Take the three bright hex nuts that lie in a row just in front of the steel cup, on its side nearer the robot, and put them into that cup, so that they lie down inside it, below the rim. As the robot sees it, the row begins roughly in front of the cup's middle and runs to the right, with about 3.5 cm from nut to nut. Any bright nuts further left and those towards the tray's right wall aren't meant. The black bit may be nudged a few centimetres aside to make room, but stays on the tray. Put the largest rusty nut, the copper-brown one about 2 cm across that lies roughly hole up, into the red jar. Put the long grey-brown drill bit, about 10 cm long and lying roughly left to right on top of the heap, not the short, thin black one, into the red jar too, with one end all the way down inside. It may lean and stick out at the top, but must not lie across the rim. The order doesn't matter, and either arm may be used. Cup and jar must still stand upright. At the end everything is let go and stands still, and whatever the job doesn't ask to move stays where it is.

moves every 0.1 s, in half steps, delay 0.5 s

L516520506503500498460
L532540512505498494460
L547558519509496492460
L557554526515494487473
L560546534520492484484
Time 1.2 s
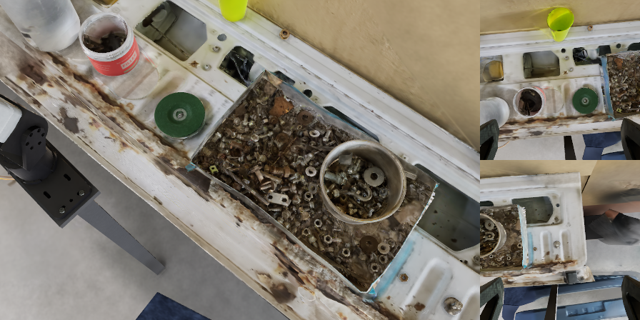C567 R585591254531589534574500433098 L454589372532588534574500432098

L560542539521492481500
L563540542522490480500
L565540542522490480500
L567540541522492480500
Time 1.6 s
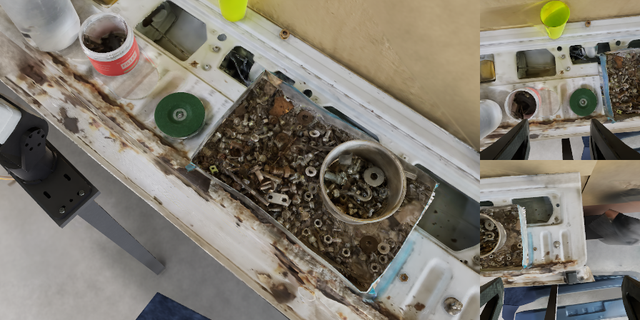C567 R585591254531589534574500433098 L458599372533589532573498431043

L567538541522490480500
L568540543521490481500
L568544543521490481500
L568548543521490481500
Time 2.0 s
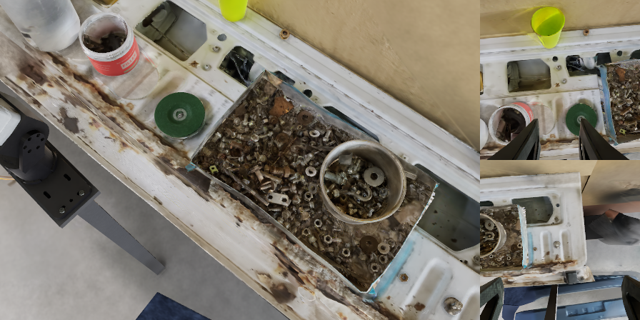C567 R585591254531589534574500433098 L468613375536585538574499432034

L567546544521492481500
L568544543520492479500
L569542545520492479500
L570542542521492478500
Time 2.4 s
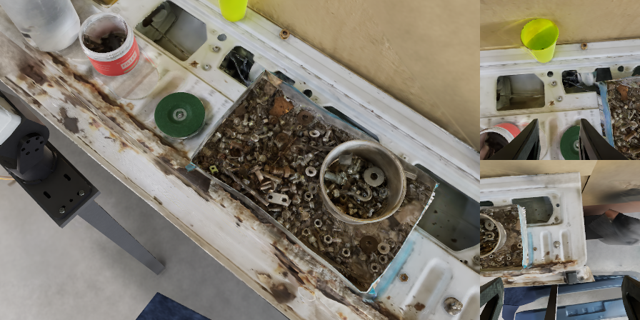C567 R585591254531589534574500433098 L477623378540580544575499433034

L570542539521492478500
L570542539521490478500
L570538539521490478500
L569538540521490478500
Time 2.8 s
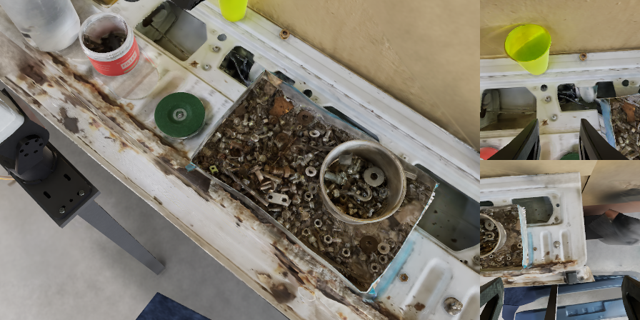C567 R585591254531589534574500433098 L485635382543576549576499435034

L568538538521492478500
L567540537521492478500
L567540537520492479500
L565538535520492479500
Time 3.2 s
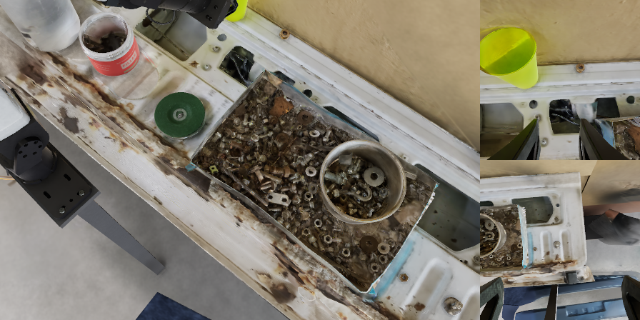C567 R585591254531589534574500433098 L493646385546571553576499436034

L563528535520492479500
L554500533520492479500
L551488533518492480500
L546486532516494481500
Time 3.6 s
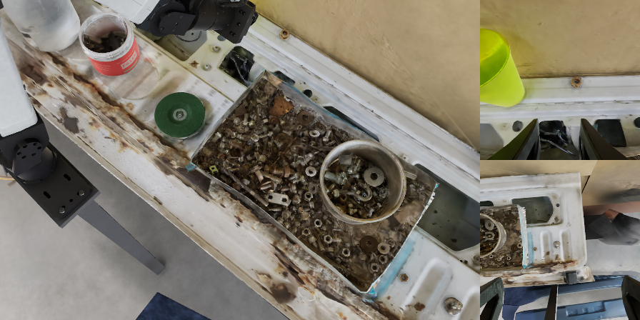C567 R585591254531589534574500433098 L503659389549565558578499437034

L543496527513494484500
L534506521511494488500
L527504515509496489500
L527498515509496489500
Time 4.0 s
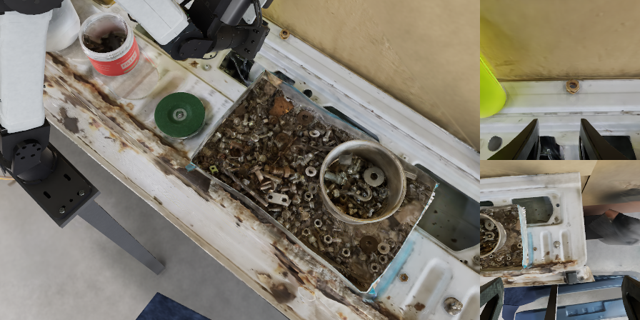C567 R585591254531589534574500433098 L508667391549561562578499438034

L526496516508496490500
L527496515509496492500
L526500514507496493500
L522502511507496493500
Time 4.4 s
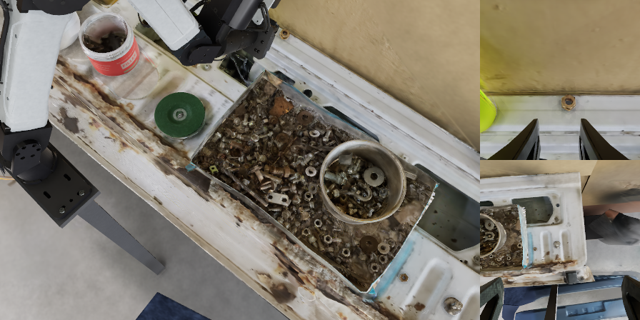C567 R585591254531589534574500433098 L512669394551556565579498439034

L518500509505496494500
L513496508505496494500
L513492508505496494500
L513490508504496495500
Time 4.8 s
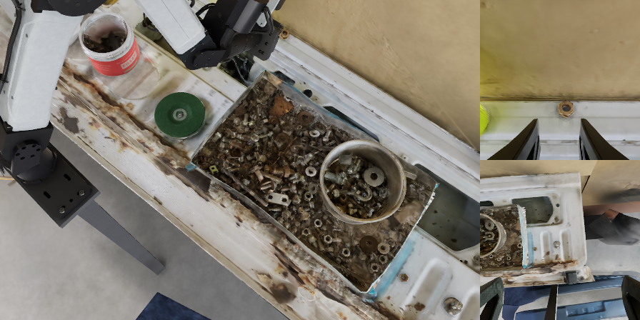C567 R585591254531589534574500433098 L515670395552553567579498439034

L512492506504498495500
L512494506504498495500
L508496504
L504500502
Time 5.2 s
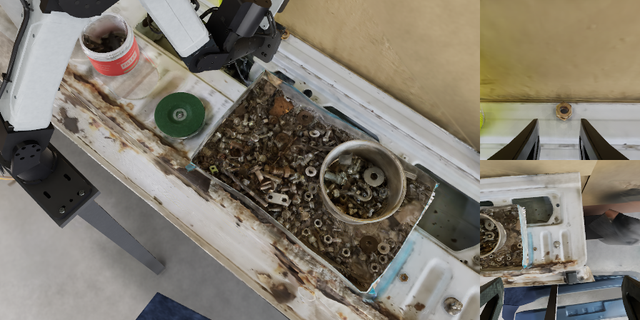C567 R585591254531589534574500433098 L516671395552552567580498440034

hold
L501498502
L501498502
hold
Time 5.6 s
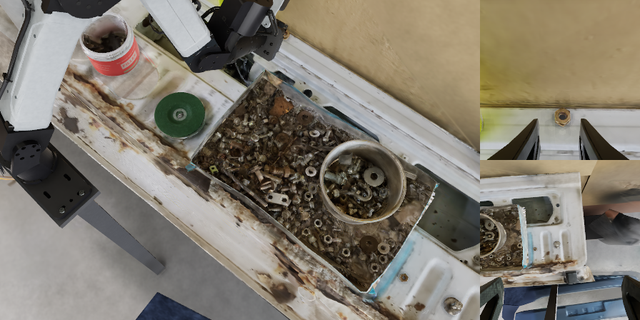C567 R585591254531589534574500433098 L517671396553551568580498440034

hold
hold
hold
L510514510
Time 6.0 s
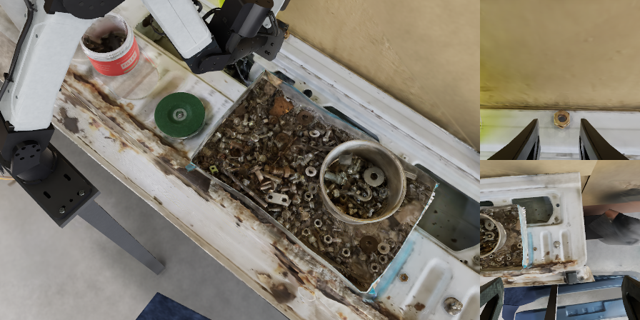C567 R585591254531589534574500433098 L517671396553550569580498440033

L519528521497502499500
L524542527497504499500
L520544522497506499500
L514538517497506499500
L509530513
L507522510
L505518507
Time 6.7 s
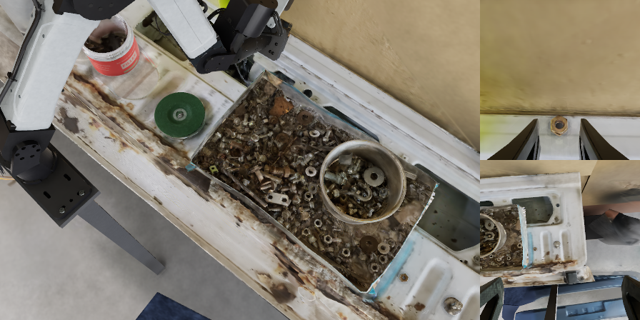C567 R585591254531589534574500433098 L520673398553550569580497440033

L503518505
L501512504
L501510504
L501512504
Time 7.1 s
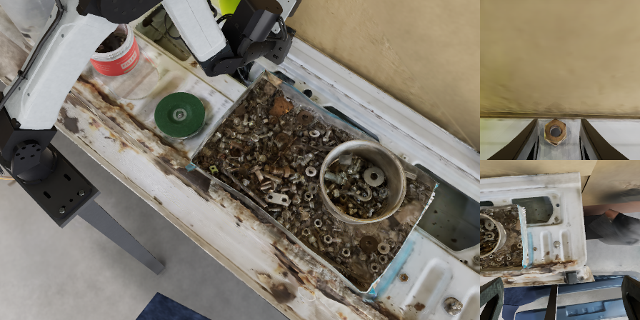C567 R585591254531589534574500433098 L522680400554551567580496439033

L501514504
L498514504
L498510504
L498504504
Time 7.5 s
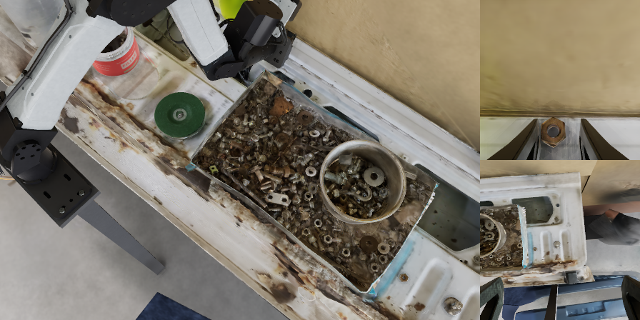C567 R585591254531589534574500433098 L523683400554551567579496439033

L498504504
L497504502
L497504502
L497504502
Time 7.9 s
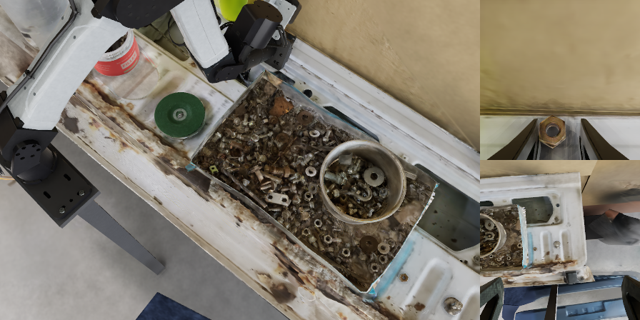C567 R585591254531589534574500433098 L523685400554550567579496439033

L497504499
L499504498
L499504498
L499504498
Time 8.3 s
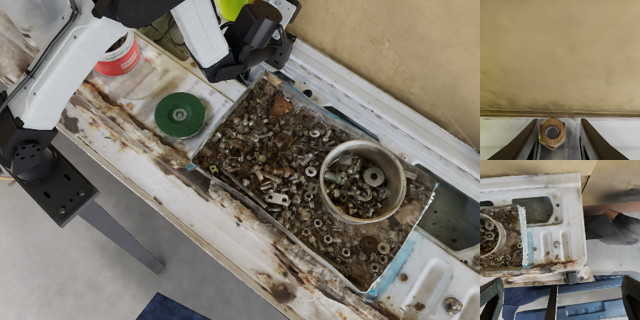C567 R585591254531589534574500433098 L523685401555550567579495439033

L499504498
L499504498
L499504498
L499504498500500500478
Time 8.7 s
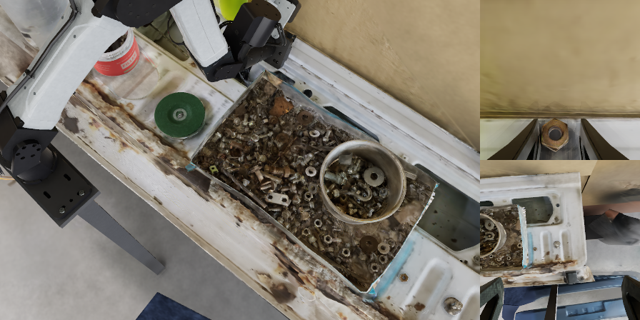C567 R585591254531589534574500433098 L523685401555550567579496438033

L499504498500500500478
L499504498498500501489
L499502498498500501492
L499504498498500501492
L497504499498500501492
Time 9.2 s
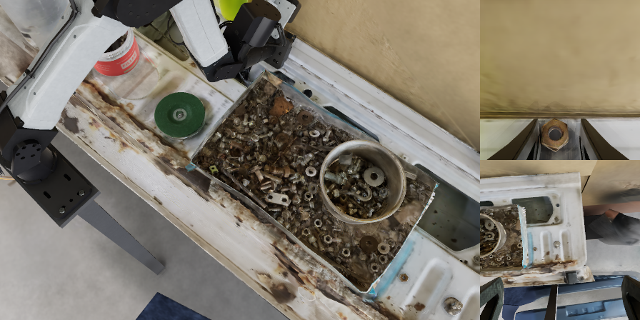C567 R585591254531589534574500433098 L523685401555550567579496438023

L499504498
L499502498
L497502499
L497502499
hold
L497504499
L497502499
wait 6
L496476498
L495450496
L490406490
L492362488502502499490
L476342475502512499490
L457346459498522501490
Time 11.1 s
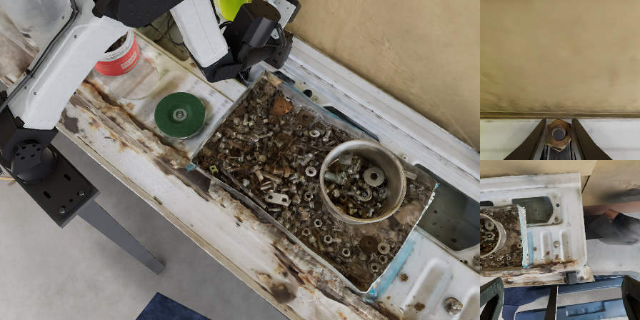C567 R585591254531589534574500433098 L523685401555550567579496438020

L437398447493528507490
L432446443492530513490
L436476439491532516490
L461484454495528511490
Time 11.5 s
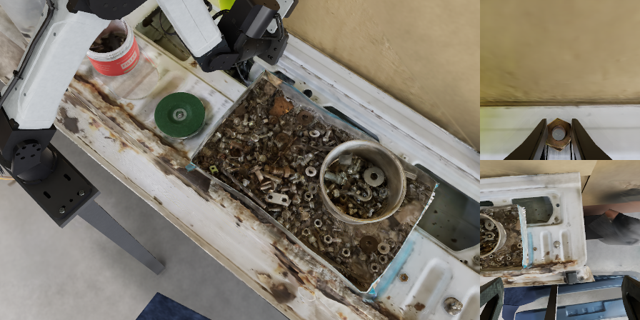C567 R585591254531589534574500433098 L519673398553556564578497437020

L464472462496530508490
L459462468497532507490
L449460467498532508490
L441464470498536511490
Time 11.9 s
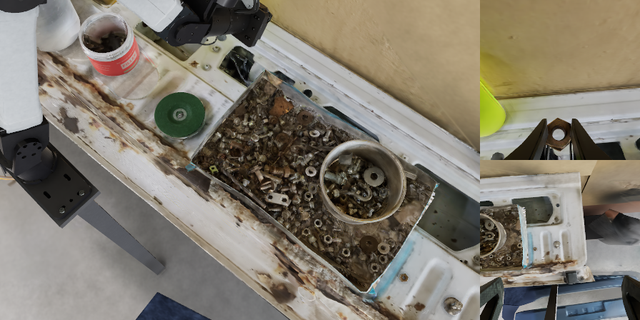C567 R585591254531589534574500433098 L506662390555564554571498430020

L437470473497540514490
L443480476496538512490
L438484480496540515490
L434486482494544516490
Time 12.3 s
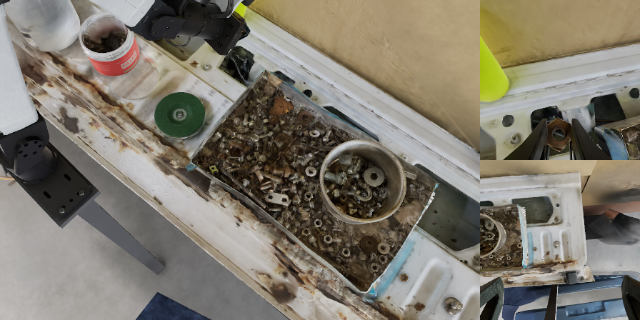C567 R585591254531589534574500433098 L496661384555572543563498422020

L445484487496540515490
L448474499499544513490
L447470505502546513490
L456470506502544511490
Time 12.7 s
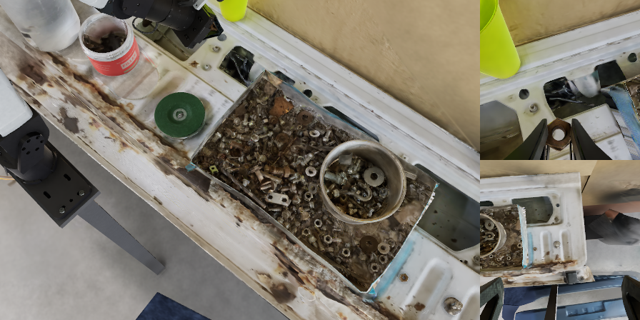C567 R585591254531589534574500433098 L484659382554578531552498415020

L446478506502544513490
L440484500501546516490
L447490500500542514490
L438492501500542517490
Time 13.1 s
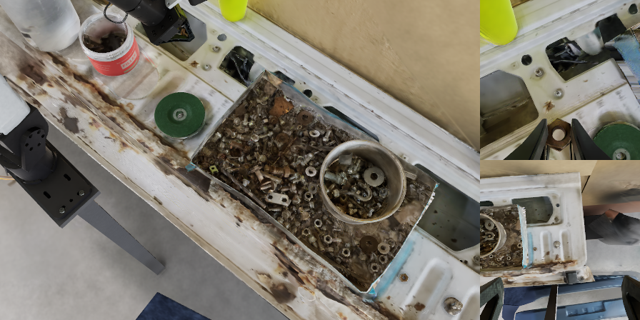C567 R585591254531589534574500433098 L471660381548586517539497408020

L435494504499544520490
L441492506502540518490
L432494510505540521490
L430496507504542524490
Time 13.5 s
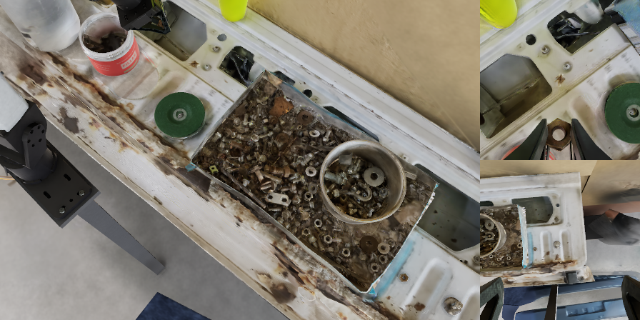C567 R585591254531589534574500433098 L460658383541591508524498403020

L434496509505540521490
L439494510506536520490
L448494506505532518490
L457494508506528515490
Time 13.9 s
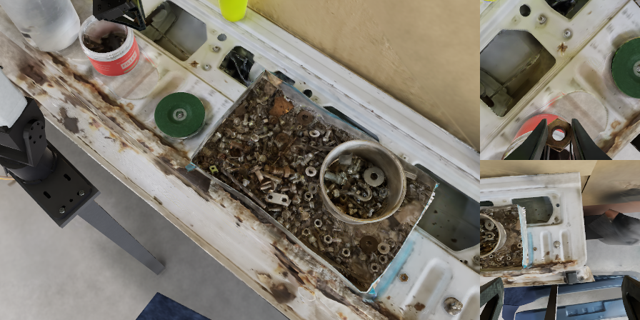C567 R585591254531589534574500433098 L451658384535594501511497401020

L464494510505524514490
L469494512504520509490
L481494511505516507490
L485494510505514507490
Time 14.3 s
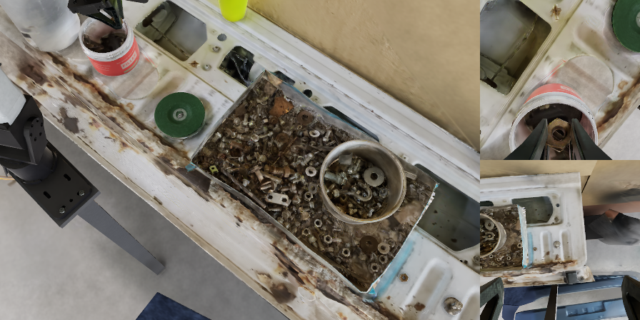C567 R585591254531589534574500433098 L440658385525597497496498400020

L487494509505512507490
L484494511505512507490
L482492512505512507490
L482492512505510504490
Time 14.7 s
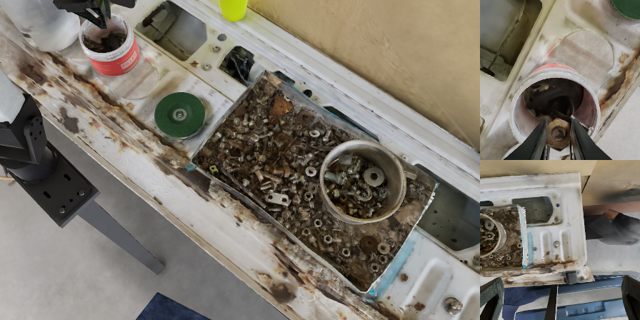C567 R585591254531589534574500433098 L435659386518598495487498401020

L491492511504508502490
L497494509504508502490
L501494509503506501490
L501494509503506501490
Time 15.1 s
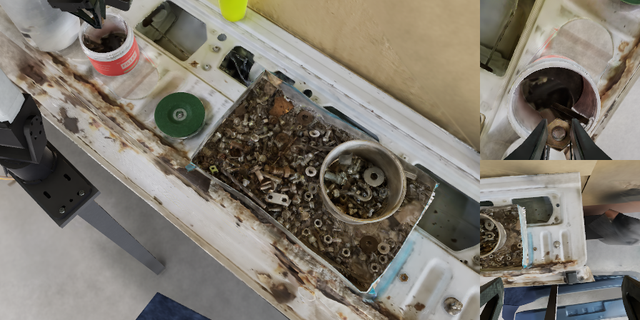C567 R585591254531589534574500433098 L432659386515599495483498402020

L501492509
L501492509
L503494508
L502496503
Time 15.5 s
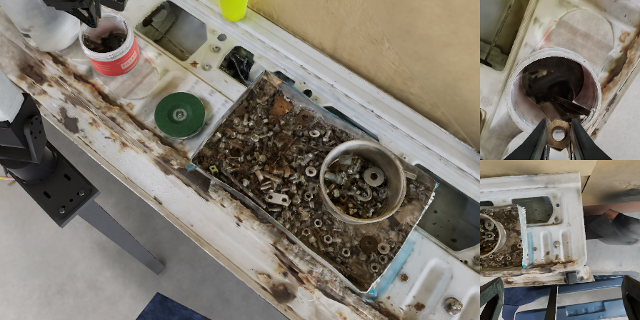C567 R585591254531589534574500433098 L430659386514599495480498402020

hold
hold
hold
hold
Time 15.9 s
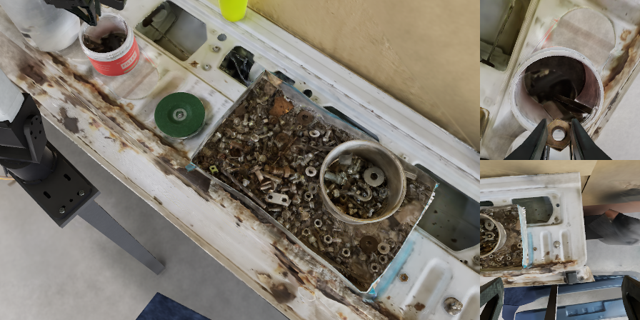C567 R585591254531589534574500433098 L430658387514599496479499402020

L504520499503498508490
L508540497505498514490
L508564497505498518490
L507574495505496518490
L502568503506494515490
L500554510508494512490
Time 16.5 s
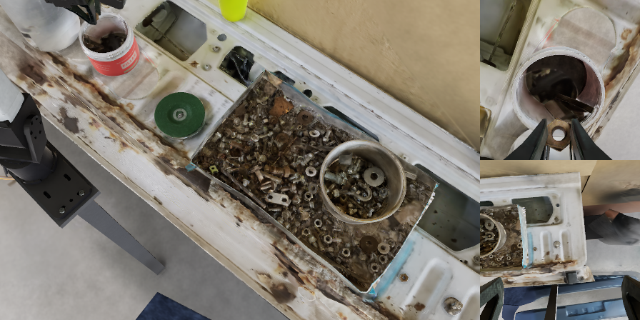C567 R585591254531589534574500433098 L430658387513599496478499402020

L499544513509494506490
L500540507508494504490
L499536503505496504490
L501532502504496502490
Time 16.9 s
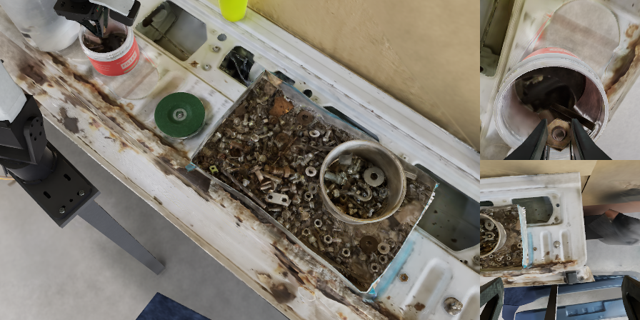C567 R585591254531589534574500433098 L431666385505600495476496403020

L501528502
L502528499
L502528496
L501526494
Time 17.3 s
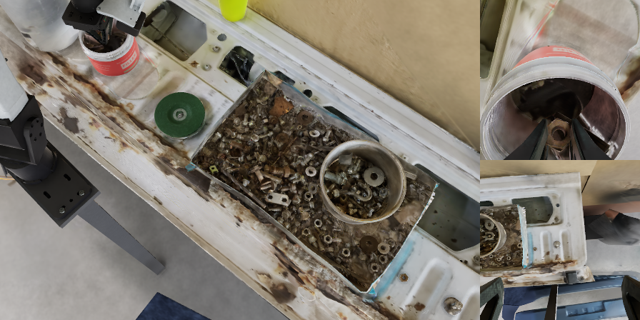C567 R585591254531589534574500433098 L431672387501600498477498403020

L501520494
L501514494
L501510494
L501510494
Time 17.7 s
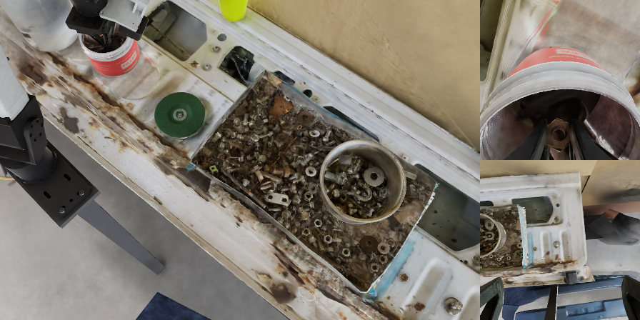C567 R585591254531589534574500433098 L431675387501600498477499403020

L500510493
L501508494
L501506497
hold
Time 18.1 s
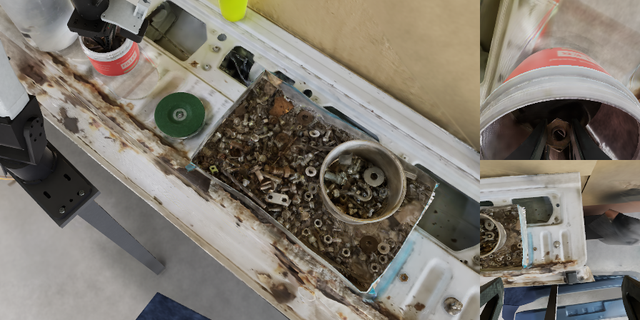C567 R585591254531589534574500433098 L431676388501600499477499403020

hold
L499500498501500502514
L499500498499500503510
L499500498499500503506
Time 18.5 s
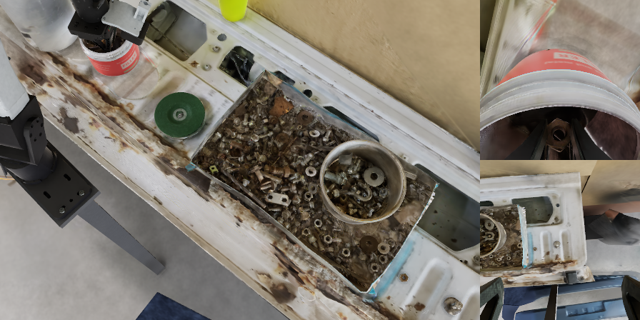C567 R585591254531589534574500433098 L431678387501600499478499402020

hold
hold
hold
hold
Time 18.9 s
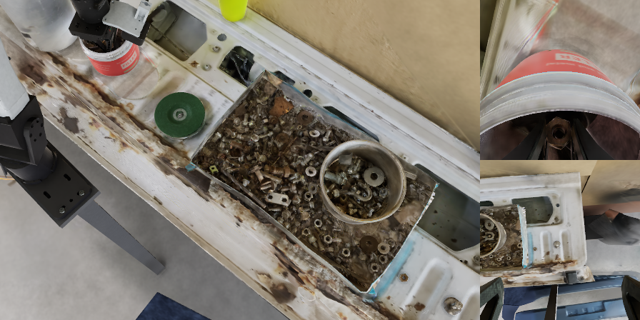C567 R585591254531589534574500433098 L431678387500600499479499402026

L502474499
L502450499
L504408499
L505368504503502498500
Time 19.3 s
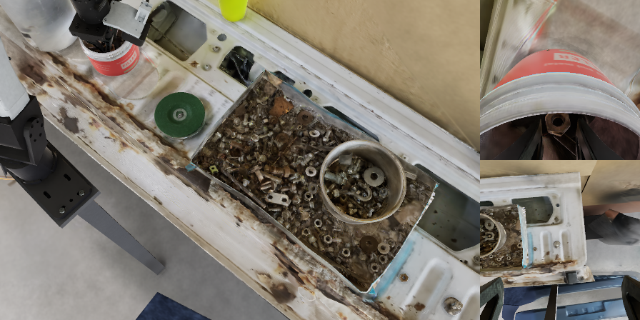C567 R585591254531589534574500433098 L431678387499600499479499402029

L523376484503506491500
L538406452497510488500
L548442426490514485500
L556468415485516481500
L558482414485514479500
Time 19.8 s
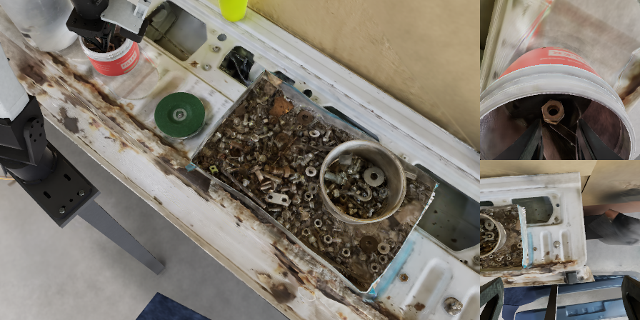C567 R585591254531589534574500433098 L432669387499600499479499402029

L563488415487514477500
L547488441492510481500
L549488444494508480500
L555488443492508478500
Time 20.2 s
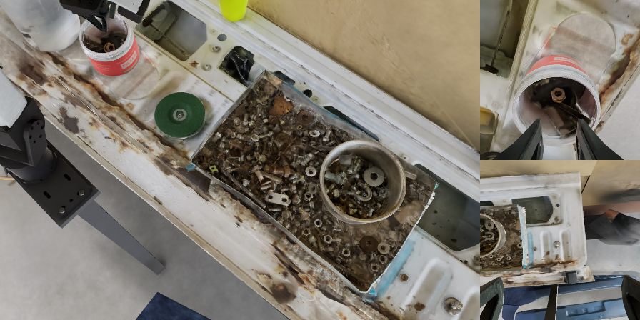C567 R585591254531589534574500433098 L438657381504600500472501404029

L563490430493512476500
L553490449495510479500
L553490454495508479490
L559492452496508476490
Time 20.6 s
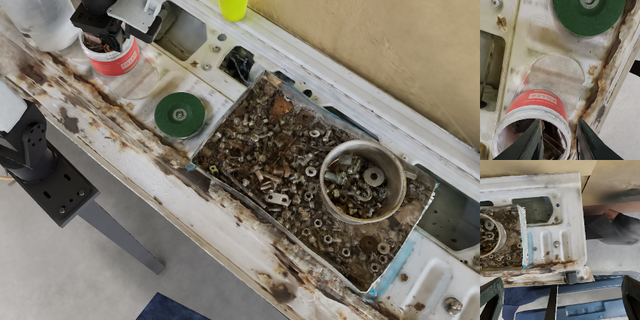C567 R585591254531589534574500433098 L446657371511599494464498407029

L569494438495510475494
L555492453495506479500
L557492459495504479500
L562494455494506477500
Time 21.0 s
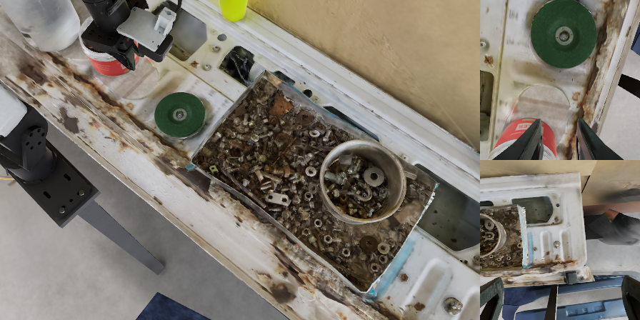C567 R585591254531589534574500433098 L453657362516598489458497409024

L570498440493510476500
L558494453494506477500
L558492458494504477500
L563494454493504476500
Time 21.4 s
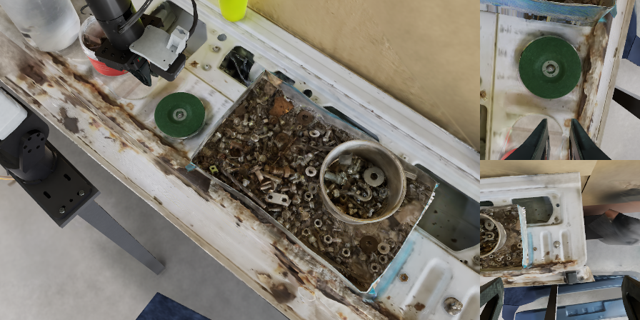C567 R585591254531589534574500433098 L460657353521596484452496412019

L571498441493508476500
L558496453494506477500
L560494456492504478500
L563496457491504477500
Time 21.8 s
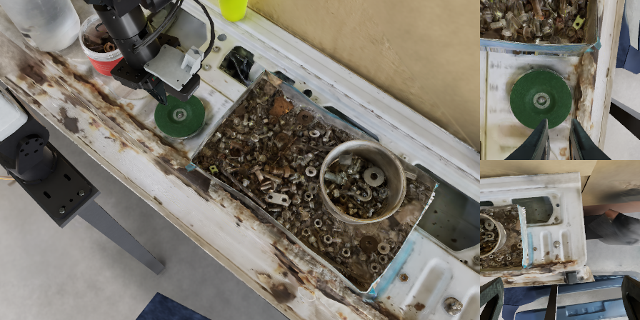C567 R585591254531589534574500433098 L468659344525595479447496416019

L565498450490506478500
L551500458490506482500
L546498468491504484500
L542496473491502484500
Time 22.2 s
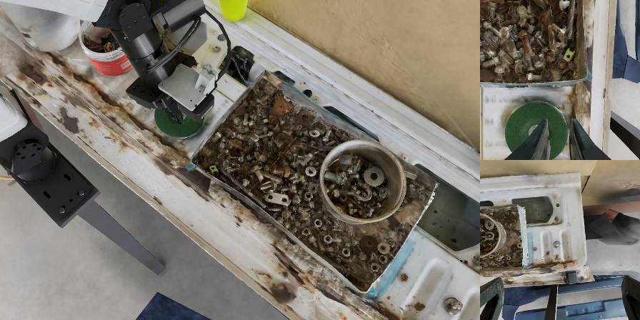C567 R585591254531589534574500433098 L475660336530592476442497419019

L540496470491504484500
L537496472493504486500
L532496476494504487500
L526494485494502487500
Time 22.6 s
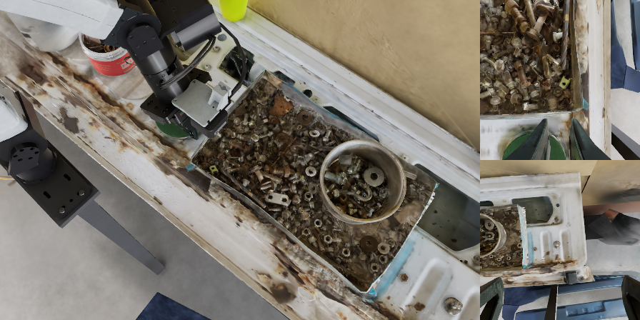C567 R585591254531589534574500433098 L481661329533590472438498421019

L524492486495502489500
L524492486495502489500
L524494481493504490500
L526494482494504487500
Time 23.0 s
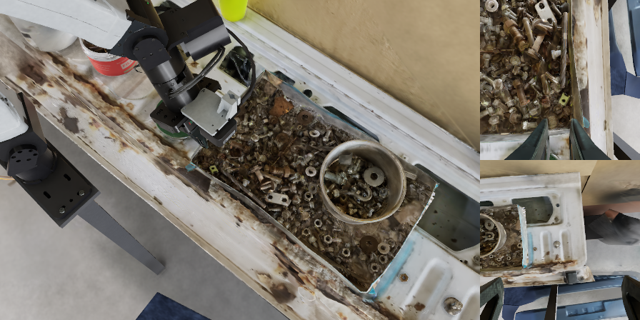C567 R585591254531589534574500433098 L485662325535589469437498423019

L524492486494502487500
L520490491495502489500
L517490493496502491500
L513492494496502491500
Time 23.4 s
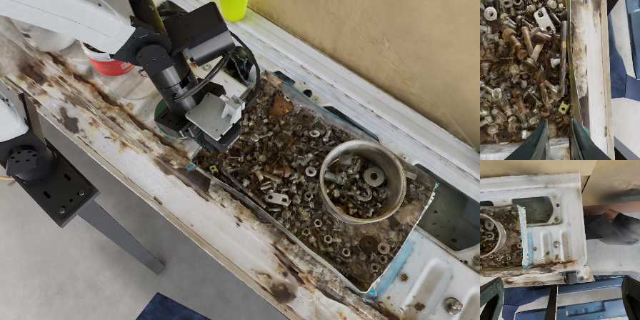C567 R585591254531589534574500433098 L487662324535588468436498423019

L513492494496502491500
L513492494496502491500
L511492495497502492500
L508494497
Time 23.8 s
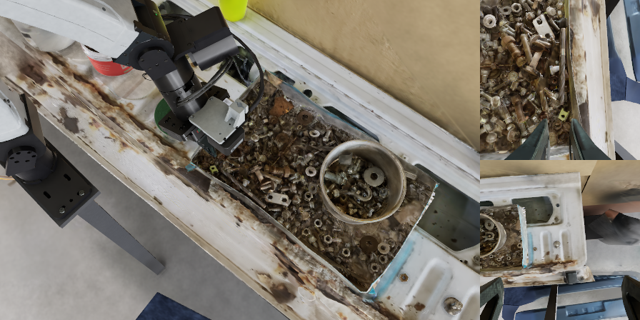C567 R585591254531589534574500433098 L488663323536587467436498423019

L503496498
hold
hold
hold
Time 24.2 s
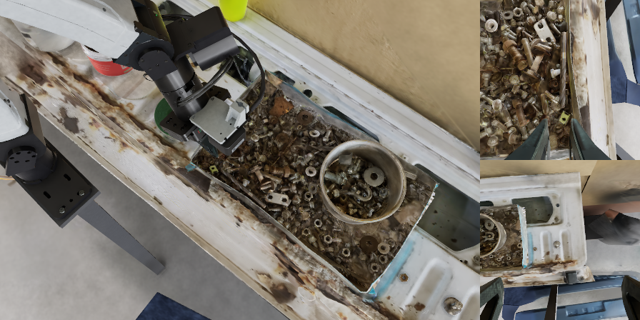C567 R585591254531589534574500433098 L489662322538586466435499424019

hold
hold
L504518495500502500500
L506534491500504500500
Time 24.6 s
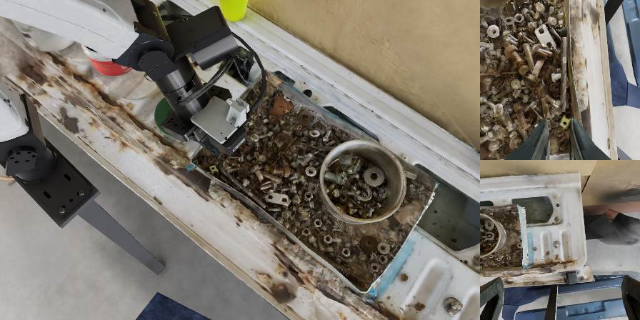C567 R585591254531589534574500433098 L490662322539585465435499424019

L506536491
L505540494
L509536496502502499500
L512534497
L509532496
L509528499
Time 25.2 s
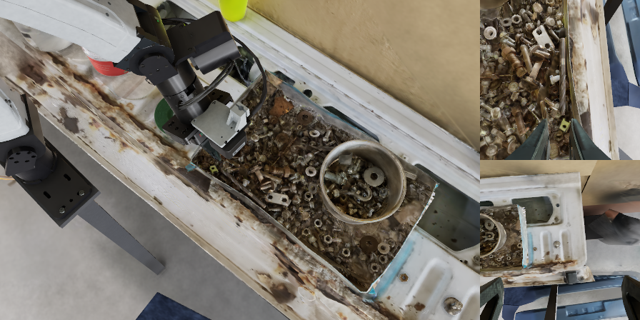C567 R585591254531589534574500433098 L490665320538585464434499425019

L507520503
L505520504
L504522502
L503526501499500503500
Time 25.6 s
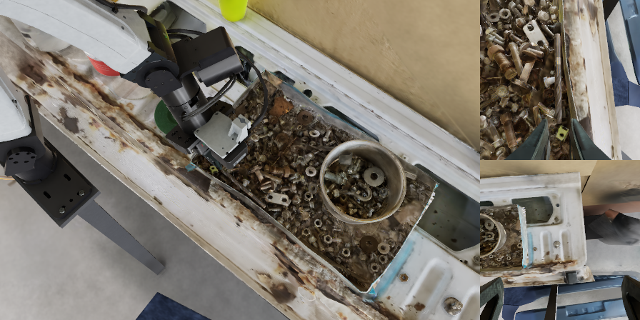C567 R585591254531589534574500433098 L491670319538585464432499426019

L500526500
L501518502
L501512502
L500510500
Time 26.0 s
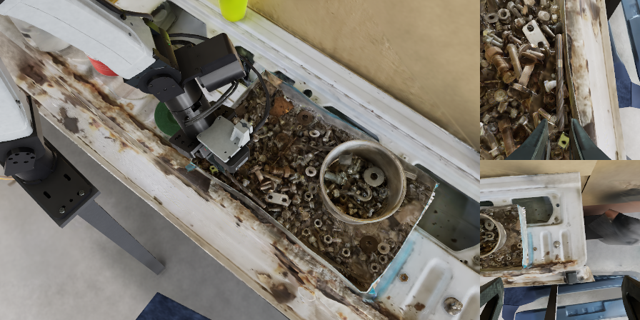C567 R585591254531589534574500433098 L492671319539585464432500426019

L498510501
L497510499
L496510501
L497508499
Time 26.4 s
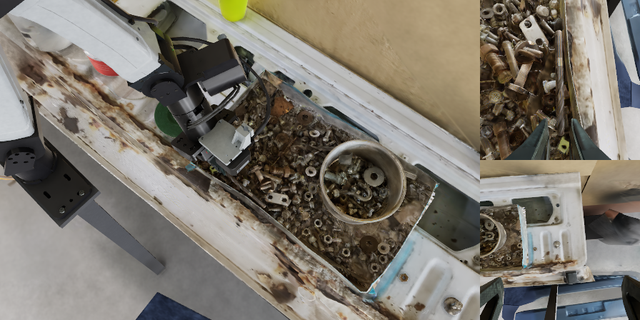C567 R585591254531589534574500433098 L492674319539585464432499426019

L498504501
hold
hold
hold
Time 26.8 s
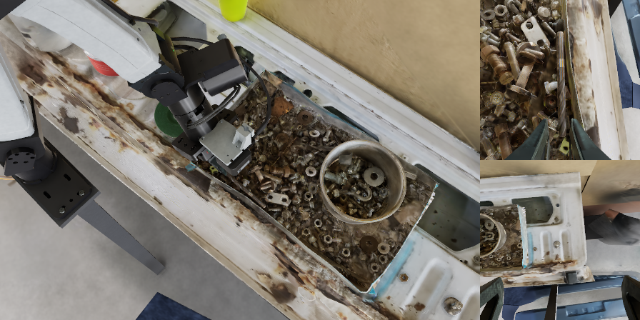C567 R585591254531589534574500433098 L492674319538585464432499426019

L502508499
L503516498
L503514498
L503514498
L503514501
L501514502
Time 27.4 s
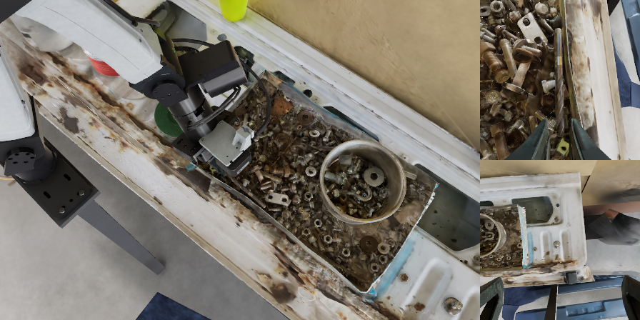C567 R585591254531589534574500433098 L492675319538585464432499426019

L500516500
L500516500
L501514502
L500508500
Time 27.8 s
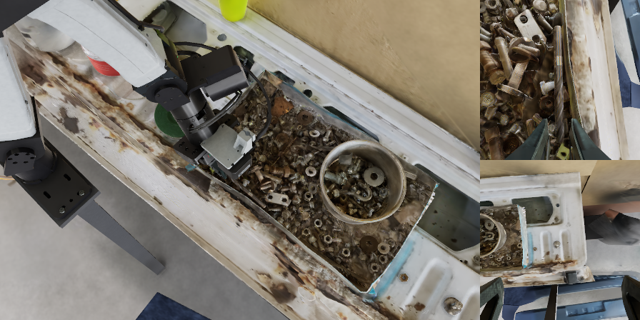C567 R585591254531589534574500433098 L493677318538585463432498427019

hold
hold
hold
hold
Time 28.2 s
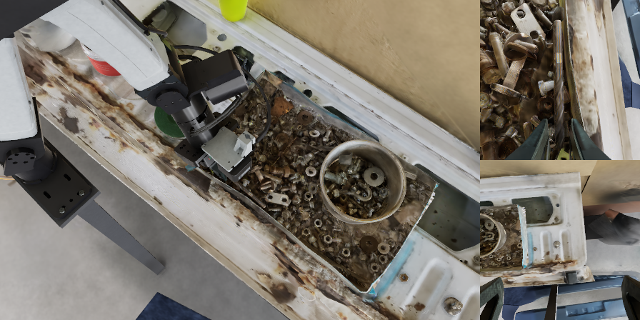C567 R585591254531589534574500433098 L492680318537585463432498426019

hold
hold
hold
hold
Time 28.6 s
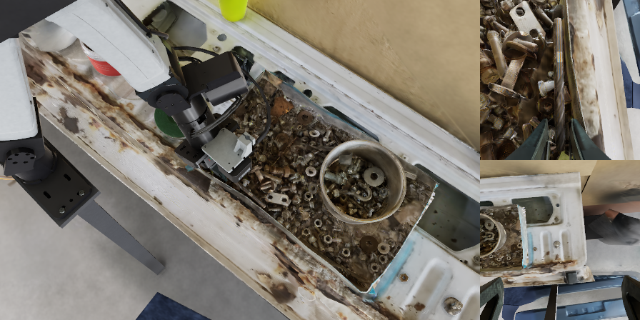C567 R585591254531589534574500433098 L492680318538585463432498426019

L501500502502500499481
L501500502502500499481
L501500502502500499488
L499500503500500500488
L499500503501500502488
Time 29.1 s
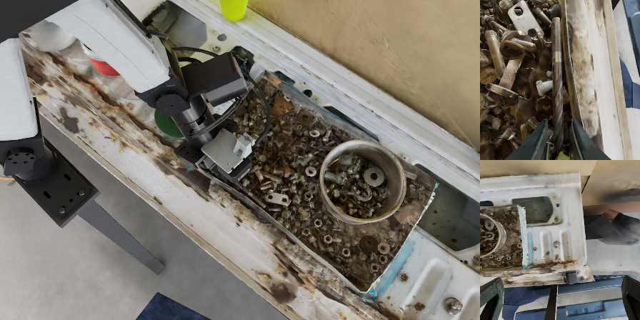C567 R585591254531589534574500433098 L492680318538585463432498426019

L499476503
L499450503
L489412515504498502490
L479384529505498504490
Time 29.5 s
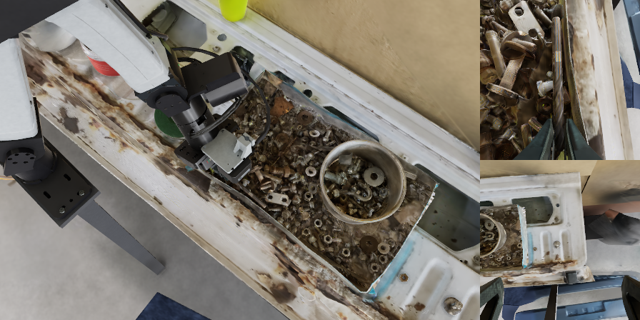C567 R585591254531589534574500433098 L492680318538585463432499426012

L461400546506498508490
L442430557507498514490
L422462556508500522490
L435480533505504521490
L443474534507506517490
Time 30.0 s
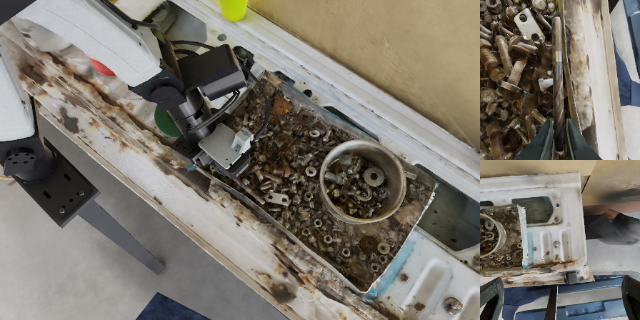C567 R585591254531589534574500433098 L491673319538586465433500426012

L448464545509504513490
L444456556511502512490
L456464545508502509490
L452466540507506510490
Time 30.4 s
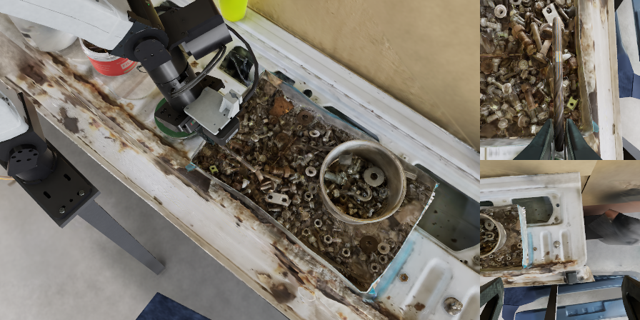C567 R585591254531589534574500433098 L483662329535589471437499422012

L445466543506506513490
L438460555509504513490
L453464542508504509490
L451466538508506512490
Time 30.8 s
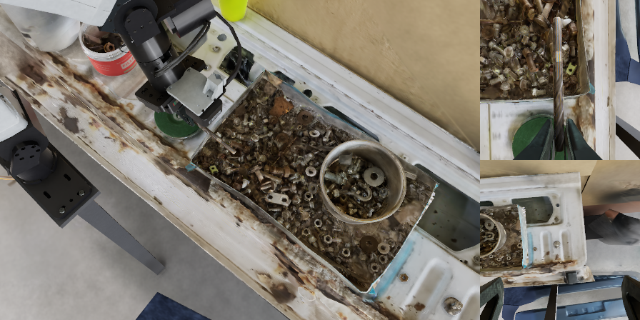C567 R585591254531589534574500433098 L477658336531592476438500421012

L443468541507506514490
L435464554509504516490
L449470542508502512490
L447474539507504514490
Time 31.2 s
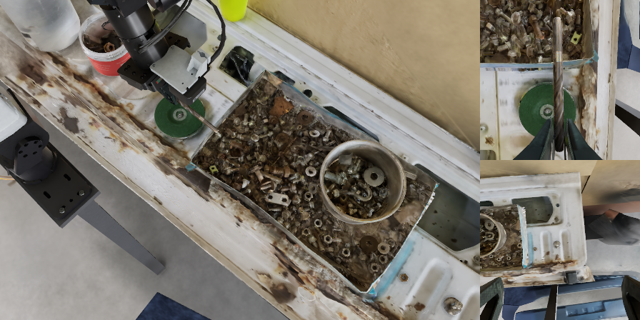C567 R585591254531589534574500433098 L469654345526595481440500420012

L442476542507504517490
L435472554511504519490
L449478542507504514490
L447486539505504518490
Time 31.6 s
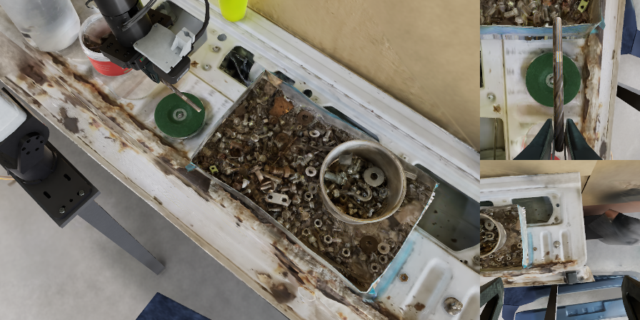C567 R585591254531589534574500433098 L462652353521597486441501419012

L439488542505504521490
L432486556508502522490
L446486545507502517490
L446488542505504518490
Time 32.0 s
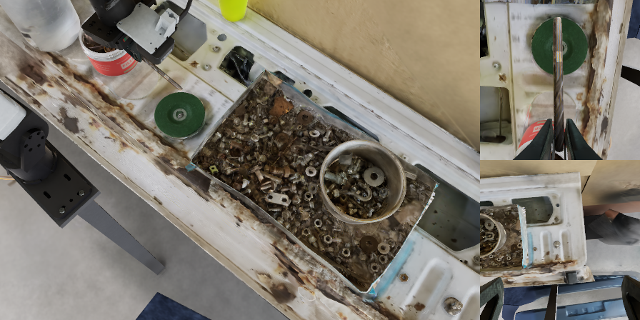C567 R585591254531589534574500433098 L455649361515599493443502418012

L442490547506504520490
L433490558509502523490
L446490545507502517490
L448490548508502519490
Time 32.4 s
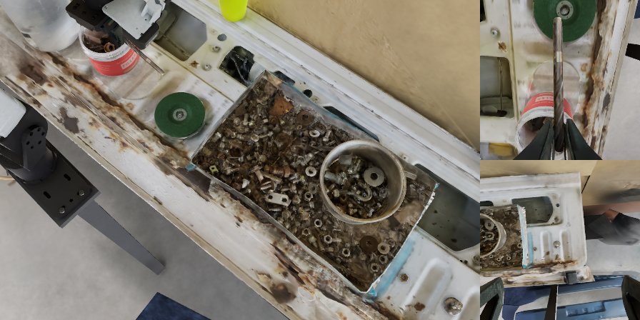C567 R585591254531589534574500433098 L445648370505600499444502417012

L449488552510502518490
L444488560511502519490
L456490549509502516490
L463490542507504514490
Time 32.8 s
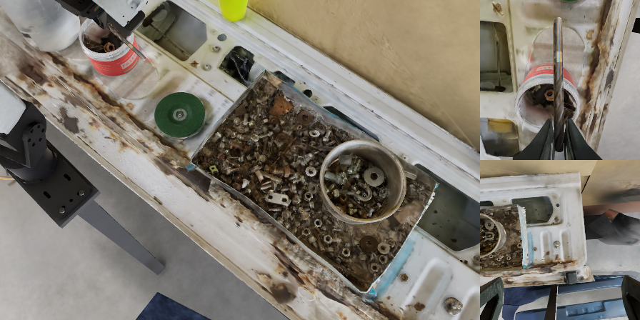C567 R585591254531589534574500433098 L437648377496600503445500416012

L467490537506502513490
L466490535505502511490
L469490533505502511490
L475490527504502509490
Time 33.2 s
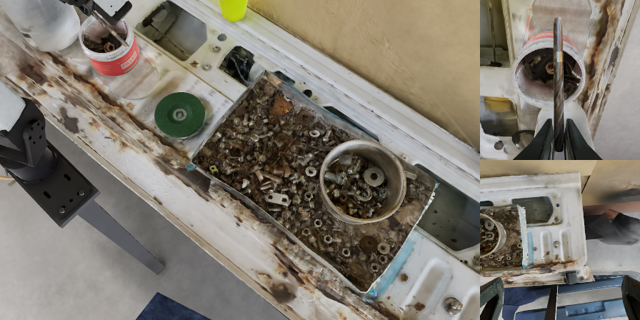C567 R585591254531589534574500433098 L430647384488599507446500416012

L483490521502502506490
L484490519502502506490
L484492519
L482492520502502506490
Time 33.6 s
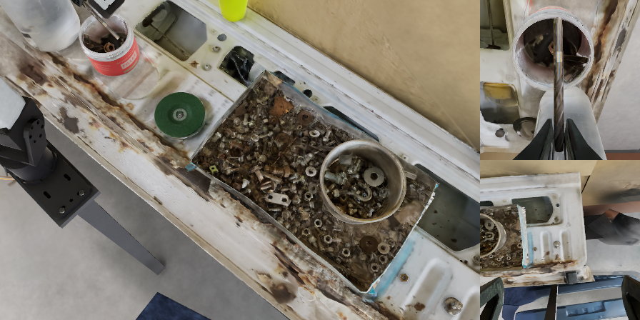C567 R585591254531589534574500433098 L426647389484598510447500416012

L480492521502500506490
L484490519503500505490
L489490515
L491492511
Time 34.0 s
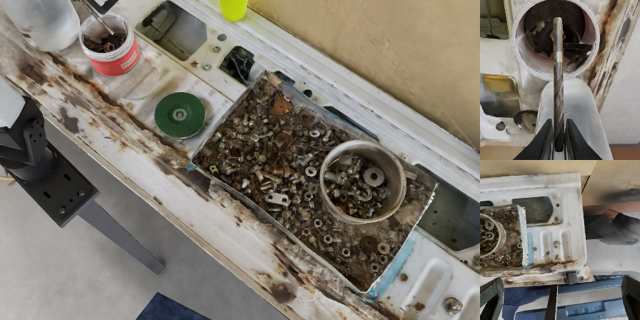C567 R585591254531589534574500433098 L424647391481598512446500416012

L492492510
L493492507
L493492507
L493494505
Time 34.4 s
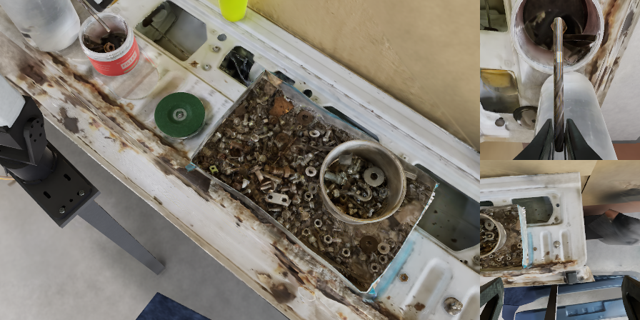C567 R585591254531589534574500433098 L422647392480597513447500415012

L496496501
L498500497
L498500494
L499500496
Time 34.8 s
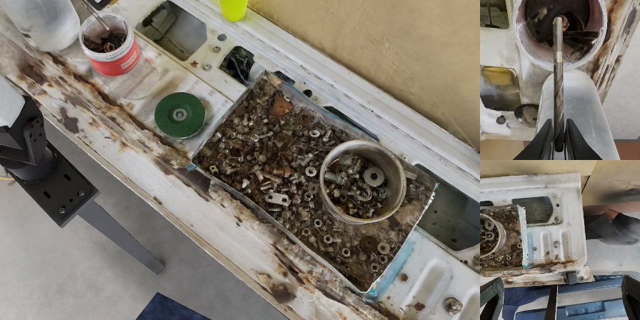C567 R585591254531589534574500433098 L422647393479597514447501415012

hold
hold
hold
hold
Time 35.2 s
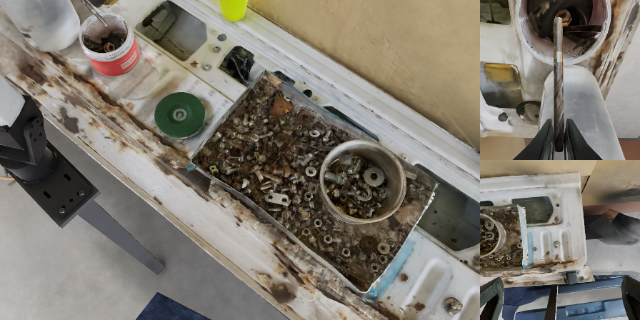C567 R585591254531589534574500433098 L421646394479597514446500416012

L505520497
L510540493
L515564490
L515574487
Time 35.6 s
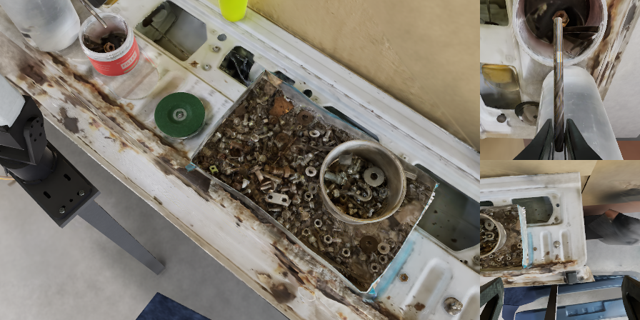C567 R585591254531589534574500433098 L421646394479597513446500416012

L520568494
L518556502506498498490
L516546506508498497490
L512538504506498498490
L510534500506498498490
L509530499
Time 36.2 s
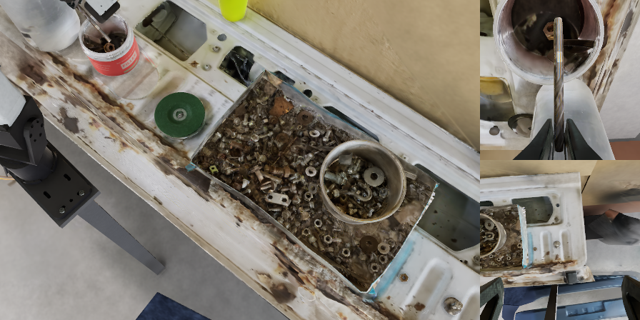C567 R585591254531589534574500433098 L422656391478597510446496416012

L506530498
L506528498
L506528498
L505524497
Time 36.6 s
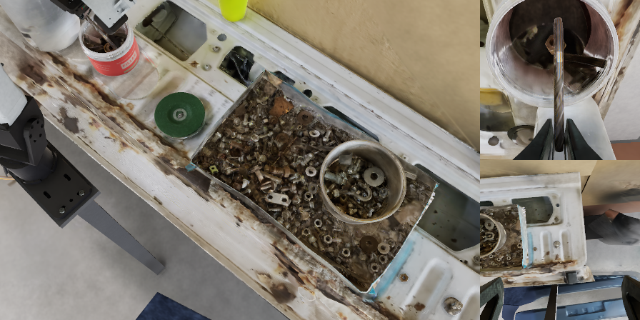C567 R585591254531589534574500433098 L424661392478597511445498416012

L507520495
L505514494
L505512494
L504512492
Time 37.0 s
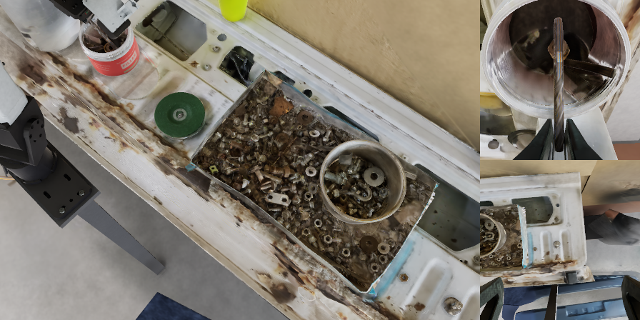C567 R585591254531589534574500433098 L424664392479597512446499416012

L504512492
L503510493
L501504497
hold
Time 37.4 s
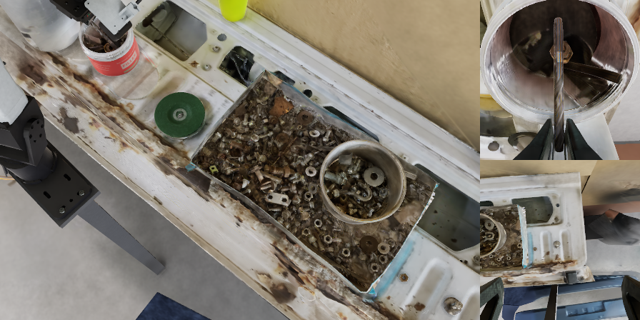C567 R585591254531589534574500433098 L424665392479597513446499416012

hold
hold
L500500500500500500517
L500500500500500500517
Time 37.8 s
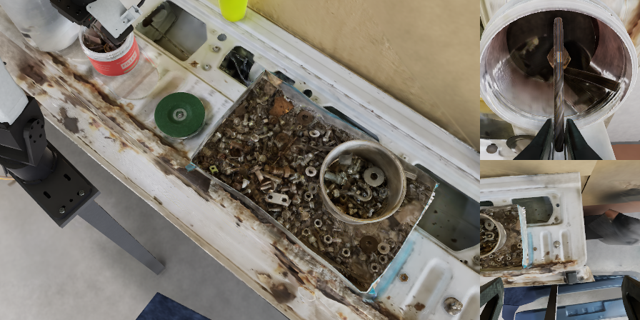C567 R585591254531589534574500433098 L425666391479597513446499416012

L500500500500500500515
hold
hold
hold
L501476497
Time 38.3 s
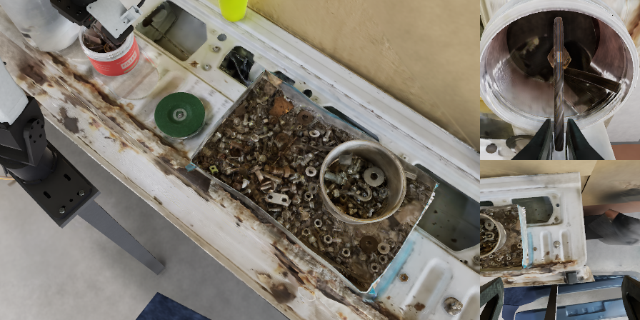C567 R585591254531589534574500433098 L425666391479597513446500416027

L501452497
L521422478500508500500
L541396464503514501500
L558414446503520501500
L557448432501522502500
L550480424497520502500
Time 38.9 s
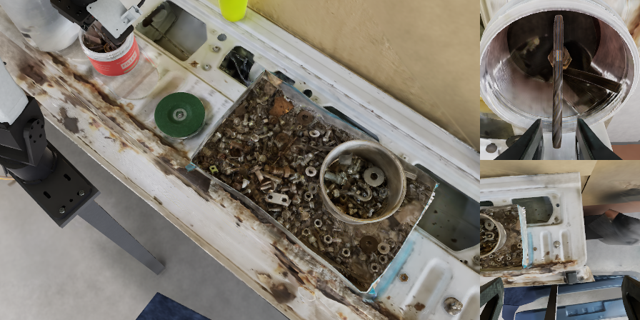C567 R585591254531589534574500433098 L424666390478597511446498416028

L525494441495512503500
L527494447497510502500
L537490448501512502500
L548490436501518502500
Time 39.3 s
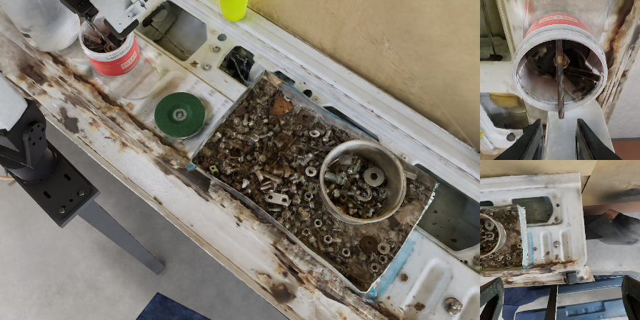C567 R585591254531589534574500433098 L434653385481596518437502422028

L535490449501512502500
L530490452501510502500
L535492449501512502500
L546492437501516502500
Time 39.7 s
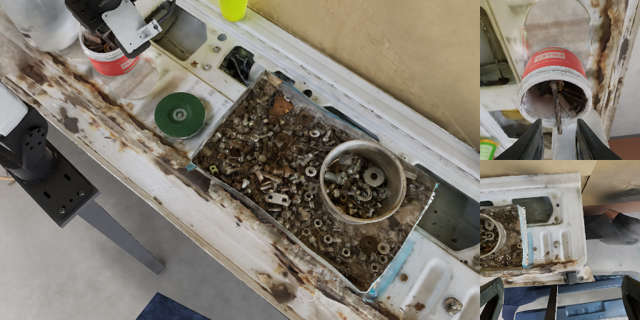C567 R585591254531589534574500433098 L440654376481596518430499429028

L532490451500512500500
L529490454501508502500
L533490449503510501500
L546492437503516501500
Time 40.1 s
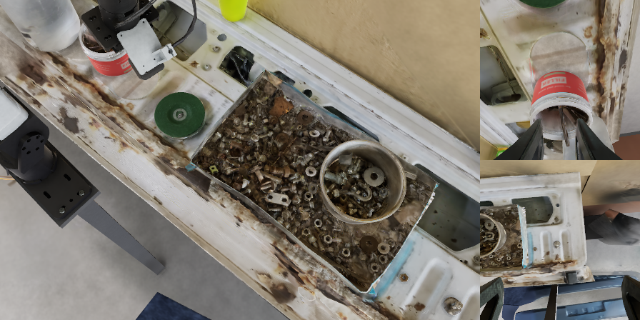C567 R585591254531589534574500433098 L449654368482596521422499437028

L532492454500510500500
L529492458500508500500
L537492455501510502500
L554492441501518502500
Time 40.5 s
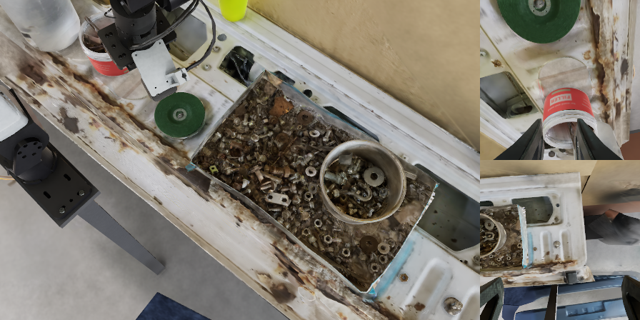C567 R585591254531589534574500433098 L455654360484596523417499444028

L544490458500512500500
L543490461502510499500
L545490457502512499500
L558490443501518502500
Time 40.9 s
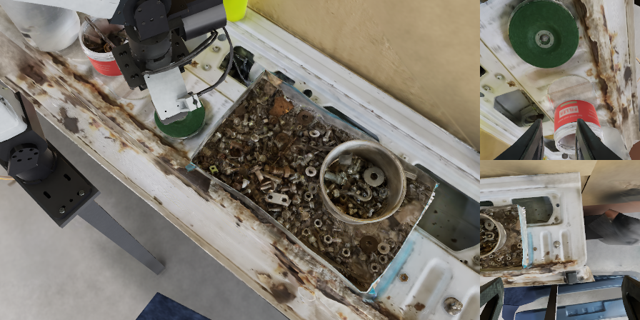C567 R585591254531589534574500433098 L462654352486596525412500453028

L544490458500512500500
L543488461502510499500
L544490455503512501500
L556490444503518501500
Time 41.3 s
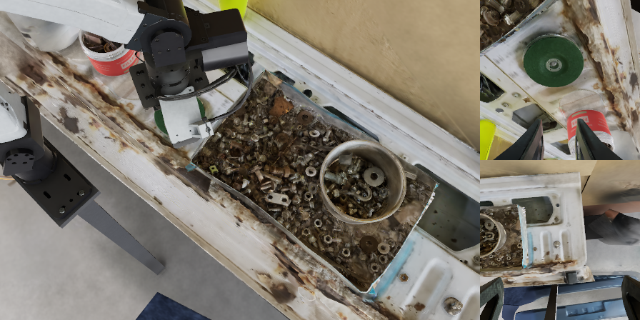C567 R585591254531589534574500433098 L471654342488596527407499463028

L543490456500514500500
L541490460501512502500
L544488455501514502500
L558490446501518502500
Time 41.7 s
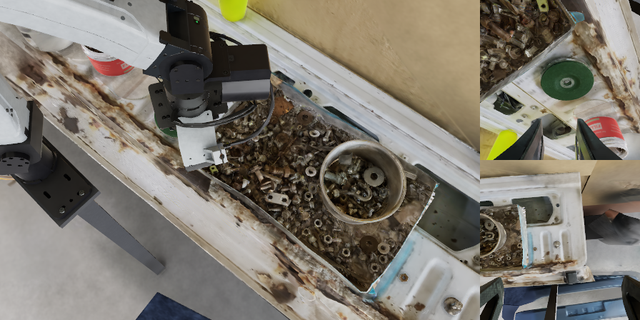C567 R585591254531589534574500433098 L478654335491595528404499472028

L542492454501514502500
L539492458501514502500
L543490456502514503500
L555490445503520501500
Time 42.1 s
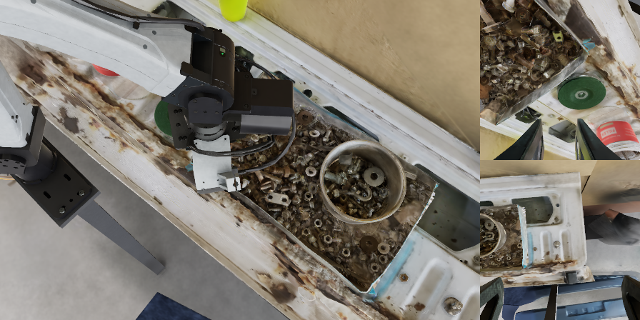C567 R585591254531589534574500433098 L485654327494595530402499481028

L541490457503516501500
L538492460502516503500
L542492459502518503500
L558492446504522502500
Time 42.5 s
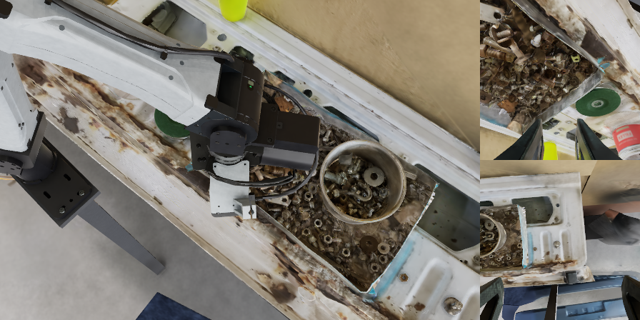C567 R585591254531589534574500433098 L493655318497595531400499491028

L539492458502518503500
L539496458502522503500
L543498461503524505500
L560500449505528504500
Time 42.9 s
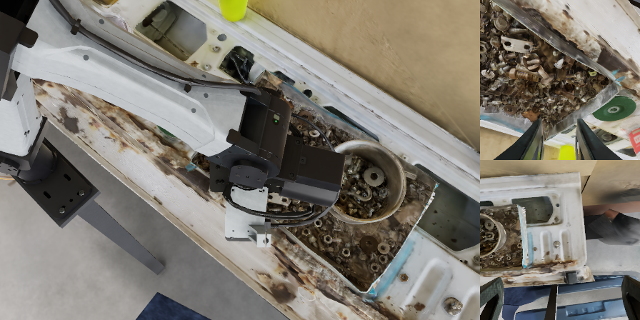C567 R585591254531589534574500433098 L502655309500595531400500500028

L544500462504522502500
L544502465502526503505
L547506470502528503505
L569510460503532501500
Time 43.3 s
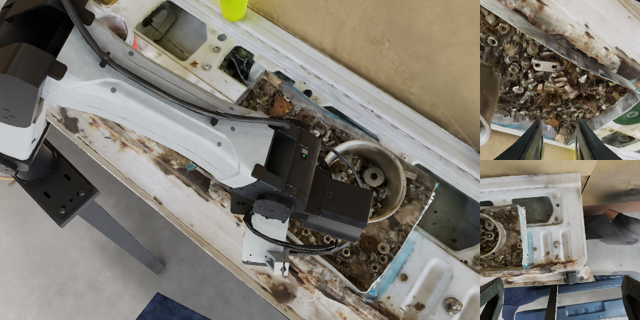C567 R585591254531589534574500433098 L509655302504595531400501509028

L550508470504526502500
L549512469504530502500
L550514473503530501500
L560514474502532499500
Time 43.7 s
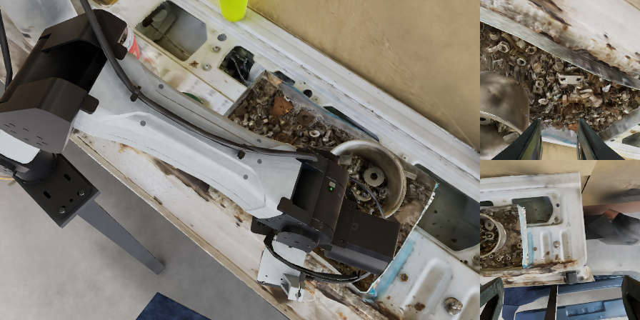C567 R585591254531589534574500433098 L518656295508595531402501520031

L547512480500526500500
L544510482500524500500
L539508483499522498500
L539510483499520498500
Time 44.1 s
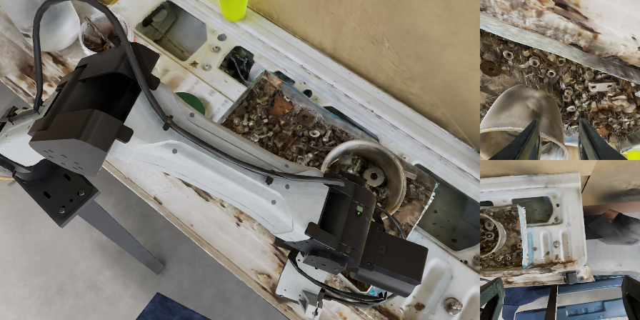C567 R585591254531589534574500433098 L527659289513594530405502532032

L533510485499518498500
L530510487499516498500
L522504490499512498500
L522502490499512498500
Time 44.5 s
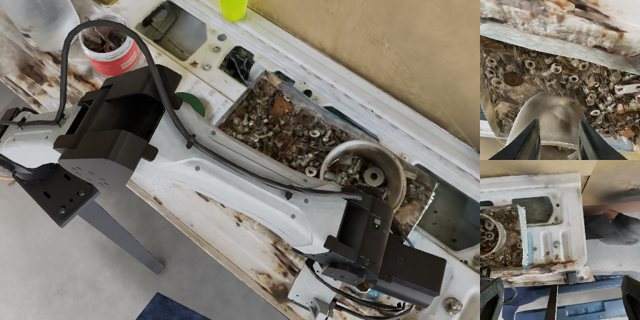C567 R585591254531589534574500433098 L535662286517594529410503543032

L526502489498512497500
L526506489498512497500
L526508489497512499500
L520506491497510499500
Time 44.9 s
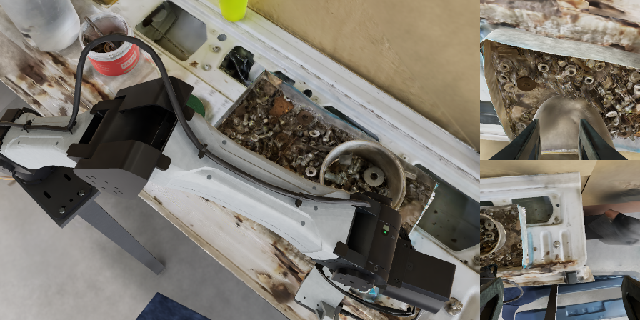C567 R585591254531589534574500433098 L538664285518594528413502549032

L517502493497508499500
L508500497
L508498497
L508498497
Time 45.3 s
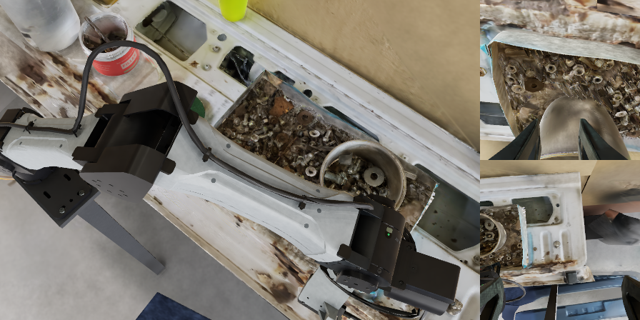C567 R585591254531589534574500433098 L540665284520594528414503552032

L508498497
L508498497
L504500499
hold
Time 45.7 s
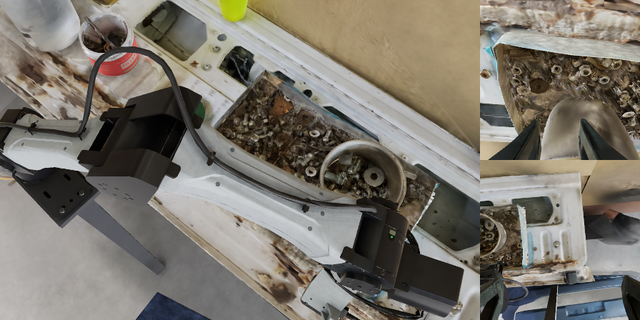C567 R585591254531589534574500433098 L541665283521594527416503554032

hold
hold
hold
hold
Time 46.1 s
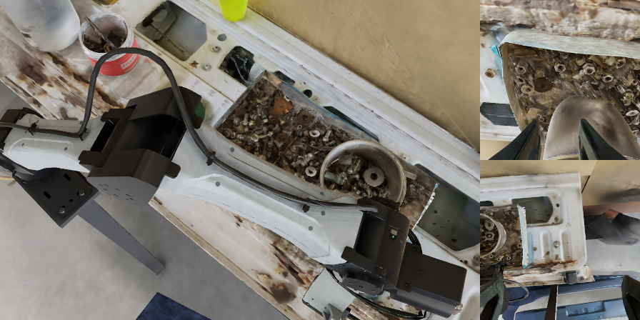C567 R585591254531589534574500433098 L542665283522594526417504555032

hold
L503526505
L507550510500496500500
L509572513
L507580517
L507570517
L511548512
L510536508
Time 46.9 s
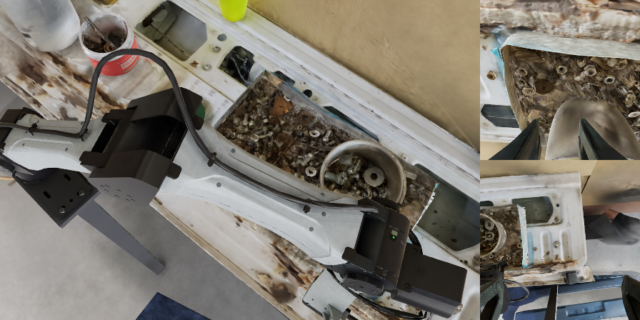C567 R585591254531589534574500433098 L543666282522594526417504556032

L508530504
L503532505
L500532507
L497532507
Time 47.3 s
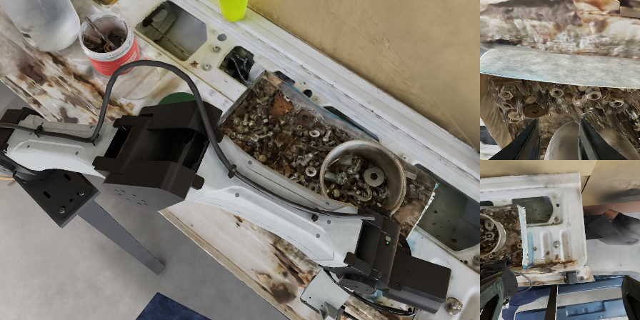C567 R585591254531589534574500433098 L543678285520594527416502554032

L497530507
L497528507
L497528507
L496522508
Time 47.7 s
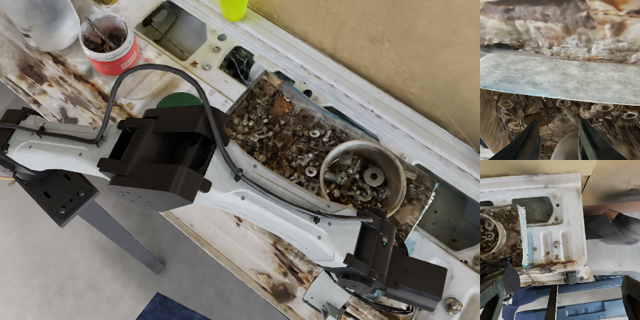C567 R585591254531589534574500433098 L544681284522594526416504555032

L496516508
L496512508
L496510508
L496510508
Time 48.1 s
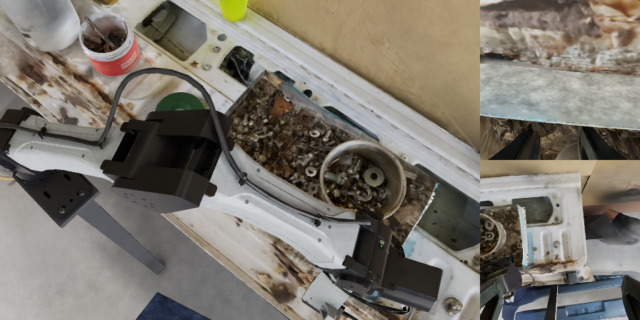C567 R585591254531589534574500433098 L544684284522594526416504555032

L495510506
L495508506
L493508505
L492508503
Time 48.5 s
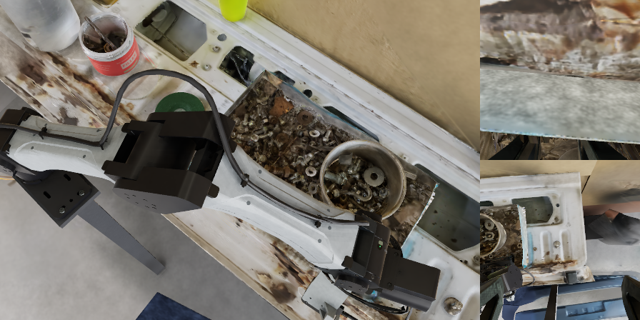C567 R585591254531589534574500433098 L545685285522594526416505555032

L493504497
L495500493
L497500495
L496500498
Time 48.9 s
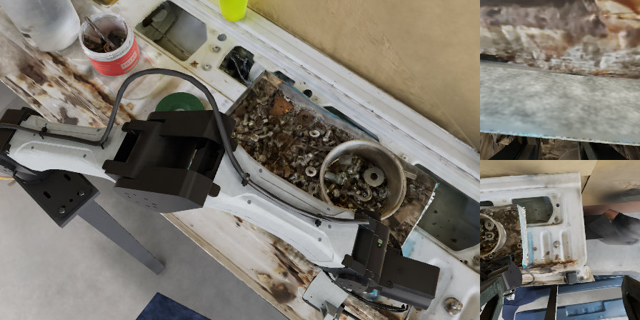C567 R585591254531589534574500433098 L545685286523594527416505554032

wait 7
L497500499501498502476
L497500499501498502476
L502498496499498498488
L507498495
L507498495
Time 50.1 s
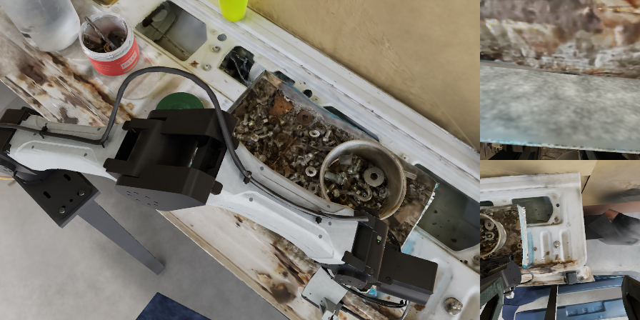C567 R585591254531589534574500433098 L545686287522594527416504554032

L507498495
L507498495498500497505
L507498495
L507498495
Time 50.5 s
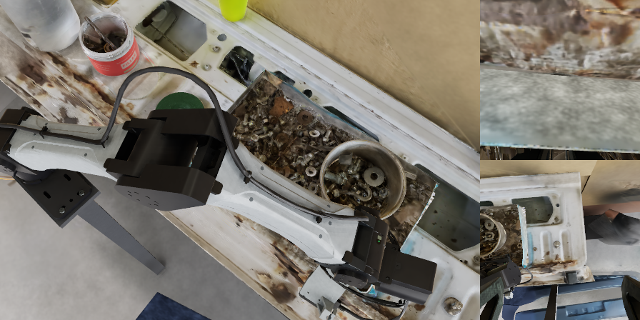C567 R585591254531589534574500433098 L543686287520594528416502554014

L507498495
L507498495
L507498495
L505498497
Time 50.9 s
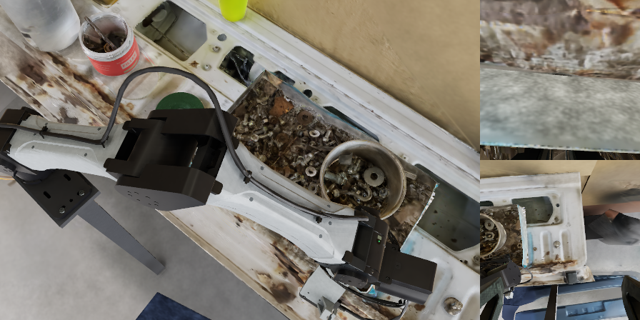C567 R585591254531589534574500433098 L543686287520594527415503553014

L505498497
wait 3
L505478489499500496500
L510456479499500491500
L510414476499500488500
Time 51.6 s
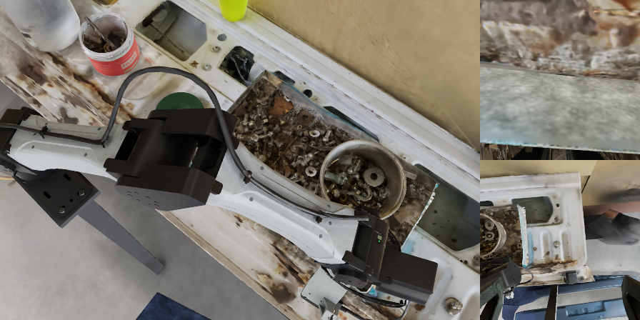C567 R585591254531589534574500433098 L544686287521594526415504553014

L509374477498500487500
L503336483497500488500
L511348488495500486500
L509334503497498488500
L502348535498494494500
L496352558499492498500
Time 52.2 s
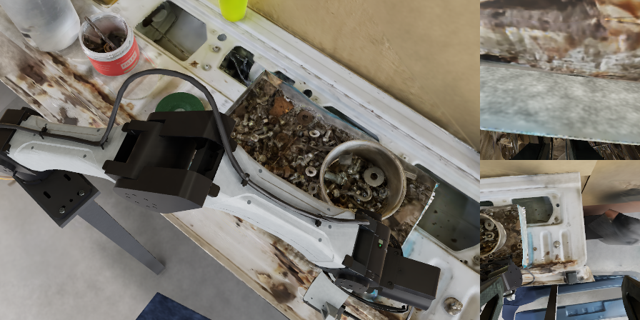C567 R585591254531589534574500433098 L544684285522594526415505553014

L500386585498490501500
L510416610498488501500
L510446614498488501500
L513470610499490503500
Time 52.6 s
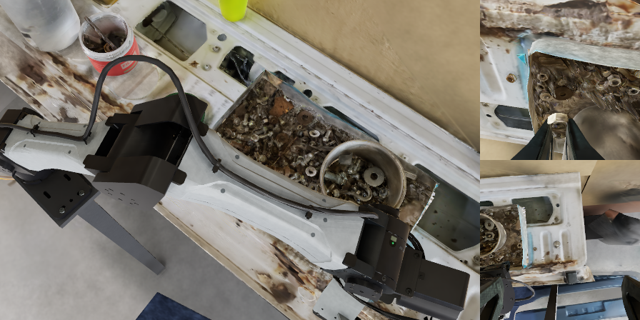C567 R585591254531589534574500433098 L547663278528594520417513554014

L517480600498494501500
L518482582497496499500
L510514561502500503500
L503546547506500508500
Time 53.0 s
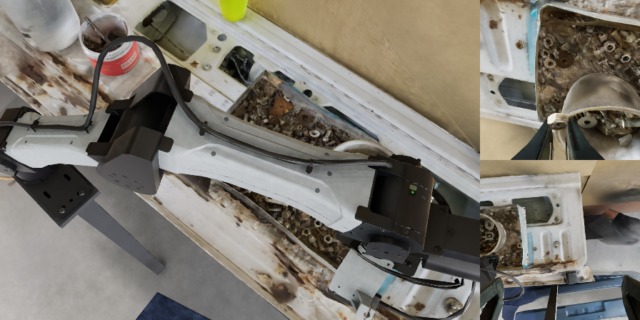C567 R585591254531589534574500433098 L549653290526595517413515548014

L499554534507502510500
L496558527507502510500
L497548524507500507500
L499540523508500504500
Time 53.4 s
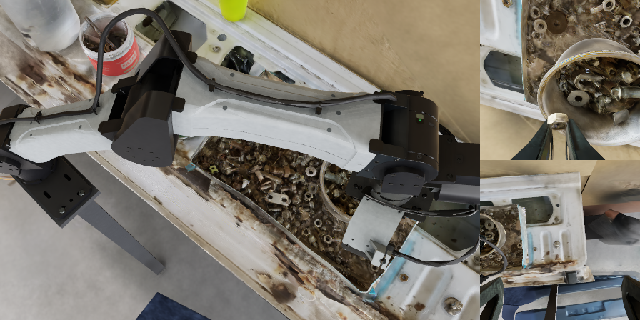C567 R585591254531589534574500433098 L552651301526595515412518543014

L499534523508500504500
L497530524508500504500
L497528524509500503500
L495528525509500503500
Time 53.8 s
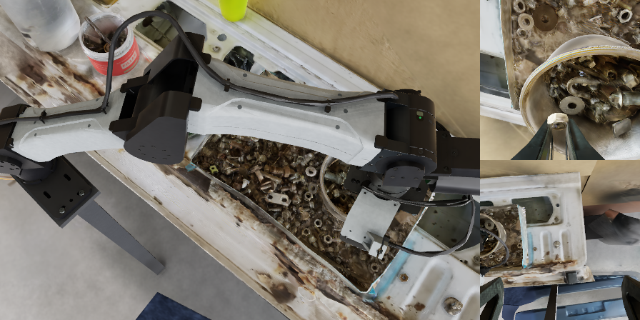C567 R585591254531589534574500433098 L552659303522597515411513543014

L495526525511500505500
L498526526511500505500
L498520526509500503500
L500508524508500502500
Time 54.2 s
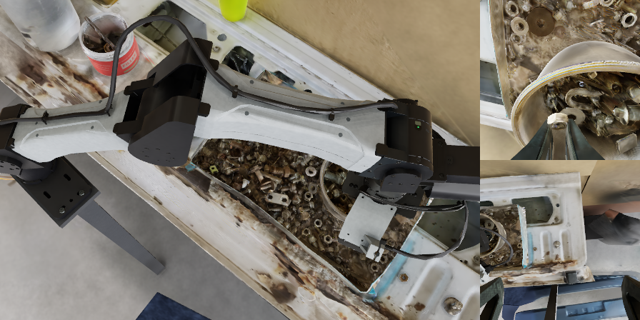C567 R585591254531589534574500433098 L553663303521597515411513543014

L503496525509500499500
L501496523509500499500
L500496524509500499500
L500496524510500500500
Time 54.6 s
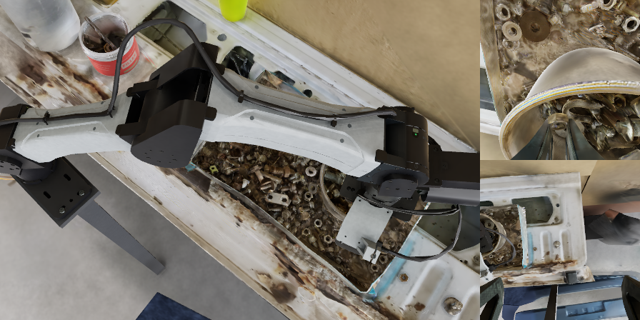C567 R585591254531589534574500433098 L552667304519597515411510543014

L498496521508500502500
L499494516506500501500
L498494511
L498494508
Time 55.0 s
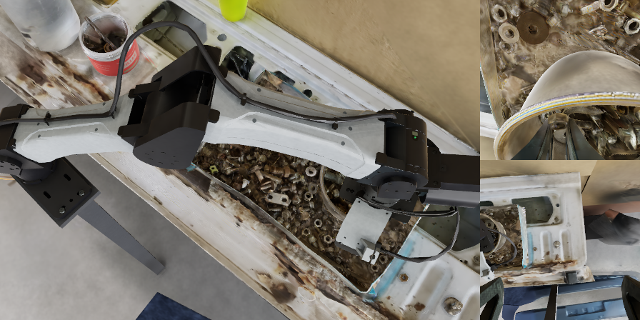C567 R585591254531589534574500433098 L552668303519597515411511543014

L497494507
L498496504
L501496502
L502494499
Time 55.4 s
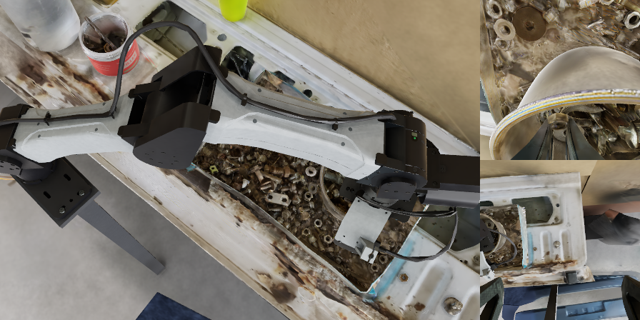C567 R585591254531589534574500433098 L552668304520597517411510545014

L502494499
L502496499
L502496499
L502496499
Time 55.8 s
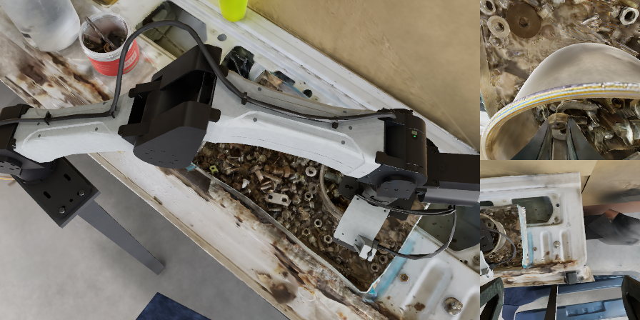C567 R585591254531589534574500433098 L552668305519597518411509545014

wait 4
L502498499502500499515
L502498499502500499515
L502498499501500497510
hold
hold
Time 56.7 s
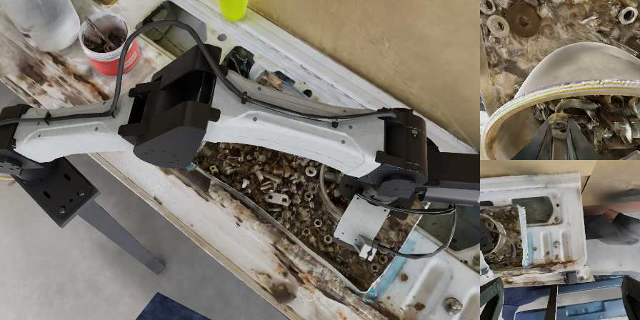C567 R585591254531589534574500433098 L552668305518597518411509545014

L502496499
L504474492499500496500
L507454485499500491500
L509414484497500485500
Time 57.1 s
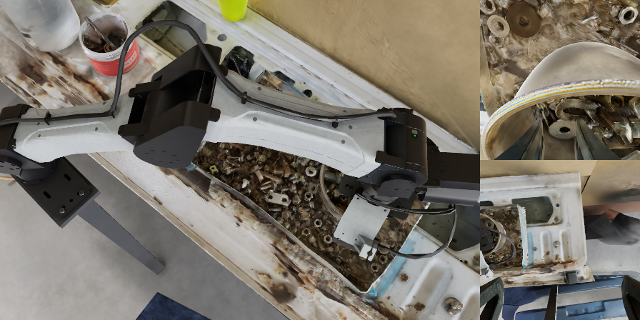C567 R585591254531589534574500433098 L552668305519597518411509545028

L508380487495498482500
L482390471499498488500
L458418453504496499500
L444456446508496509500
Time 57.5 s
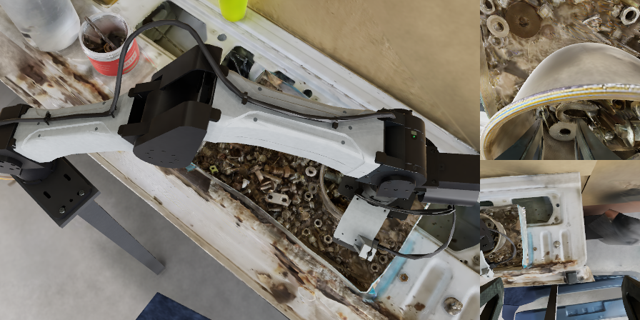C567 R585591254531589534574500433098 L552667305519596518411510545028

L429496442514494520500
L422516447517492525500
L421518455518490526500
L428540462519490524500
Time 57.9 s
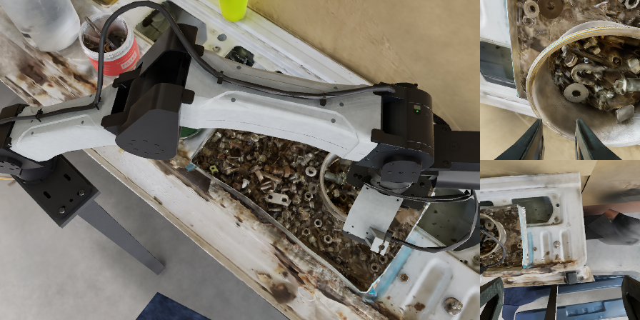C567 R585591254531589534574500433098 L553652304528594517412518544028

L438562470517490522500
L450572481515490521500
L468586495512492518500
L482594505510492515500
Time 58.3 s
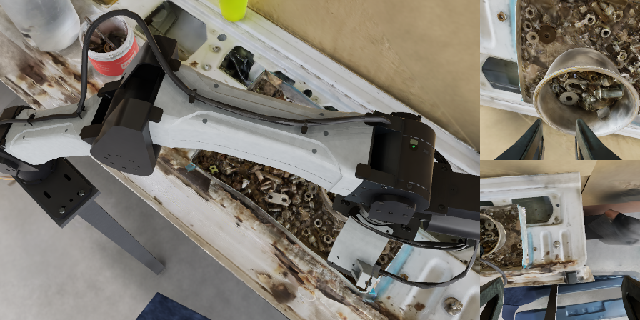C567 R585591254531589534574500433098 L543647292522595523411509545028

L488604511509494516500
L494592509506496513500
L496580508506496508500
L496570508505498507500
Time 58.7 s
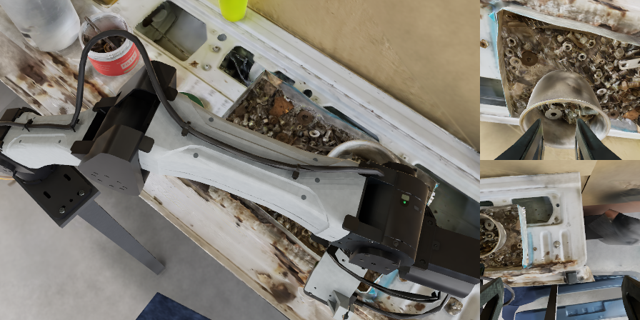C567 R585591254531589534574500433098 L537651287516595528410502544028

L497566509505498507500
L498562508505498507500
L497562509505498507500
L492558510504498509500
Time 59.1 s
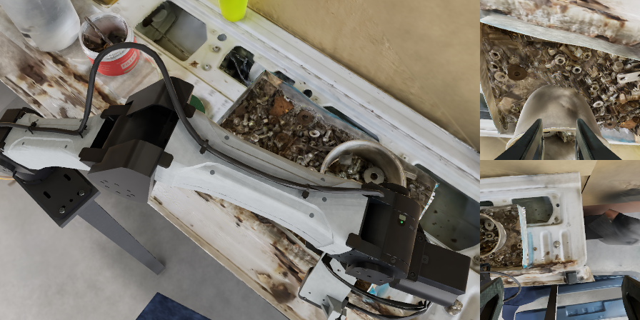C567 R585591254531589534574500433098 L536660287511594531409497542028

L489560512504498509500
L492558513504498509500
L490560514504498509500
L492556513504500509500
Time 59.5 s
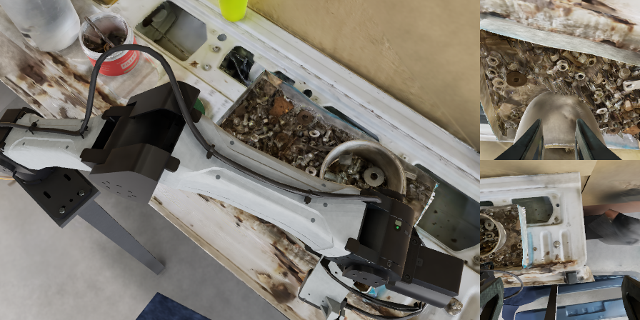C567 R585591254531589534574500433098 L537663287513594531409498542028

L489554512505500511500
L488548511505500511500
L487546509505500511500
L488544508505500511500
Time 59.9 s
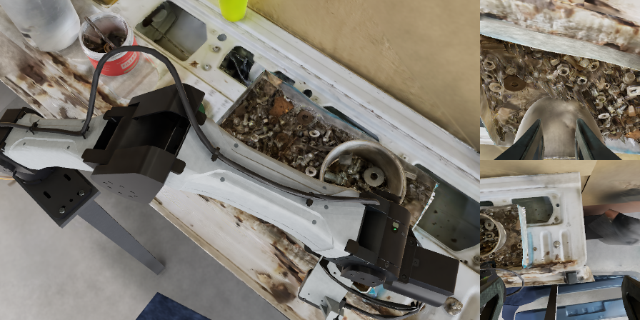C567 R585591254531589534574500433098 L537666288513594531409499542028

L488542508504500509500
L490536507504500509500
L495518506
L498504504
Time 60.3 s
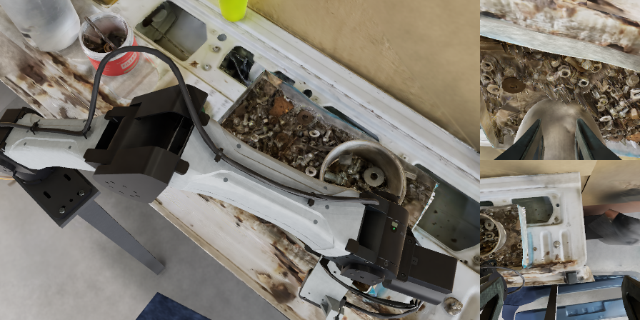C567 R585591254531589534574500433098 L537667288513594531409499542028

hold
L500496500
L500496500
L500496500
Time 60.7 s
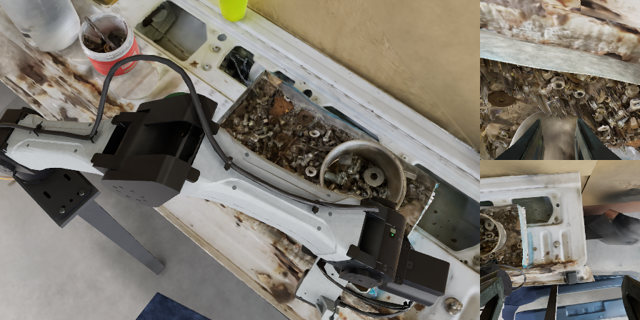C567 R585591254531589534574500433098 L536673289509594533409494541028

hold
L500496500
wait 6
L502512503
L505526507
L504542509
L505552511
L500558510
L499556506
L499548503
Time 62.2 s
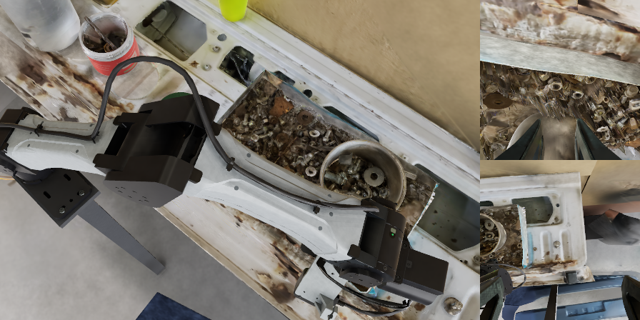C567 R585591254531589534574500433098 L536673289508594533409493542028

L501542502
L498538501
L495540503
L494540502
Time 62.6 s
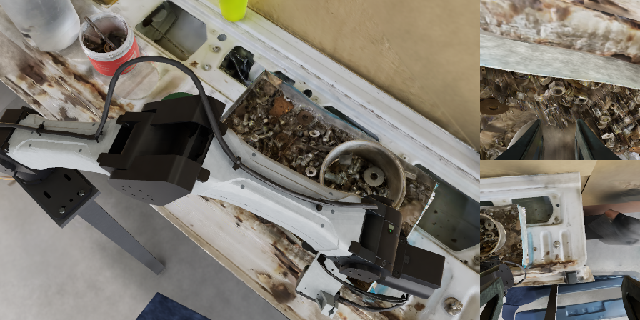C567 R585591254531589534574500433098 L537677291508594533409494541028

L494540502
L494536502
L494530502
L494526502
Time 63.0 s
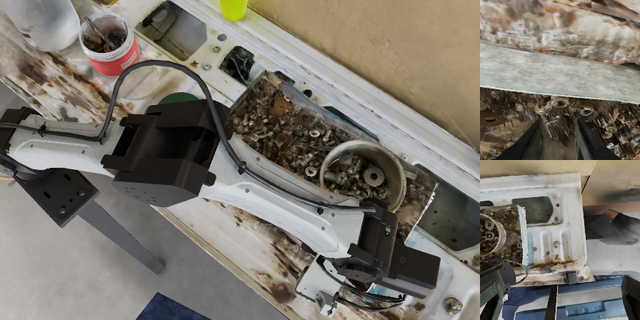C567 R585591254531589534574500433098 L537680291509594533409494542028

L494524502
L494524502
L492524503
L492520503
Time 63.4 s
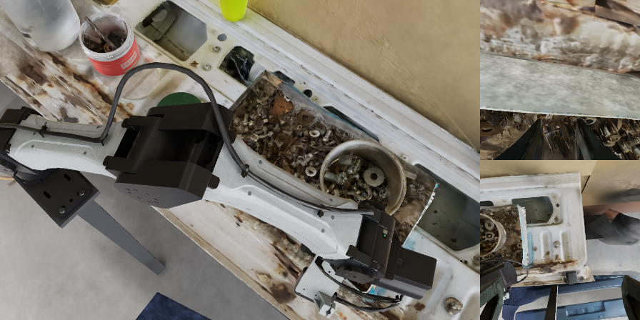C567 R585591254531589534574500433098 L537683291509594533409494542028

L497514502
hold
hold
hold
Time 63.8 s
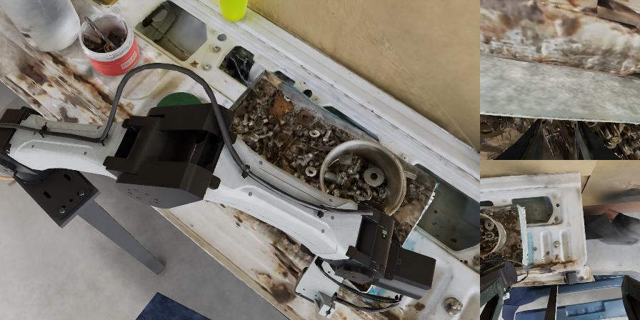C567 R585591254531589534574500433098 L537684291509594533409494542028

hold
hold
hold
hold
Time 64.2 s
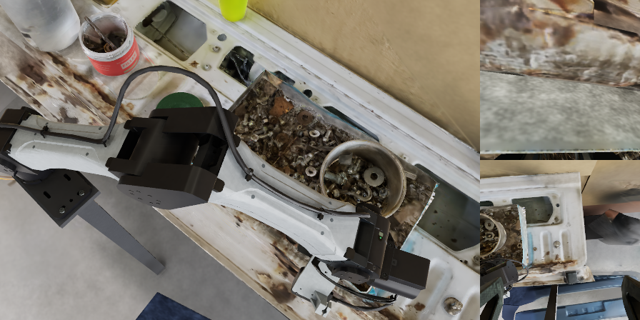C567 R585591254531589534574500433098 L536686292508594533409493541028

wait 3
L501498497499500498481
L501498497499500498481
L499498498500500500490
L496498501498500501495
L497498499498500501495
L497498499500500500495
L496498501501500502505
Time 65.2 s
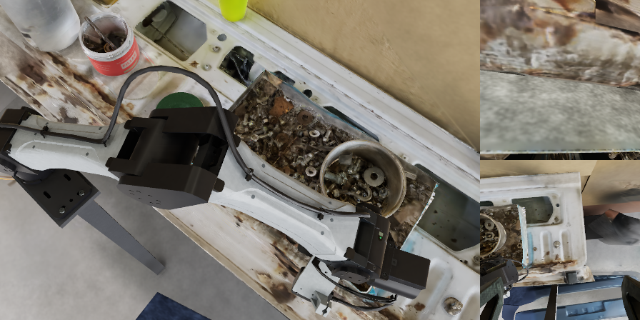C567 R585591254531589534574500433098 L537686292509594533409494541017

L497498502
hold
L496498501
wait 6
L502478489499500496500
L510456479499500491500
L508416473498498489500
L507376468497498488500
L509338467494498485500
L516362474493498483500
L508360483494498487500
L504370499493498490500
L507364510493498493500
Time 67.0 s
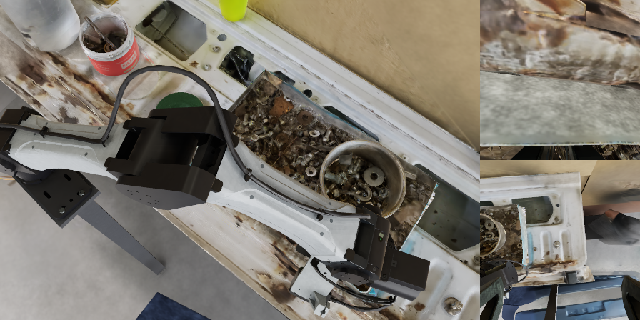C567 R585591254531589534574500433098 L535682290506594534410491542014

L526390531488500489500
L544420550483502485500
L547460565485502489500
L556486568485504489500
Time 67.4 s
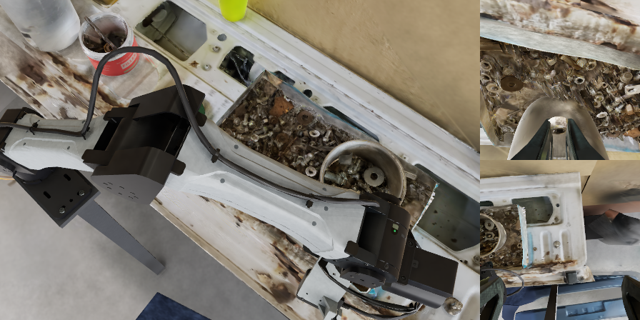C567 R585591254531589534574500433098 L536663288511594532409497542014

L568496557483508482500
L568500536484510480500
L562524516486510483500
L550544502491510487500
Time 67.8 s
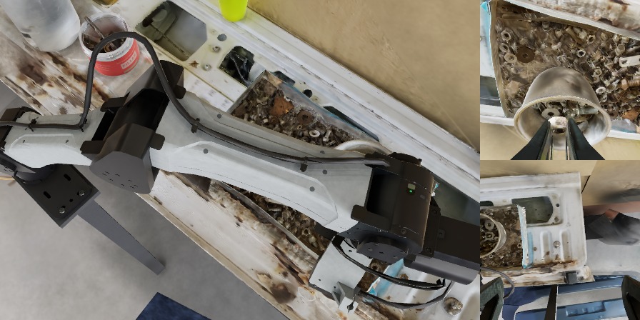C567 R585591254531589534574500433098 L539651294513595527409501541014

L538550496493508490500
L529560492495506493500
L529554492495504493500
L530548491497502492500
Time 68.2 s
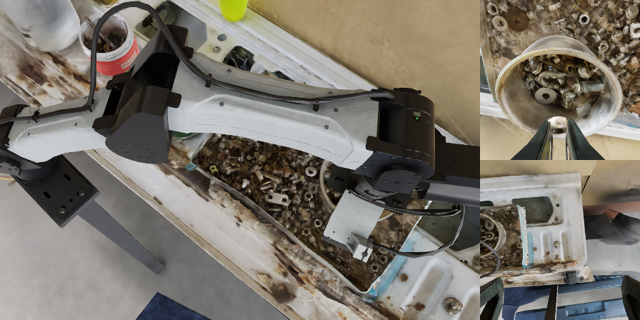C567 R585591254531589534574500433098 L545651305516596522409506541014

L529542492497502492500
L524538493497502492500
L523534494497500492500
L524532493497500492500
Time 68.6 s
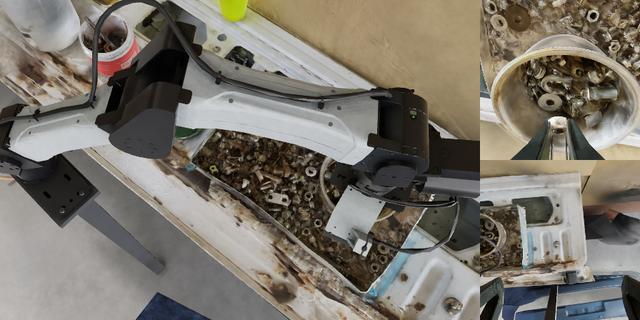C567 R585591254531589534574500433098 L546658305516597520410506544014

L524530493497500492500
L523534494498500494500
L520532494498500494500
L520526494498500494500
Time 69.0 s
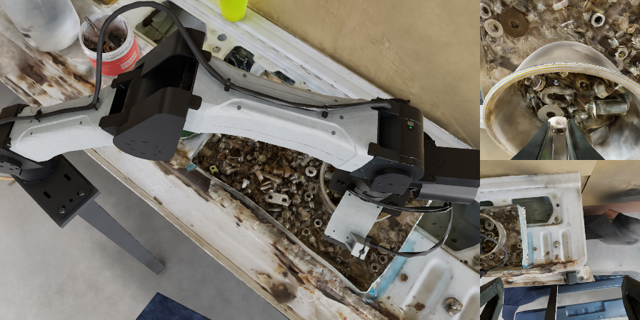C567 R585591254531589534574500433098 L546662305516597520410506544014

L519520496498500494500
L519516496498500494500
L519514496497500492500
L520514494497500492500
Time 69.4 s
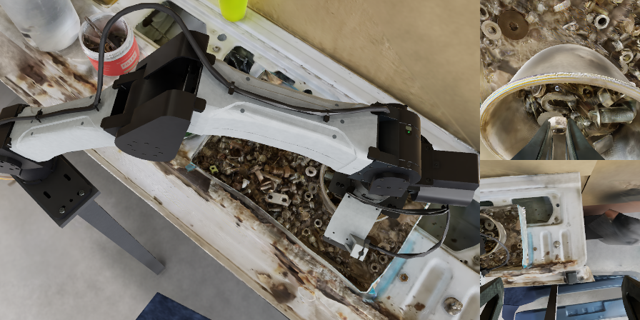C567 R585591254531589534574500433098 L547664305516597520410506544014

L517512496498500494500
L512510497
L506504498
L504498499
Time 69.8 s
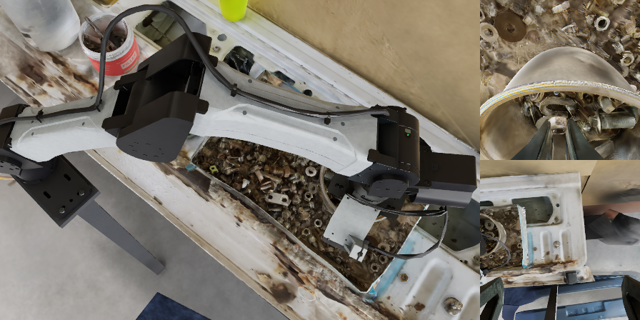C567 R585591254531589534574500433098 L547665305517597520410507544014

L503494498
L502494499
L500494500
L500494500
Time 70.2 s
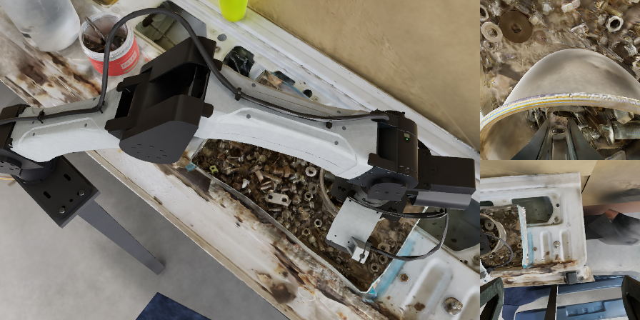C567 R585591254531589534574500433098 L549668305518596519411508544014

L500496500
L500494500
L500494500
L500496500
L500496500
L500496500500500500514
L500496500500500500514
L500496500500500500510
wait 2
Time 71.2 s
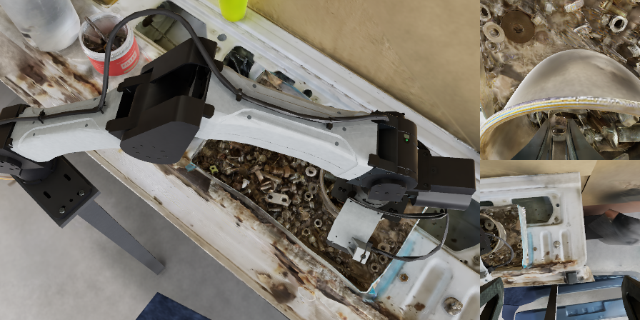C567 R585591254531589534574500433098 L549668305519596519411509544014

hold
L504478495499500496500
L508458487499500491500
L507416485498500487500
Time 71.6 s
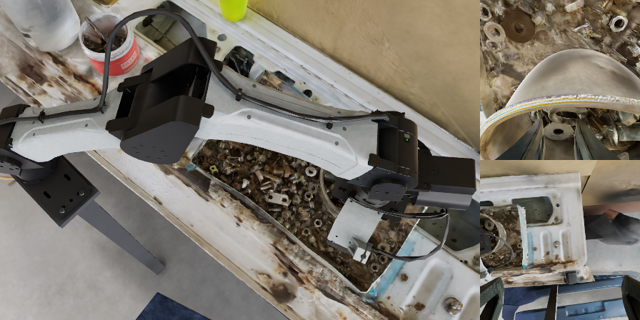C567 R585591254531589534574500433098 L550667305519596519411509544027

L506378484499500484500
L478376479505504487500
L450392473513506491500
L431430477518506498500
L420470479526506502500
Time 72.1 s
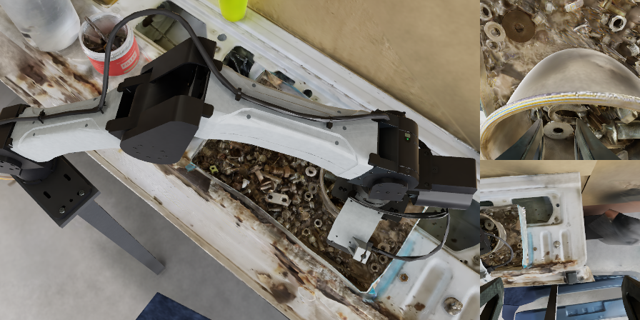C567 R585591254531589534574500433098 L550666304519596519411509544027

L418494483529506504500
L422500488531506503500
L446514491527510496500
L468522495520510491500
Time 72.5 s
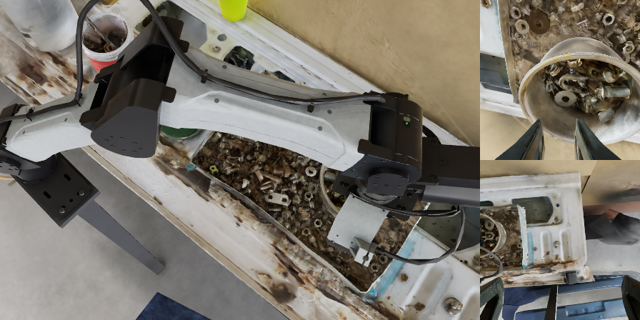C567 R585591254531589534574500433098 L546651301525595519413513547027

L482530502516510489500
L502528506511508488500
L513520505507508485500
L521512502504508485500
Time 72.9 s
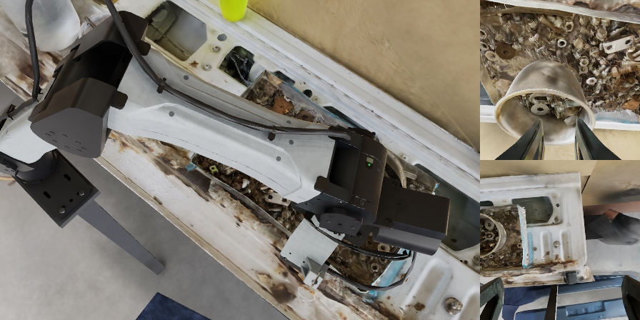C567 R585591254531589534574500433098 L531652296519594530416500554027

L517510503504508488500
L512508504503506491500
L509504506504506492500
L507506507504504495500
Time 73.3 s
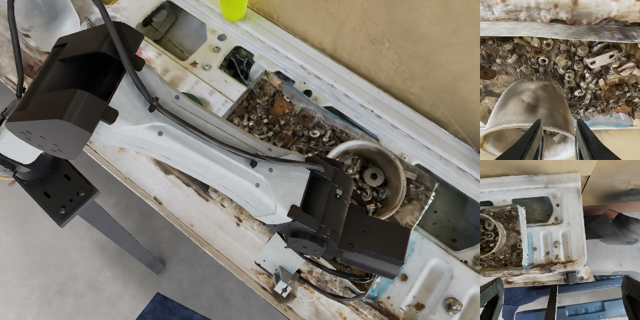C567 R585591254531589534574500433098 L526659296519592535418495557027

L506508508505504497500
L505512507505504497500
L503516508505504497500
L498516508506504498500
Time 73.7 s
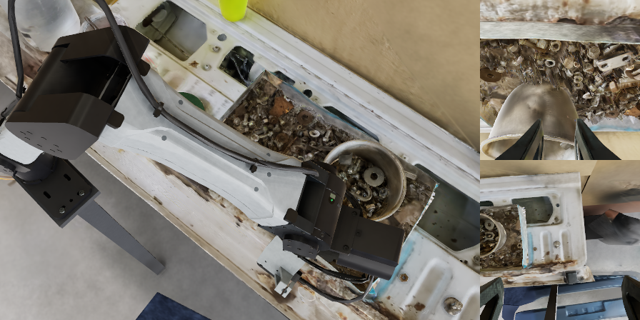C567 R585591254531589534574500433098 L528662295524591534420499560027

L497514509504504499500
L498510508
L498508508
L497508507
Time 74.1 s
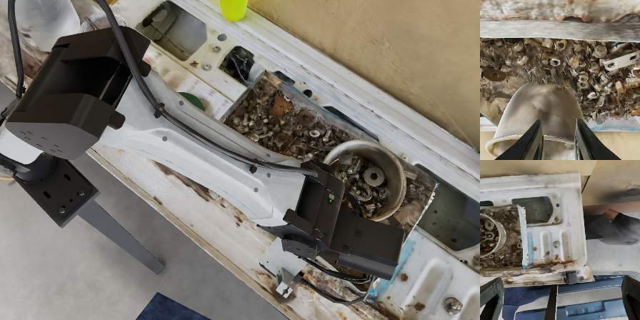C567 R585591254531589534574500433098 L529662295526591534421500561027

L497508507
L497506507
L499502506
hold
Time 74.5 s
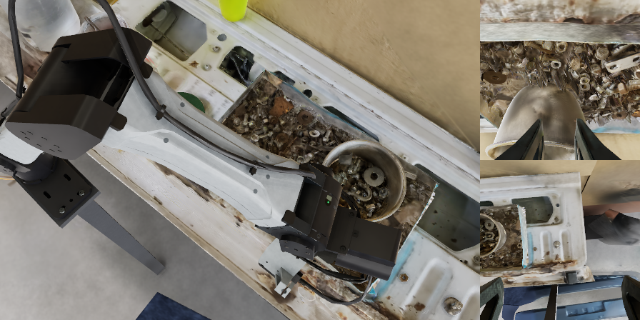C567 R585591254531589534574500433098 L529663295526590533421500562027

hold
L500496500
hold
hold
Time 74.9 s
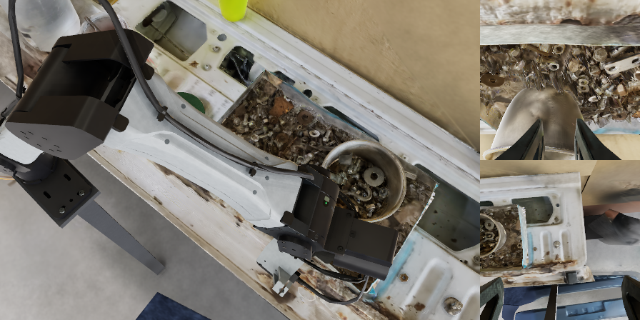C567 R585591254531589534574500433098 L528665295527590534422499563027

hold
L507514500500498500509
L513532501500498500509
L523558501500498500505
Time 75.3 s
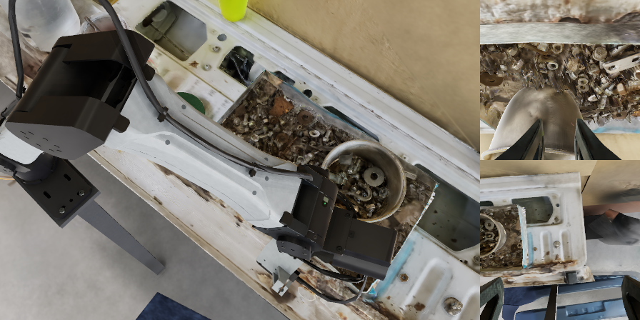C567 R585591254531589534574500433098 L529665296527590535422499563027

L527578501
L528578502
L527562504
L530544501
L529536500
L524536500
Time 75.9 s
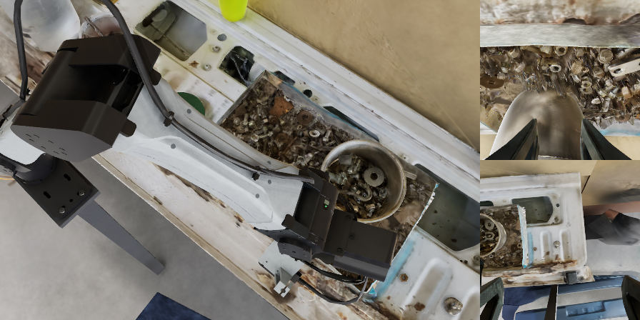C567 R585591254531589534574500433098 L530668296527590535422499563036

L517536503
L515534504
L512528504
L509530503
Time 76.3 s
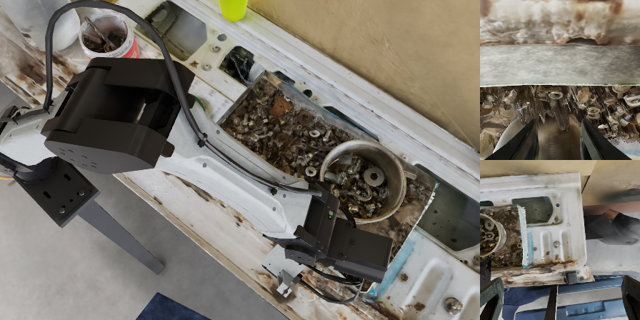C567 R585591254531589534574500433098 L531677296526590536422498562036

L509532503
L508534504
L505530504
L505524504
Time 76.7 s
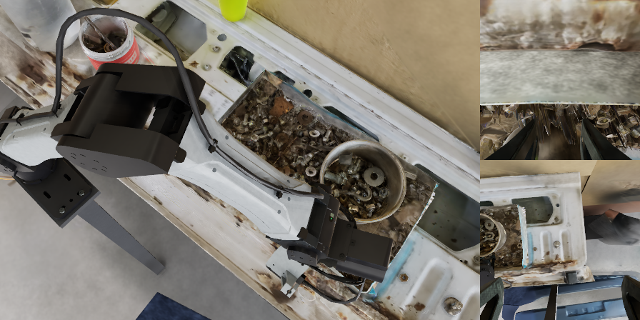C567 R585591254531589534574500433098 L533681297527590535422499562036

L506520501
L504520502
L504520502
L503518501
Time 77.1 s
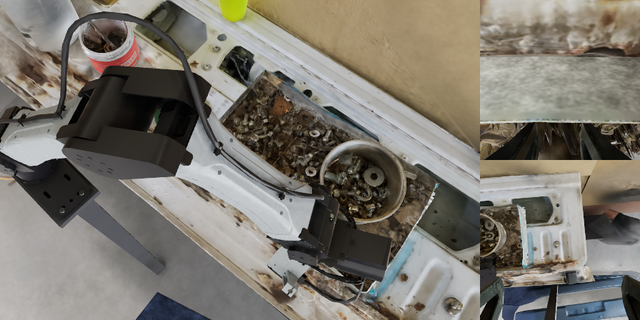C567 R585591254531589534574500433098 L534683297527589535422500562036

L503516501
L503506501
L500506500
L500506500
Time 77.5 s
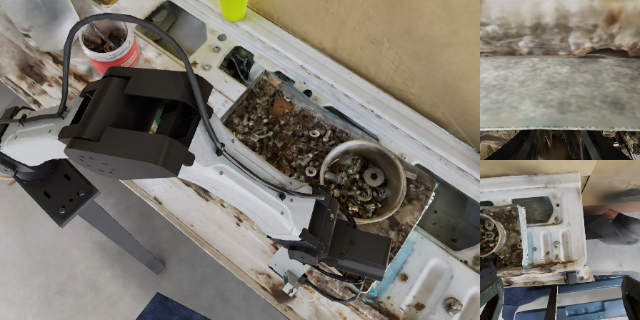C567 R585591254531589534574500433098 L534684297528589535422500562036

L499506498
L497506499
L497506499
L496504501
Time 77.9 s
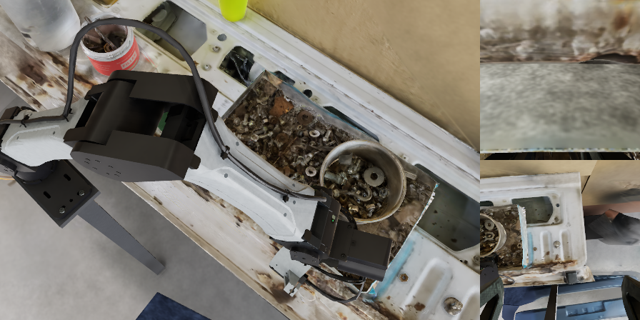C567 R585591254531589534574500433098 L535685297527589536422499562036

L496504501
L496504501
L497504502
L497504502
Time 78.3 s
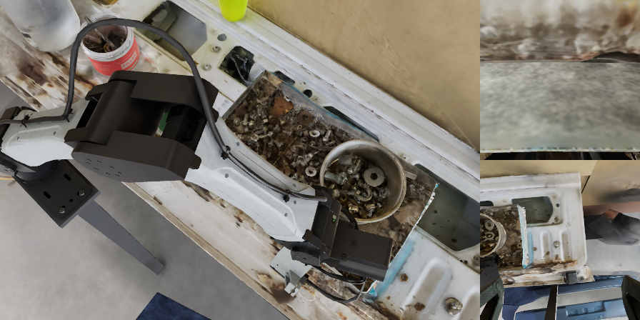C567 R585591254531589534574500433098 L535685297527589536422499562036

L497504502501500502479
L497504502501500502479
L497504499500500500489
L496500498
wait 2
L496500501
L497500499
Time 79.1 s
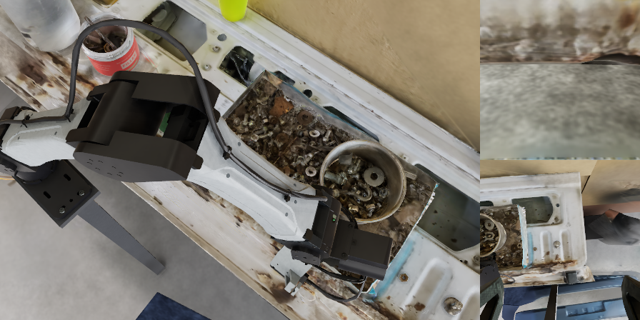C567 R585591254531589534574500433098 L535686298527589536421499562016

hold
hold
hold
hold
hold
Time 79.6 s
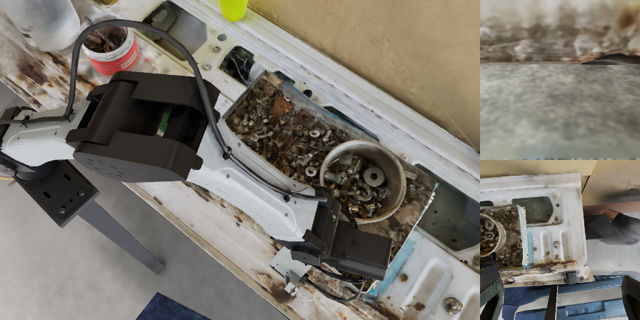C567 R585591254531589534574500433098 L535686298527589536422499562016

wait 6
L497500499500500500493
L497500499500500500493
L496500501501500502495
L496500501501500502495
L496500501501500502495
L496500501499500503504
L496500501
L496500501
L496500501
L496500501
L496500501
L496500501
L496500501
hold
hold
hold
hold
hold
L504478488499500496500
L509456477499500491500
L503414469496498491500
L503374466492494488500
L501332466489492488500
L520352472490492482500
L517344476489490484500
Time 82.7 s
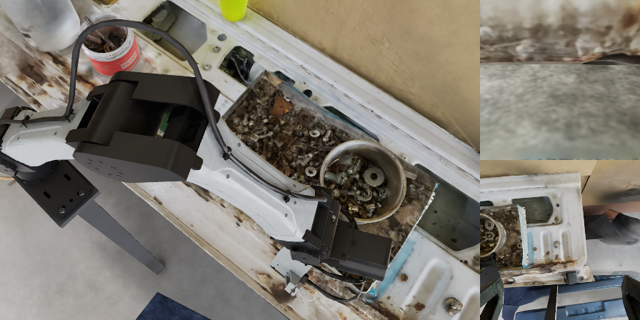C567 R585591254531589534574500433098 L534686298527589536422499562014

L516352489485486489500
L517346500481482494500
L545372520480482489500
L566406540481482486500
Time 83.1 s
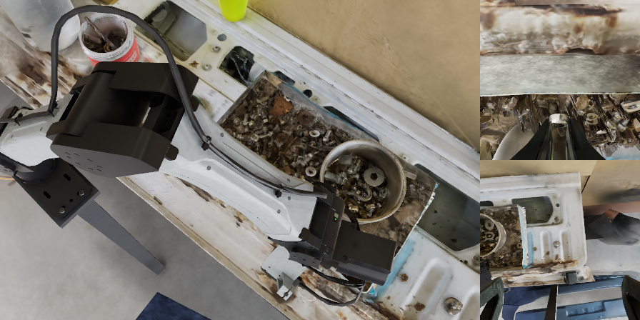C567 R585591254531589534574500433098 L530672294522592533420498560014

L569448552484484487500
L575488553486486490500
L577512544487490495500
L574510534487494492500
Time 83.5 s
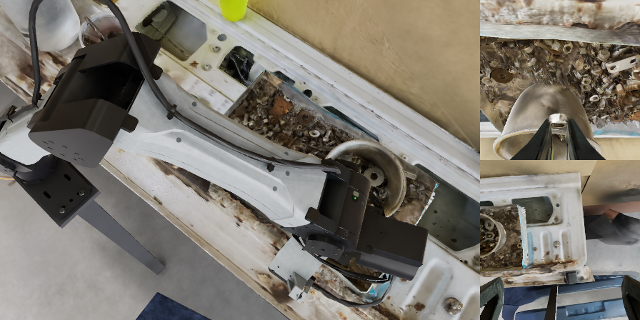C567 R585591254531589534574500433098 L532655293519594527417501556014

L561520521492498491500
L544526511496500491500
L537524501499502488500
L538524496500502486500
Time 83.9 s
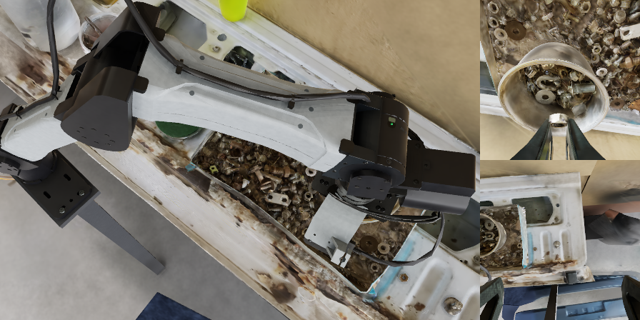C567 R585591254531589534574500433098 L542651304518596522411506546014

L540522494501504484500
L540522494501502484500
L540522494501502484500
L538518496501502484500
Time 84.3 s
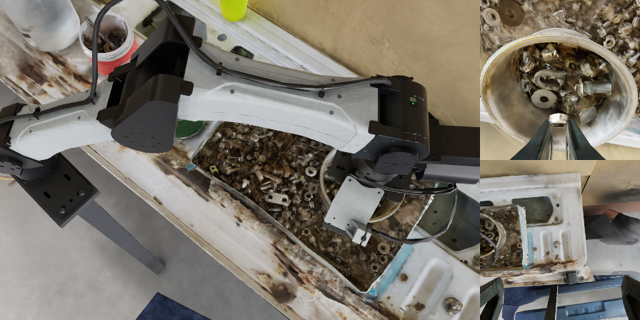C567 R585591254531589534574500433098 L545658309513597518410504542014

L538512496502502482500
L540510494502502482500
L540508494502502482500
L543502495502502482500
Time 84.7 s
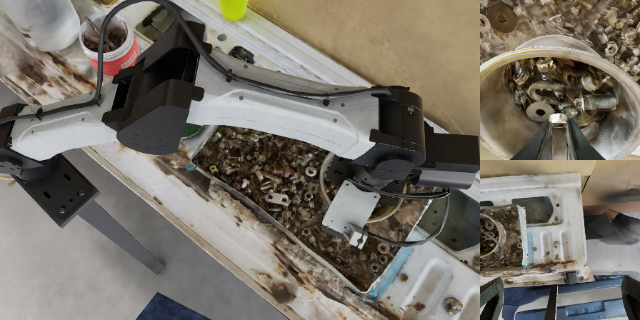C567 R585591254531589534574500433098 L545663308512598518410503543014

L540502494502502482500
L538502496503502483500
L535498495503502483500
L537494497503502483500
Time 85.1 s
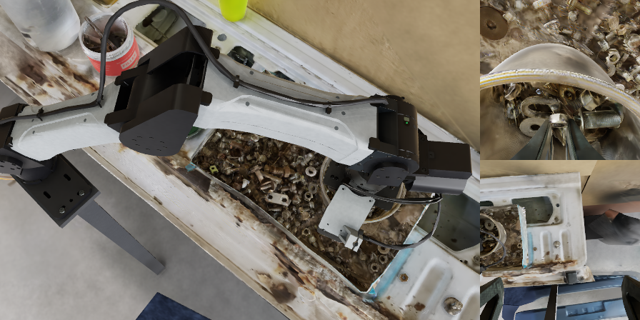C567 R585591254531589534574500433098 L545666308511598518410503543014

L537492497503502483500
L537490497503502483500
L537490497503502483500
L534490496503502486500
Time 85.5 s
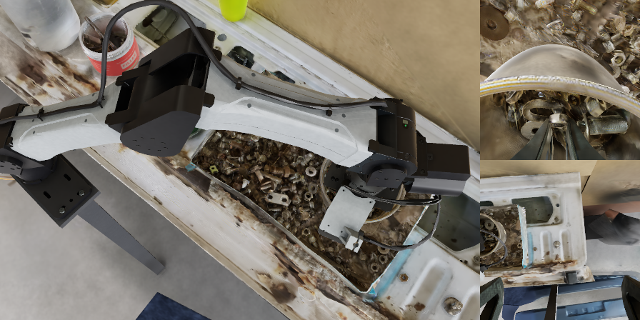C567 R585591254531589534574500433098 L545668308512598518410503543014

L527492496502502489500
L519492496502502492500
L512490497501502494500
L509490499
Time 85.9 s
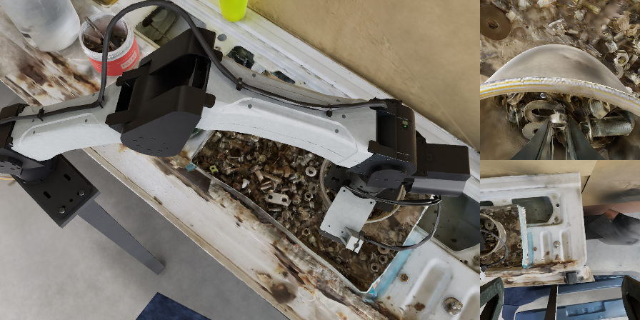C567 R585591254531589534574500433098 L546668308513597518410505543014

L504492499
L501496502
L496502501
L496502501
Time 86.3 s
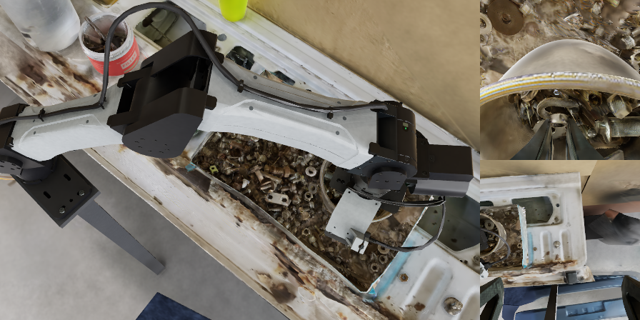C567 R585591254531589534574500433098 L549668308517597518410508544014

L496502501
L496502501
L496502501
L496502501
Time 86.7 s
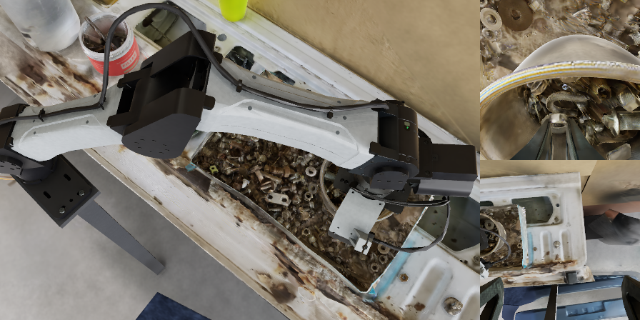C567 R585591254531589534574500433098 L550667308519596518411510544014

L496502501
L496502501
hold
hold
L498502501500498500514
L498502501500498500514
L498502501500498500509
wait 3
L503480493499500496500
L508460487499500491500
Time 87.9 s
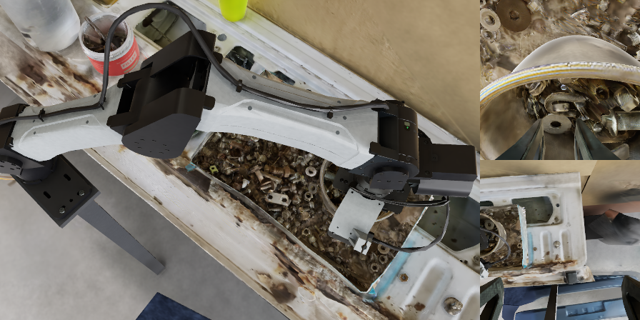C567 R585591254531589534574500433098 L550667308519596518411509544027

L510420486498500487500
L511382485496500483500
L502344489491494484500
L504356492490494482500
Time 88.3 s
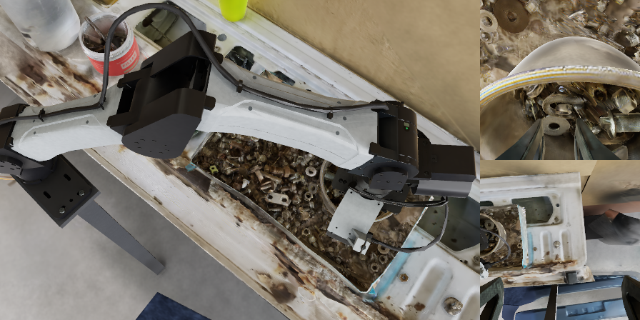C567 R585591254531589534574500433098 L550667308518597518411509544027

L488352496488490486500
L463372499482486495500
L447378500476482500500
L443386498471482500500
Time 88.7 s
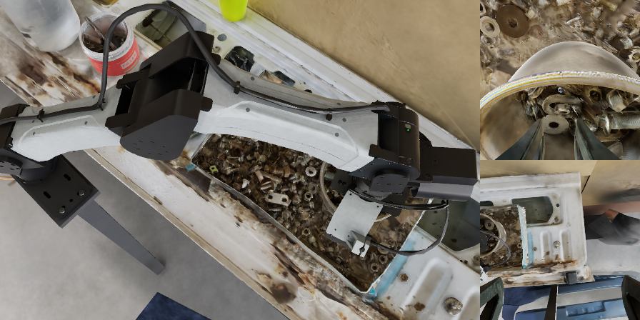C567 R585591254531589534574500433098 L549664306518597518411509545027

L447390500473482499500
L458408499476484497500
L466426497481488496500
L478444493485492496500
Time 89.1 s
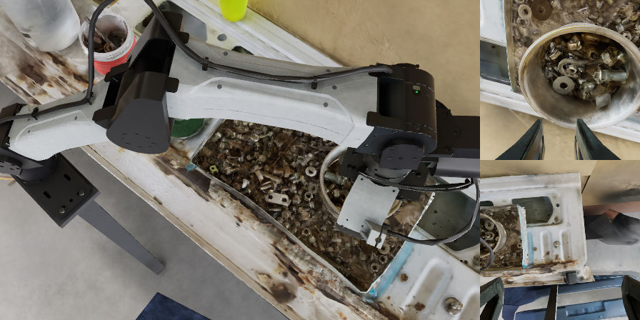C567 R585591254531589534574500433098 L547645305521597514409514540027

L488454494489494495500
L493462497491496494500
L498464497493496493500
L501464497494498492500
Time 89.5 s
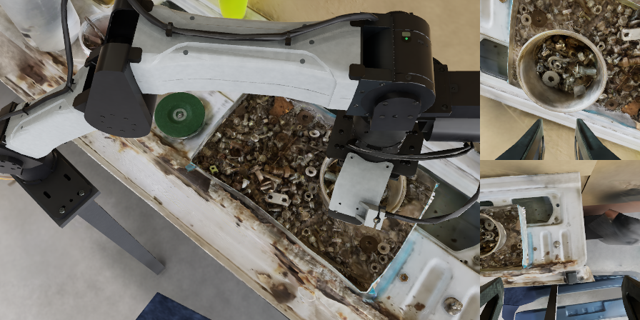C567 R585591254531589534574500433098 L541635306519598507406516531027

L502464499494498492500
L502464499494498492500
L503468501496498491500
L500478500498500494500
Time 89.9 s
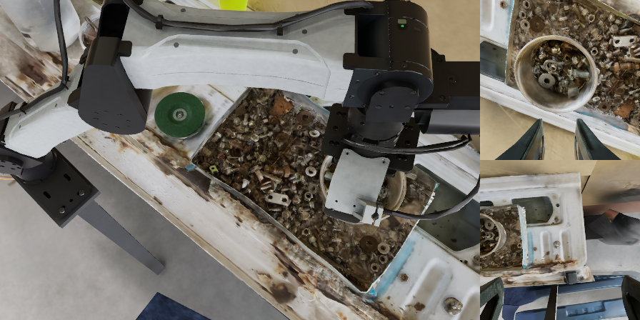C567 R585591254531589534574500433098 L539634305517598505406515530027

L502492499
L502508499
L502516499
L502516499
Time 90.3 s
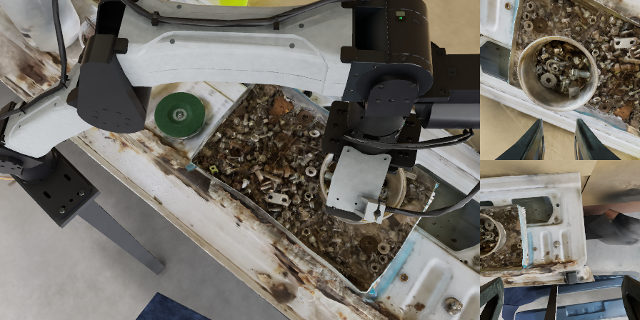C567 R585591254531589534574500433098 L539630305520598503406518528027

L502514499
L502514499
L502514499
L502514499
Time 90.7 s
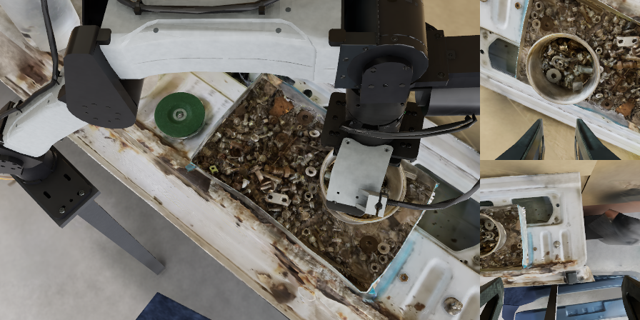C567 R585591254531589534574500433098 L539627305522597503406521528027

L502514499
L500514500
L500510500
L498506501
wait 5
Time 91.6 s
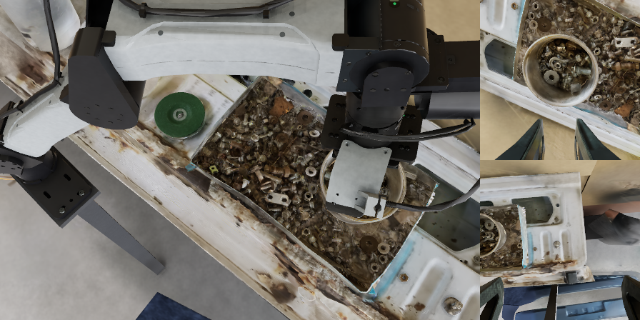C567 R585591254531589534574500433098 L539629305521598503406519528027

hold
hold
hold
hold
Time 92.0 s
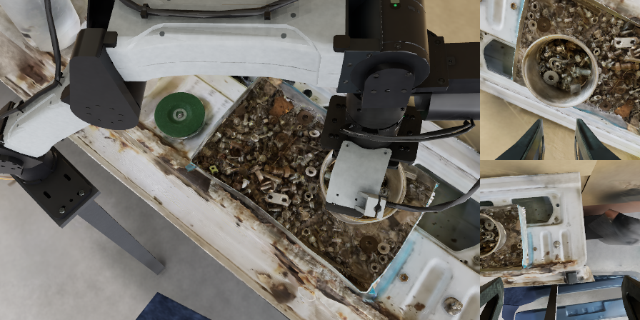C567 R585591254531589534574500433098 L539629305520598503406519528027

hold
hold
hold
hold
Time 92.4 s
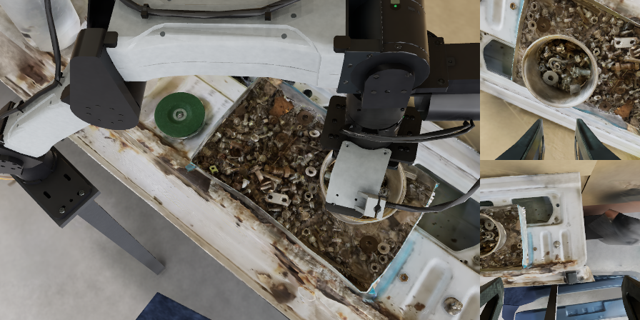C567 R585591254531589534574500433098 L539629305520598503406519528027

done
